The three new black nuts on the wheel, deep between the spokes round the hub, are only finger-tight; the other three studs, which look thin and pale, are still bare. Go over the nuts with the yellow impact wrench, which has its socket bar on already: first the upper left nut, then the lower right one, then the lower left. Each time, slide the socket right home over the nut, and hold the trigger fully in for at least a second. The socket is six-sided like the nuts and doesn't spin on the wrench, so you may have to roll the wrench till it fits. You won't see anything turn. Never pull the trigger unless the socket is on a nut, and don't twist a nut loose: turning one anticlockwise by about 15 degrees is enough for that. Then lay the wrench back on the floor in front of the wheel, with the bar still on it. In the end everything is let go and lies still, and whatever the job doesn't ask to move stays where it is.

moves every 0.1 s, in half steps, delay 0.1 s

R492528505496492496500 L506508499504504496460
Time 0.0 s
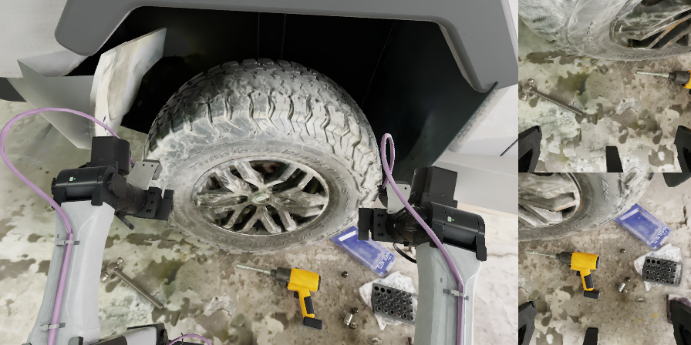C550 R578638330505588548600498493090 L442640343507590544599497489090

R485554508493484493500 L514516499507508493460
R479578510491478491500 L522522500513512489460
R473576513493474487500 L526516503519516486460
R474568517498472484500 L527510507522516484460
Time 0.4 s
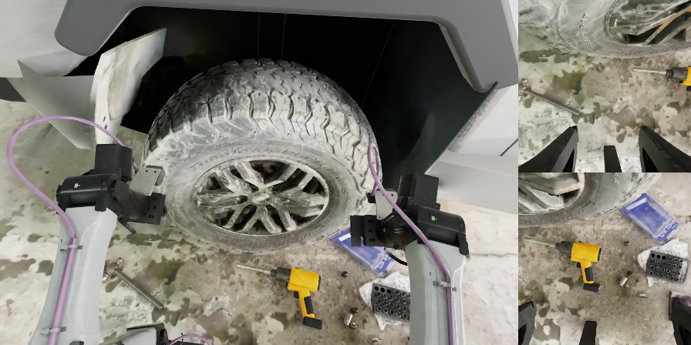C550 R575651330502591541600497501090 L444645342512589544599494485021

R476564521500472484500 L527508511522518484479
R476566521498472484500 L529510513522518484500
R476566523498472484500 L532512515524520481500
R484544520501478488500 L525504513521516486500
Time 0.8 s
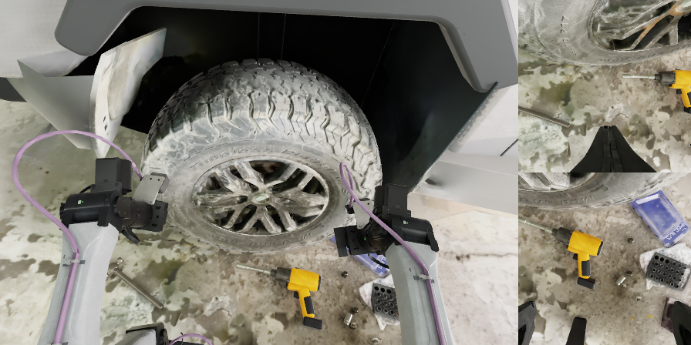C550 R570664332502593537598492516090 L448649341521585549597488478000

R486550520499480488500 L526502515521516486500
R482558522497478488500 L528502517523516486500
R474578519493474487500 L529512513522518484500
R481560514493478489500 L523504510519514486500
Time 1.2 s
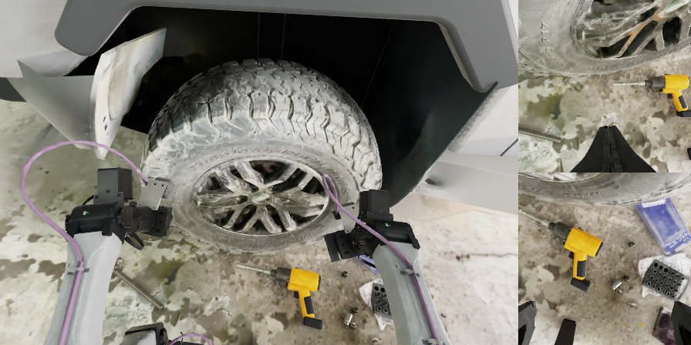C550 R567674334502594535596488527090 L451653342530580552594484472000

R482556516495480488500 L524500514521514486500
R480558520497478488500 L526500515525516485500
R472576519493474487500 L529510513524518483500
R481562512493480491500 L524502514521516486500
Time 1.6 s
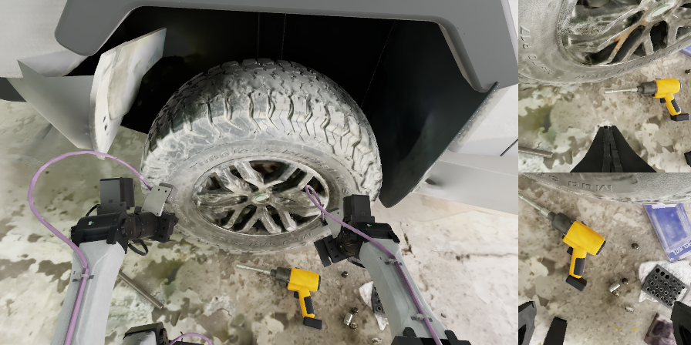C550 R564682335502595532592486536090 L453656342536576554592480466000

R482558516495480490500 L526498517523516486500
R480560518497478488500 L528500517524516483500
R472576517493472487500 L532510515524518483500
R479562510493478489500 L524500514521516486500
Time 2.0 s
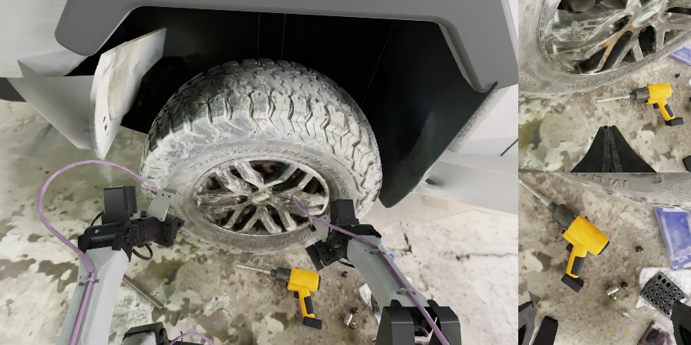C550 R559695337503596527586484548090 L457661343545569556588476459000

R481560512493480489500 L524494518523516486500
R480562516495478488500 L526496517525518485500
R471578515491474487500 L532510515524518483500
R481564506491478491500 L525504513521516486500
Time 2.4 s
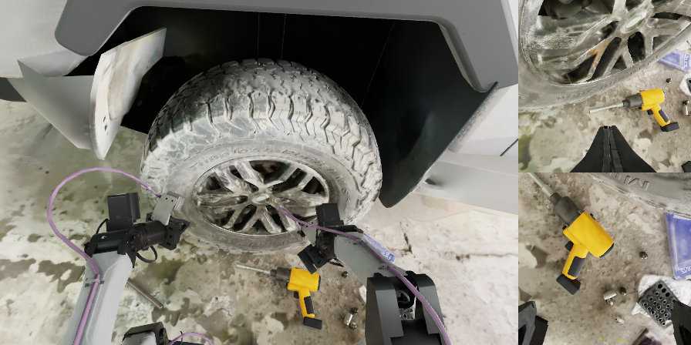C550 R556705340505597523580482558090 L460665344552563557584474453000

R481562508493478491500 L526498517523516486500
R481564512495478488500 L528496519524518483500
R473580513491472487500 L532510517524520481500
R480564504491478489500 L527506513519516486500
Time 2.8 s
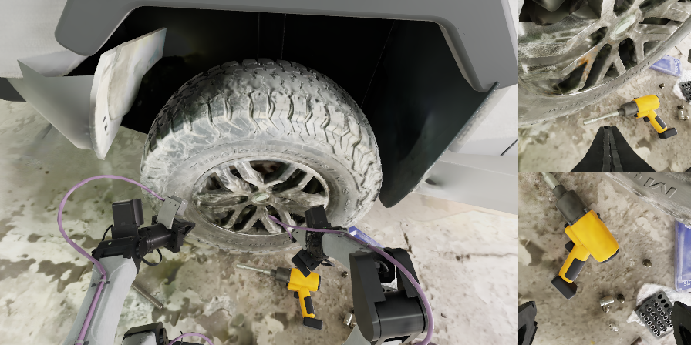C550 R553714341506598521574482565090 L462667346558557559580473447000

R483560508493478489500 L528500517521516486500
R480560518495476488500 L530498521524518483500
R474576519491472489500 L534510519522520482500
R480558516493478491500 L529504513518516484500
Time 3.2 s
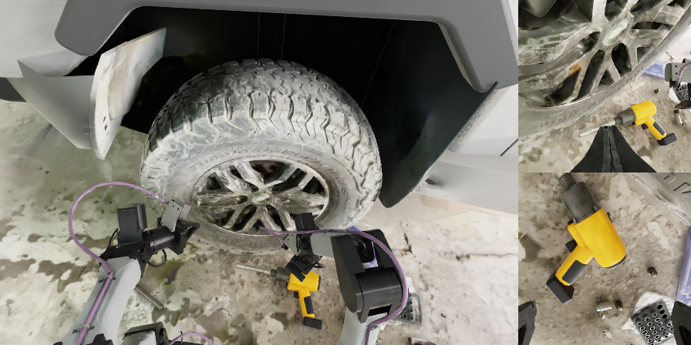C550 R550726342509598516565482574090 L465672347564550559576472441000

R482554518495478490500 L530496517522516484500
R480558522495476488500 L530494519524518483500
R476576523491472487500 L534508519524520481500
R483560512491478489500 L529500513520518484500
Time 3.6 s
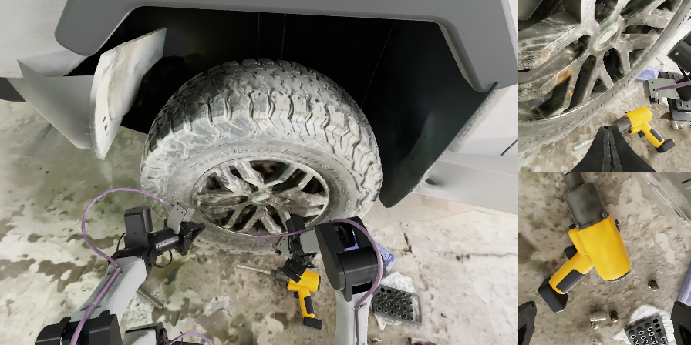C550 R546738345511598513555483582090 L469677350571541557570470435000

R486560505491478489500 L527494513523516486500
R489564509491476489500 L528488517525516485500
R485582514489470487500 L530498517523518486500
R490566503489476489500 L525498510517514488500
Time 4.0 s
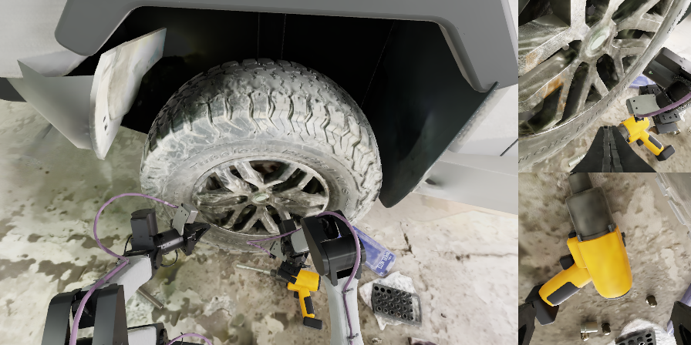C550 R543749347514598511545484588090 L472680352576534555564470430000

R494562499489476489500 L521490510519514488500
R498556502489478489500 L519484508519512490500
R497560506489476489500 L519492506515512490500
R500558496489478489500 L518492502511512491500
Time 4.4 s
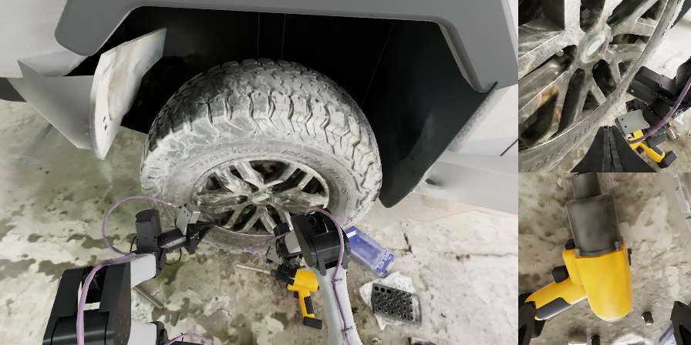C550 R543757349516598509537485592090 L474681354579529555561472426000

R501542490489482489500 L516492498509510493500
R503534490489484491500 L512490497507508493500
R503530492491486491500 L510490495508508495500
R507530489491488491500 L510492495506508495500
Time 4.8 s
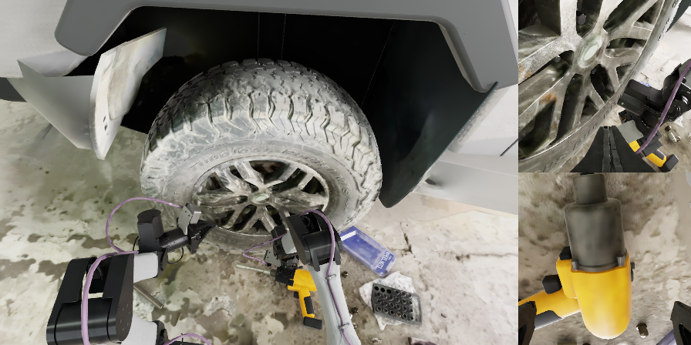C550 R542764350518598509530486594090 L475681355580526554560473424000

R508530483489490491500 L509496493504506496500
R506528483489490493500 L507496493502506496500
R507526485489490493500 L507498493502506498500
R507526487489490493500 L504496496
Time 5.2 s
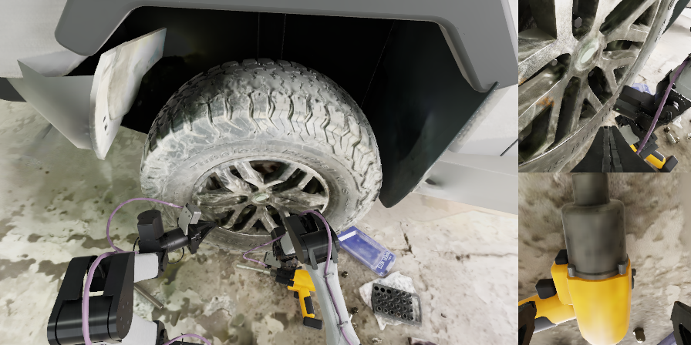C550 R543767350519598508526487596090 L475680354582524553558473423000

R507522485491492493500 L502498498
R506516483491494493500
R506512481491494495500
R506510481491496495500
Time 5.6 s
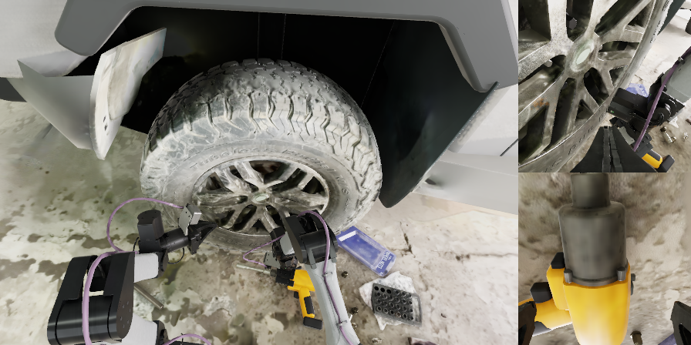C550 R543769351520598508524487596090 L476680354582523552556473422000

R504510481491496495500
R506510479491496495500
R504510481491496495500
R504506483492496497500
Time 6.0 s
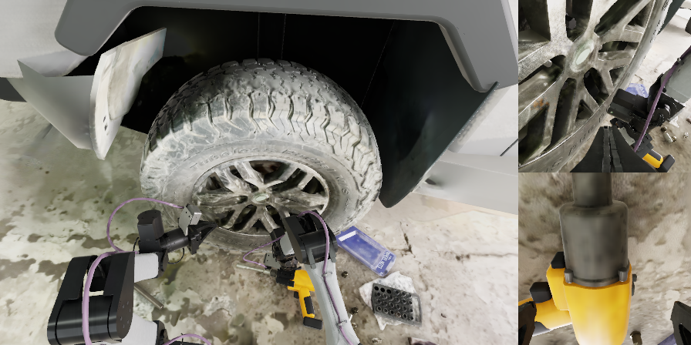C550 R543770350521598507523488597090 L476680354582523552556474422000

R503502490494498497500
R501500494
hold
hold
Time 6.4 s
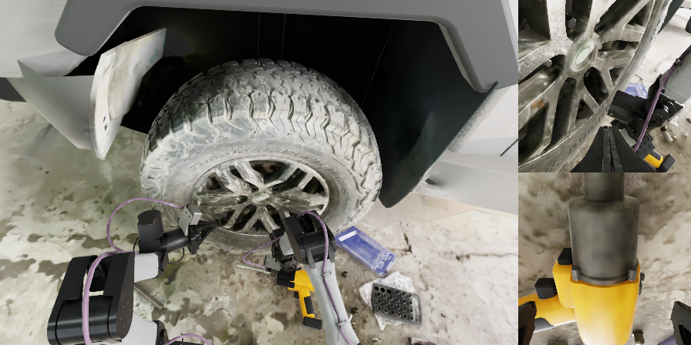C550 R544770349522597505522490597090 L476680354583523551556473422000

hold
hold
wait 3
R504516498
R507532493502502502500
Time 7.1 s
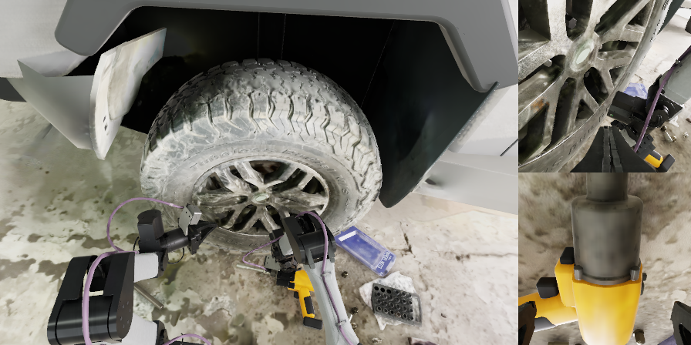C550 R544770348522597504521491597090 L476680354583523551556473422000

R512550495
R514558501
R511558513506502503500
R508550521509500505500
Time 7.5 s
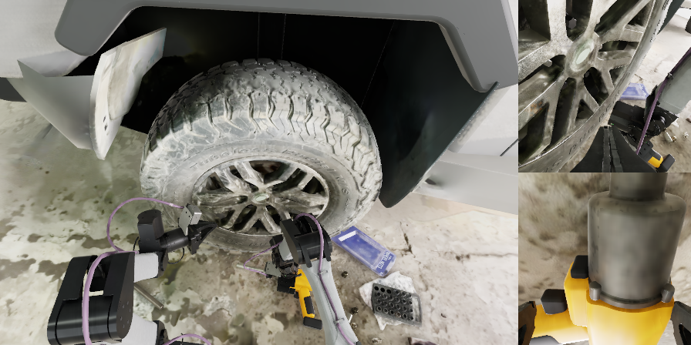C550 R545778346523597504521491597090 L476680354583523551556473422000

R513544509
R511532507
R508528503
R506528501
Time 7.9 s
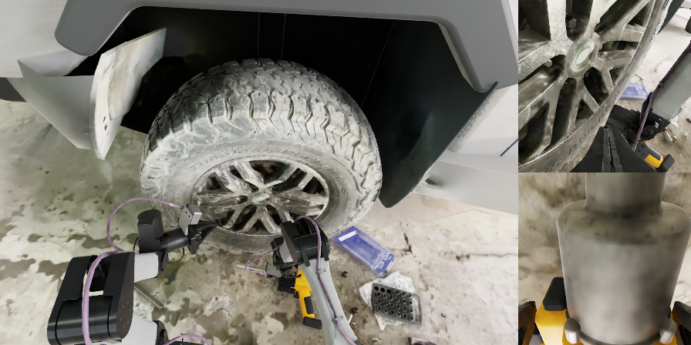C550 R546785348524597506521489597090 L476680354583523551556473422000

R506522501
R506518499
R506518499
R506520499
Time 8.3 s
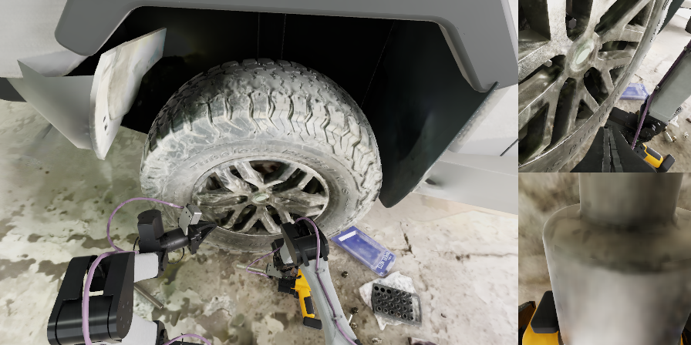C550 R547787348524597506521489597090 L476680354583523551556473422000

R506516499
R504516500
R504514498
R504512498
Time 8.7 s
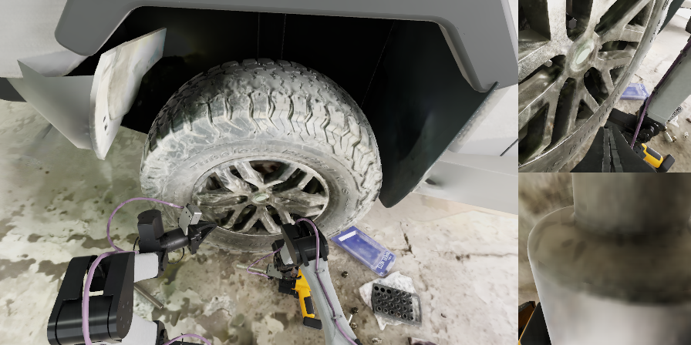C550 R547790348524597506521488597090 L476680354582523552556473422000

R504508498
R504506498
R502506498499502506500
R502506498498502504460
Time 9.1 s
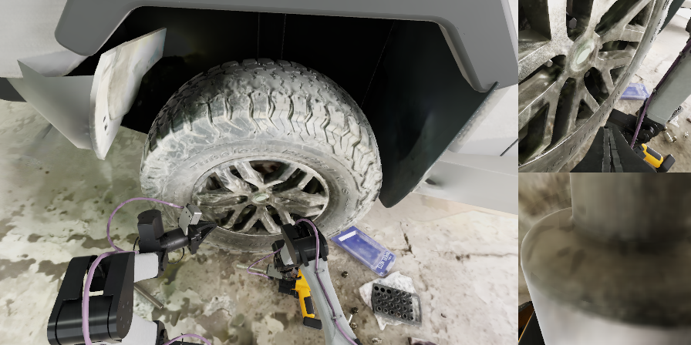C550 R547790348524597506521488597090 L476680354582523552556473422000

R502504498498502504460
R502504496498502504460
R502504496498502504460
R500504496498502502460
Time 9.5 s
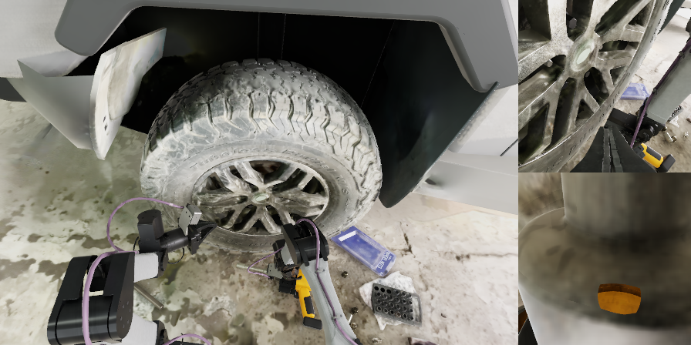C550 R548790348523597507521488597087 L476680354582523552556473422000

R500504496
R500504496
R502504496
R500504496
R500504496
R500504496
R500504496
R500504496
R500504496
R500504496
R500504496
R500504496
R500504496
R499484494 L502498500
R497464494 L502494500
R490438483498504504490 L502492498502498500500
R480412478498508502490 L502490498
R476406486498508500490 L502490496
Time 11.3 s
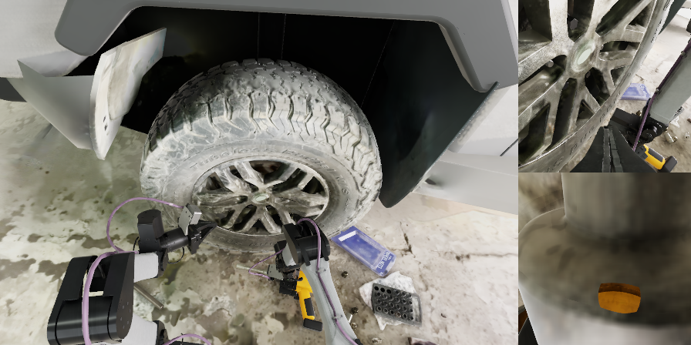C550 R547790343518598504523492597087 L475680354582523552557474422000

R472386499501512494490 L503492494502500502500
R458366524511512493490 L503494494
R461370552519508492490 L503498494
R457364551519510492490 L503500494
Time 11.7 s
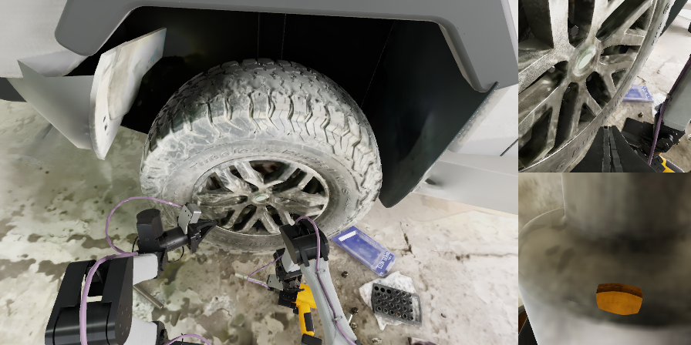C550 R544785333517598495528500596087 L475678354582523553558475422000

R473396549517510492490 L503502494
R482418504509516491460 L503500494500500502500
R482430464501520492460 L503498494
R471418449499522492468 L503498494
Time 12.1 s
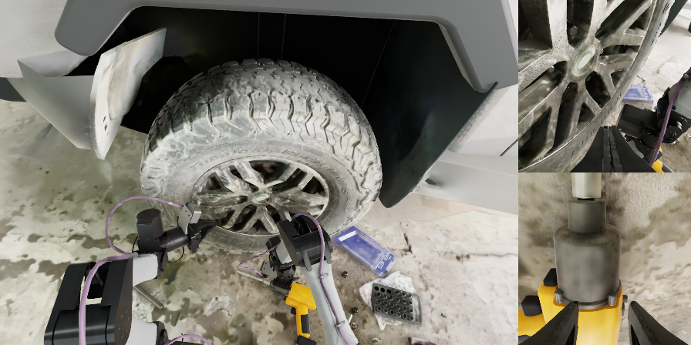C550 R539770336517598500534494594011 L476677354582523553558476422000

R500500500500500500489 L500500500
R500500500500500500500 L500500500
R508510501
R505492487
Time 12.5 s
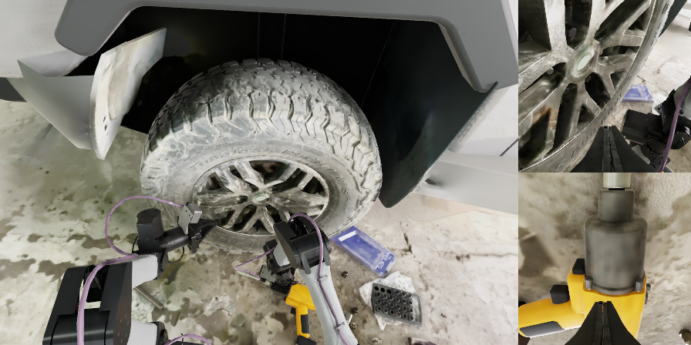C550 R538769333518598497536496593000 L476677354581523553558475422000

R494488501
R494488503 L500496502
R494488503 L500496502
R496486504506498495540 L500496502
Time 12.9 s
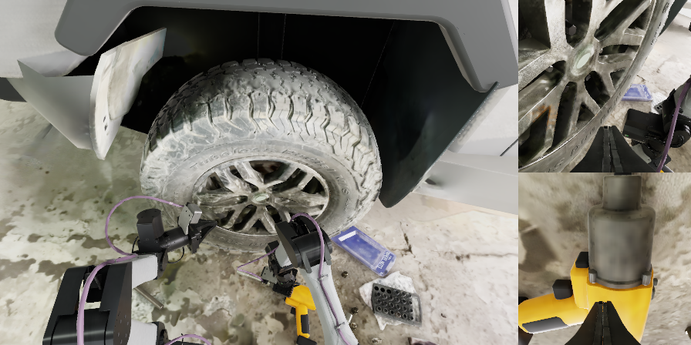C550 R539769332518598496537497593000 L476677353581524553558475422000

R499486506508498495540
R501486510510498495540
R504484516512500495540
R502482524516500494540
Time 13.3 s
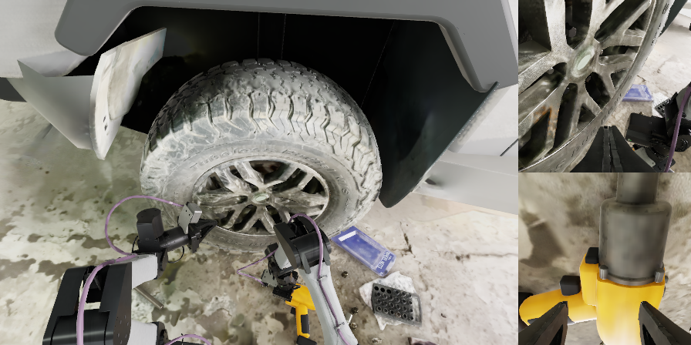C550 R540770329519598495536498593056 L476677354581524553558476422000

R503482526516500494524
R501480528518500496508
R499478530518500496500
R497478532516500496500
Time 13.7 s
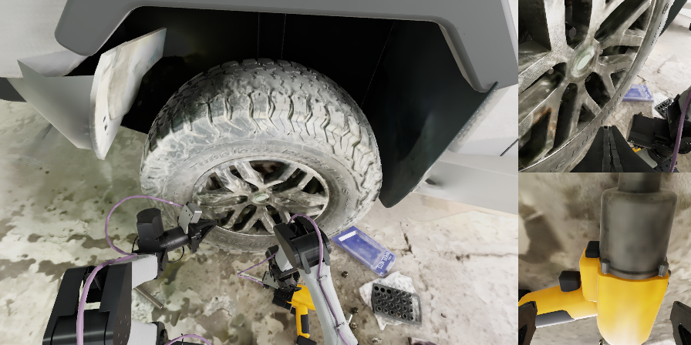C550 R541770328521598496535496594089 L476677354581524553558476422000

R493480535516500498500
R491480533514500499500
R491480531514500499500
R493480529512500499500
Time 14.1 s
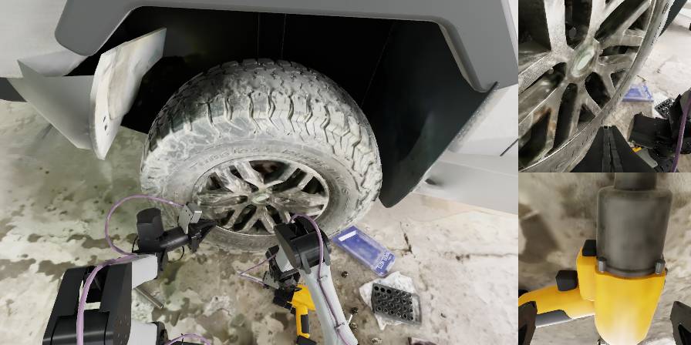C550 R541769329522598498535494594089 L476677354581524553558476422000

R495482527510500499500
R498490516506502499500
R501498506
hold
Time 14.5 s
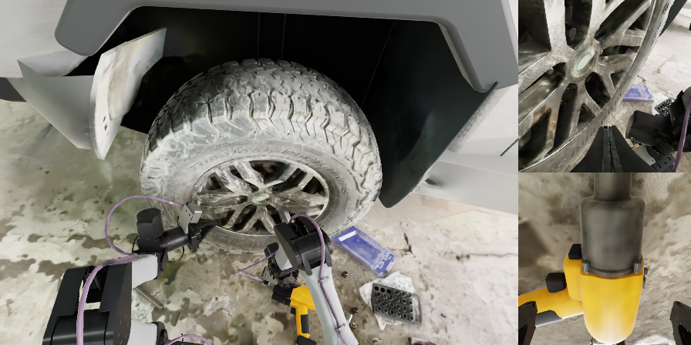C550 R540767333522597503535489593089 L476677354581524553558476422000

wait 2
R504520502498500502500
R510536503499500506500
R514560503499500506500
R519580492495500507500
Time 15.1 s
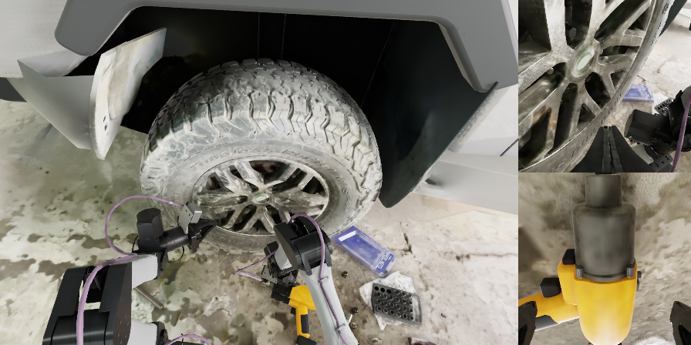C550 R540769335521598506536487592089 L476677354581524553558476422000

R523590486492500505500
R519582486492498505500
R511560491495498507500
R507550491497498506500
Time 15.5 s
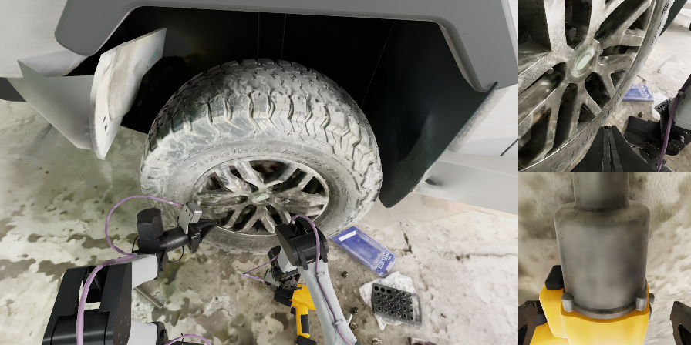C550 R543780335521598504537488592089 L476677354581524553558476422000

R507546489496498504500
R509552489496498504500
R513550487
R515554486
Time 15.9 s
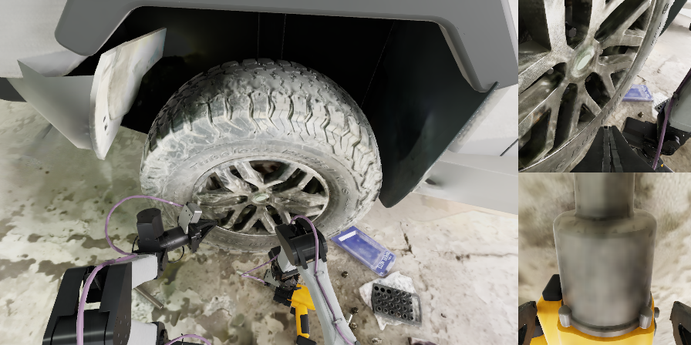C550 R542781335519598502536491593089 L476677354581524553558476422000

R517558486
R517564488
R519566488
R519570488
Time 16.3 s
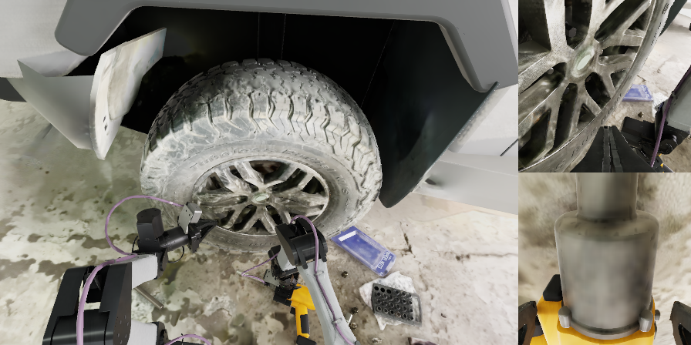C550 R542781335519598499535494593089 L476677354581524553558476422000

R519574488506502501500
R521574488506502501500
R521572488508502501500
R521572488508502503500
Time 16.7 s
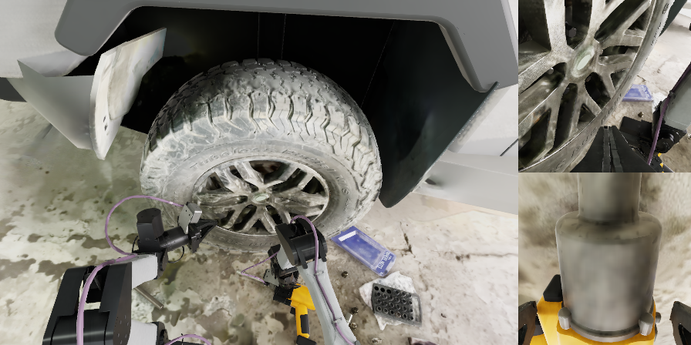C550 R542781335519598497535496594089 L476677354581524553558476422000

R521572488510502503500
R521572488510502503500
R521572488510502501500
R521572488510504501500
R521572488510504501500
R521572488510502501500
R521572488510502501500
R521572488510502501500
R521572488510502501500
R521572488510502501500
R521572488510502501500
R521572488510502501500
R500500500500500500500
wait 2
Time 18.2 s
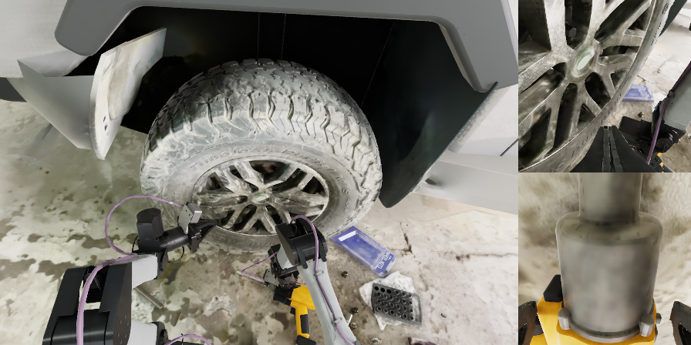C550 R542781335519598497535496594089 L476677354581524553558476422000

R502504502
R502504502
R502504502
R502498498
R502492496504502502500
R503490492506502501500
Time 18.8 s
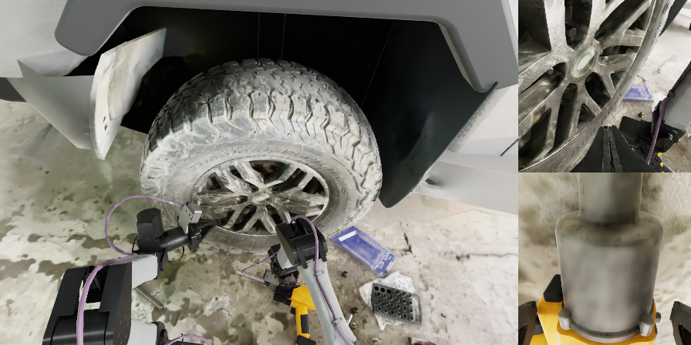C550 R542781335519598497535496594089 L476677354581524553558476422000

R505490487506502503500
R503490492508502503500
R502490498508504503500
R500490502506502501500
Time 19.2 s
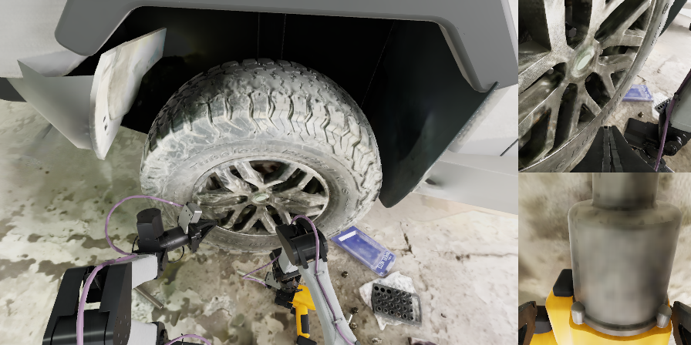C550 R543781332518598501536493593089 L476677354581524553558476422000

R500490502
R500490502
R500490500
R500490500
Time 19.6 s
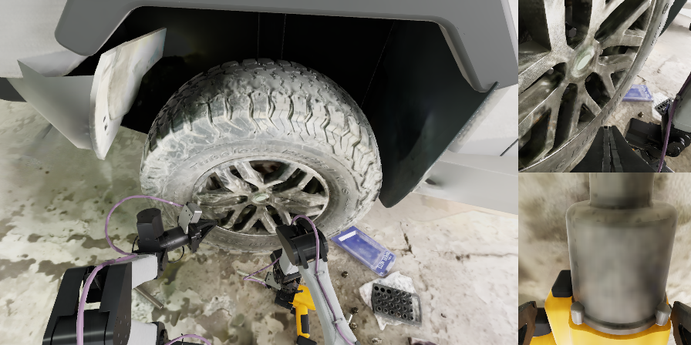C550 R543781333518598502536491593089 L476677354581524553558476422000

R500490500
R500492500
R502496498
R503498494
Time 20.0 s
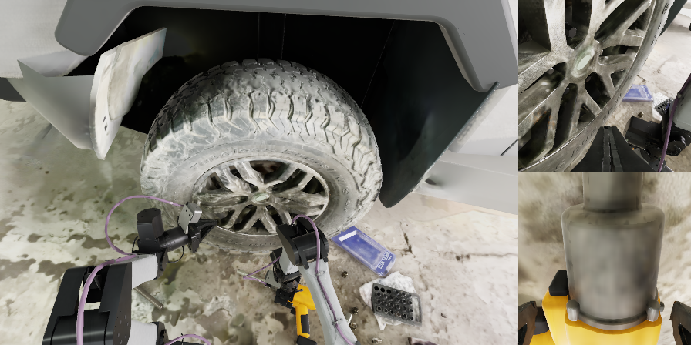C550 R543780334518598503536490593089 L476677354581524553558476422000

R503500492
R503500492
R502500496
hold
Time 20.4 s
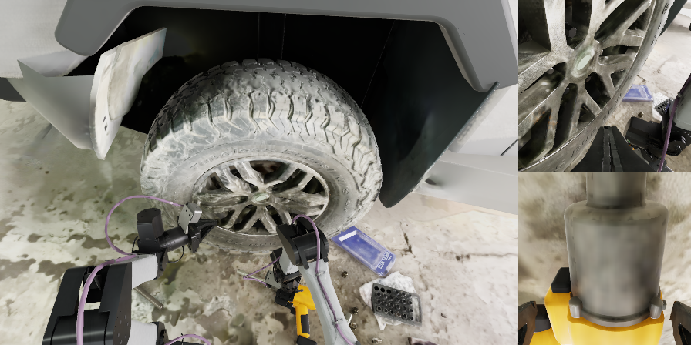C550 R543780333518598502536491593089 L476677354581524553558476422000

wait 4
R500506500
R500510502
R502518500
R502524502
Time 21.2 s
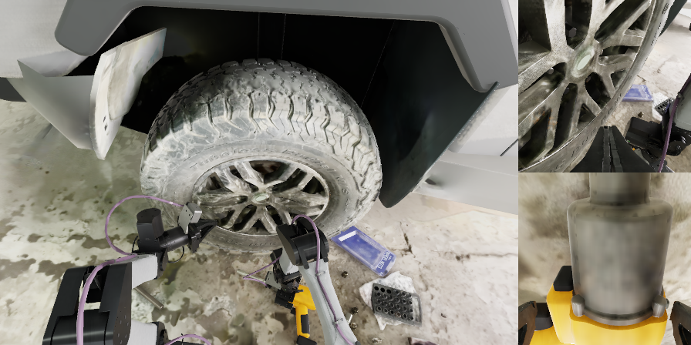C550 R543780333518598502536491593089 L476677354581524553558476422000

R506534499
R509544493
R513550485
R516554482
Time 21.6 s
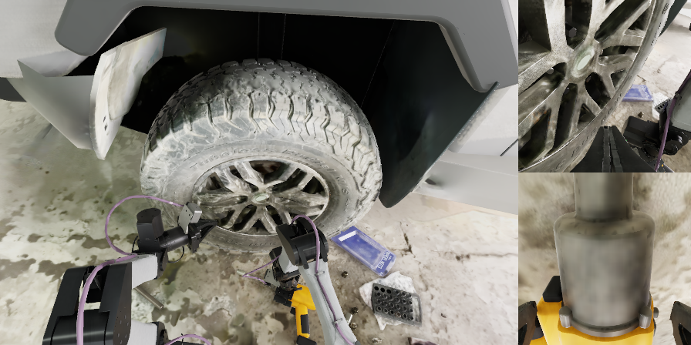C550 R542781335517598503536491593089 L476677354581524553558476422000

R518554482
R520558480
R520564482
R520564482
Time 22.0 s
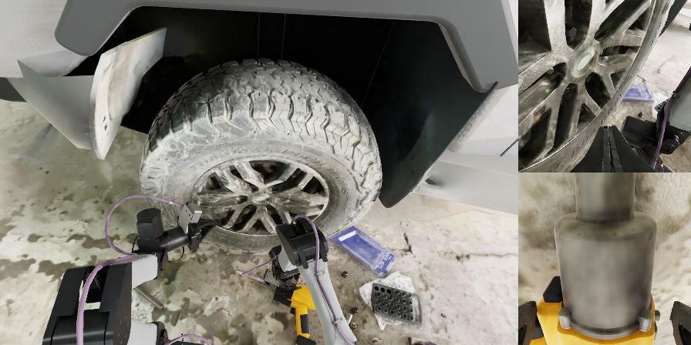C550 R542781335517598501536493593089 L476677354581524553558476422000

R522568482
R522572482
R522574482
R524576481506502499500
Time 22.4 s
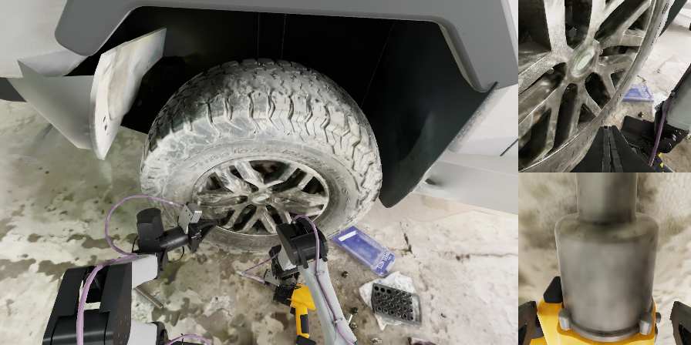C550 R542781335518598499536495593089 L476677354581524553558476422000

R524576481508502499500
R524576481508502499500
R524576481508502499500
R524576481508502499500
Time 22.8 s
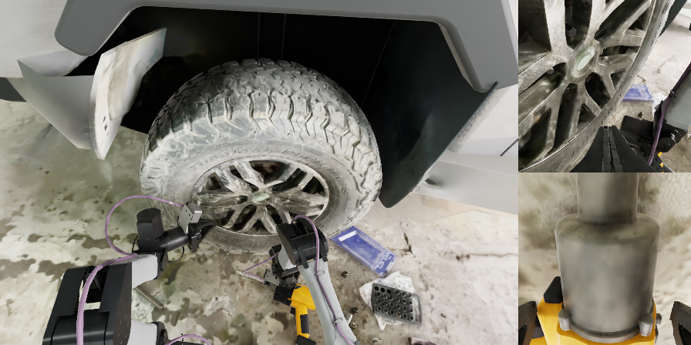C550 R542781335517598498536496593089 L476677354581524553558476422000

R524576481508502499500
R524574481510502499500
R523560490510502497500
R510526495
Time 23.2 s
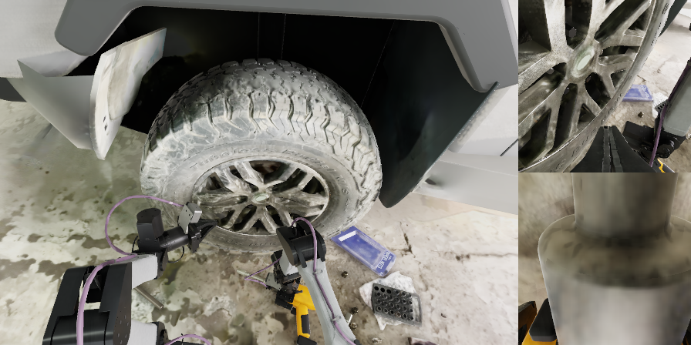C550 R545789334518598502537492593089 L476677354581524553558476422000

R501516494
R501508494
R501506494
R499502494
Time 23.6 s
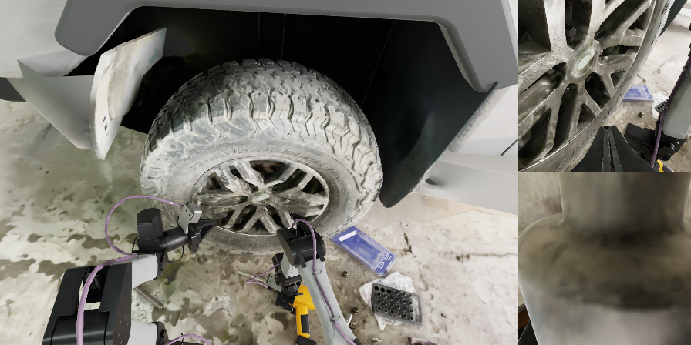C550 R545791334517598503537490592089 L476677354581524553558476422000

R499502494
R499502494
R499502494
R501500494
R501500494
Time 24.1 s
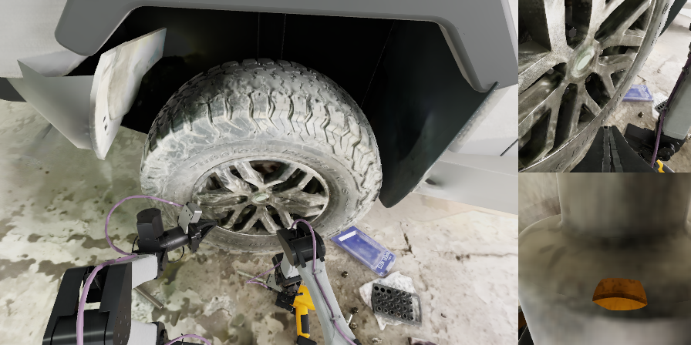C550 R545791334518598503537490592089 L476677354581524553558476422000

R501500494
R501500494
R502500496
R502500496
R502500496498500498460
R502500496498500498460
R501500494498500498460
R501500494498500500460
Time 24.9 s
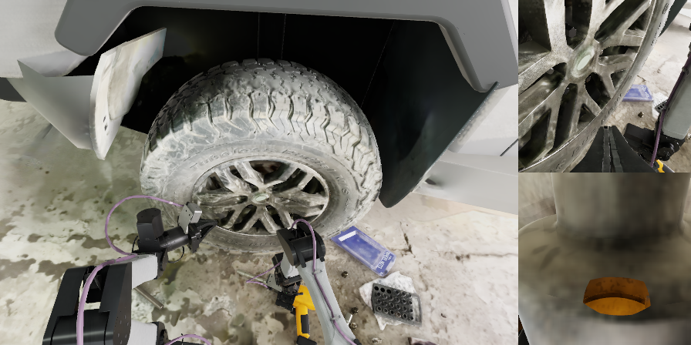C550 R545791334518598503537490592087 L476677354581524553558476422000

R501500494498500500460
R501500494
R501500494
R501500494
R501500494
R501500494
R502500496
hold
R500492498
R500486498
R500476498
R500466498
R500454500
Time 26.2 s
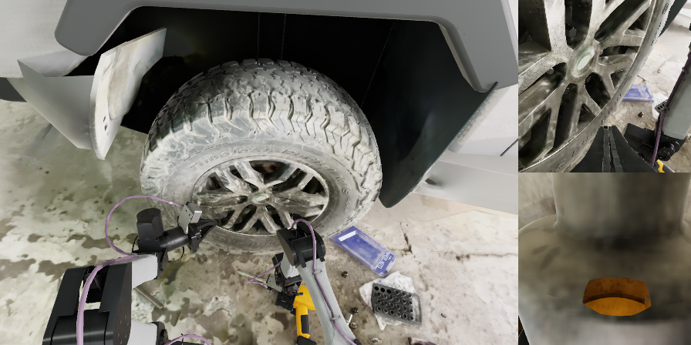C550 R545791333517598503537490592087 L476677354581524553558476422000

R499440506
R498430516
R495420535506498497490
R494414555512498495490
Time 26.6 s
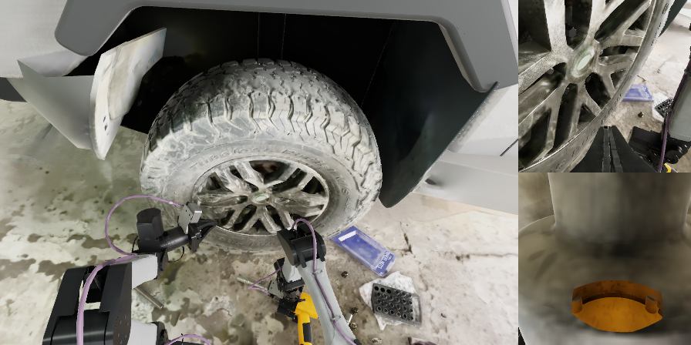C550 R546790325516599497537497593087 L476677354581524553558476422000

R489414569516498496490
R489424573518498496490
R493436565516498496490
R495444553512498495490
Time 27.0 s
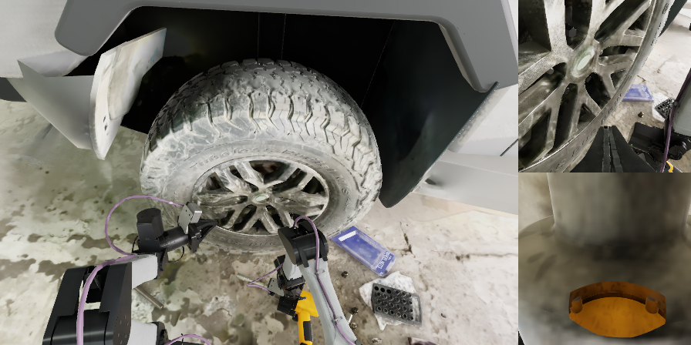C550 R545785328515599499537496593087 L476677354581524553558476422000

R498448544509498493490
R498450544509498493490
R498450544510500495490
R499450546510500495490
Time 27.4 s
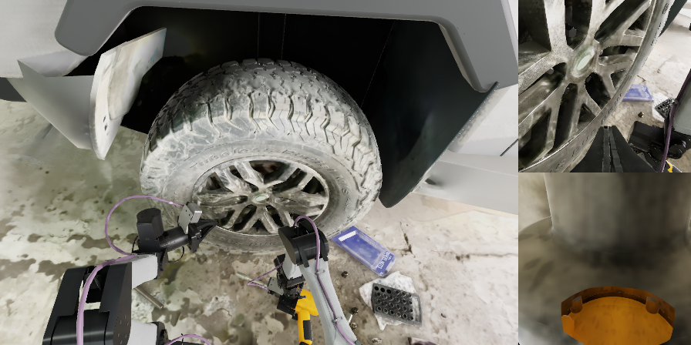C550 R545784327515599498537496593087 L476677354581524553558476422000

R499456546512500495490
R496468543512498495490
R497480530510500497490
R500492518
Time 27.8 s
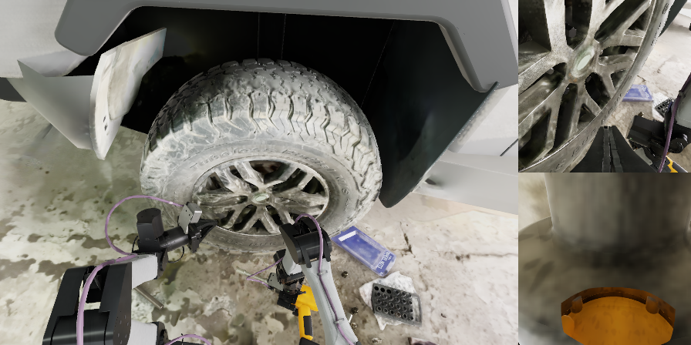C550 R545779332517598501537493593087 L476677354581524553558476422000

R501498510
R499500506
R499500506
R499500506
R499500506
R499500506
R499500506
R499500506
R498500504
R498500504
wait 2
R498490502
R496480502
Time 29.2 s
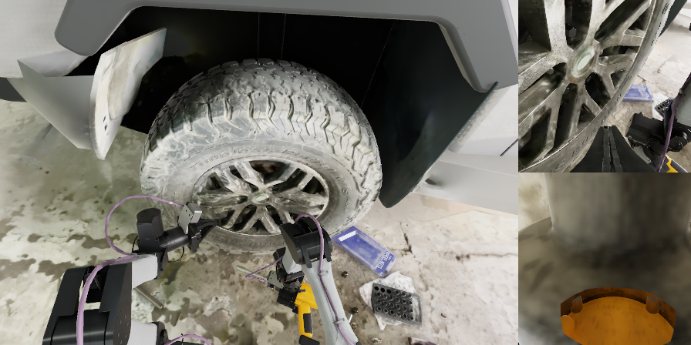C550 R545779332518598502537492592087 L476677354581524553558476422000

R490464501
R484450500500502500490
R471438493498506500490
R456432486496508500490
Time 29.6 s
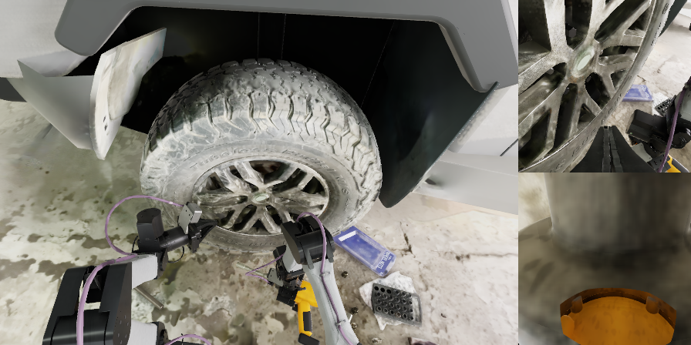C550 R544774334518598503539490592087 L476677354581524553558476422000

R443424476494510503490
R438418466494514503490
R435408456492520503490
R435402450490524503490
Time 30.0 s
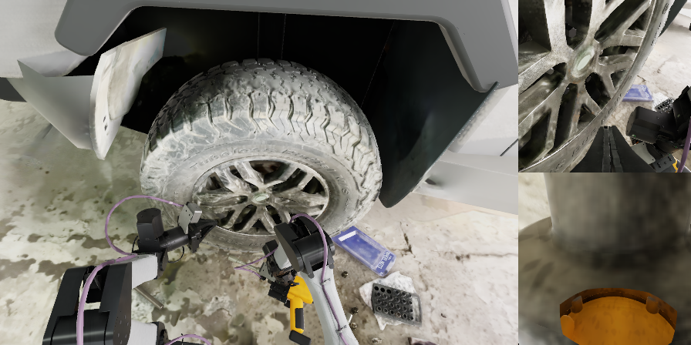C550 R536762334518598505542488590087 L476677354581524553558476422000

R436396444488530503490
R440392440488532505490
R447388433486536505490
R453386428485538508490
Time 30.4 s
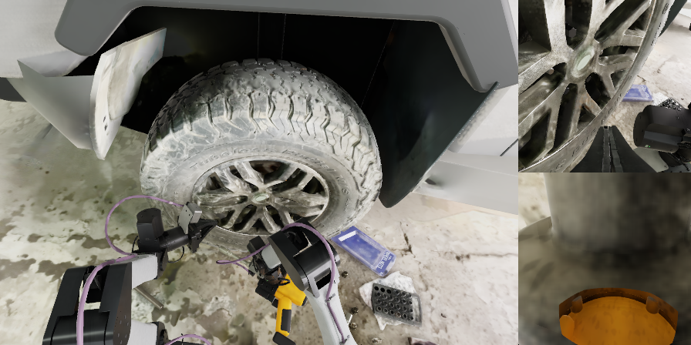C550 R525745330518598505551486585087 L476677354581524553558476422000

R460384424483542508490
R466382421481544508490
R470380423481548508490
R472378424479550510490
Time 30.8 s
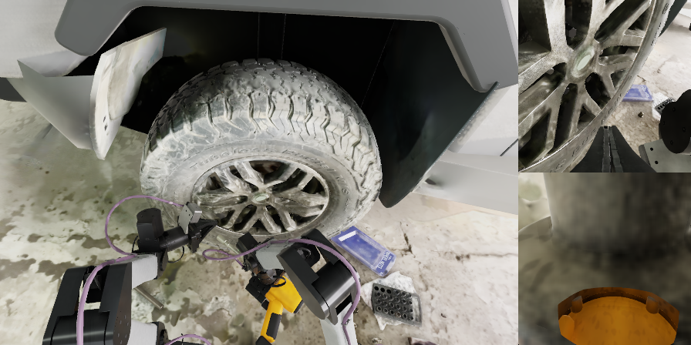C550 R519726323516599503566487574087 L476677354581524553558476422000

R473380434479554512490
R470380447481554514490
R464386461484554518490
R457392468486554520490
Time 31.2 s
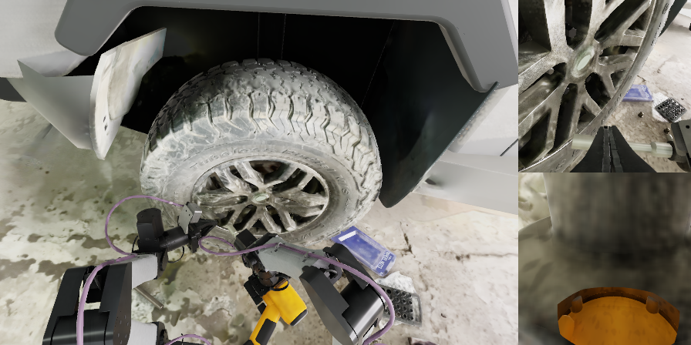C550 R520708315517599497583488554087 L476677354581524553558476422000

R449400475486554522490
R446406479484554522490
R438414486484552524490
R431420491485550526490
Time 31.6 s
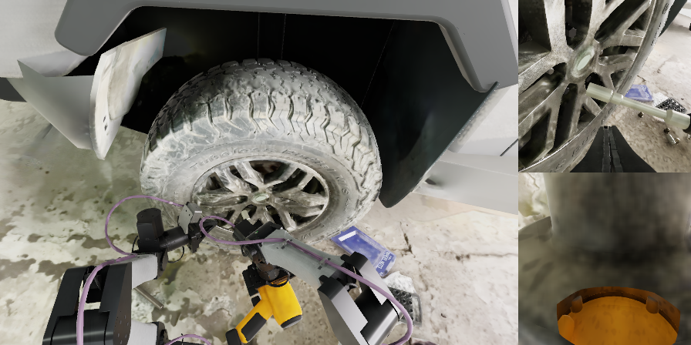C550 R518698315515599494593488534087 L476677354581524553558476422000

R423428498487544525490
R418436500485540528490
R416450501485532526490
R417468498483526526490
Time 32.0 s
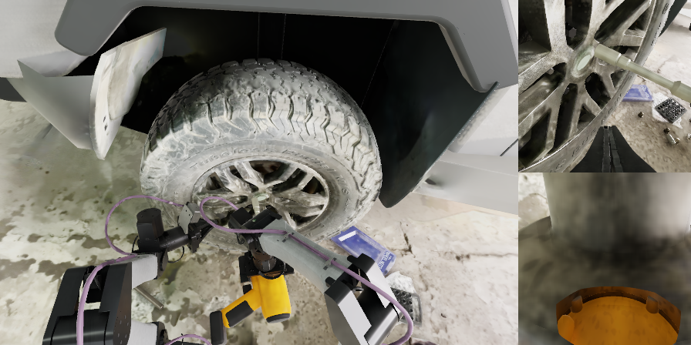C550 R513688318510599495599490512087 L476677354581524553558476422000

R421482494482518524490
R425486494482514524490
R429482493482510524490
R427480495485508528490
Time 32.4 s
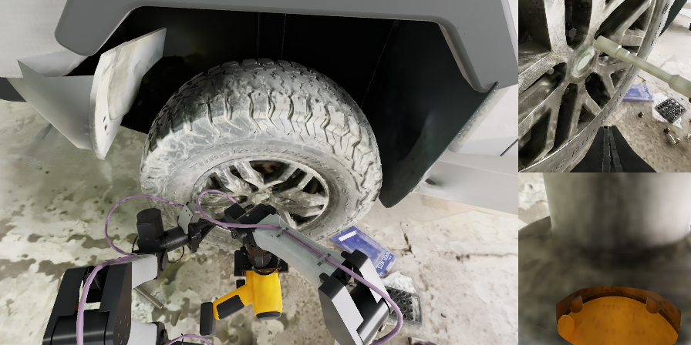C550 R511688318512599492599489506087 L476677354581524553558476422000

R423480498487508527490
R421480498487506527490
R421482498487506527490
R427484495487504527490
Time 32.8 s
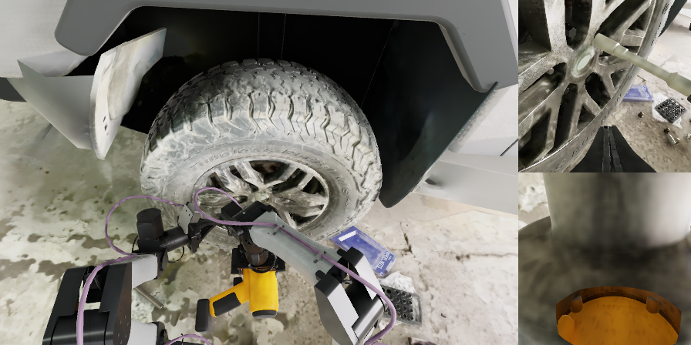C550 R508687319511599492599489503087 L476677354581524553558476422000

R433484493487504527490
R437484492485502528490
R437484492485502528490
R435484493487502527490
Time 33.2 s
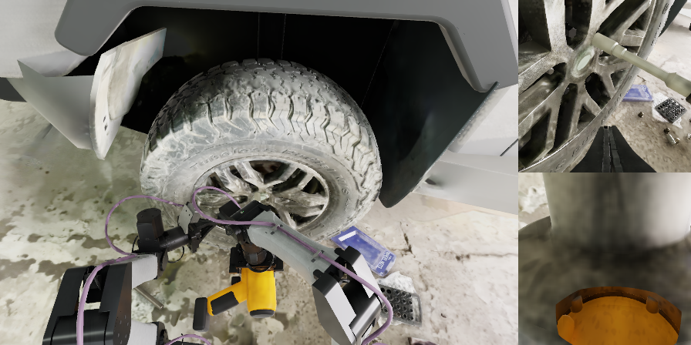C550 R508687319512599492599489502087 L476677354581524553558476422000

R435484493487502529490
R437484492489502529490
R447486491489502527490
R459490488488502523490
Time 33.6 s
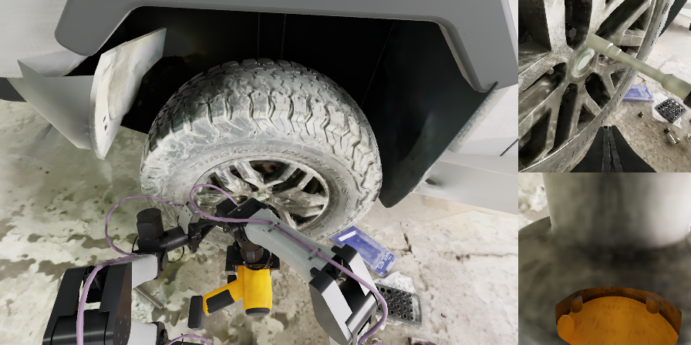C550 R504685320507599491600494503087 L476677354581524553558476422000

R469496487490502517490
R477500488491502513490
R483500492493502511490
R485498495495500509490
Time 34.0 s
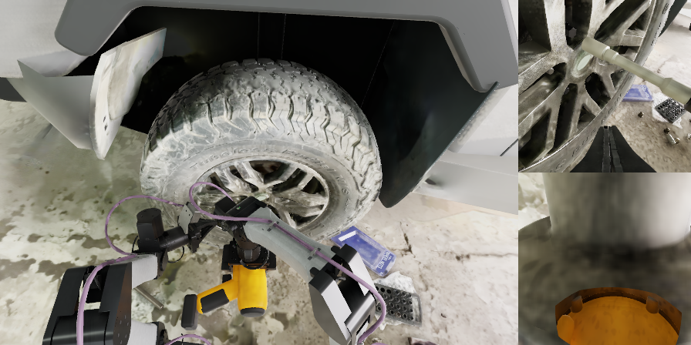C550 R502685319502599488600498502087 L476677354581524553558476422000

R490498497499500506490
R492498501
R496498502
R496498502
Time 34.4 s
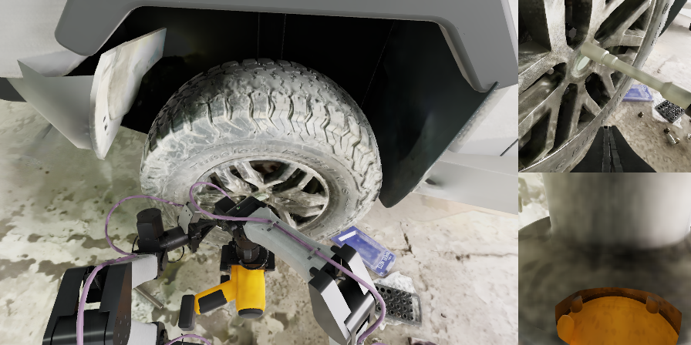C550 R500685318500599486600500502087 L476677354581524553558476422000

hold
hold
R500498504 L512500499502500500500
R501500506504502502490 L522500498
R503500508 L526500497
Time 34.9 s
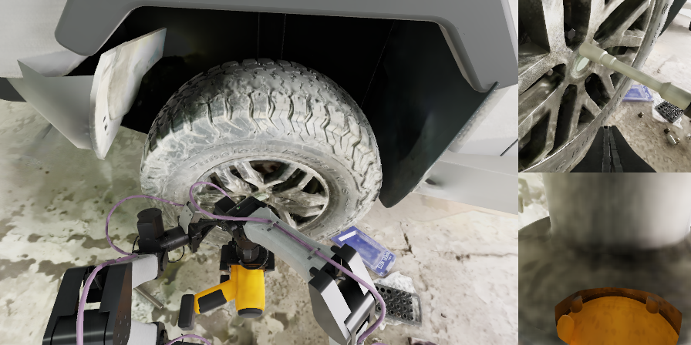C550 R500685319500599486600501502087 L477677354582523553557477421000

R503502508 L520502500500496502500
R505502508504502500490 L514502501
R507502511504504500490 L506502501
R510502517504504500490
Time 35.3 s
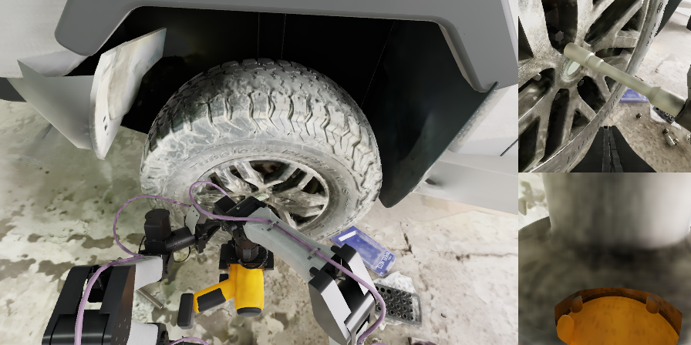C550 R499685319499599487600502502087 L481677353582523552557477421000

R510502521506504499490
R508502519506502497490
R508502517506504497490
R510502517504504498490
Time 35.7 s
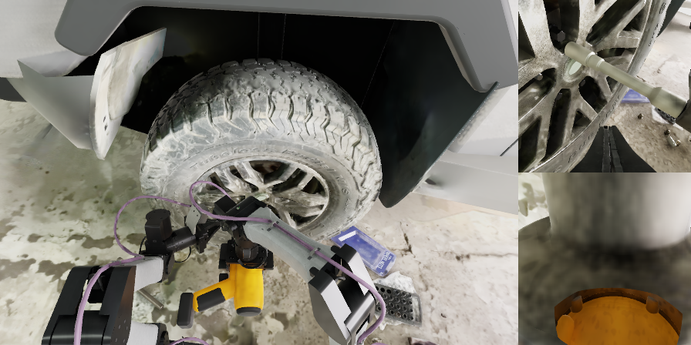C550 R499685320498599488600502502087 L481677353581524553558477422000

R510502517
R510502517
R510502515
R507502513
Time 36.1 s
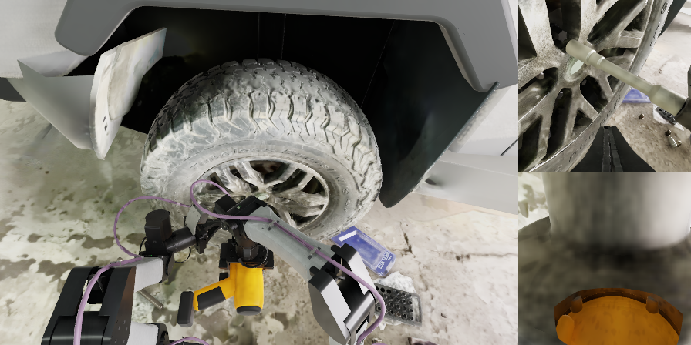C550 R500685321498599488600502501087 L481677353581524554559478422000

R505502510
R503502506
R502500504
hold
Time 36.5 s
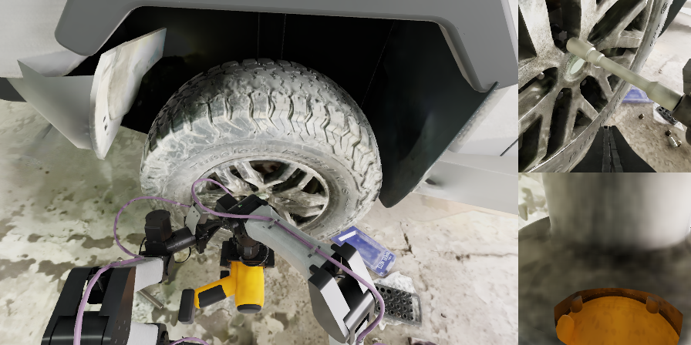C550 R500685322498599489600502500087 L481677353581524554559478422000

hold
hold
hold
R501498508
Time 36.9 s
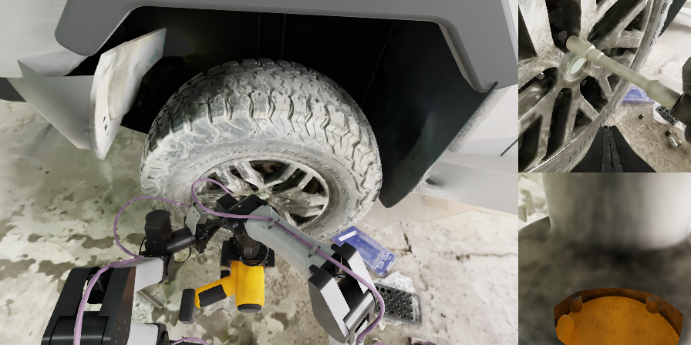C550 R500685322499599489600501500087 L481677353581524554559478422000

R500498516
R500498520
R502498518
R505500514
R505500512498498498490
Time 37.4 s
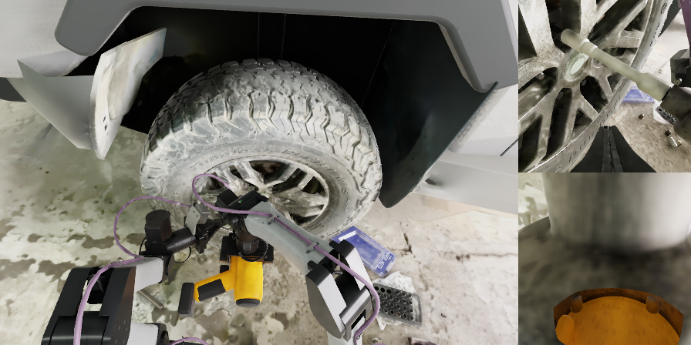C550 R500685325498600491600502498087 L481677353581524554559478422000

R505500512
R505498508
R506498503
R506498501
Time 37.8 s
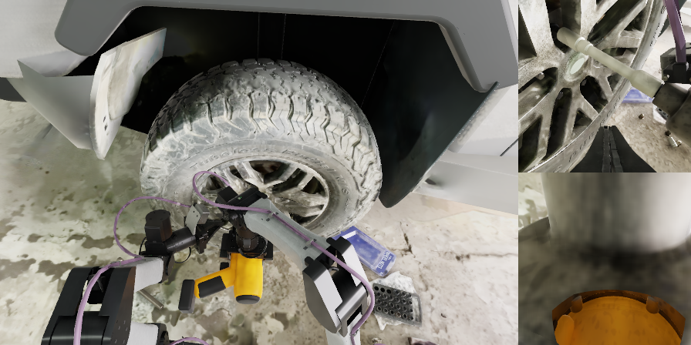C550 R500685327499599490600501498087 L481677353581524554559478422000

R504498502
R504498502
R504498502
R504498502
hold
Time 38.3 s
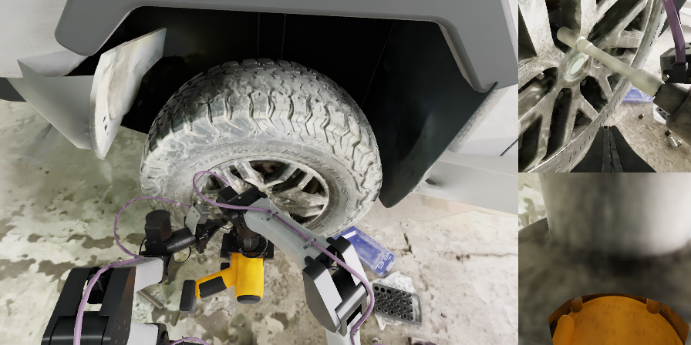C550 R500685327499599489600501499087 L481677353581524554559478422000

hold
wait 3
R498498504
R496498504500502504490
R494498505
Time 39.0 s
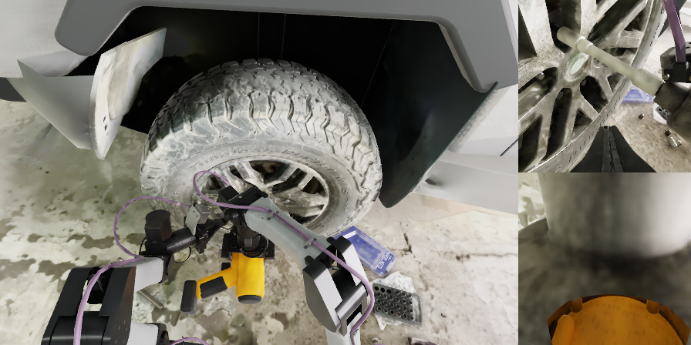C550 R500685327499599489600501500087 L481677353581524554559478422000

R494500505499502506490
R493500507499502508490
R493500507499504508490
R491500507499504508490
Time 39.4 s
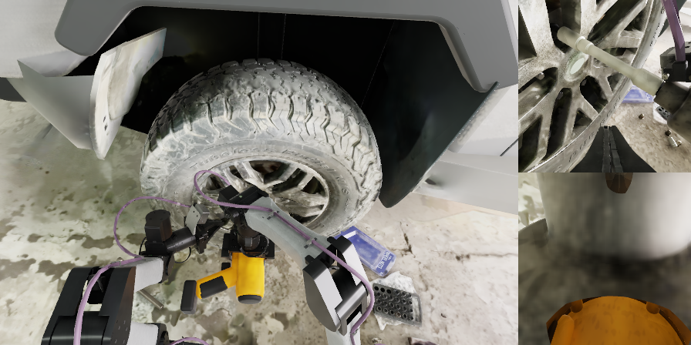C550 R500685327498599488600502500087 L481677353581524554559478422000

R491500507499504510490
R491500507499504508490
R491500507501504508490
R493500507501502506490
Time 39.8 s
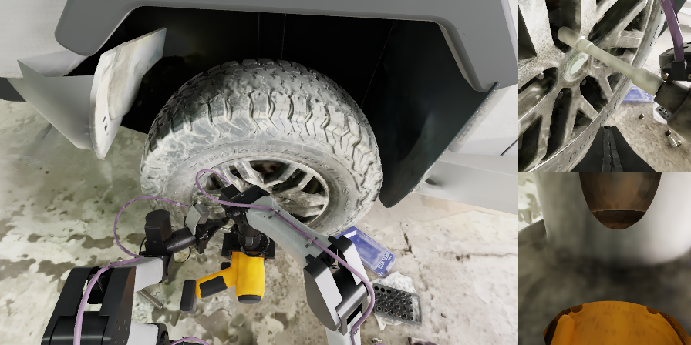C550 R500685327497599487600503499087 L481677353581524554559478422000

R493500507501502506490
R493500507
R495500507
R495500507
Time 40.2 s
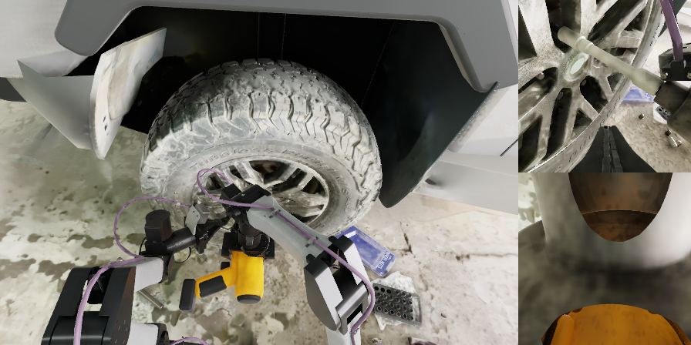C550 R500685327495599486600505498087 L481677353581524554559478422000

R497500506
R497500506
R497500506
R497500506
R498500504
R498500504
R498500504
R498500504
R498500504
R498500504
R498500504
R498500504
R498500504
R498500504
R496500504
R496500504500502504490
R494500505
R494498505499502506490
R494498505499500506490
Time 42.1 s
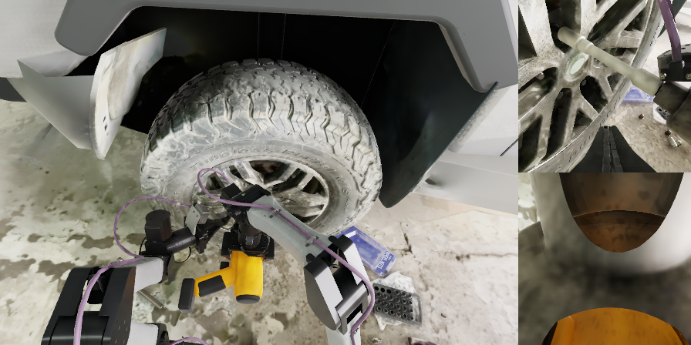C550 R499685327493599485600506498087 L481677353581524554559478422000

R494498503499500508490
R494498505
R496498504
R498500504
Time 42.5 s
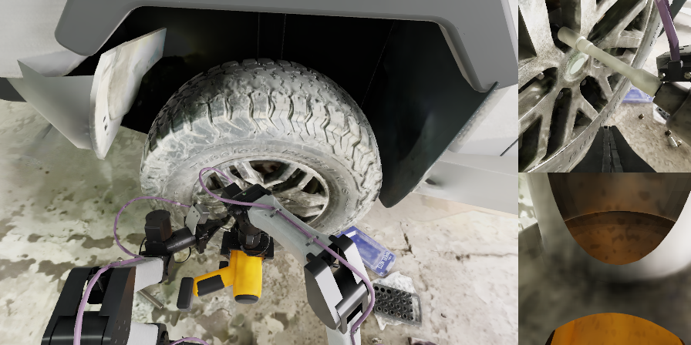C550 R499685327491598484600508497087 L481677353581524554559478422000

R498498504
R498498504
R498500504
R498500504
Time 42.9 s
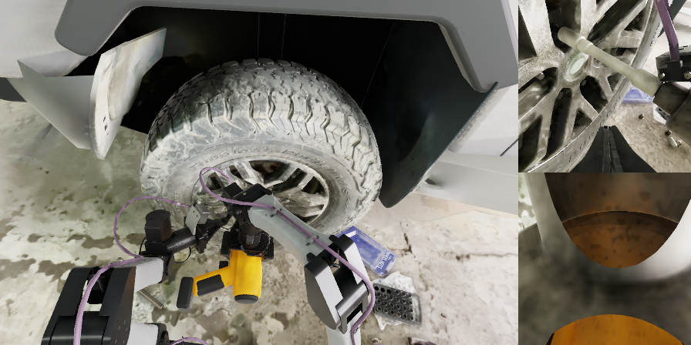C550 R498685327491598484600509497087 L481677353581524554559478422000

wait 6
R504500500502498496490
R508502495501496490490
R508502495501496490490
R511502491501494486490
R515502488500494482490
R515502488500494482490
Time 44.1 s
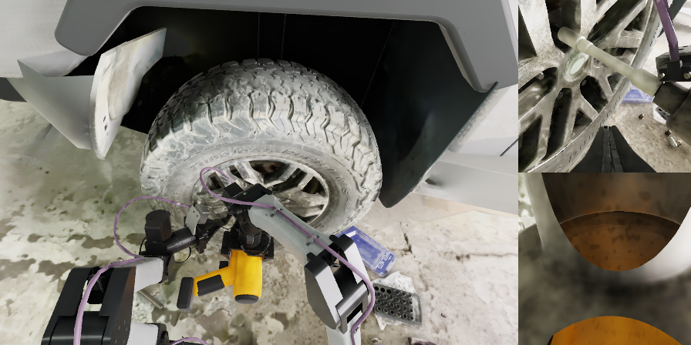C550 R499685327491598483600508497087 L481677353581524554559478422000

R513502489498496484490
R511500489499496488490
R509500489499496488490
R509500489499496488490
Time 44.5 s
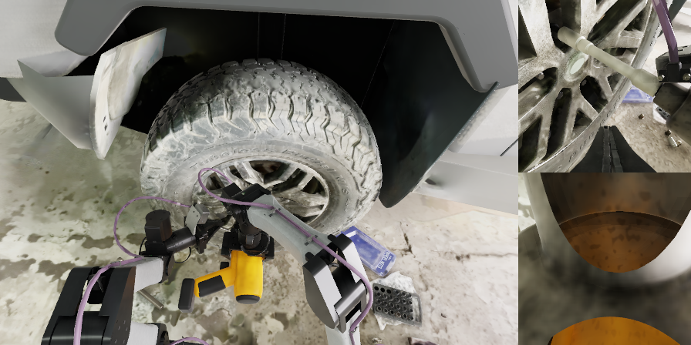C550 R499685327493598484600506498087 L481677353581524554559478422000

R509500489499496488490
R509500489499496490490
R507500489499498494490
R503498492
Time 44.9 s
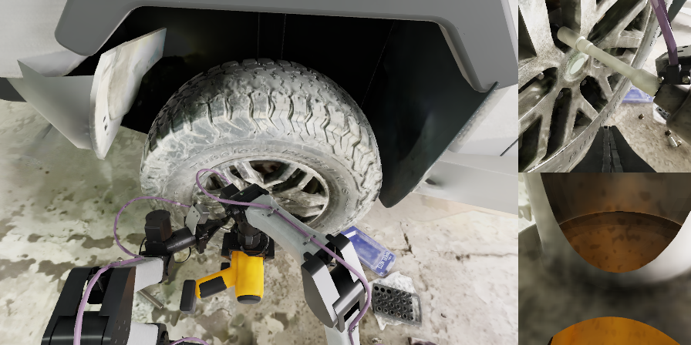C550 R500685327497599484600503499087 L481677353581524554559478422000

R503498492
R503498494
R503498494
R503498494
R504498496
R504498496
R504498496
R504498496
R504498496
R504498496
R504498496
R503498494496500498490
R505498489
R505496487494498499490
R507496485494498499490
R507496487494498499490
R507496487494498499490
R505496485494498499490
R505496485494498499490
R505496485494498499490
R505496487494500499490
R505496487494500499490
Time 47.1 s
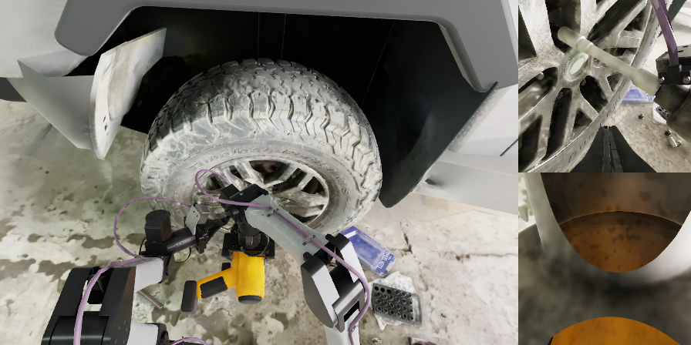C550 R501685327498599484600502499087 L481677353581524554559478422000

R503496488494500499490
R503498488494500501490
R503498488494500501490
R501498490
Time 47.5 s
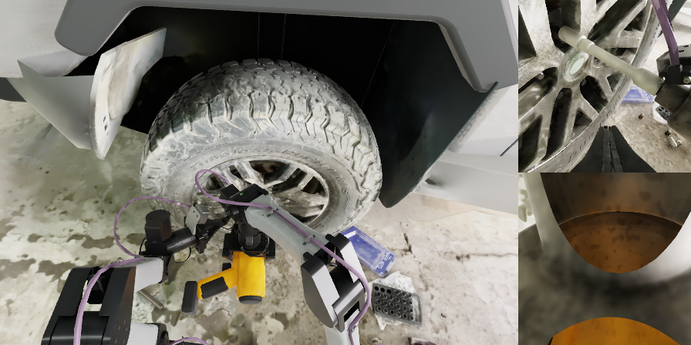C550 R501685326499599484600501499087 L481677353581524554559478422000

R501498490
R499498490
R497498492
R495498494
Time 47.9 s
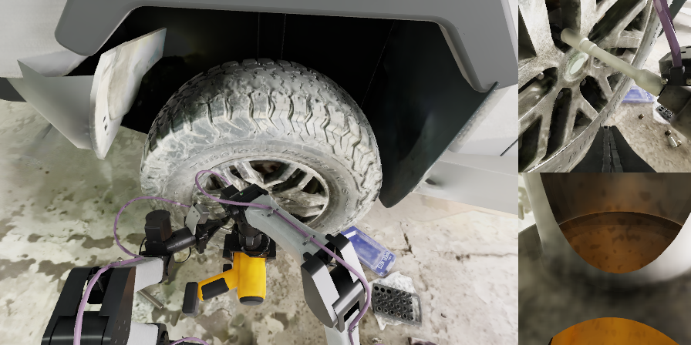C550 R502685326500599483600500499087 L481677353581524554559478422000

R496498496
R496498496
R498498496
hold
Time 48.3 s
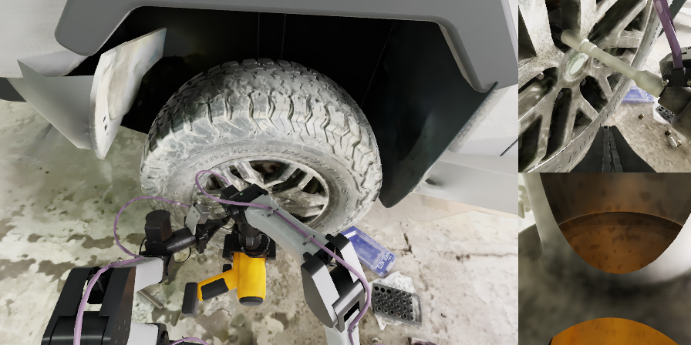C550 R501685325499598482600501499087 L481677353581524554559478422000

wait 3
R498500504
R497500506
R497500510
R495500513
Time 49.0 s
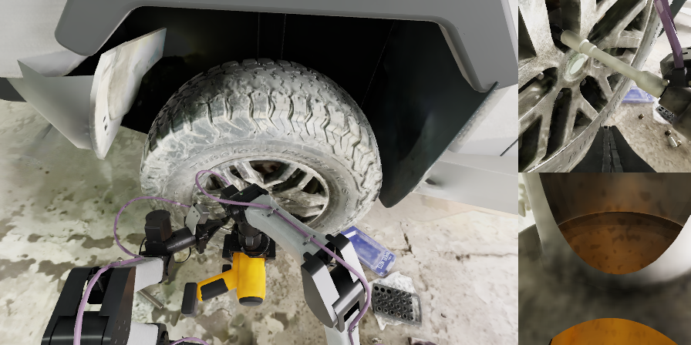C550 R501685325499598482600501500087 L481677353581524554559478422000

R495504511
R497510506
R498514504
R498514502
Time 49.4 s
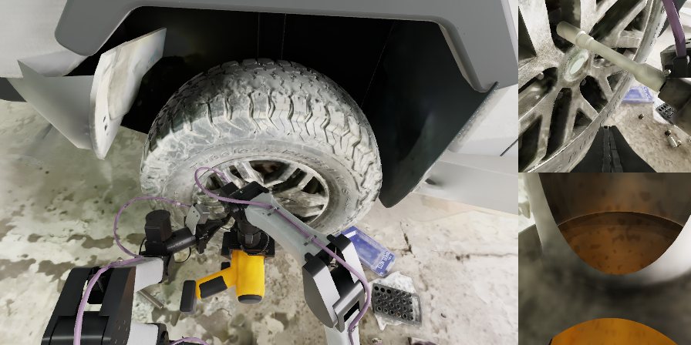C550 R500683326498599483600502500087 L481677353581524554559478422000

R498516504
R498516504
R496516504
R496514504
R498514504
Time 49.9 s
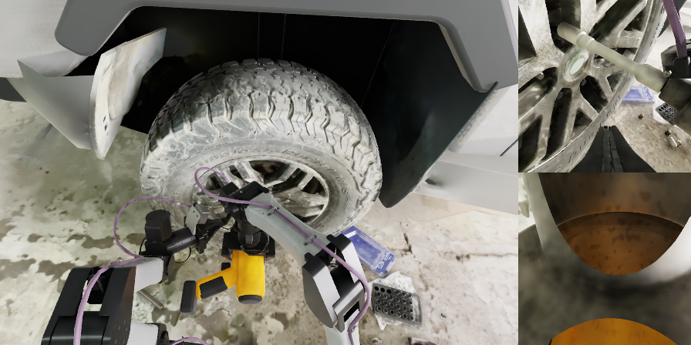C550 R500683326498598483600502500087 L481677353581524554559478422000

R498512504
R498508502
R498502502
hold
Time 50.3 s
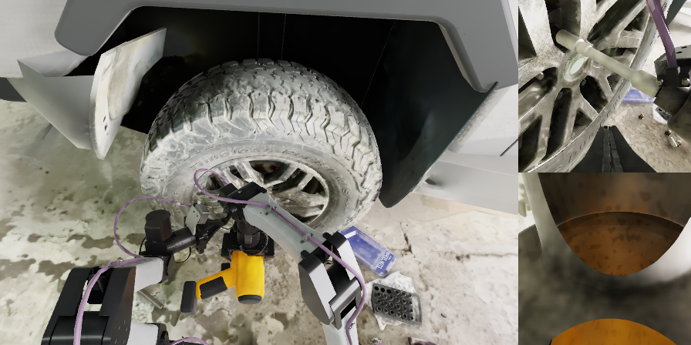C550 R500685326499598482600501500087 L481677353581524554559478422000

hold
R498500504
R498500504500500502490
R498500504
R500500504
R500500504502502502490
R503500506
R503500506
R503500506502504500490
R503500506
R503500506
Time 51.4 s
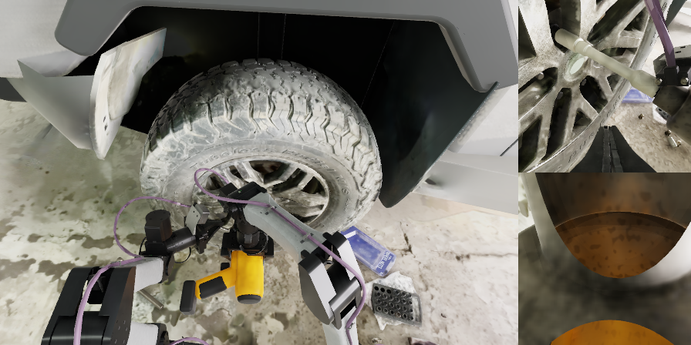C550 R500685327498598481600502499087 L481677353581524554559478422000

R503500506
R503500506
R503500506
R503500506
R503502506
R502502504
R502500504
R502500504
R502500504
R502500504
hold
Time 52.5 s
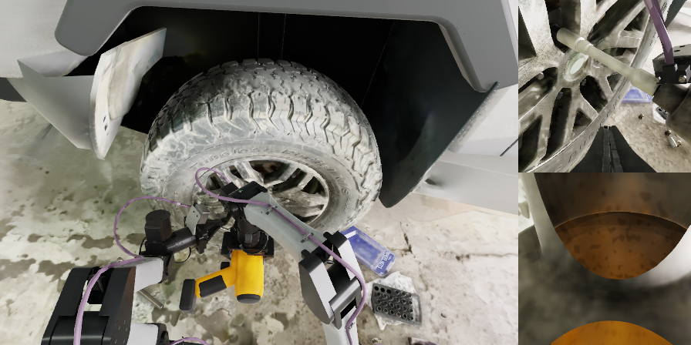C550 R500685327497598482600502498087 L481677353581524554559478422000

hold
R503502506
R501500508
R501500512
R501500514
R501500514
R501500512
R501498506
R501496506
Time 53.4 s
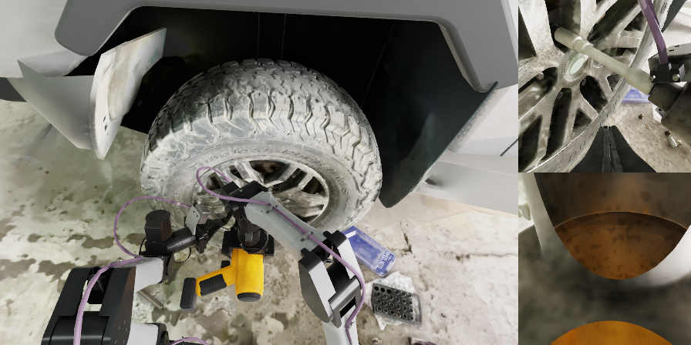C550 R500685328497598482600503499087 L481677353581524554559478422000

R501496506
R501496506
R501498506
R502498504
hold
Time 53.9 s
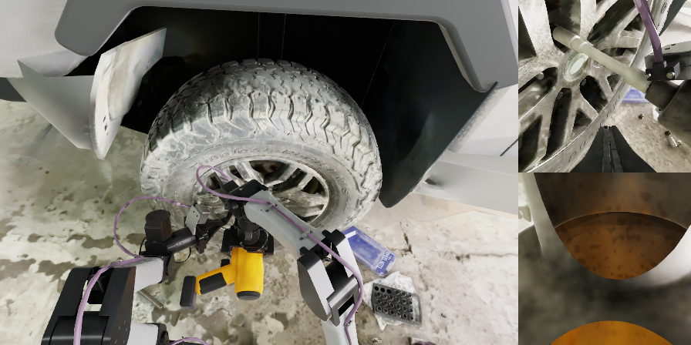C550 R500685329497598482600503498087 L481677353581524554559478422000

R502496498
R502496498
R502496498
R502496498
R502496498
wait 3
R500498502
R501498506
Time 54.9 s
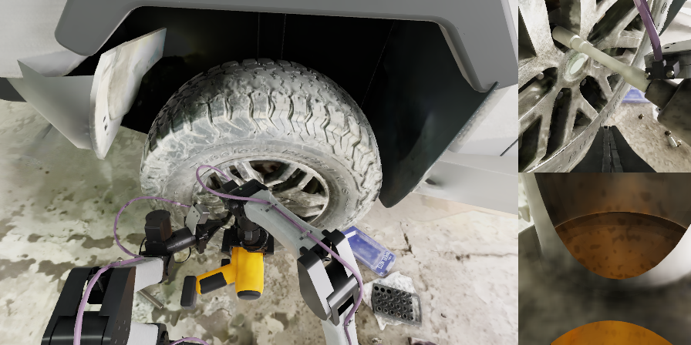C550 R500685329498598482600502498087 L481677353581524554558478422000

R501498512
R502498516
R502500520500500500490
R500500524
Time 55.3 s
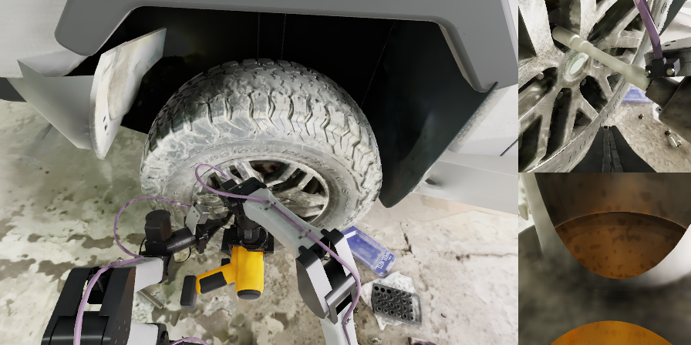C550 R500684329499598480600501499087 L481677353581524554558478422000

R501502528
R501502526
R502502518
R502504518
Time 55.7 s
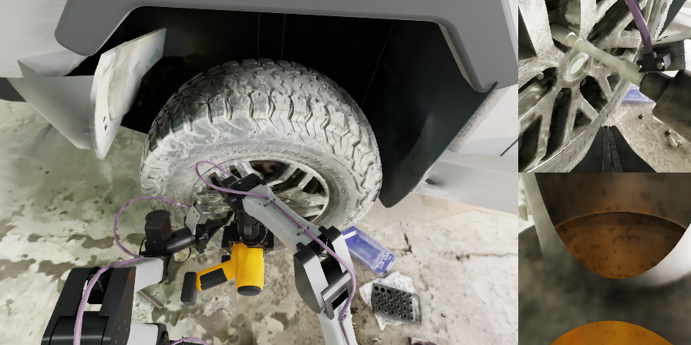C550 R500684331500598479600500499087 L481677353581524554558478422000

R500506518
R500506518
R500506518
R500506518
R498506518
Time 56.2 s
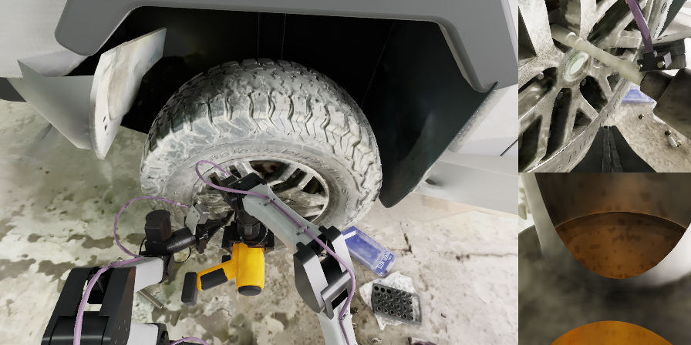C550 R501684331500598479600500499087 L481677353581524554558478422000

R498506518
R498506516
R496506517
R496506517
R496506517
R496506517
R496506517 L493500493490500497500
R496506517 L486498483478502496500
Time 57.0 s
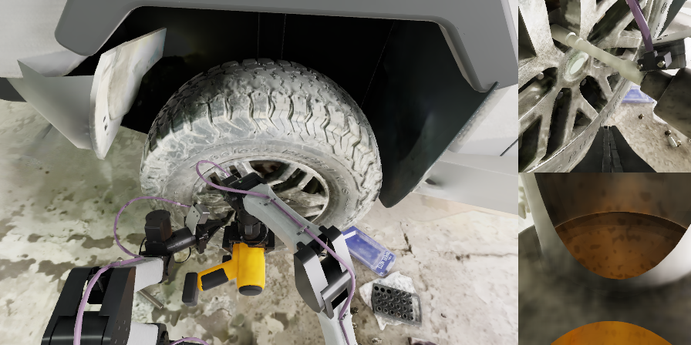C550 R501684331500598479600500500087 L481677353581524554558477422000

R496506517 L479494476463502494500
R496506517 L475492472455502493500
R496506517 L477498468449502491500
R496506517 L482508458443504492500
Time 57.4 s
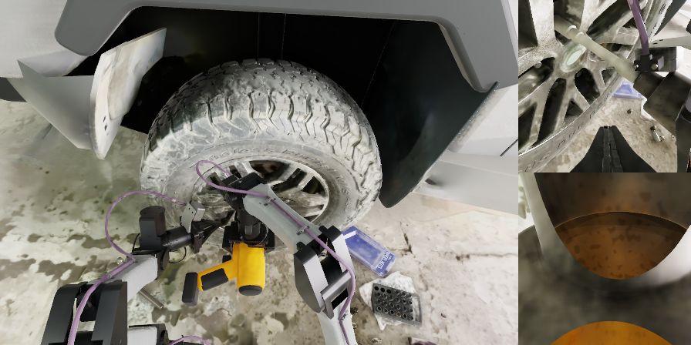C550 R501684331500598479600500500087 L478674351582530549558463427000

R496506517 L485512453441504490500
R496506517 L487508451441504490500
R496506517 L489504451441504490500
R496506517 L491500451442504488500
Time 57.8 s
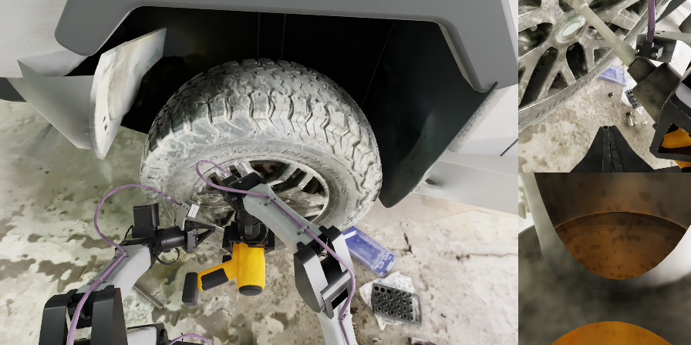C550 R501684331500598479600500500087 L475675346583540540556443440000

R496506517 L495502450440504488500
R496506517 L497506448438504486500
R496506517 L501504448438504486500
R496506517 L501498448440502486500
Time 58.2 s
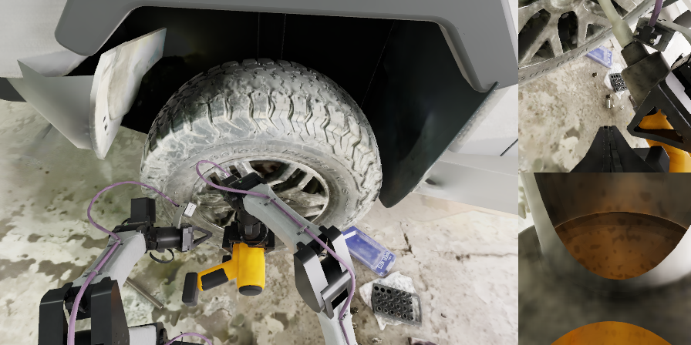C550 R501684331500598479600500500087 L474675341585546528553427457000

R496506517 L503494449440502486500
R496506517 L505492451442502486500
R496506517 L504494463457502488500
R496506517 L505494465461500490500
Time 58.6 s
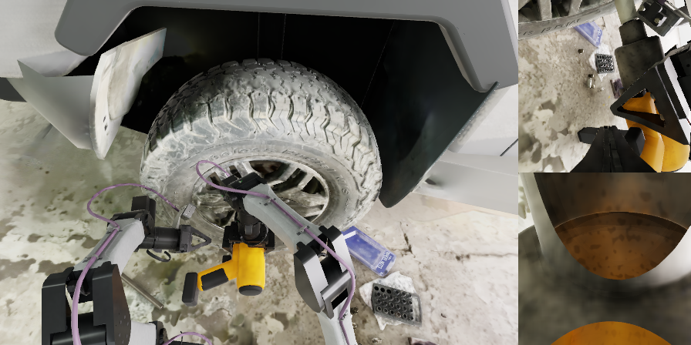C550 R501684331500598479600500500087 L474674336586547517550418473000

R496506517 L505494469463500492500
R496506517 L505492471461500492500
R496506517 L504494478469500493500
R496506517 L506494475467500493500
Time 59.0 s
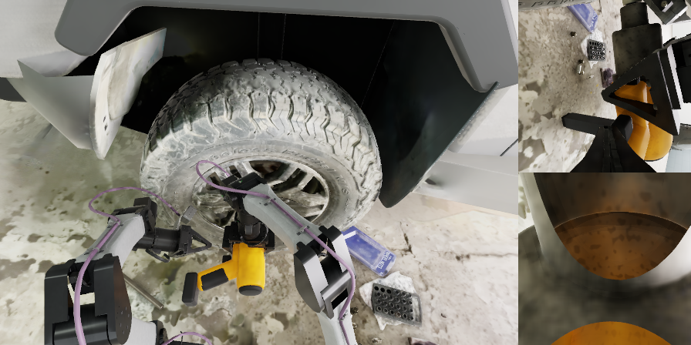C550 R501684331500598479600500500087 L475674333588547509548413486000

R496506517 L508494475465500493500
R496506517 L508494477467500493500
R496506517 L504496481473498495500
R496506517 L505496485479498496500
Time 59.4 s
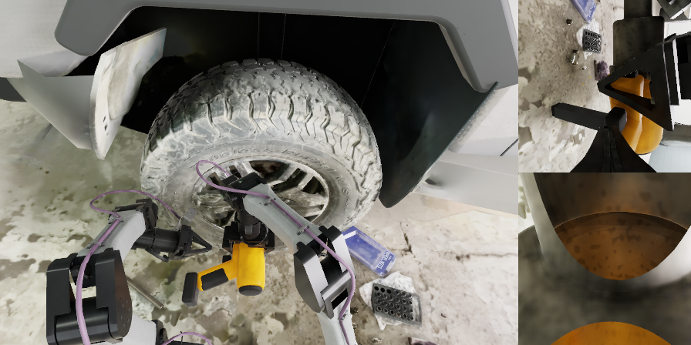C550 R501684331500598479600500500087 L475673331589546505546412495000

R496506517 L503496490483500496500
R496506517 L503496490485500495500
R496506517 L503496492488500497500
R496506517 L501496494492500497500
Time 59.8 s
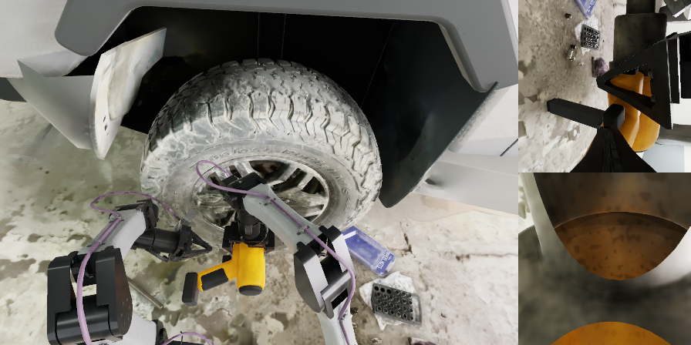C550 R501684331500598479600500500087 L475673330589546504546411499000

R496506517 L502496496
R496506517
R496506517
R496506517
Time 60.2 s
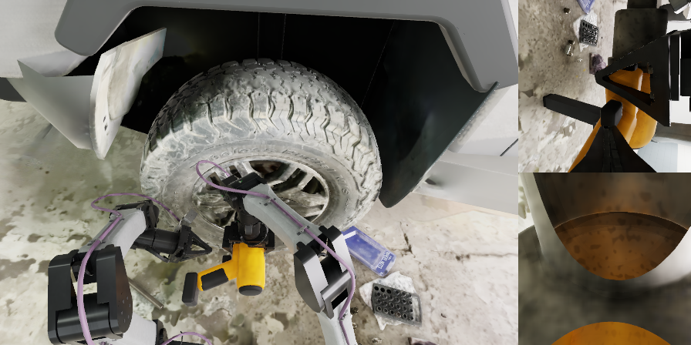C550 R501684331500598479600500500087 L475673329589545502545411502000

R496506517
R496506517
R496506517
R496506517 L505502512498508500500
R496506517 L510504523492516499500
R496506517 L523512526488526499500
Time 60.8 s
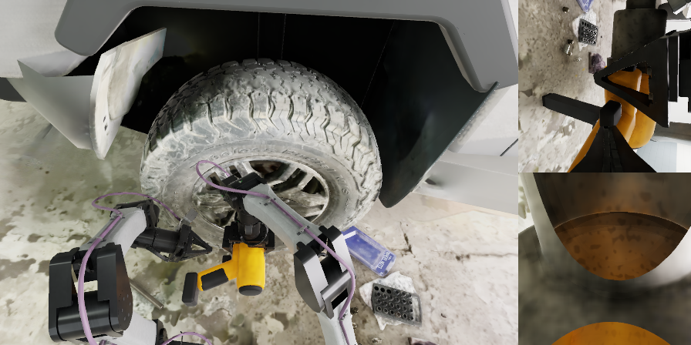C550 R501684331500598479600500500087 L476673330589545500545411502000

R496506517 L532518517486530501500
R496506517 L536520498484530502500
R496506517 L533520491486526503500
R496506519 L524518479488520505500
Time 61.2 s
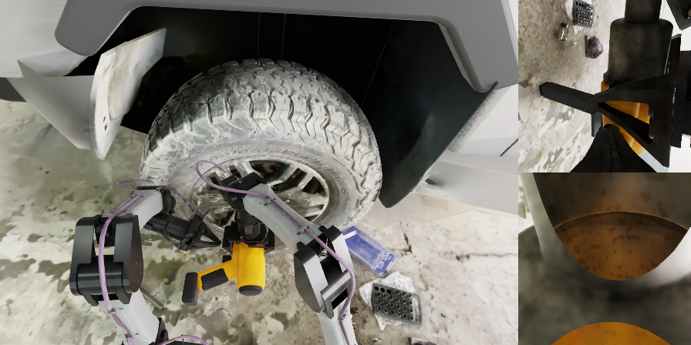C550 R501684331500598479600500500087 L482676335589542483543410501000

R496506521 L517516472490516505500
R496506521 L509512467493510507500
R496506522504502504490 L503512466493506507500
R494506523504502504490 L498514464493504507500
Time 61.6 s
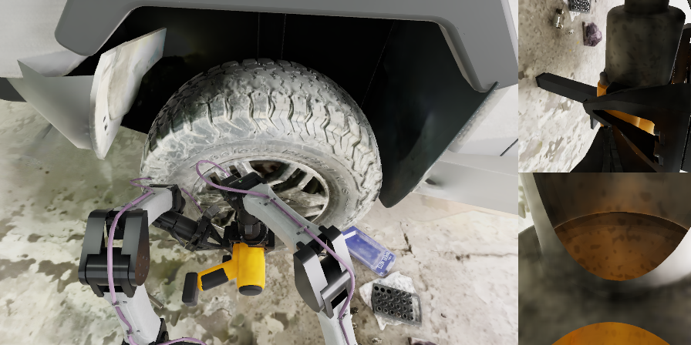C550 R501683331500598478600500500087 L485676333588541477542409500000

R494506523506502503490 L499510466497504506500
R494508523506502503490 L499506468501504506500
R494508523509500505490 L499502470503502506500
R494508523509500505490 L499504470503502506500
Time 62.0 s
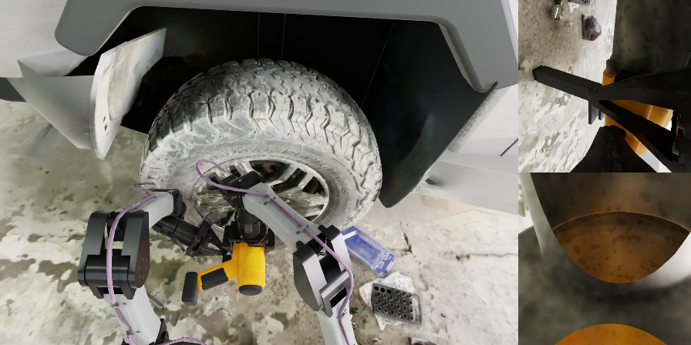C550 R501683331500597477600500500087 L486677329588541476542409501000

R494508525509502505490 L497504472499502506500
R494508523509502505490 L497504472495502507500
R494510525509502505490 L497504472491502507500
R492510523509502505490 L497504472491504507500
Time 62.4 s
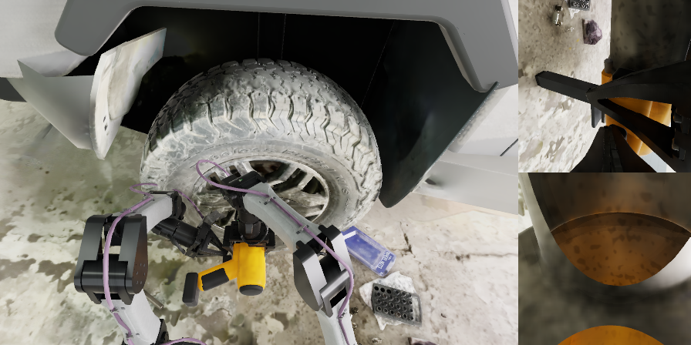C550 R501683331500597477600500500087 L486677329588541478542409499000

R492508525509502505490 L497504472491504507500
R492508525509502505490 L497504472491504507500
R492510525509504505490 L497504474491504507500
R492510525509504505490 L496504476491504507500
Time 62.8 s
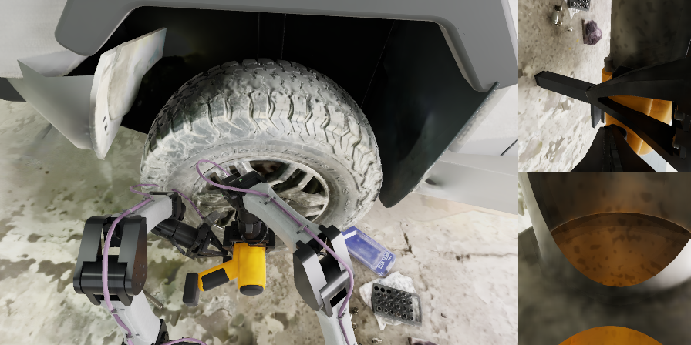C550 R501683331500597477600500501087 L486677328588541478542409499000

R492510525509504505490 L496504482493504507500
R492508523509504505490 L496504484493502507500
R492510525509504505490 L497504488494502505500
R492510525509504505490 L497502488494502505500
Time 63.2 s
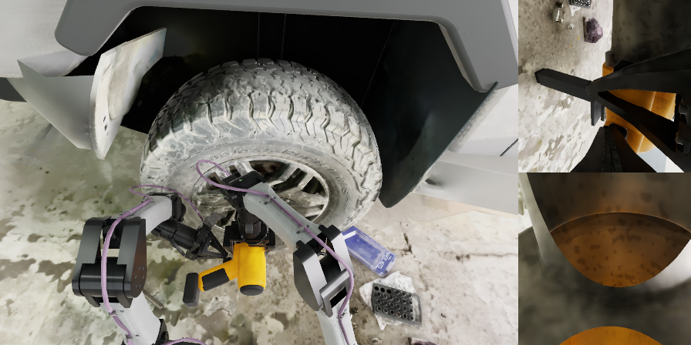C550 R501683331500597477600500501087 L486677328588542477543410500000

R492510525509504505490 L499502488494502503500
R492510525509504505490 L499502488494502503500
R492510525509504505490 L499502488494502503500
R492510525509504505490 L497502488494502503500
R490510525509504505490 L499502488494502503500
R490510525509504505490 L499502488494502503500
R490510525509504505490 L499502488494502503500
R490510525509504505490 L497502488494502503500
R490510525509504505490 L499502490494502503500
R490508525509504505490 L499502488494502503500
R490508525509504505490 L499502488494502503500
R490510525509504505490 L499502488494502503500
R490510525509504505490 L499502488494502503500
R490510525509504505490 L497502490494502503500
R490510525509504505490 L499502488494502503500
R490508525509504505490 L499502488494502503500
R490510525509504505490 L499502490494502503500
R490510525509504505490 L495502511498498502500
R490510525509504505490 L491500533500492502500
R490508521509504505490 L474490541508478503500
R492506519507504505490 L458482546516466500500
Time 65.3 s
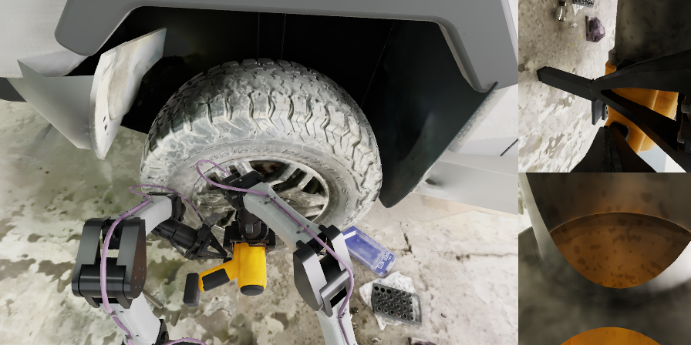C550 R501683331501597477600500501087 L485678328587544477546411502000

R491504513506504503490 L459484548532470499500
R491502507504504504490 L468486558550478497500
R490502501504504504490 L479492572564486498500
R492502497504504504490 L480496578572488497500
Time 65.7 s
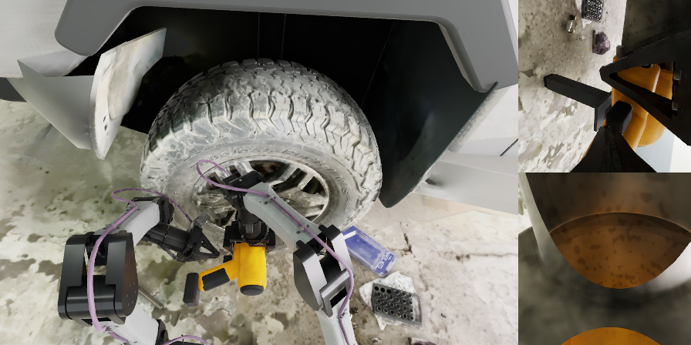C550 R501683331501597477600500501087 L480677328587548489549413500000

R491502491504504504490 L482492582578490496500
R493502487504504504490 L483488586582492498500
R492502481504502504490 L485486588584492497500
R494500477 L485482590584494497500
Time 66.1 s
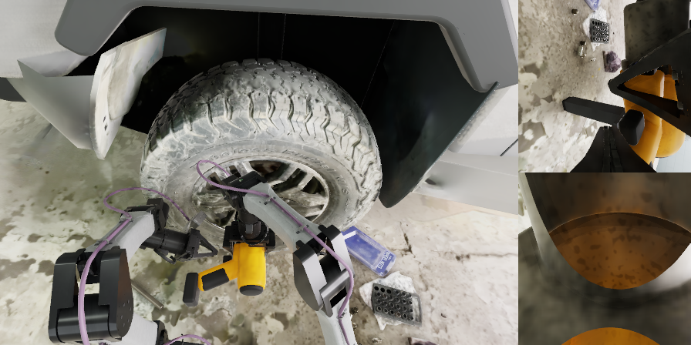C550 R501684331500597477600500500087 L479678330586551501551415484000

R495494470 L487478592586494497500
R496490464 L489474594586494497500
R498488460 L491470591588494497500
R499486454 L493464591588494497500
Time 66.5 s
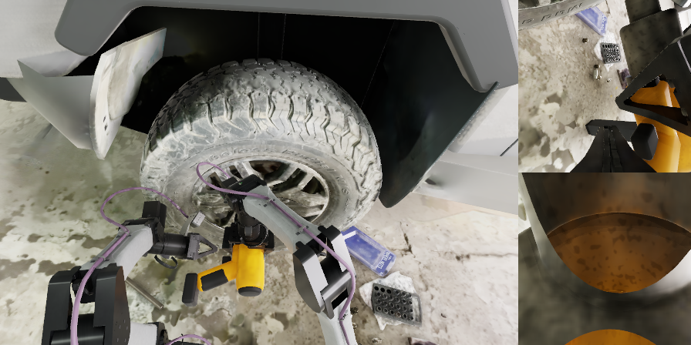C550 R501686331499598480600500499087 L478681334584551517553424462000

R499484448 L497458593590496499500
R500482442 L500454595592496499500
R502478438494500503490 L504448594592498499500
R503476433492500501490 L507442590592500499500
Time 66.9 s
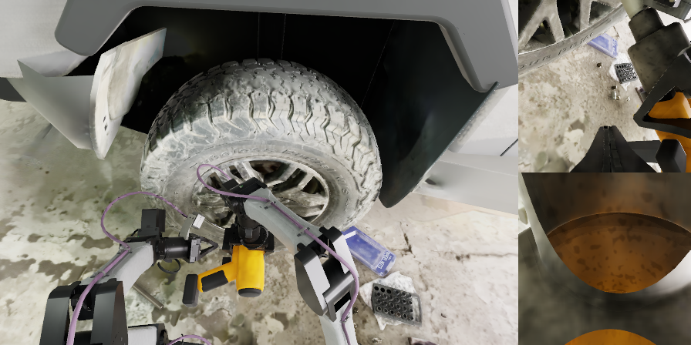C550 R500687331498598482600502499087 L478685339582547532557437447000

R505474433490500501490 L504434582580500498500
R505472433490500499490 L506430578578500498500
R505472433490502499490 L505430572574502498500
R505472433488502499490 L509436565574502498500
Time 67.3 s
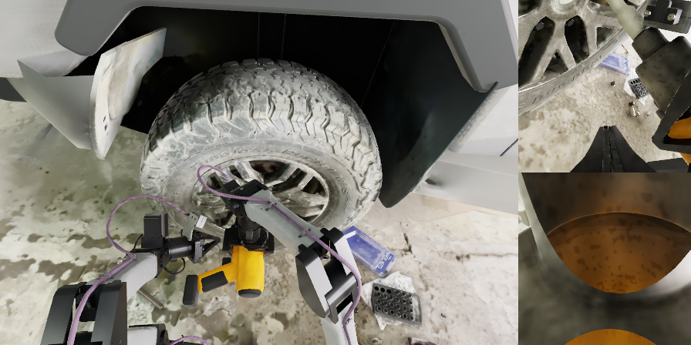C550 R500687331498599484600502499087 L479684344581541542558450436000

R505472433488502499490 L506438560564502498500
R507470435488500497490 L508438556562502498500
R508470439488500497490 L508432558564502499500
R507474453490500499490 L509434551562504498500
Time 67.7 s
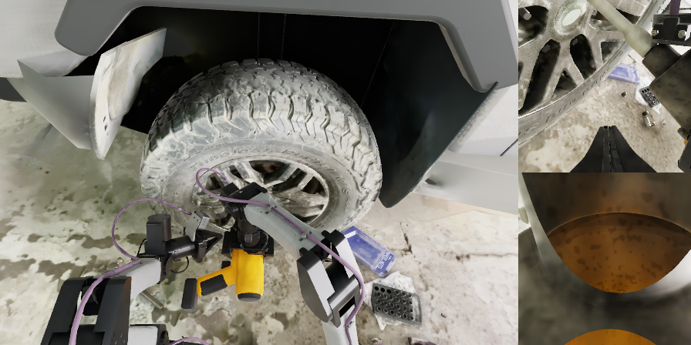C550 R500686326499598482600500499087 L480685347580536548560461430000

R506484475492500503490 L505436546554504497500
R501500488492500503490 L502436540548504495500
R497514494492500501490 L502434536544504496500
R498518496494498499490 L501440532540506496500
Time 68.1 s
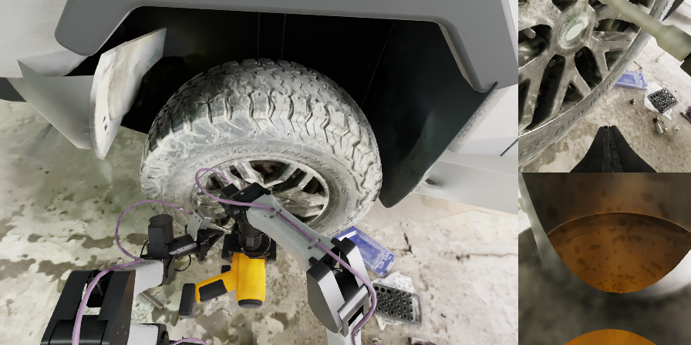C550 R501681323498598482600502498087 L481684349579533551561466428000

R498518498494498499490 L503442530536506496500
R498516498 L503446526534506497500
R498516500 L504446524532506497500
R496516498 L502450522530506497500
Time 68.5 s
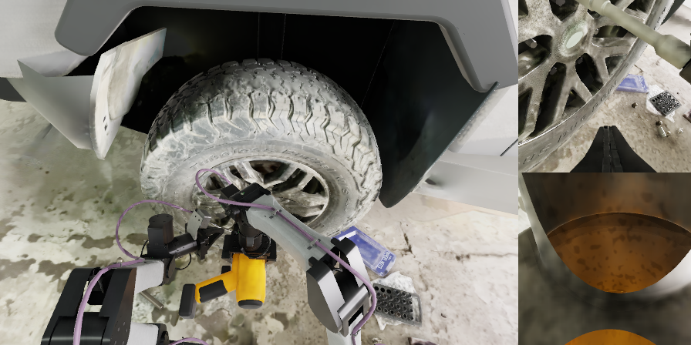C550 R501681323498598481600502498087 L481682350580530552559470425000

R498514500 L502458520524504498500
R498512500 L501470514520502500500
R498504502 L499480510514500501500
L497488506508498501500
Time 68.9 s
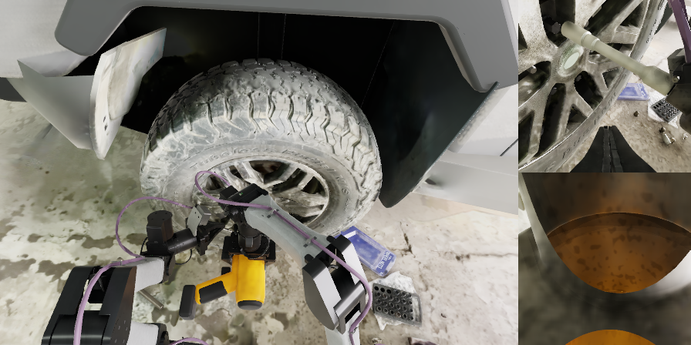C550 R501683322499598479600501498087 L482678352582524552557475422000

L496494504
L498498502
hold
hold
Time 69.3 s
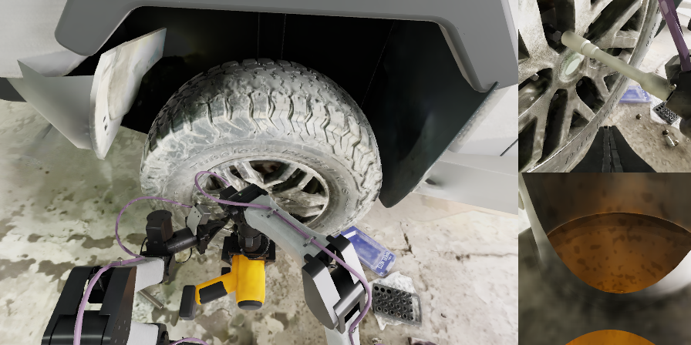C550 R501684322499598479600501499087 L482677353582523553557477421000

hold
hold
R505512487 L504514502
R513524473 L510528501
R527550471 L520554502498502504500
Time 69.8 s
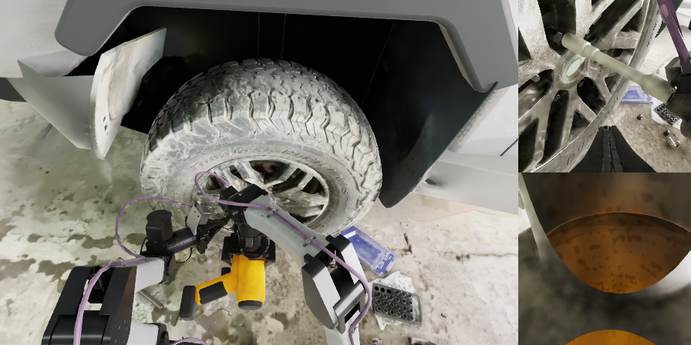C550 R501686322499597477600501499087 L482677354581522554558479421000

R540556476 L530578497496502504500
R535542488511500505490 L532578495
R530538503515500509490 L532574495502500504500
R532542515517500510490 L530566501507500505500
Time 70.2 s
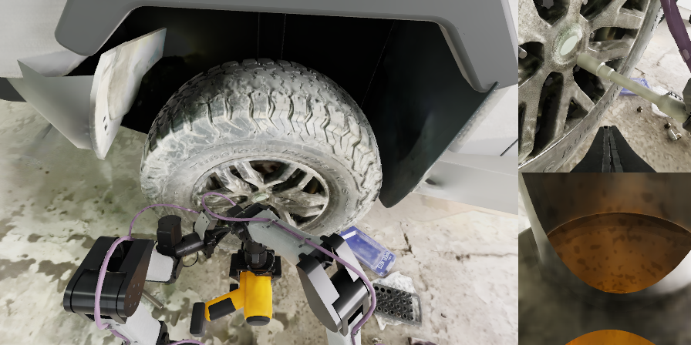C550 R507699315502596473600498499087 L487690353582527551557476421000

R534546517515500509490 L530560503509500505500
R536550514513498505490 L528556503509500505500
R531544511510498503490 L524544504508500503500
R527536511510498501490 L521534506508498503500
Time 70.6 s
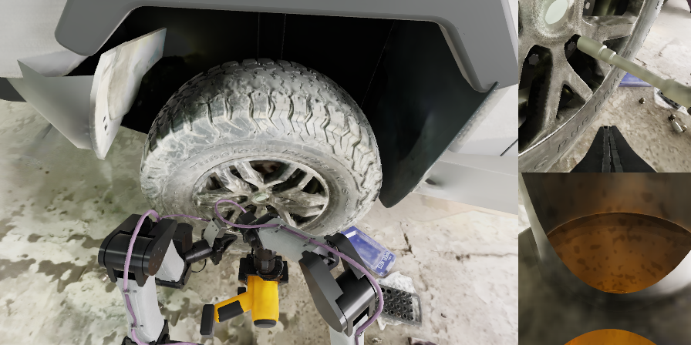C550 R512707316498597476600502498087 L491701353582529549556478420000

R525532510508498501490 L517526506508498501500
R523530508508498499490 L515524505506498501500
R521522504506498497490 L510518501
R521520504 L508516497
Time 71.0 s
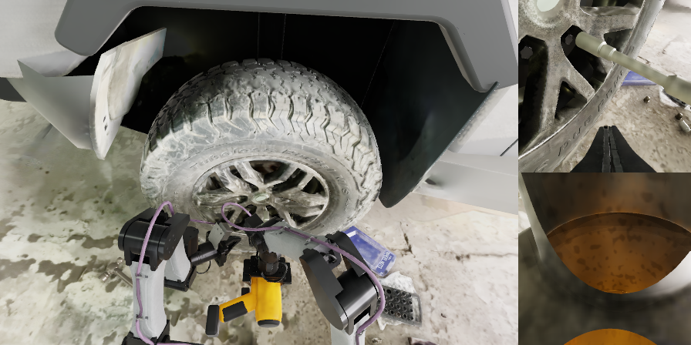C550 R514711318496598479600504499087 L493705354582528551556481420000

R521520506501498494490 L508516497
R523524508501500494490 L508522495
R525528508501500494490 L507524493
R525530506501500492490 L507522491
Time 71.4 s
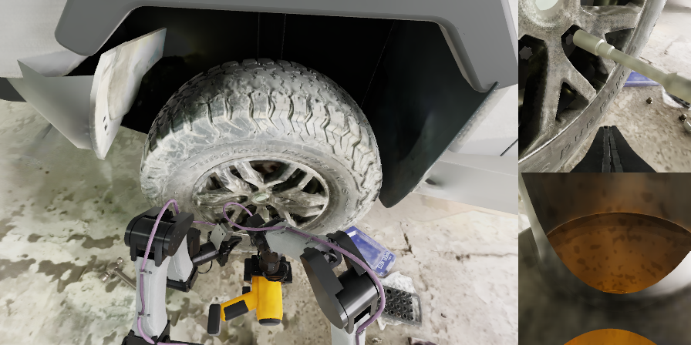C550 R514712319495598480600505500087 L494706355581527551557482420000

R524528504499500492490 L507520491496502502500
R524526500499500492490 L507516491
R524522496499500490490 L505514491
R522518496499502490490 L505516489
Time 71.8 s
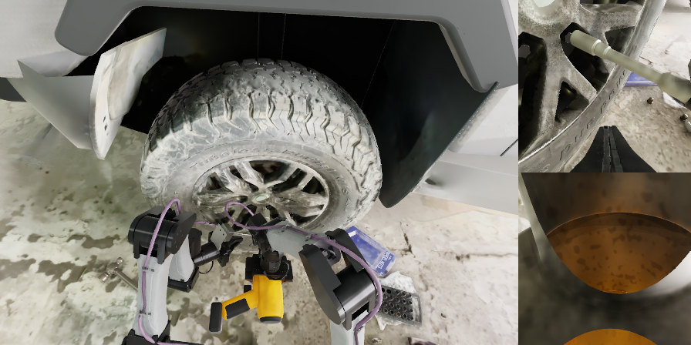C550 R515714321494598480600506500087 L495707355581527551557483419000

R519516494499502490490 L503516490
R521516494499502490490 L503516490
R521518494499502490490 L501516490
R519516494499500492490 L501514490
R518512494499502492490 L499512492
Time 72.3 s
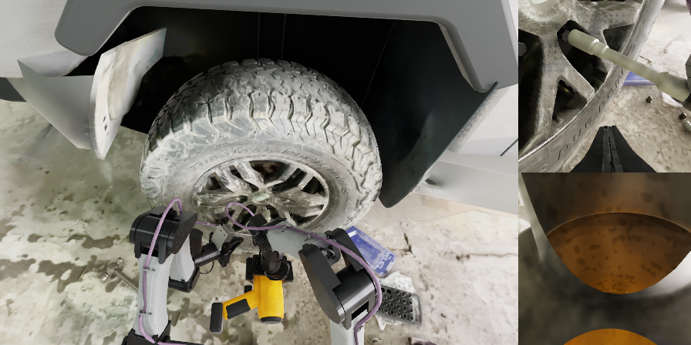C550 R516715320496598480600504500087 L495708355582528551556482419000

R512506497 L499508494
R504500502 L500506496
hold
hold
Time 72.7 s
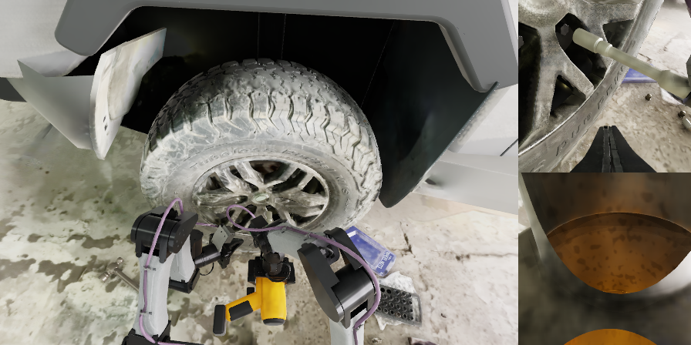C550 R517716320498598480600502500087 L495709354581529550556482419000

hold
hold
R501500510 L503500494
R500500516500498500490 L507498489502500498500
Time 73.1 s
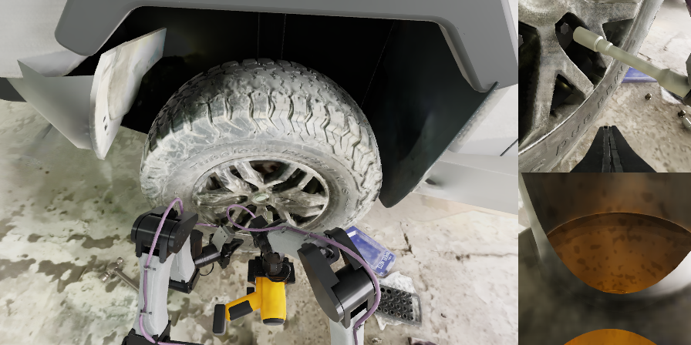C550 R517716320498598480600502499087 L495709354581529550556481419000

R500500522 L509496487
R497498526 L507492493
R493492529504494502490 L504486502506498497500
R493490529502494502490 L501484508506496497500
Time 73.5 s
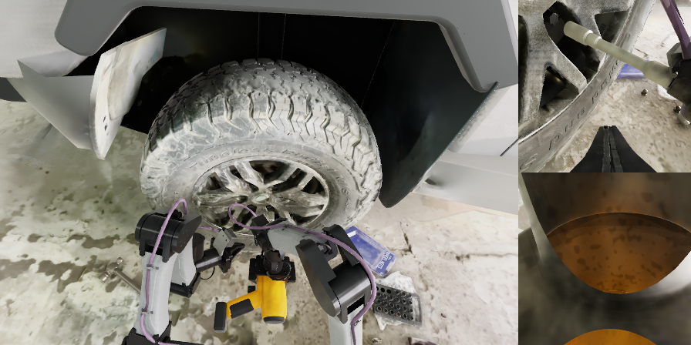C550 R518717322498598479600501498087 L496710351582530549556481419000

R495490527502494502490 L501486508506498497500
R496490522 L501486506506498495500
R499490514 L501486506506498495500
R499490506 L501488506
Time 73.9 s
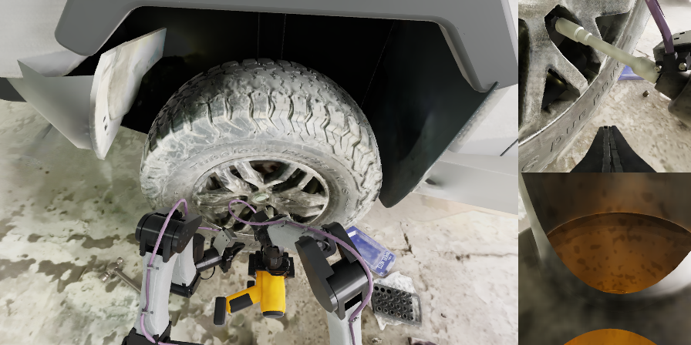C550 R518718325498598481600502498087 L497709351581529550556482419000

R498490504 L500494504
R496490502
R496490502
R496490504
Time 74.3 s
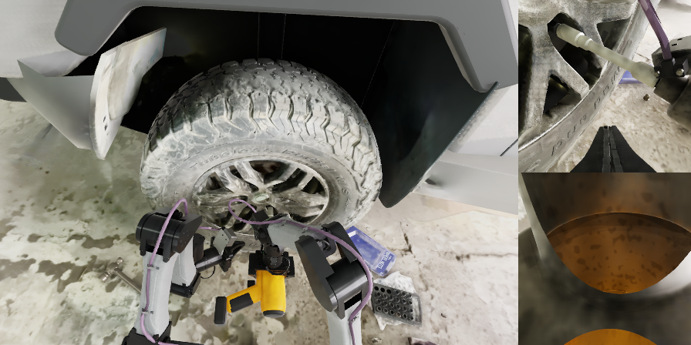C550 R518717325498598481600502499087 L497709352581528551557482420000

R498494502
hold
hold
hold
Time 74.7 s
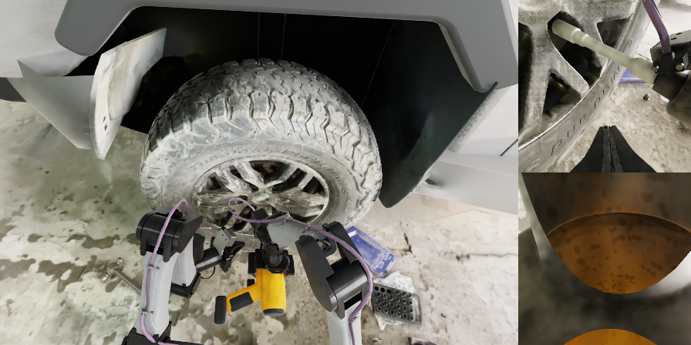C550 R517716326498598481600502500087 L497709352581528551557482420000

L500496502
L500496502
L500496502
R501500506
R499498510
R499498514 L500496502
R500496518
R498498524
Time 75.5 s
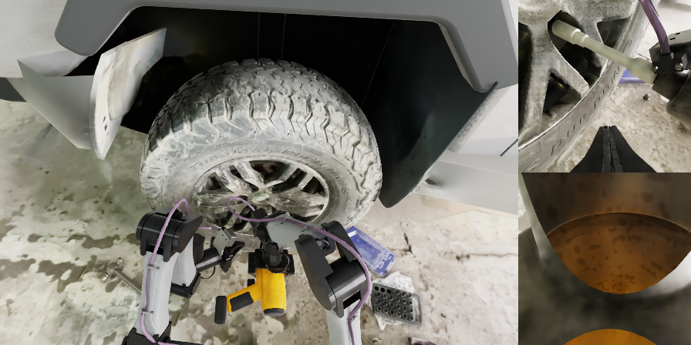C550 R517716326499598479600501500087 L497709352581528551557482420000

R499498526 L500496502
R498498522500500502490
R500496520
R500496518
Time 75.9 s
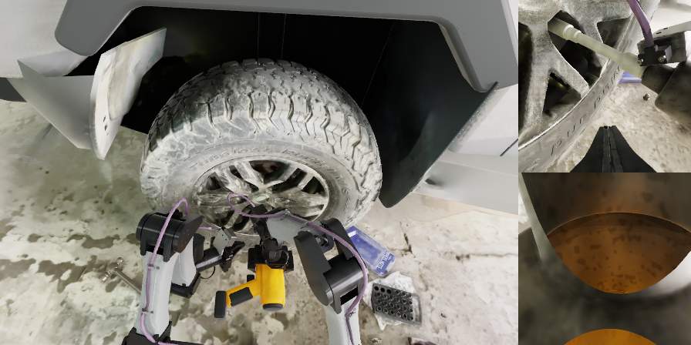C550 R517716330498598480600502500087 L497709352581528551557482420000

R502494518
R501496514
R499498514
R499500514
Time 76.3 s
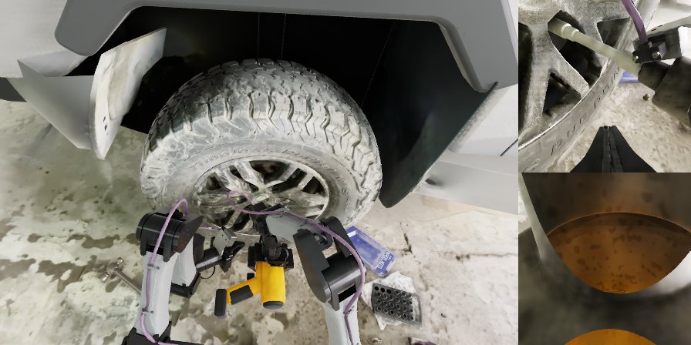C550 R517716330499598478600501500087 L497709352581528551557482420000

R499500514
R499500514
R499500514
R497500514
R497500514
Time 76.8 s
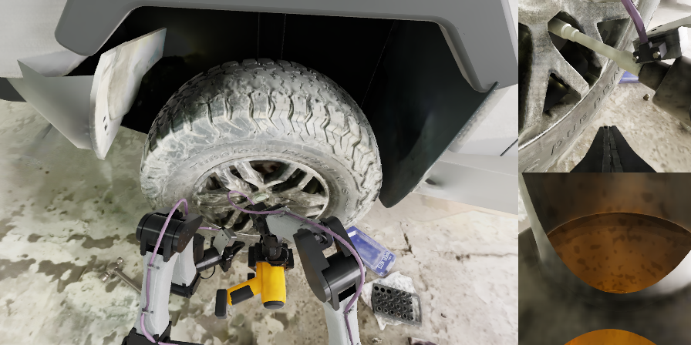C550 R518715330499597478600501501087 L497709352581528551557482420000

R495500515
R495500515
R495500515
R495500513
R495500513
R495500513 L493496493488500497500
R495500513 L486496485476500496500
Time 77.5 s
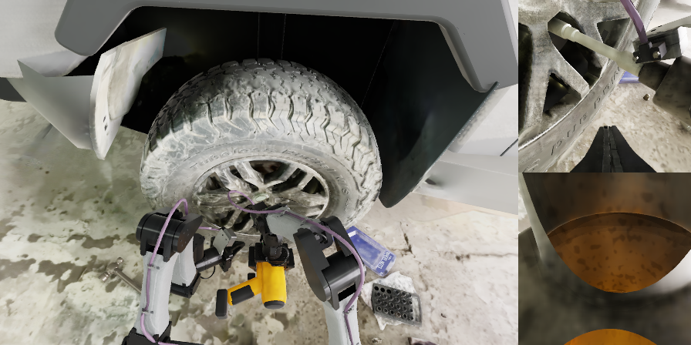C550 R518715330499597477600501501087 L497709352581528551557482420000

R495500513 L481498472461500494500
R495500513 L475518456443500494500
R495500513 L476540444427502493500
R497500512 L480550438419502494500
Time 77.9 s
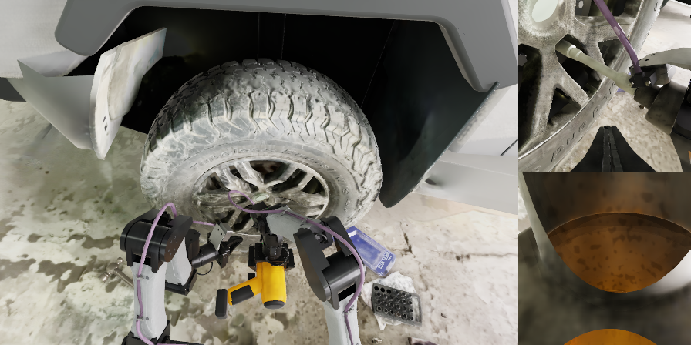C550 R518715330499597477600501501087 L494701352582527550556474422000

R495500513 L481550434417502494500
R495502513 L483550429415502495500
R497502512 L484550425413502493500
R497500512 L488548425413502493500
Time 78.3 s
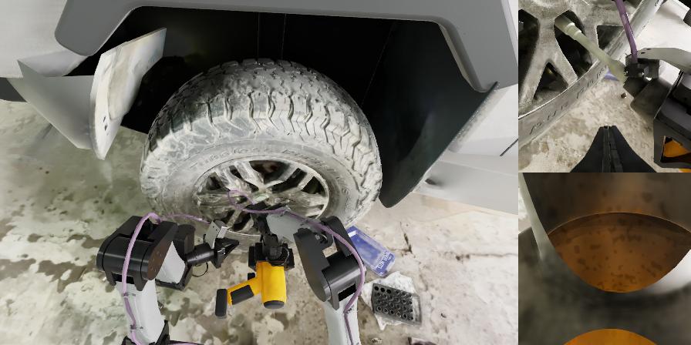C550 R518715330499597477600502501087 L491702348583536543555453431000

R497500512 L493542426415502491500
R497500512 L495534428417502490500
R497500512 L497532428417502490500
R497502512 L497528428416502488500
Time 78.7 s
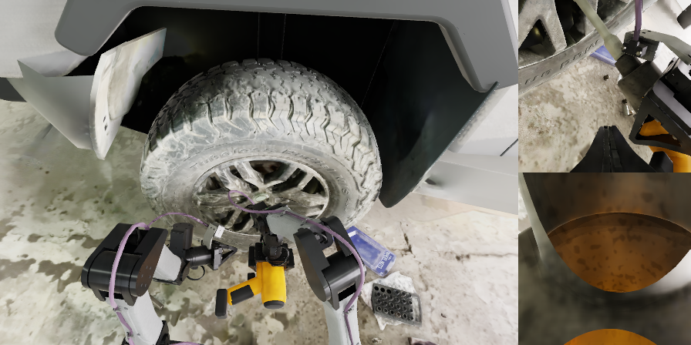C550 R518715330499597477600502501087 L491703343585542532553434447000

R497500512 L500524426416500488500
R497500512 L502520425418500488500
R497500512 L503516433433500491500
R497502512 L504512439439502492500
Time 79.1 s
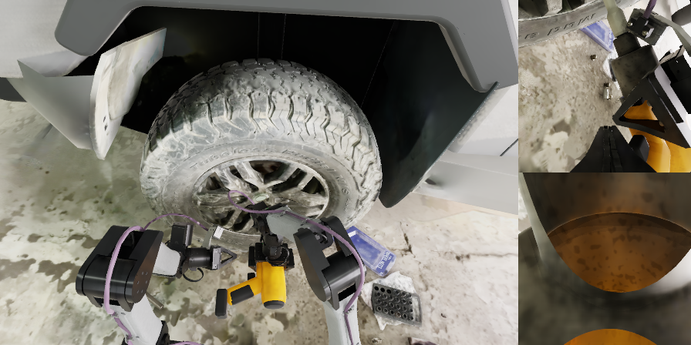C550 R518715330499597477600502501087 L491705338586546522551422464000

R497500512 L506510443443502492500
R497500512 L506506445443502492500
R497500512 L507506447449500493500
R497502512 L507506447449500493500
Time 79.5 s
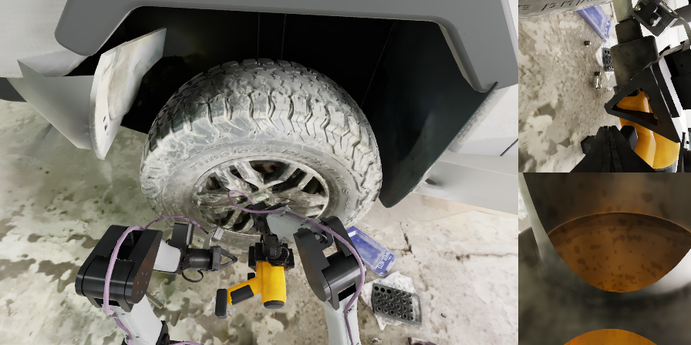C550 R518715330498597477600502501087 L491705336587546516549416477000

R497500512 L508506445447500491500
R497500512 L507504449451502491500
R497502512 L507504453457502494500
R497500512 L506506457463504496500
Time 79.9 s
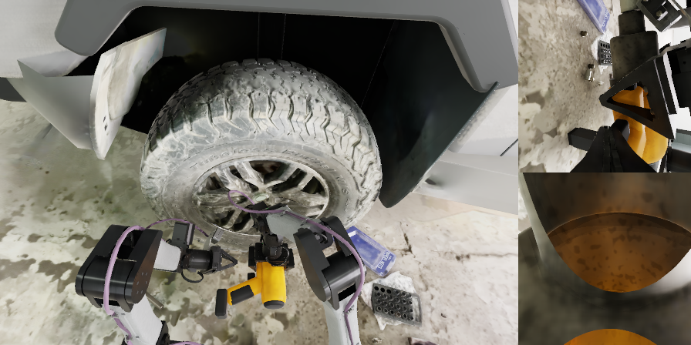C550 R518715330498597477600502501087 L492705334588546512547413487000

R497502512 L504508457467504495500
R497502512 L504506459470504497500
R497500512 L502508460472502497500
R497500512 L502508464474502499500
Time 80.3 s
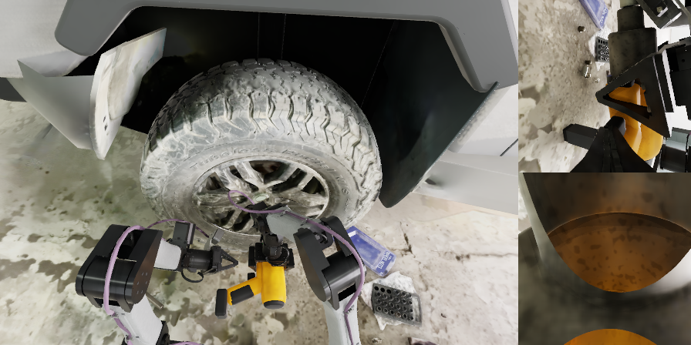C550 R518715330498597477600502501087 L492704333589545510546412490000

R497502512 L501508468476502498500
R497500512 L499508472480502500500
R497500512 L498508480484500502500
R497502512 L499508486490500501500
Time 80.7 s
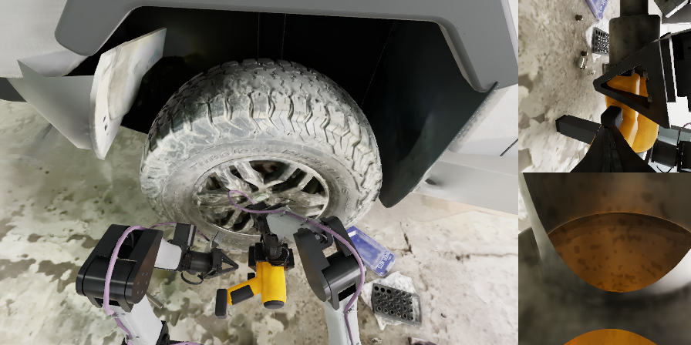C550 R518715330498597477600502501087 L492705330589545506545411497000

R497502512 L499506494
R497500512 L500504496
R497500512
R497502512
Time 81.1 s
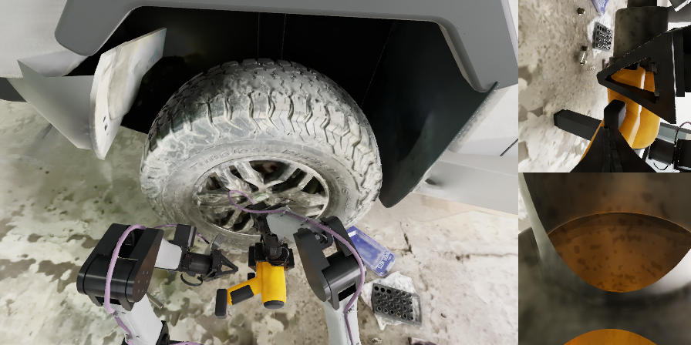C550 R518715330498597477600502501087 L492705328589545504545411500000

R497500512
R497500512 L509498513496508500500
R497500512 L519498524492516501500
R497500512 L531504527490526501500
R497502512 L534514515486530501500
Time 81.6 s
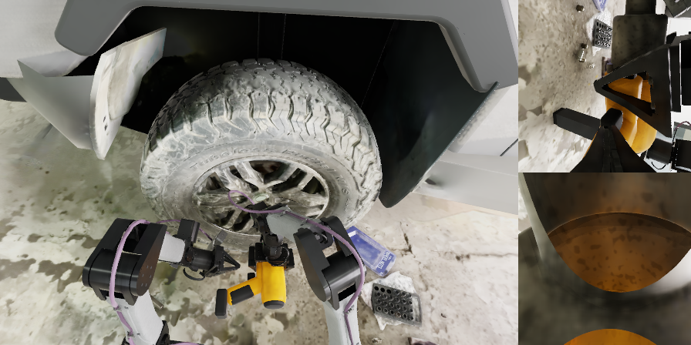C550 R518715330498597477600502501087 L494705332589545499545411500000

R497500512 L534522495482530502500
R497500512 L530522483482528500500
R497500514 L523516473486522499500
R497502514 L519510468488516499500
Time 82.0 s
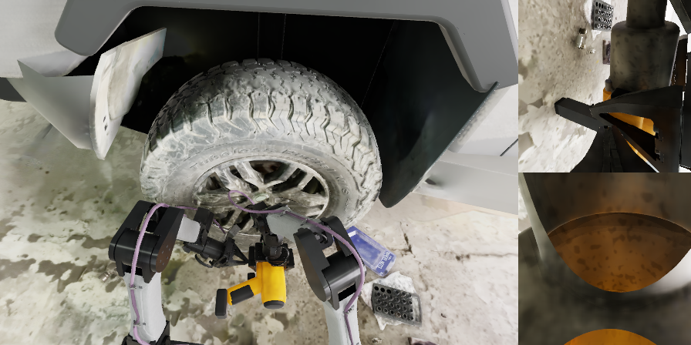C550 R518715330498597477600502501087 L501709335587545482546411498000

R498500516 L510506463492510501500
R496500519 L507504467496504500500
R496500519 L503504472
R498500518 L501502474
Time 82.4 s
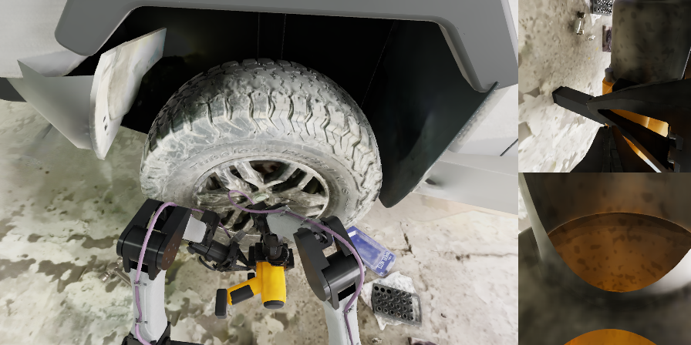C550 R518715330498597476600502500087 L503710330586545476546411499000

R498502518 L502496484
R496500519506500501490 L504494478
R496500519506500501490 L503494472
R496500519506500501490 L503494472
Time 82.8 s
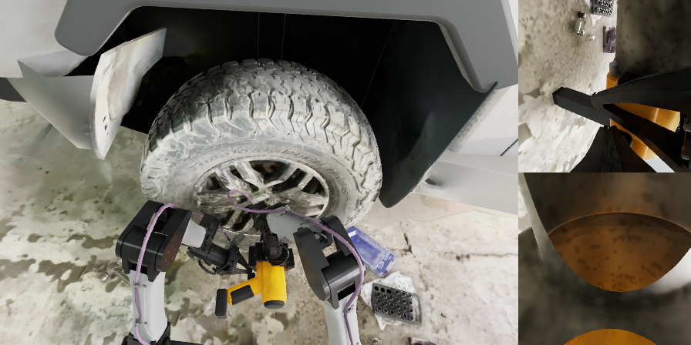C550 R518715330499597476600502501087 L503710329587545479545411497000

R496502519506502501490 L501496472494502501500
R494502519508502501490 L501498472492504501500
R494504519508502501490 L499498472490504501500
R494504519508502501490 L499498472490504501500
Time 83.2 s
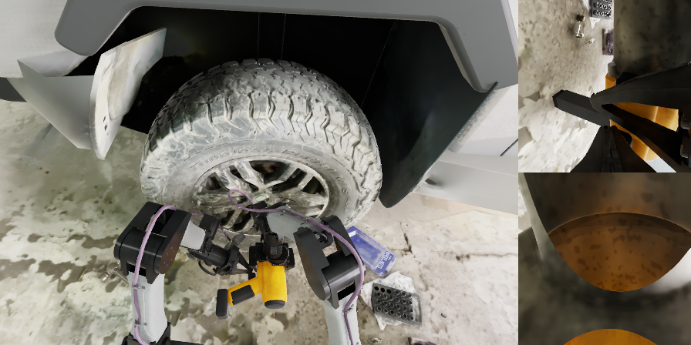C550 R518715330499597475600502501087 L503710329587545480545411496000

R494504519508502501490 L499498472490504501500
R494504519508502501490 L499498472490504501500
R494504519508502501490 L499498474492504501500
R494504519508502501490 L500498480492502501500
R494504519508502501490 L499498486494500501500
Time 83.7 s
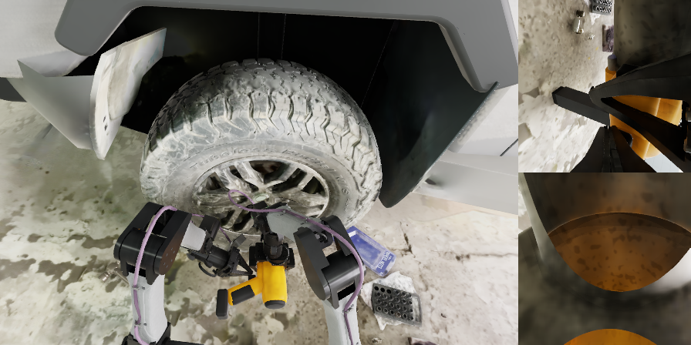C550 R518715330499597475600502501087 L503710327587545478545411497000

R494504519508502501490 L499498486494500501500
R494504521508502501490 L499500486494500501500
R492504519508502501490 L499500486492500501500
R492504519508502501490 L499500486492500501500
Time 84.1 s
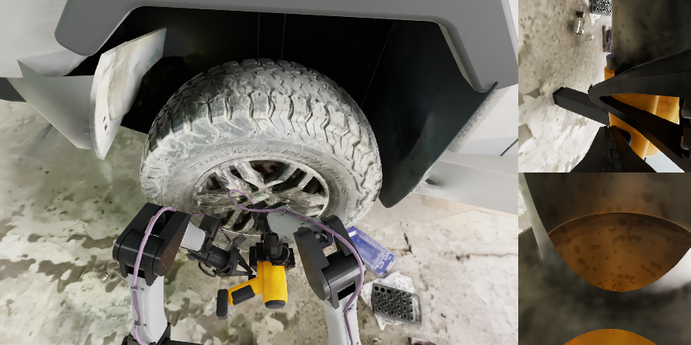C550 R518715330499597475600502502087 L503710327587545479545411496000

R492504519508504501490 L499500486492500501500
R492504519508504501490 L499502486492500501500
R492504521508502501490 L499502486492500501500
R492504521508502501490 L499502486492500501500
R492504519508502501490 L499502486492500501500
R492504519508504501490 L499502486492500501500
R492504521508502501490 L499502486492500501500
R492504519508502501490 L499502486492500501500
R492504519508502501490 L499502486492500501500
R492504521508504501490 L499502486492500501500
R492504521508504501490 L499502486492500501500
R492504521508504501490 L499502486492500501500
R492504521508502501490 L499502486490500501500
R492504521508502501490 L499502486490500501500
R492504519508502501490 L495500509494494501500
R492506521508504501490 L493498531496490500500
R492504517508504501490 L476488537504476500500
R491502515508502501490 L458480544512464499500
R493500509506502501490 L458482546528470499500
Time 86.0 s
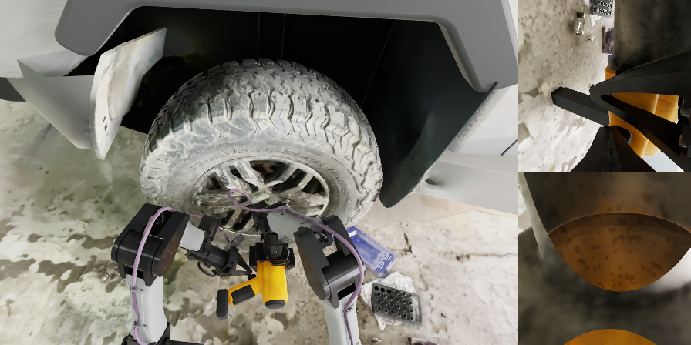C550 R518715330499597475600501502087 L501709327588545483546411501000

R492498503 L468488558544480502500
R494498499504502502490 L478492581563488504500
R493498493 L475496591573488507500
R495498486 L473496595579488508500
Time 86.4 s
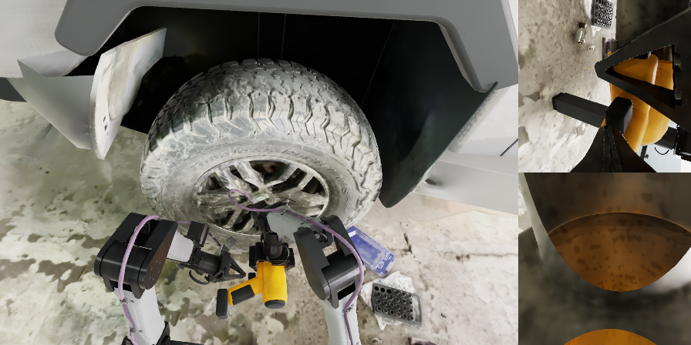C550 R518715330499597475600502501087 L498708325588546492546411495000

R494498482 L474496599583490510500
R496498476 L476492601585490509500
R497496470 L478488603587490509500
R499492466 L480486605587488509500
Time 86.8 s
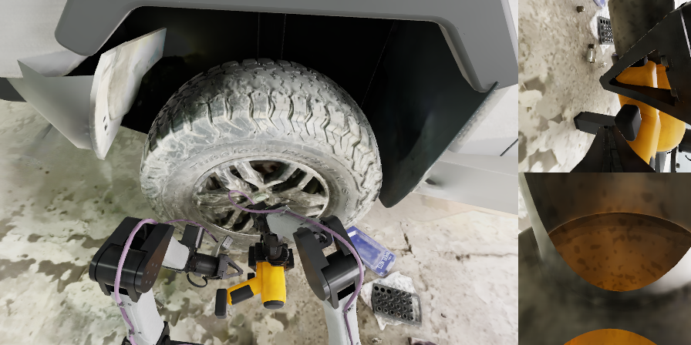C550 R517716330498597477600502500087 L496710328588548503547416473000

R500490460 L483482606589488509500
R502486456 L485480608589486509500
R501484450 L485480608589486509500
R502480445494500497490 L489482606587486509500
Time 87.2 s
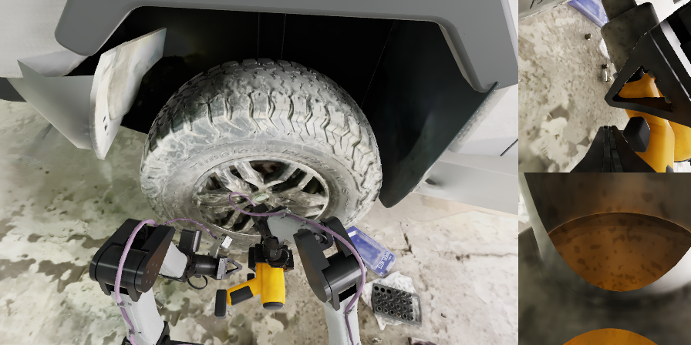C550 R517717330496598479600504500087 L495711332587548514548425454000

R506480439492500497490 L491476605589486509500
R505480433491500495490 L495470605589486507500
R507480427489498495490 L498464603591486507500
R509478427487498493490 L496460595577486504500
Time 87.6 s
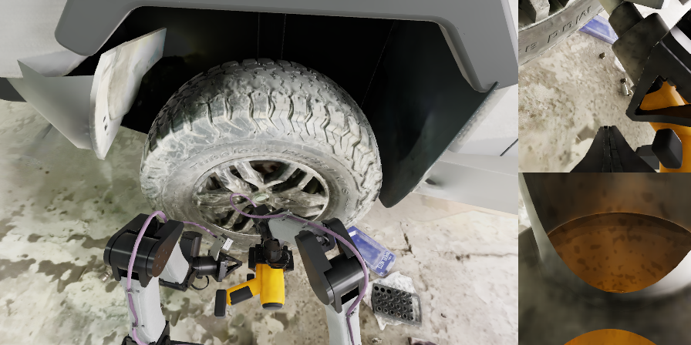C550 R517718330495598482600505499087 L495713337585545526551441437000

R509478431487498493490 L495456593573486503500
R510478437487498493490 L495454591571484503500
R510478439487498493490 L497460585569484503500
R510478439487498493490 L498460583568484501500
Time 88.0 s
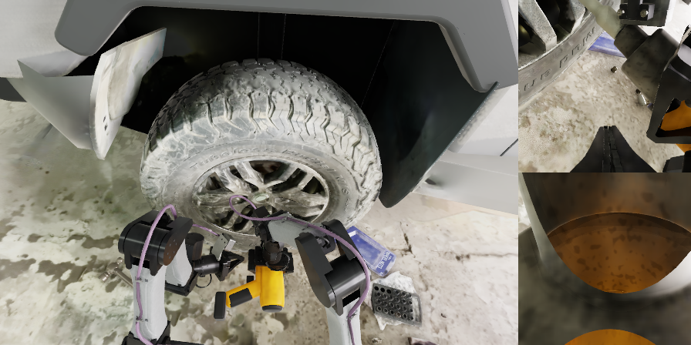C550 R517718329495598482600505499087 L497714341584541534551457426000

R510478439487498493490 L496456583570484501500
R508480445487498493490 L494452581564484499500
R510482459487500495490 L494446577556484498500
R510490477492500497490 L491446573548484497500
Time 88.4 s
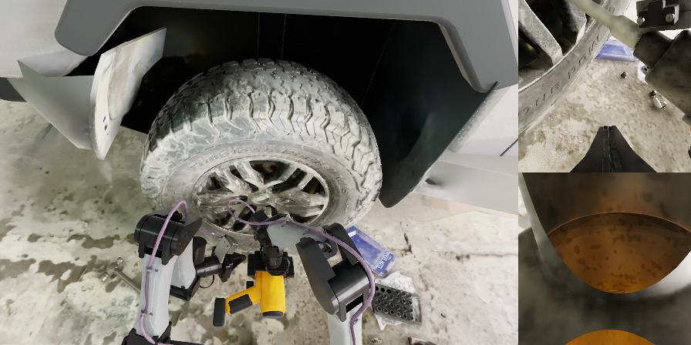C550 R517715324497598480600503500087 L498715343584538539551468421000

R509498487494502499490 L489452565540484496500
R505504491 L488456562534484497500
R503504494 L488460560532484497500
R501502494 L489462551530486495500
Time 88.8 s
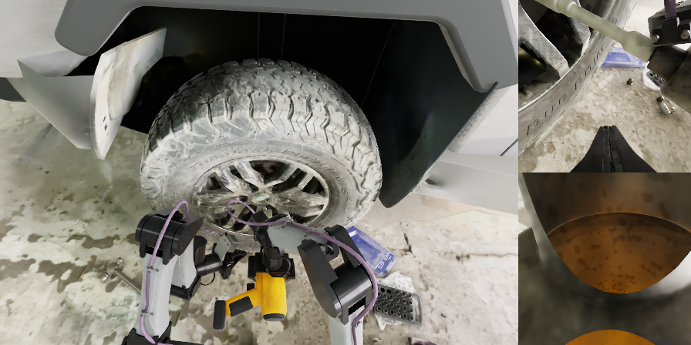C550 R517714322498598478600502500087 L498713346583535543553473419000

R502502496 L492466537526490495500
R500502496 L493468527520494496500
R500502496 L496468521518496494500
R500502496 L499474514514498495500
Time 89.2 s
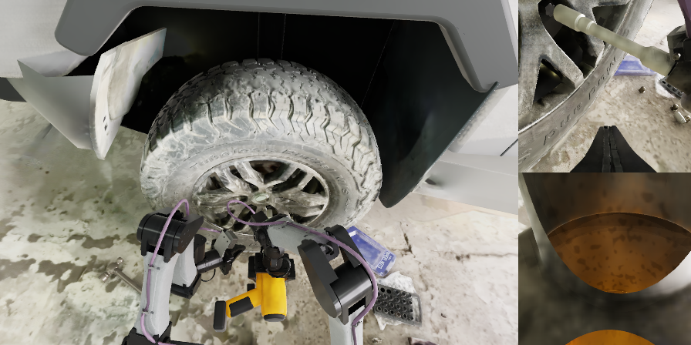C550 R518714322498597478600502500087 L497711350581532549556479420000

R498502496 L503480508510500497500
R498502496 L502488504
R500502498 L502492502
L502494500
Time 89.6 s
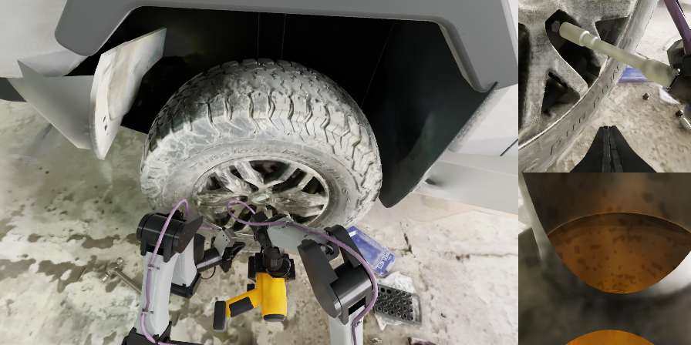C550 R517714322498597478600502500087 L497709351581529551556482419000

L502496500
hold
hold
hold
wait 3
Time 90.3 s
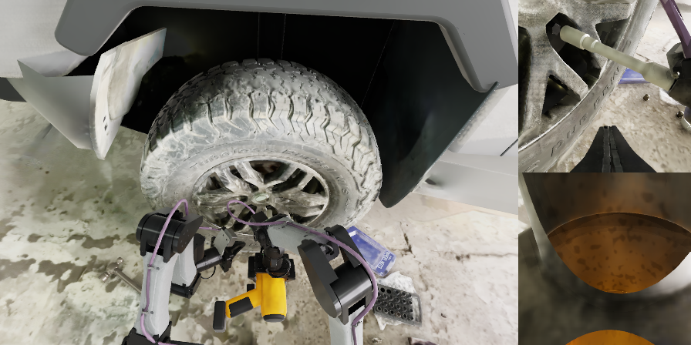C550 R517714321498597477600502500086 L497708352581528551556483419000

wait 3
R489504487 L488502499
R475504474500504500490 L478500498498500498500
R453504477 L454500499498498496500
R432504483504506500490 L441500494
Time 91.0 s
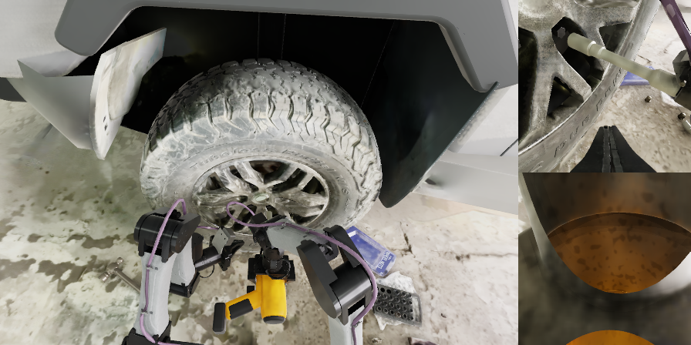C550 R516715318499597475600501500086 L494708353581527553558482421000

R430500499506506503490 L447500489
R433500513509508505490 L458498486502506498500
R440502526511508505490 L470502481500508498500
R445504528510508503490 L474506481498508498500
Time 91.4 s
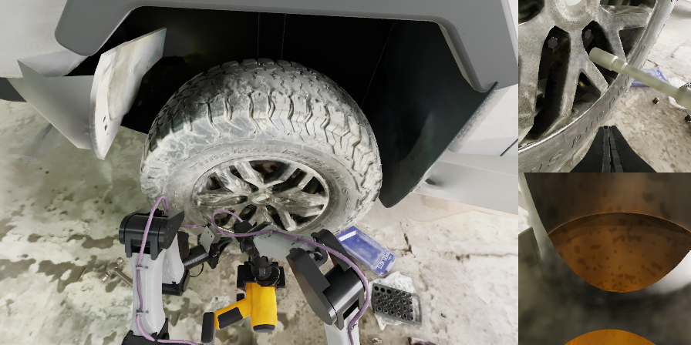C550 R509715316500597476600500500087 L484706354579525555560482422000

R444506526508506503490 L478506482498508498500
R450504525508504503490 L482506484498508498500
R460502524508504503490 L490506483496506498500
R469500529509504505490 L494506484496506498500
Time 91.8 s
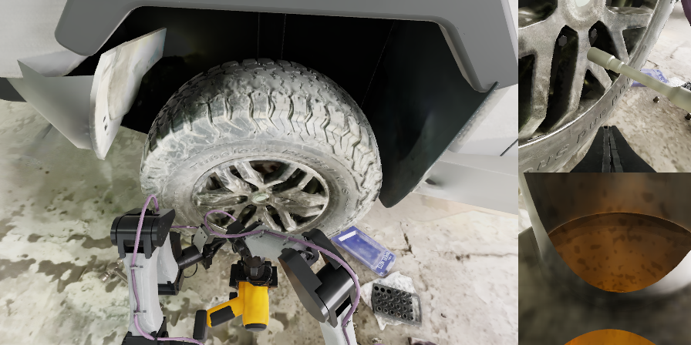C550 R504716316500597477600500500087 L481706354580524555560482422000

R471500533509502505490 L496506484496506498500
R472500537509500505490 L495506486496504498500
R470500539509500505490 L495506486
R474498537509500505490 L497506488
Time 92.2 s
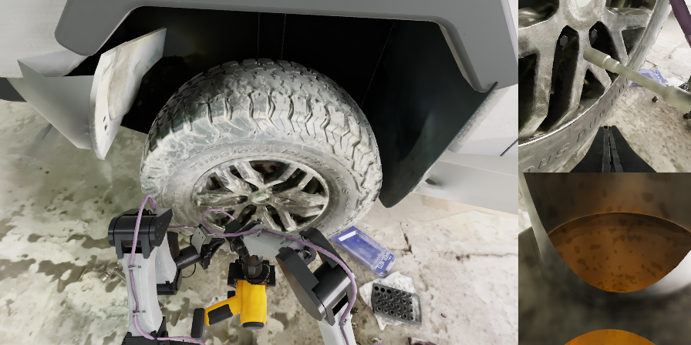C550 R503716318500597477600500499087 L480706353580524555559482421000

R479498530506500503490 L499508488
R483498526506500503490 L501508488
R484498522506500503490 L501508488
R484498522506500503490 L501508488
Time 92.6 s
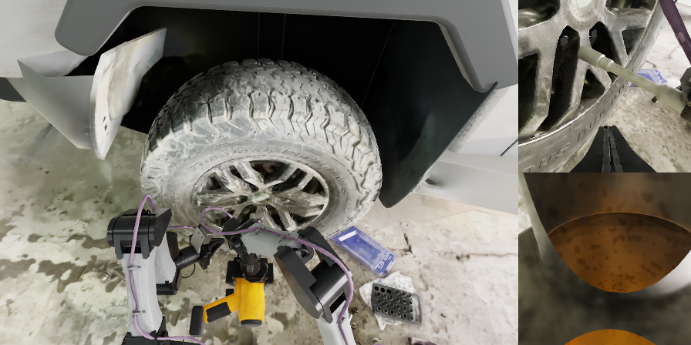C550 R502716318500597477600500499086 L480706353581524554559481421000

R482498522506500503490 L501508490
R484498522508500503490 L501506492
R486498520506500503490 L500504496
R493498513506500503490 L500504496
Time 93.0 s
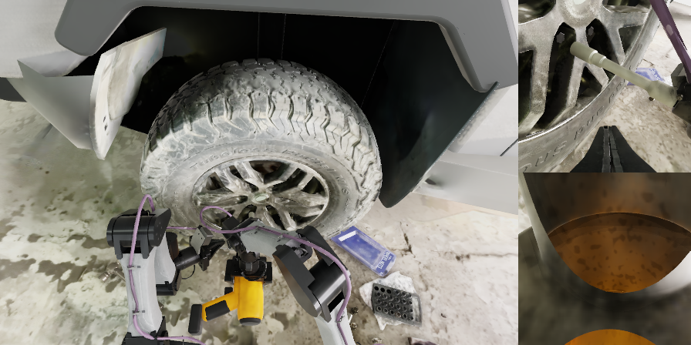C550 R501716320499598478600501499086 L480707352581524553558480421000

R495500511
R497500508
R497500506
R499500506
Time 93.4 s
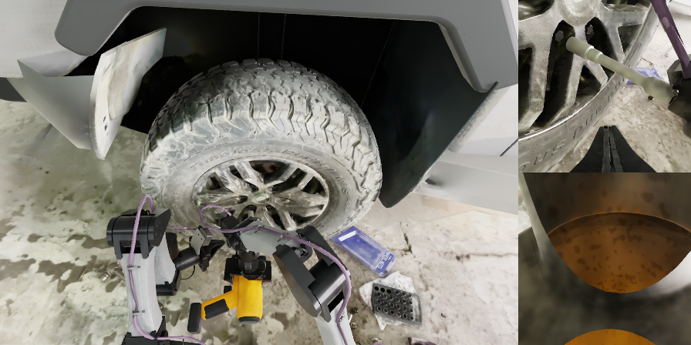C550 R500716321498598479600502499086 L480707352581524553558480421000

R498500504
hold
hold
hold
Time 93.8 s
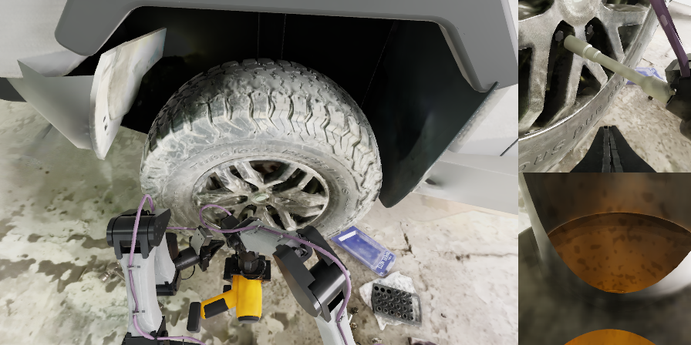C550 R500716321497598480600502499086 L480707352581524553558480421000

hold
R501498508
R501498514
R498496518
R496496517
R498498518
R504500518
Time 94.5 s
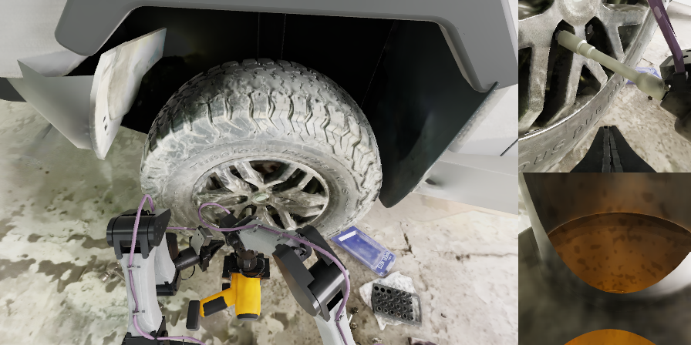C550 R498715323497598482600504500086 L480707352581524553558480421000

R506502518
R507500511
R505500506
R504498502
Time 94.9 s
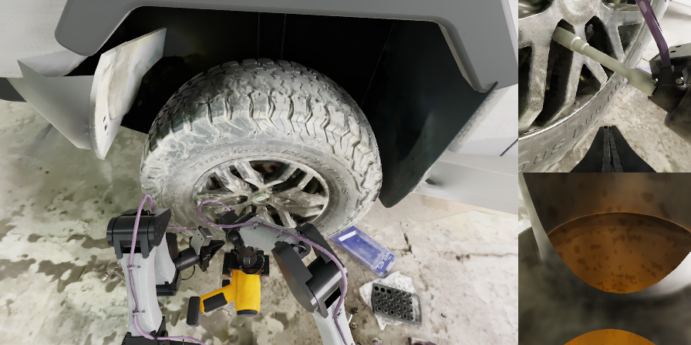C550 R499716325497598482600503500086 L480707352581524553558480421000

R504498500
R504498500
hold
hold
hold
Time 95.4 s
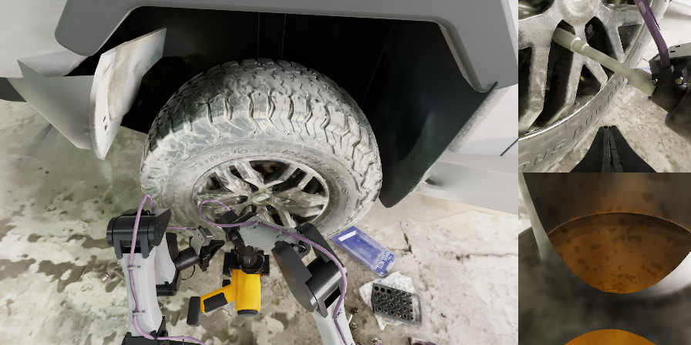C550 R499715325497598481600503500086 L480707352581524553558480421000

hold
hold
hold
hold
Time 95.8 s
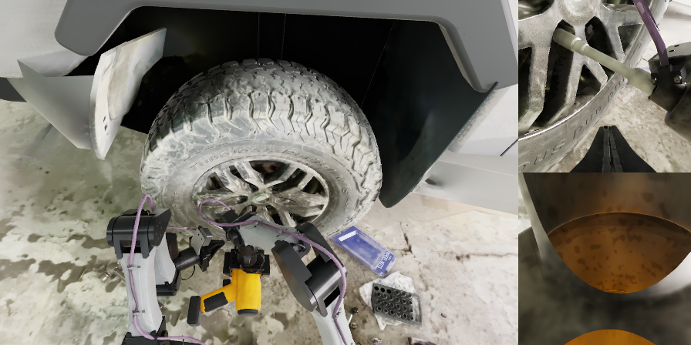C550 R499715325498598480600502500086 L480707352581524553558480421000

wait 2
R498500502
R496500504500500502490
R496500504
R498500504
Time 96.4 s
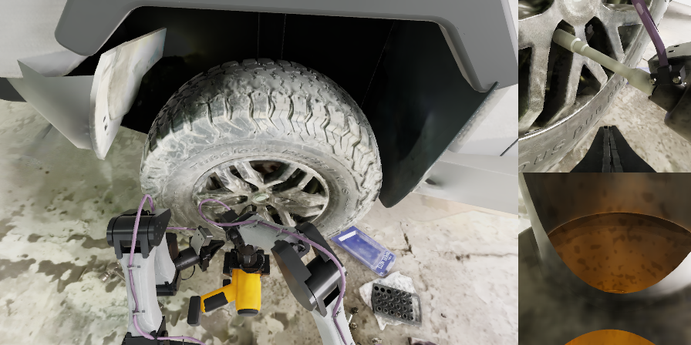C550 R499715326498598480600502500086 L480707352581524553558480421000

R498500502498502502490
R498498502
hold
R496498502498502504490
R496498502
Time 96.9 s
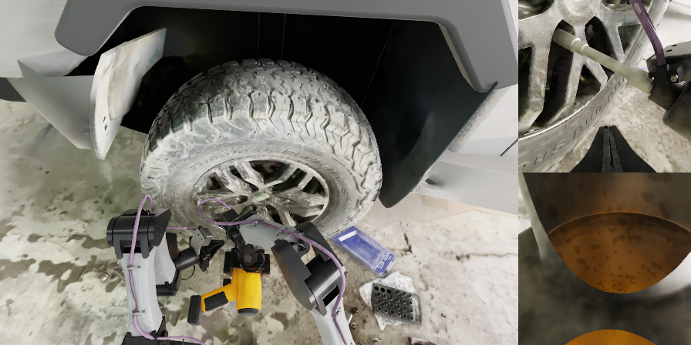C550 R499716326498598480600502500086 L480707352581524553558480421000

R496498500
R494498501
R494498501
R492500499
R494500499
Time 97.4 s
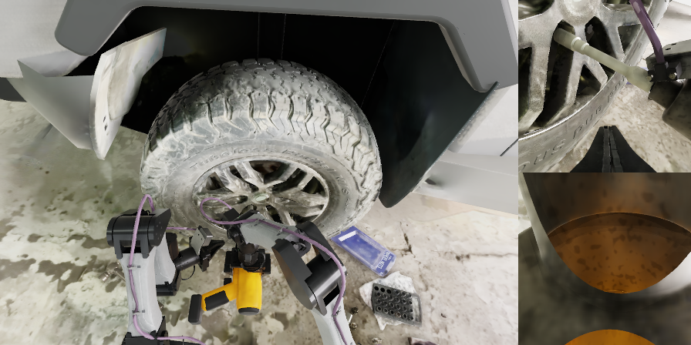C550 R500715326498598480600502500086 L480707352581524553558480421000

R494500499
R494500499
R496500498
hold
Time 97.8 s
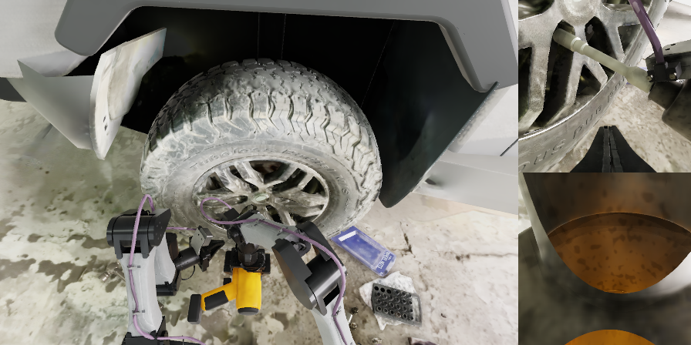C550 R499715326497598479600503499086 L480707352581524553558480421000

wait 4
R500500504
R501498508
R499498514
R500498518
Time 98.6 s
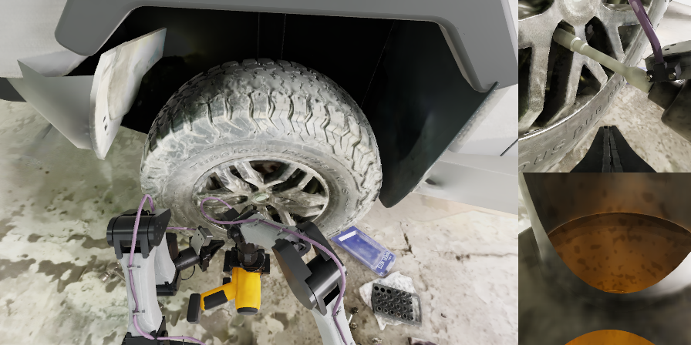C550 R499715327496598480600504499086 L480707352581524553558480421000

R500498520
R504498518
R506496516
R507496513498498496490
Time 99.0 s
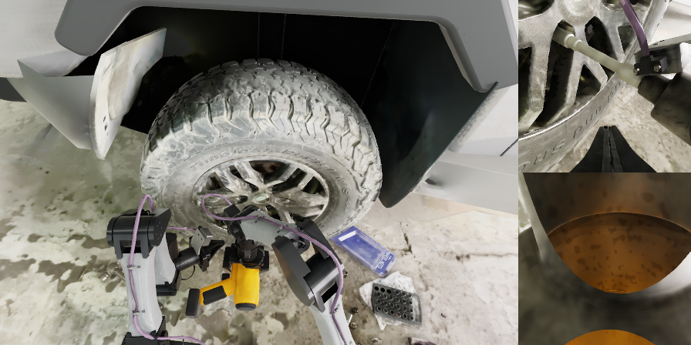C550 R498715330494598480600505497086 L480707352581524553558480421000

R507496513
R508496515
R507496513
R505498514
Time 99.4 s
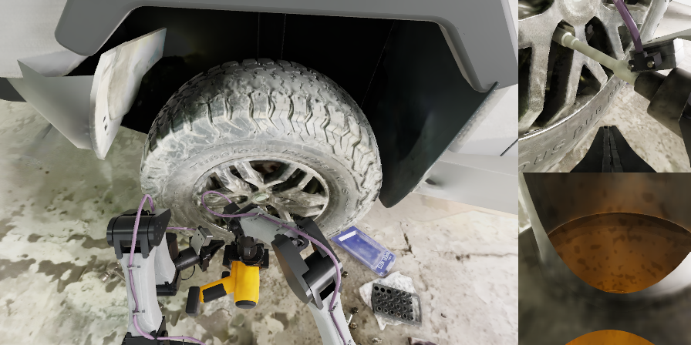C550 R498715330495597478600504497086 L480707352581524553558480421000

R505500514
R505502514
R505502514
R505502514
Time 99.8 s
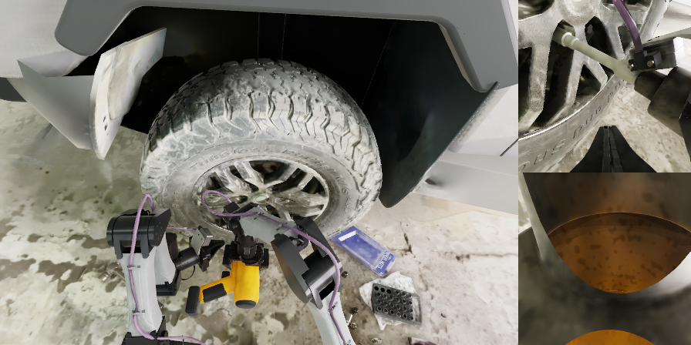C550 R498714330496597477600504497086 L480707352581524553558480421000

R505502514
R503502514
R503502514
R501502514
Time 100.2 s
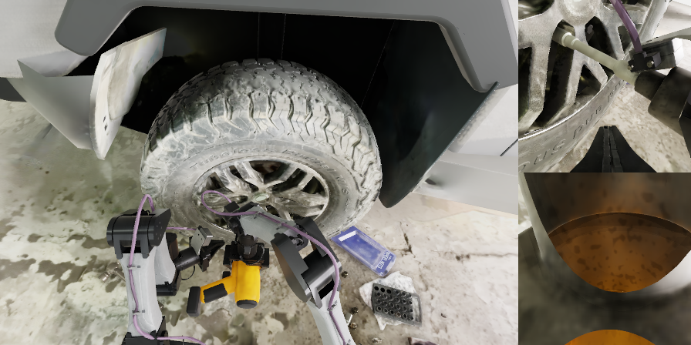C550 R498714330496597476600503498086 L480707352581524553558480421000

R501502512
R499500512
R499500512
R499500512
R499500512
R499500512
R499500512
R499500512
R499500512
R499500512 L491498493488500499500
R499500512 L484498485476500496500
R499500512 L476492478463500496500
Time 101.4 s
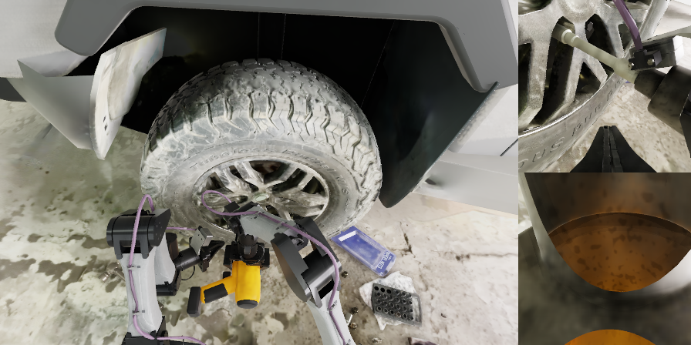C550 R499715330496597476600503499086 L479708351581527553559476423000

R499500512 L475490472457502492500
R499500512 L480498462449506491500
R499500512 L485506453443508490500
R499500512 L489508449438508488500
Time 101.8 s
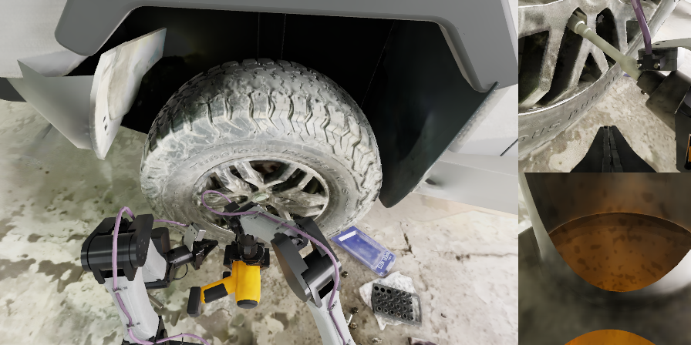C550 R499715330496597476600503499086 L474705350580534550560464428000

R499500512 L492504444438506486500
R499500512 L494500444438506484500
R499500512 L496496444440506484500
R499500512 L499490446442506484500
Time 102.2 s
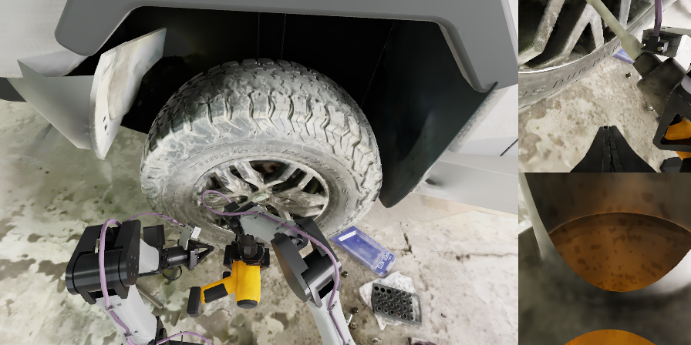C550 R499715330496597476600503499086 L471707345581545538558442443000

R499500512 L502484445442504484500
R499500512 L504480445444504484500
R499500512 L507478449444502486500
R499500512 L505476451444502486500
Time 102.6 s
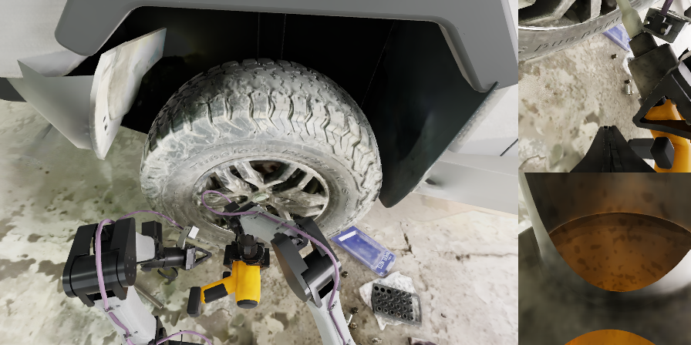C550 R499715330496597476600503499086 L470706340584549525555427460000

R499500512 L507480453444500488500
R499500512 L506486459457500488500
R499500512 L506490459459500490500
R499500512 L506490463459500490500
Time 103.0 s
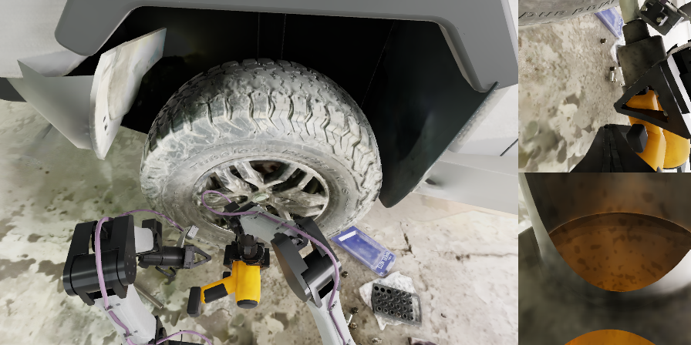C550 R499715330496597476600503499086 L471705335586550514552418475000

R499500512 L505486469461500492500
R499500512 L507486471461500492500
R499500512 L509486467459500492500
R499500512 L509486471463498492500
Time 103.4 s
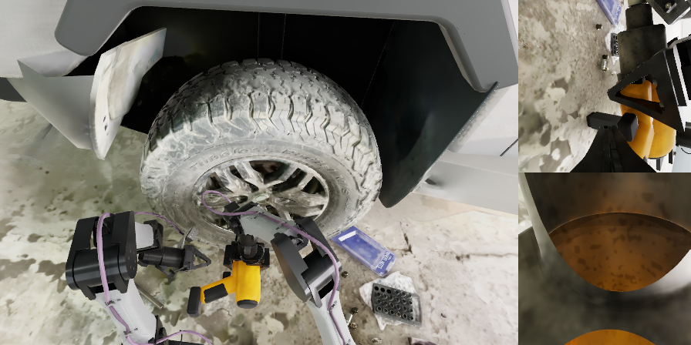C550 R499715330496597476600503499086 L471705333586550507550414487000

R499500512 L508486477473498493500
R499500512 L506486483481498494500
R499500512 L505486487485500495500
R499500512 L505488489487500495500
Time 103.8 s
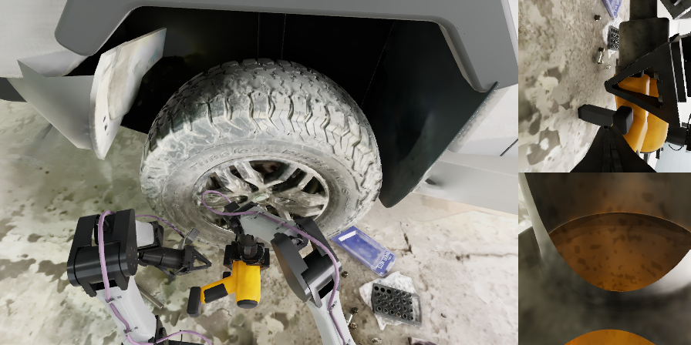C550 R499715330496597476600503499086 L471705331587549505549413493000

R499500512 L503488490487500495500
R499500512 L503490490490500497500
R499500512 L503492492492500497500
R499500512 L503494494
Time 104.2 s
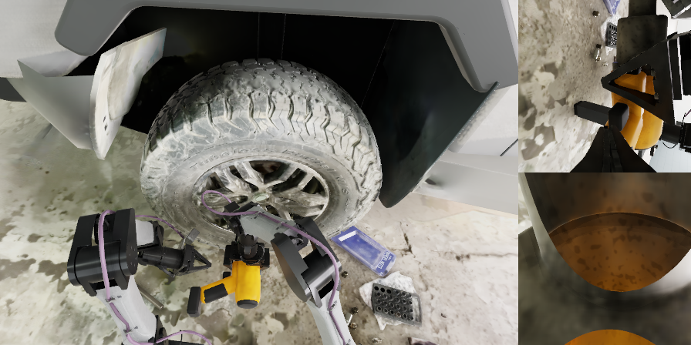C550 R499715330496597476600503499086 L472704330587548502548413498000

R499500512 L502496498
R499500512
R499500512
R499500512
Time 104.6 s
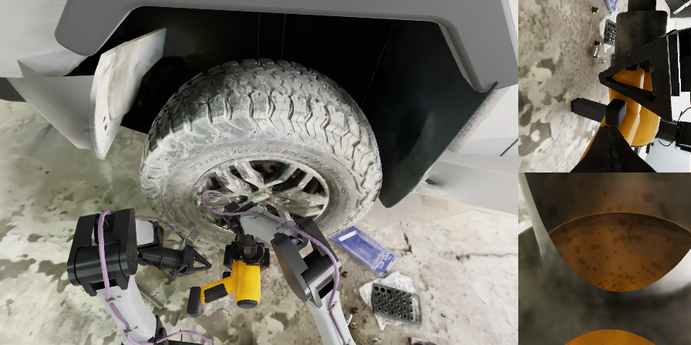C550 R499715330496597476600503499086 L472703330588548501548412499000

R499500512
R499500512
R499500512
R499500512
R499500512
R499500512
R499500512 L517502510498508500500
R499500512 L532504519494516501500
R499500512 L542512522488524499500
R499500512 L542520516480526500500
R499500512 L536522502476524500500
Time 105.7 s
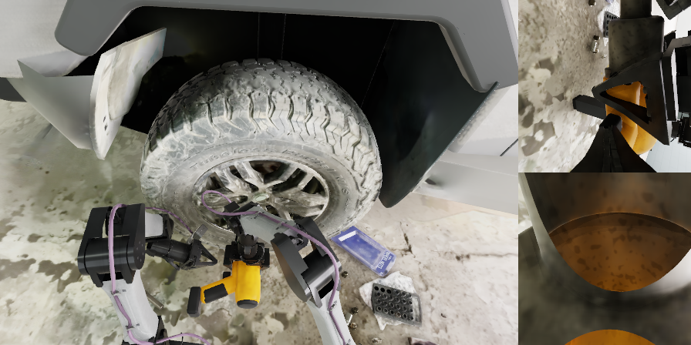C550 R499715330496597476600503499086 L478705334587548490548412495000

R499500512 L533522491478522502500
R499500514 L526518477482518502500
R499500514 L519516468484514504500
R500500516 L510514463488510503500
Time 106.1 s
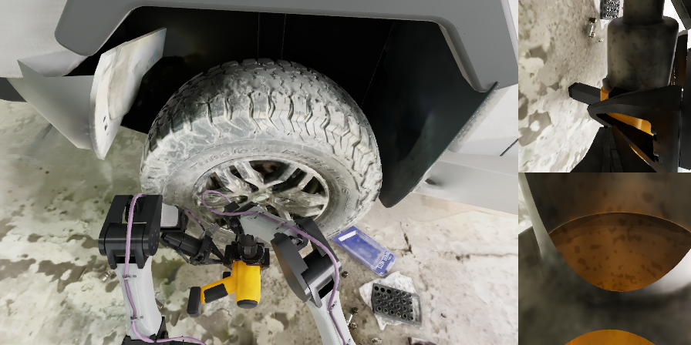C550 R499715330496597476600503499086 L483707334586546478547412497000

R500500516 L504512463492506505500
R498500518 L502512464492504505500
R498500518 L501510466494502505500
R498500518 L499508474
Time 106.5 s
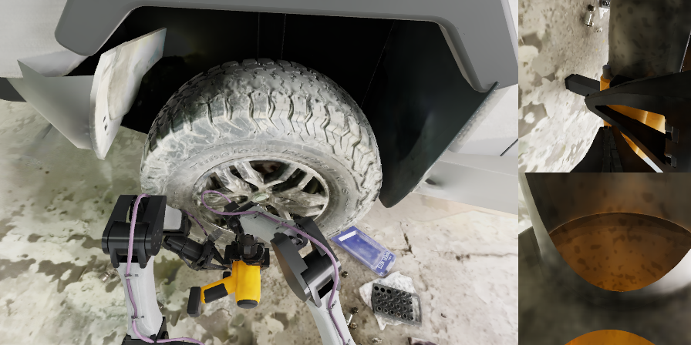C550 R499714330497597475600503499086 L484708330586545475547412499000

R498500518506500501490 L500504476
R498500518506500503490 L499502474
R498500518506500503490 L499502472
R498502518506500503490 L499502472494504505500
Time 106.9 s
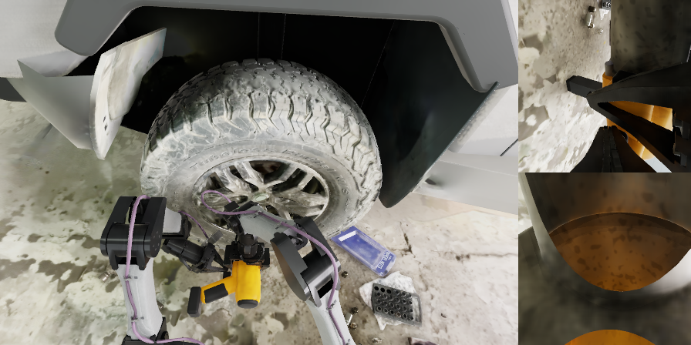C550 R499714330497597475600503499086 L484708329586546478546411496000

R496502519506500503490 L497502472490504505500
R496502519506502503490 L497502472490504505500
R496502519506502503490 L497502472490504505500
R496502519506502503490 L497502474490504505500
R496502519506502503490 L497502474490504505500
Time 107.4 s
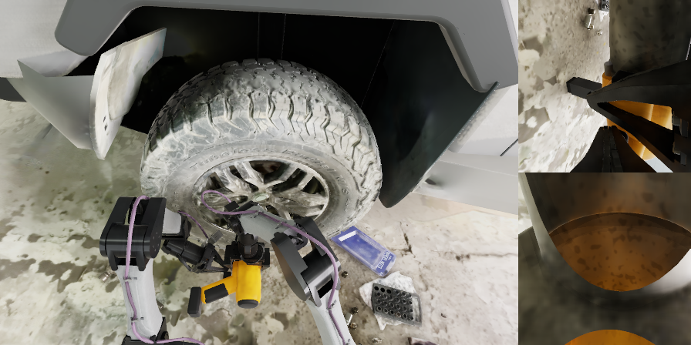C550 R499714330497597475600503499086 L484708329586546478546411496000

R496502519506502503490 L498502476490504505500
R496502519506502503490 L498502478490504505500
R496502519506502503490 L498502482492504505500
R496502519506502503490 L497502486494502505500
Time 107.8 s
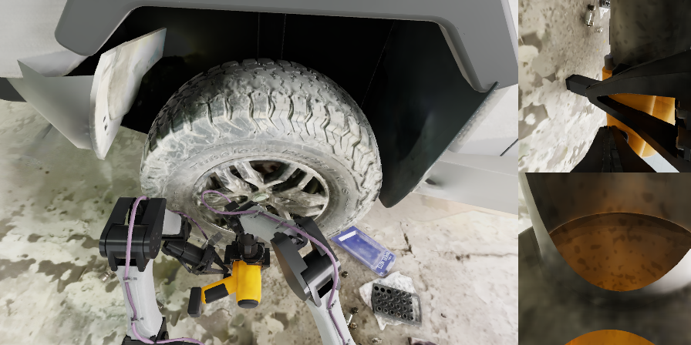C550 R499714330497597475600503499086 L485708328586546477547412497000

R496502519506502503490 L499502486494502503500
R496502519506502503490 L499502488494502503500
R496502519506502503490 L499502490494502503500
R496502519506502503490 L499502490494502503500
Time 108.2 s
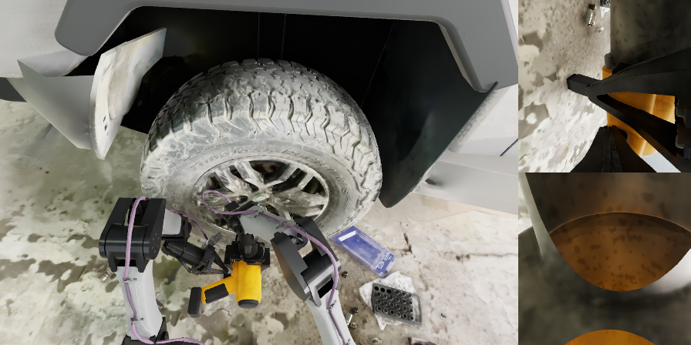C550 R499714330497597475600503500086 L484708328585547477547412496000

R494502519506502503490 L499502488494500503500
R494502519506502503490 L499502488494500503500
R494502519506502503490 L499502490494500503500
R494502519506502503490 L499502492
R494502519508502503490 L499502492
R494502519508502503490 L499502492
R494502519506502503490 L499502492
R494502519506502503490 L499502492
R494502519508502503490 L499502492
R494502519508502503490 L499502492
R494502519508502503490 L499502492
R494502519508502503490 L499502492
R494502519508502503490 L499502492
R494502519508502503490 L499502492
R494502519508502503490 L499502492
R494502519508502503490 L499502492
R494502519506502503490 L499502492
R494502519506502503490 L499502492
R494502519508502503490 L499502492
R494502519508502503490 L499502492
R494502519506502503490 L499502492
R494502519508502503490 L499502492
R494502519508502503490 L495500515498496500500
R494502519508502503490 L492496537500490500500
R496502517506502503490 L476488541506476499500
R495500515506502503490 L460480546516464498500
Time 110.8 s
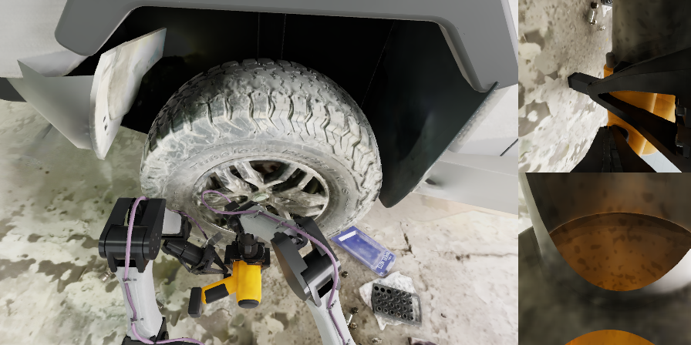C550 R499714330497597475600503500086 L484708328585548476549413498000

R495498509504502504490 L454478543520468500500
R494496503 L455478549522478502500
R494496497502502502490 L452478563528488503540
R495496492 L444476564530490503540
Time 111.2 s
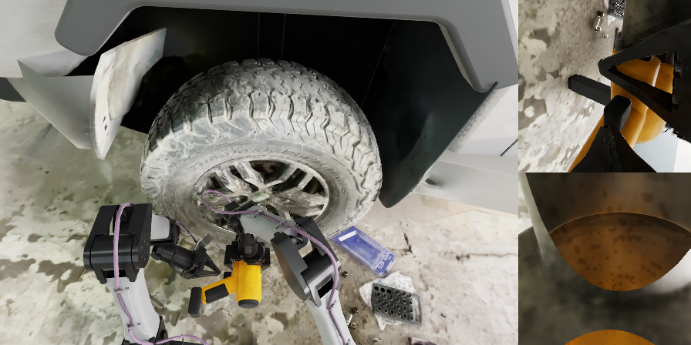C550 R499714330497597475600503500086 L478706326585550484552415506007

R495496486 L436470567537492506540
R496496482 L432468565539492508540
R496496476 L428468562539494512540
R497494472 L424468562538494514523
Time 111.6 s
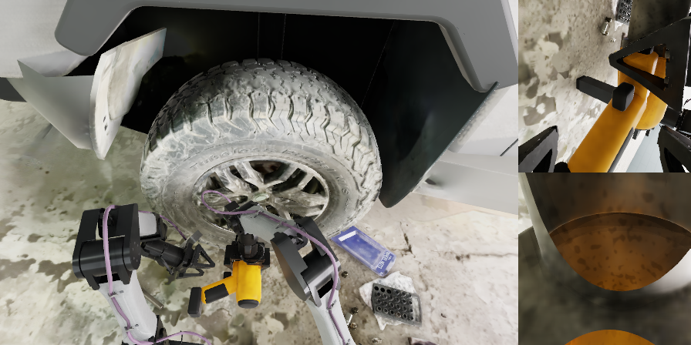C550 R499715330497597475600503499086 L469703327583555487556417505075

R499492466 L422468560538494516507
R500490462 L424468560538494516500
R500486460 L441476556535494512500
R502484456 L446476558533494513500
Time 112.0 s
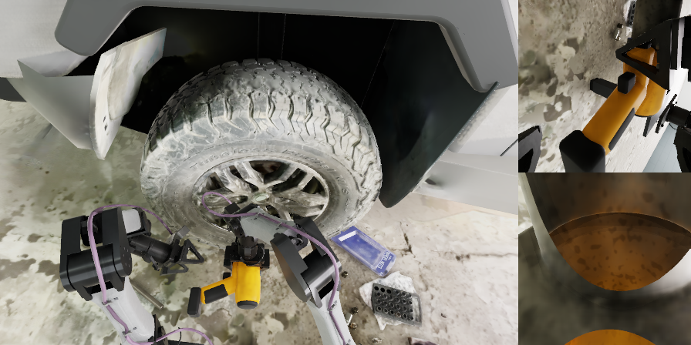C550 R499716330496597478600504498086 L459698329578562492562422501089

R501482454 L450478557533494513500
R503480451 L446478562535492512500
R505478447494500499490 L448478564535492512500
R504478445494500499490 L454480563535492510500
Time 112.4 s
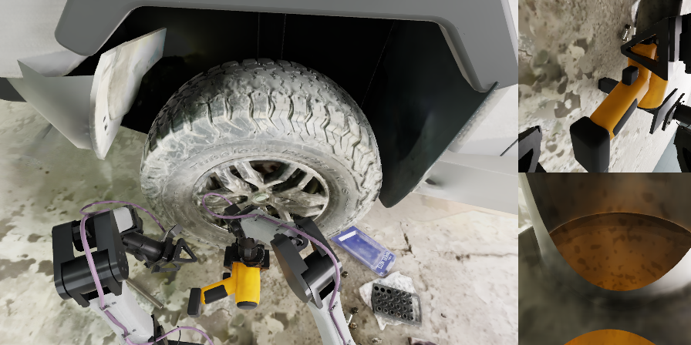C550 R498717330495598479600505498086 L455696329576565492565424499089

R506476443492500497490 L458482563535492510500
R506476441490500497490 L458482563533492511500
R508474437489500495490 L458482565533492511500
R507474433489500495490 L459482567535492510500
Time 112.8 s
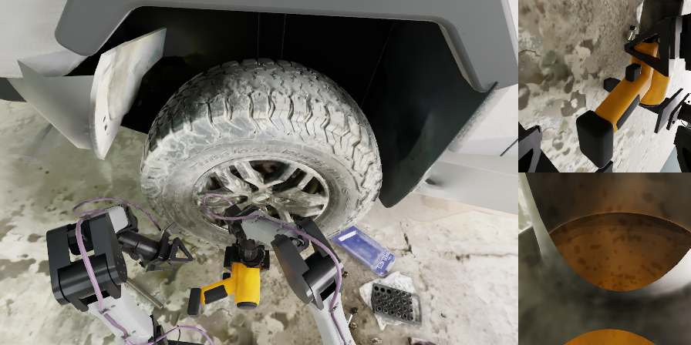C550 R498717330494598480600506498086 L452695329573568493568426497089

R507474429489500495490 L458482565535492510500
R509474429487500495490 L464484564533492509500
R509474431485500495490 L468488564533492507500
R509474433485500495490 L472490563533492507500
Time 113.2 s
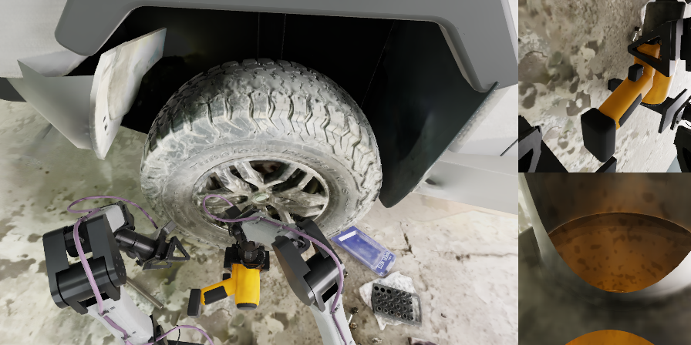C550 R498717330494598482600506498086 L450694329572570494570428496089

R509472435485500495490 L472490563533492505500
R509474435485500495490 L472490563533490505500
R508474439485500495490 L472490563533490505500
R507480453487500495490 L476492559531492505500
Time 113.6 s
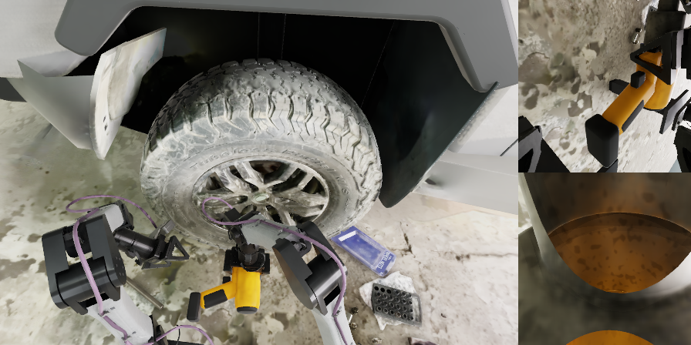C550 R499716326495598481600505499086 L449694330571570496570429496089

R503484474490502499490 L485494550526494503500
R501492492 L492500537518496502500
L494502523512498501500
R500500504 L495502515506498501500
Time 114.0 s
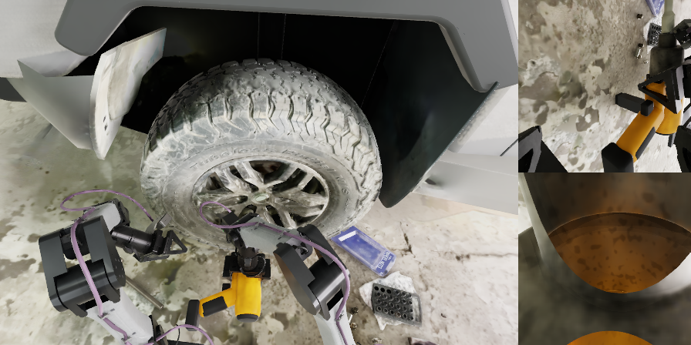C550 R499714321496597476600503498086 L447692336570571505571431490089

L497502506
hold
hold
hold
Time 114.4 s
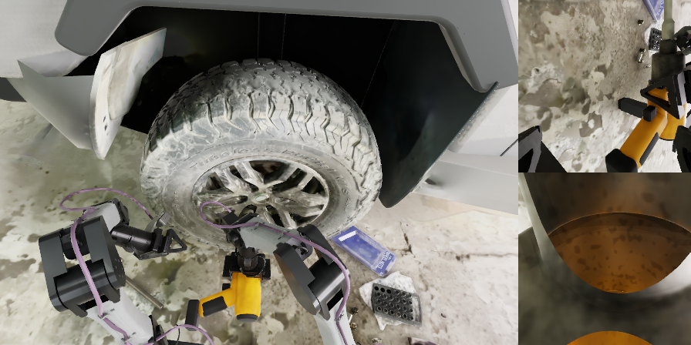C550 R499714321496597476600503498086 L447693337570571507572431488089

hold
R503494492
R508490483
R526472481500496500490
R544458481500494500490
R563452484500488498490
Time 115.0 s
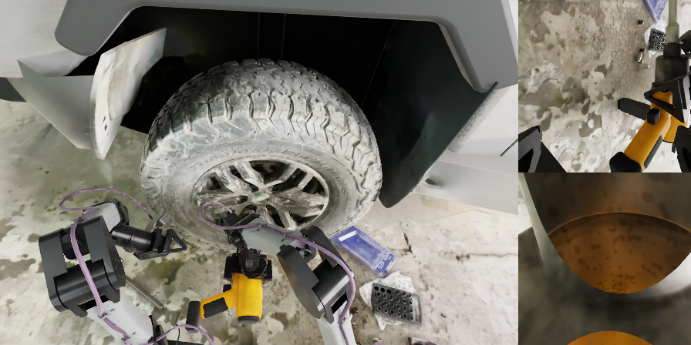C550 R501710319495597476600505499086 L447693337570571507572431489089

R581452486500482496490
R577468486497482492490
R585494481497470488490
R588516479499460486490
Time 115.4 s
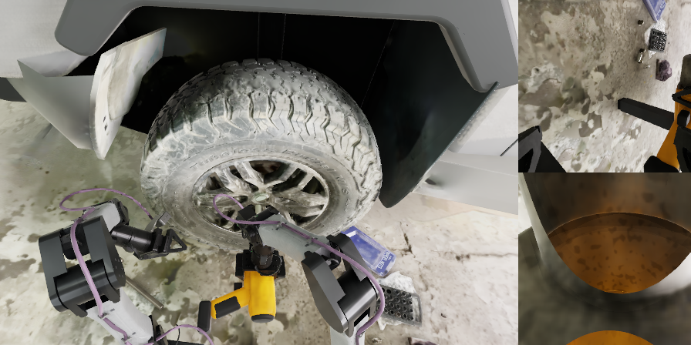C550 R510702319493597477600508504086 L447693337570571507572431489089

R586542477500450482490
R581556482502446482490
R563572492506444481490
R550582497508444483490
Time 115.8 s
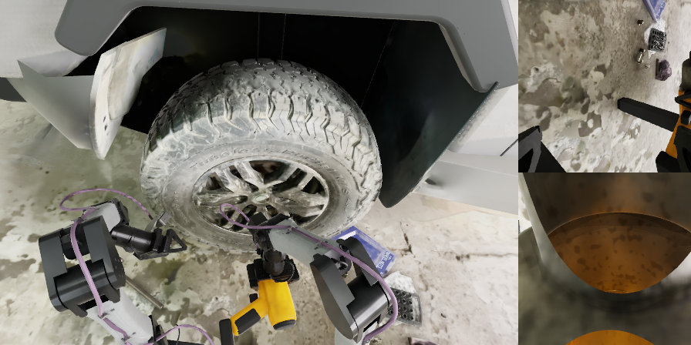C550 R519707313500597475596506526086 L447693337570571507572431489089

R542594500508444483490
R538604500508444479490
R536618498506444475490
R534630495503444472490
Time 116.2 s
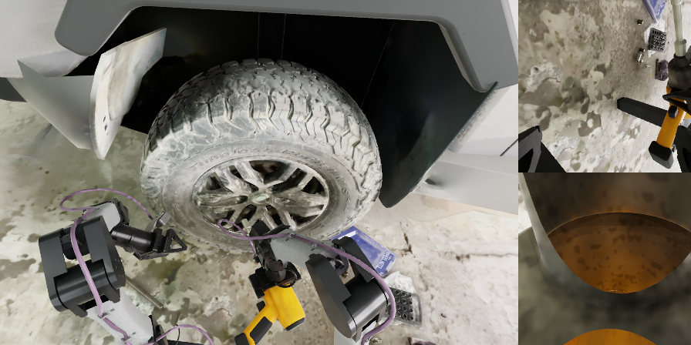C550 R521715315503598482589506545086 L447693337570571507572431489089

R537608492501458472490
R542604498501460472490
R545606504503460472490
R546600501503462470490
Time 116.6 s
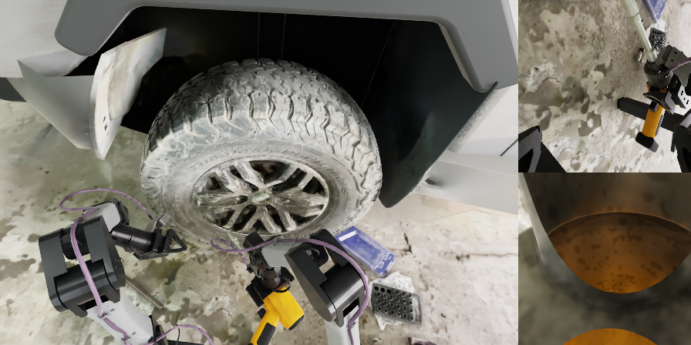C550 R519728316506599485577504563086 L447693337570571507572431489089

R551608505503460468490
R553608511503460468490
R554606517503462466490
R557608528505462465490
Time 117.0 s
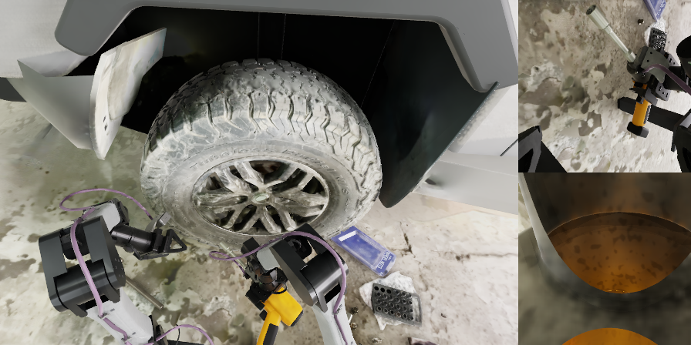C550 R519741318510599487566503575086 L447693337570571507572431489089

R562604540507464467490
R569600541507466467490
R579598542507468465490
R591596543504472463490
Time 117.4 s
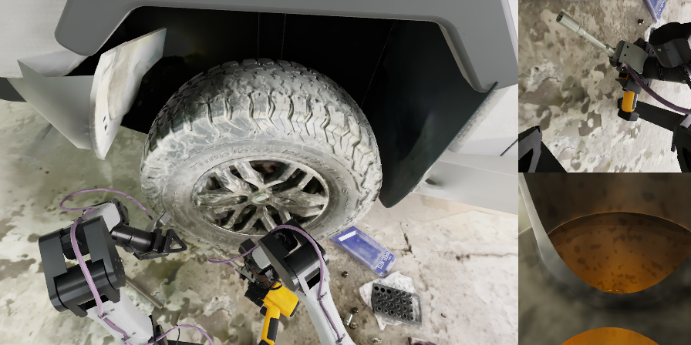C550 R517751325510599492556501583086 L447693337570571507572431489089

R594592539502474462490
R598592536502476460490
R598588532502478460490
R597580524502480462490
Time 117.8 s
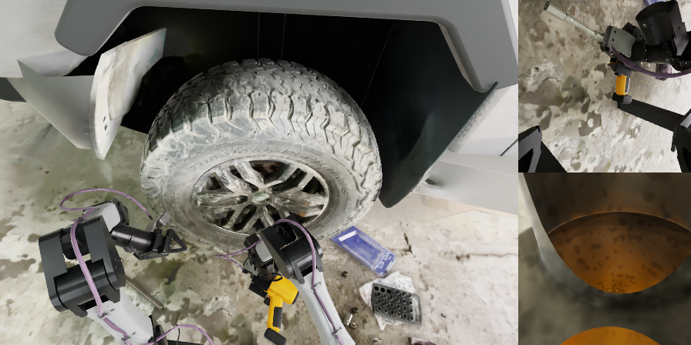C550 R520761336510599495549499587086 L447693337570571507572431489089

R596574512500484462490
R593568503500486460490
R590564495498488460490
R585560489498490460490
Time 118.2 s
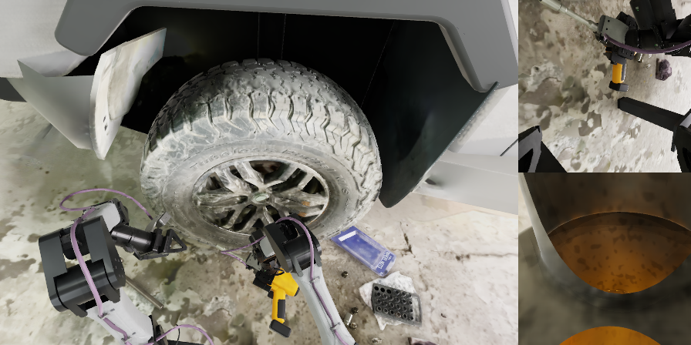C550 R523769343510599497544498590086 L447693337570571507572431489089

R585552481498492460490
R582550478498494460490
R582550474498494460490
R582554474500494460490
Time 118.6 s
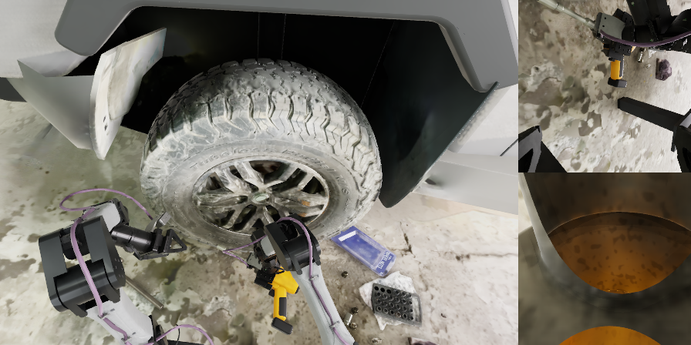C550 R523771345510599497542498591086 L447693337570571507572431489089

R582556474500496460490
R584556473500496460490
R582550474500496460490
R582542474500496460490
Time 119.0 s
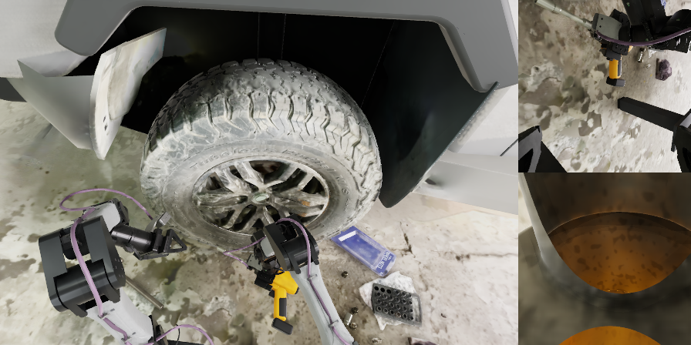C550 R524774345510599497541499591086 L447693337570571507572431489089

R580538474500496460490
R580536474500498460490
R580536474500498460490
R581536470500498460490
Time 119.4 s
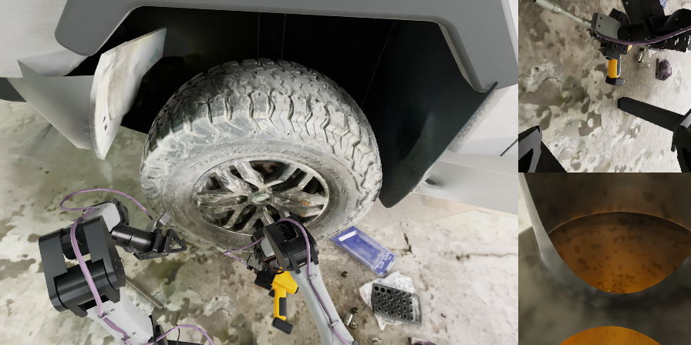C550 R523775346510599497541498591086 L447693337570571507572431489089

R581534468498498460490
R574522474500498462490
R561508486503496468490
R546494497505496473490
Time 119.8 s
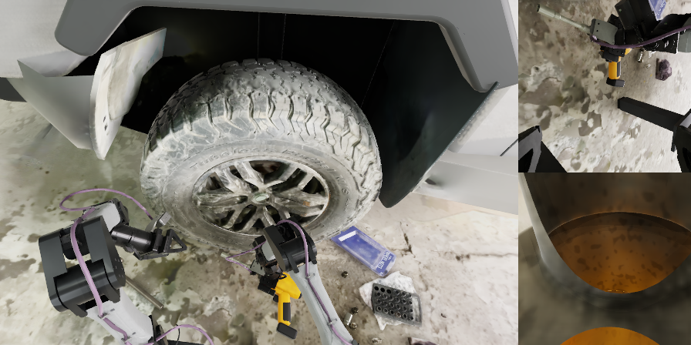C550 R529780341517598494541498591086 L447693337570571507572431489089

R535490508508496477490
R527490511506496481490
R523490510507498485490
R517492506505498487490
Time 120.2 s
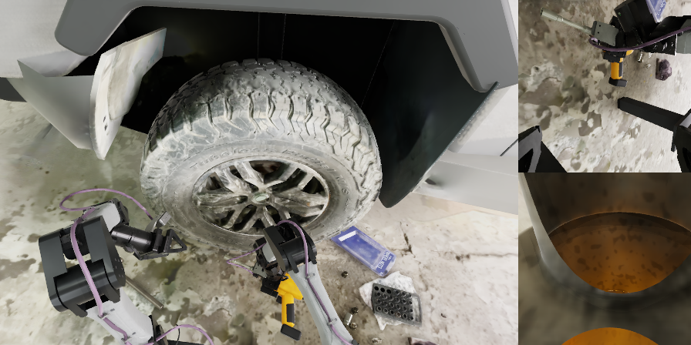C550 R532780341523597496540495591086 L447693337570571507572431489089

R513492505503498490490
R508494503501498494490
R504494502
R502496500
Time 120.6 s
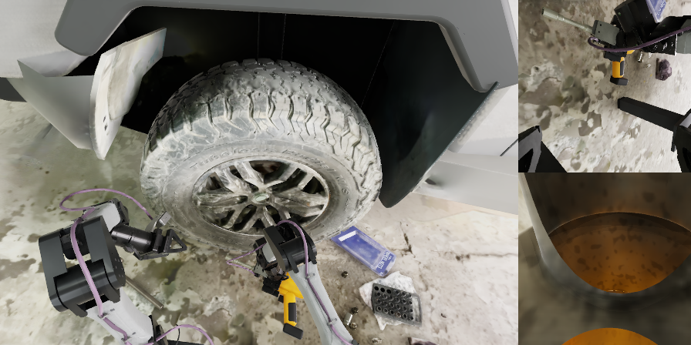C550 R534779342527596498539491592086 L447693337570571507572431489089

R500496500
R500496500
R500496500
hold
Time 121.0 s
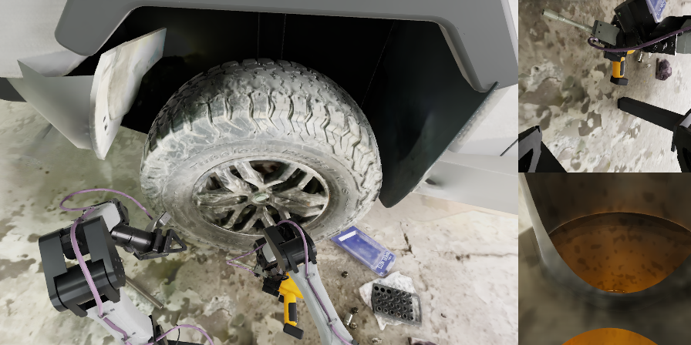C550 R534779342527596497539492592086 L447693337570571507572431489089

hold
R498496502
R498496502
R498498502
R500498502
R500514502
R498530502
R498542502
R498552502
R502558496
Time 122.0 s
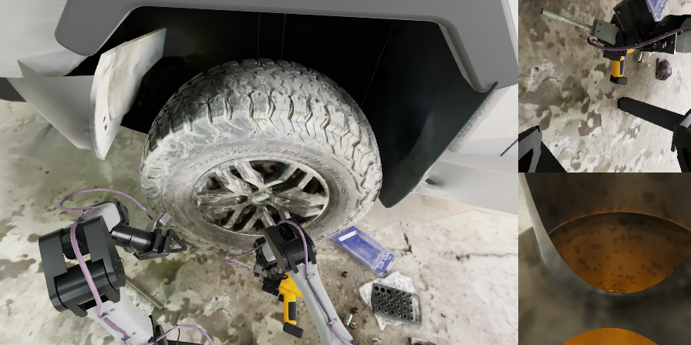C550 R533780343527596498539491592086 L447693337570571507572431489089

R507552487
R507548485
R505544487
R501544494
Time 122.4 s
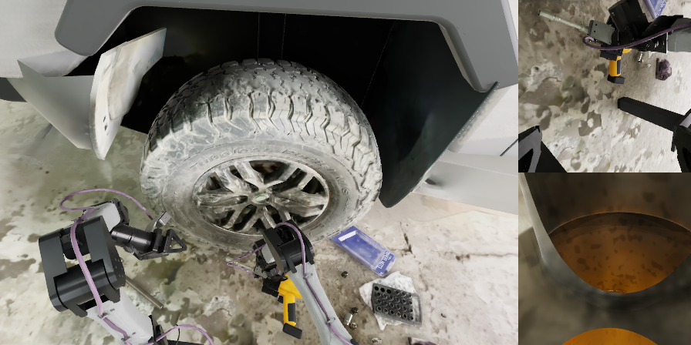C550 R534784342527596497539492592086 L447693337570571507572431489089

R502542498
R502542496
R501544494
R501540494
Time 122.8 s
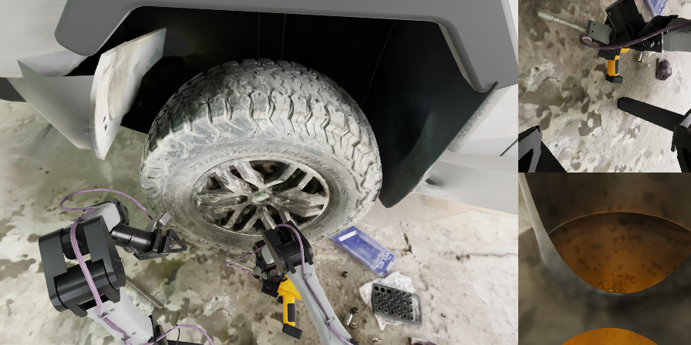C550 R533787343527596497539492592086 L447693337570571507572431489089

R503536492
R503530492
R503528494
R503528494
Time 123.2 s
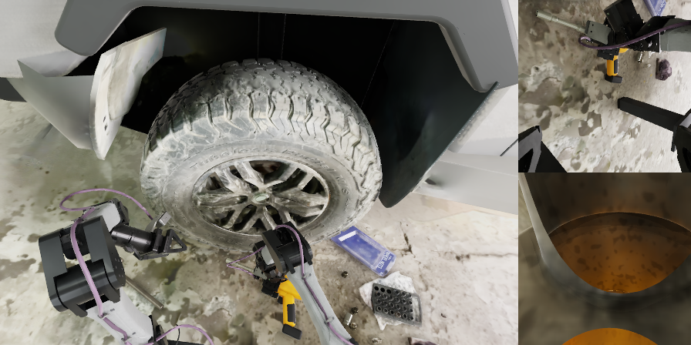C550 R533788343527596497539492592086 L447693337570571507572431489089

R503528494
R503524492
R501516494
R500514498
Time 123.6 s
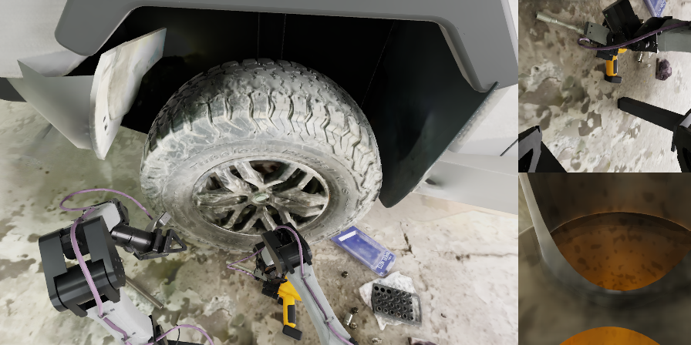C550 R534790342527596496538493592086 L447693337570571507572431489089

R500510502
R498508504
R497506506506504501490
R495506509506502501490
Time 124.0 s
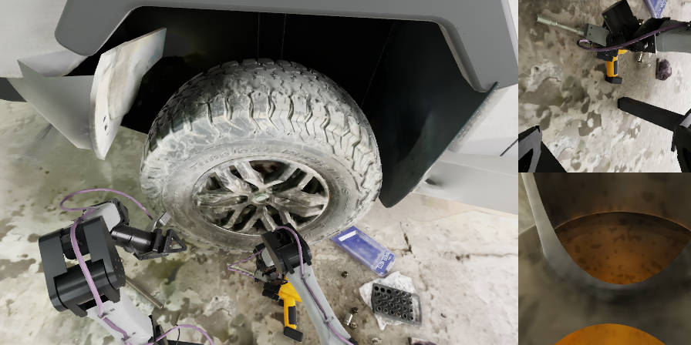C550 R534790341528596495538494592086 L447693337570571507572431489089

R497506508504502502490
R497506508504502502490
R497504508504502502490
R495504509506502501490
R497502508504502502490
R497502508504504502490
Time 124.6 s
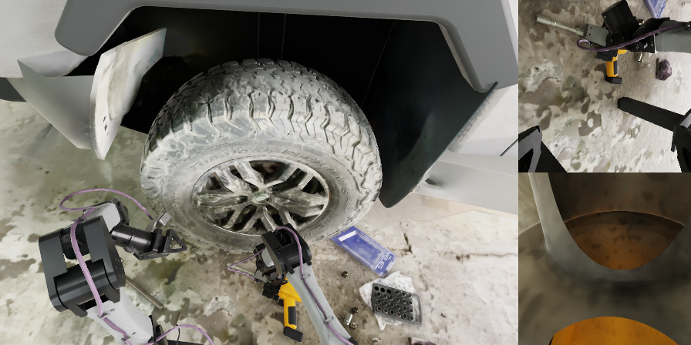C550 R534791341528596495538494592086 L447693337570571507572431489089

R497502508504504502490
R496502504
R498502502502502502490
R498502502502502502514
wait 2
R496502500
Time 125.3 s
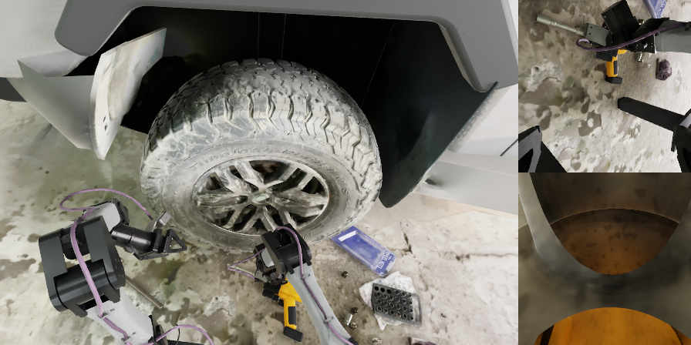C550 R535791341529596496539492592089 L447693337570571507572431489089

R494502499
R494502499
R490486499
R486470499
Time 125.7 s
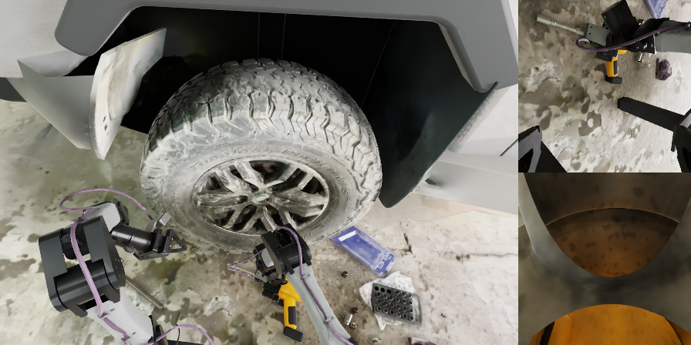C550 R535791341529596497539491592089 L447693337570571507572431489089

R481442496
R479416496
R479390490
R480378484
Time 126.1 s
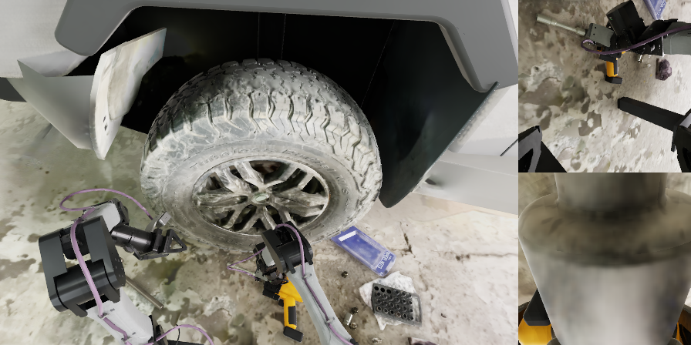C550 R534782341529596498539490592090 L447693337570571507572431489089

R491382473
R500394458492500503500
R510424439486500499500
R517444428482498500500
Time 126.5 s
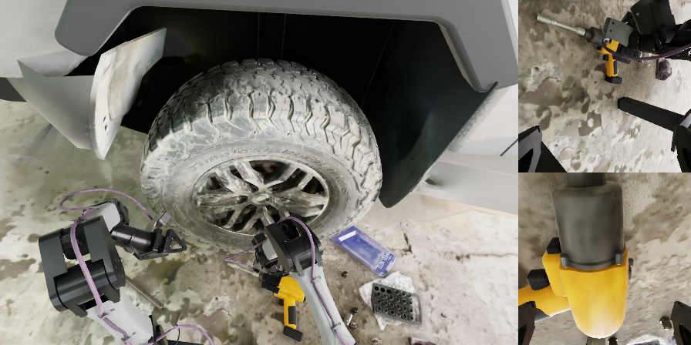C550 R533765342527596504539485591090 L447693337570571507572431489089

R510468441482498500500
R505482453482498500500
R499492466484498502500
R499494466484498502500
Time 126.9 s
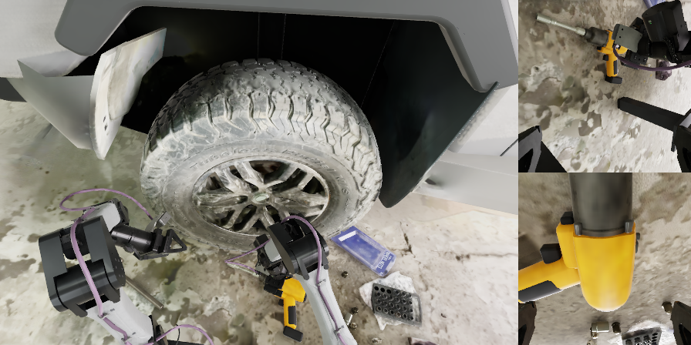C550 R535760338528596503539486591090 L447693337570571507572431489089

R499494466484498502500
R499494466484498502500
R497496468484498502500
R495496474488498503500
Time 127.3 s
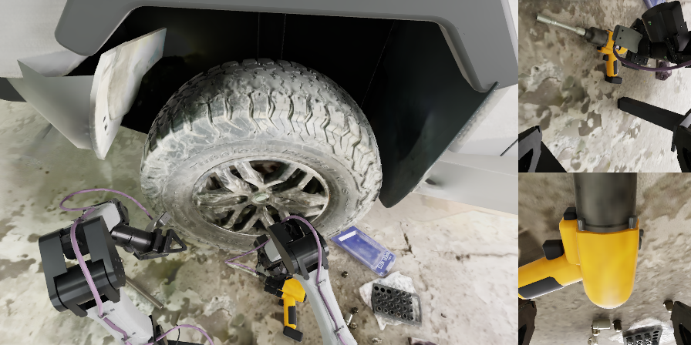C550 R535760337529596500539488591090 L447693337570571507572431489089

R496498482490500503500
R497500490
hold
hold
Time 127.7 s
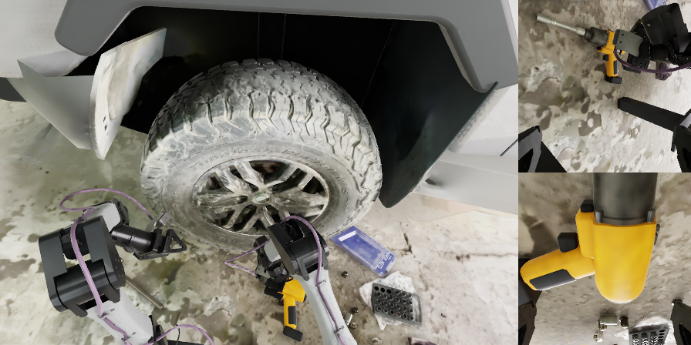C550 R535760334528596496539493592090 L447693337570571507572431489089

R498500504
R499500506
R499500506
R499500506
R499500506
R500500504
hold
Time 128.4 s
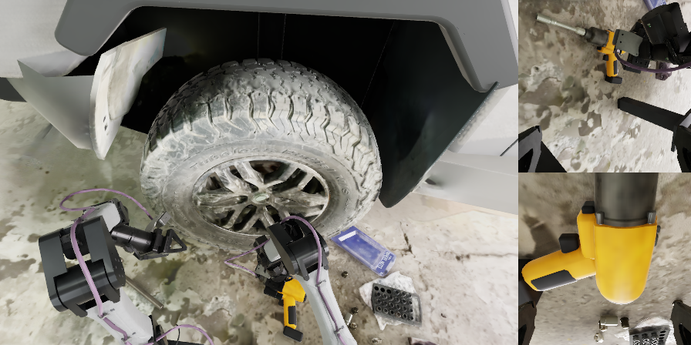C550 R535759334528596496539492592090 L447693337570571507572431489089

hold
hold
hold
hold
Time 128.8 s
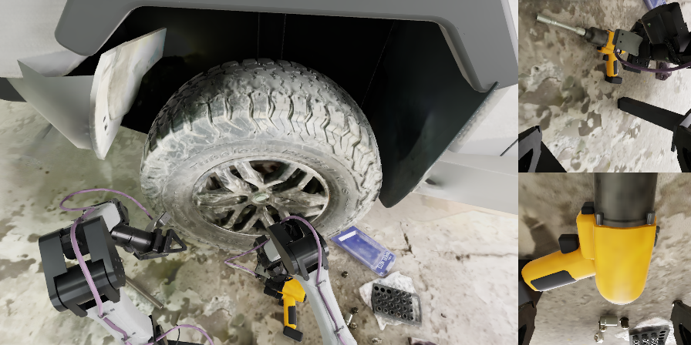C550 R535759334528596496539492592090 L447693337570571507572431489089

hold
hold
hold
hold
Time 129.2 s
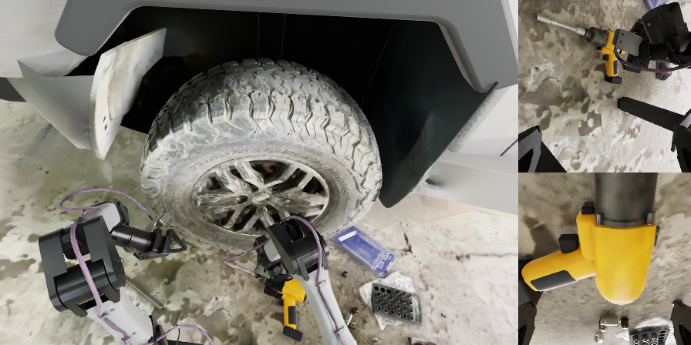C550 R535759334528596496539492592090 L447693337570571507572431489089

hold
hold
hold
hold
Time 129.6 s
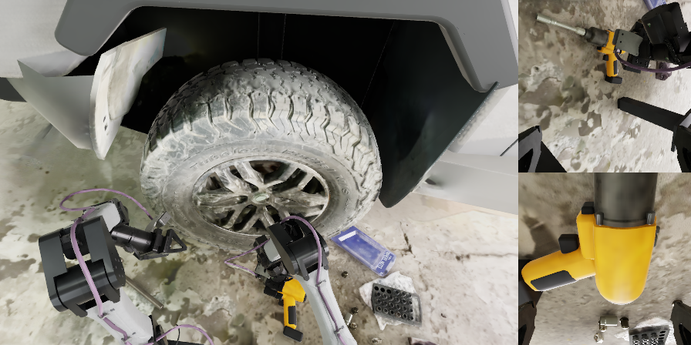C550 R535759334528596496539492592090 L447693337570571507572431489089

done
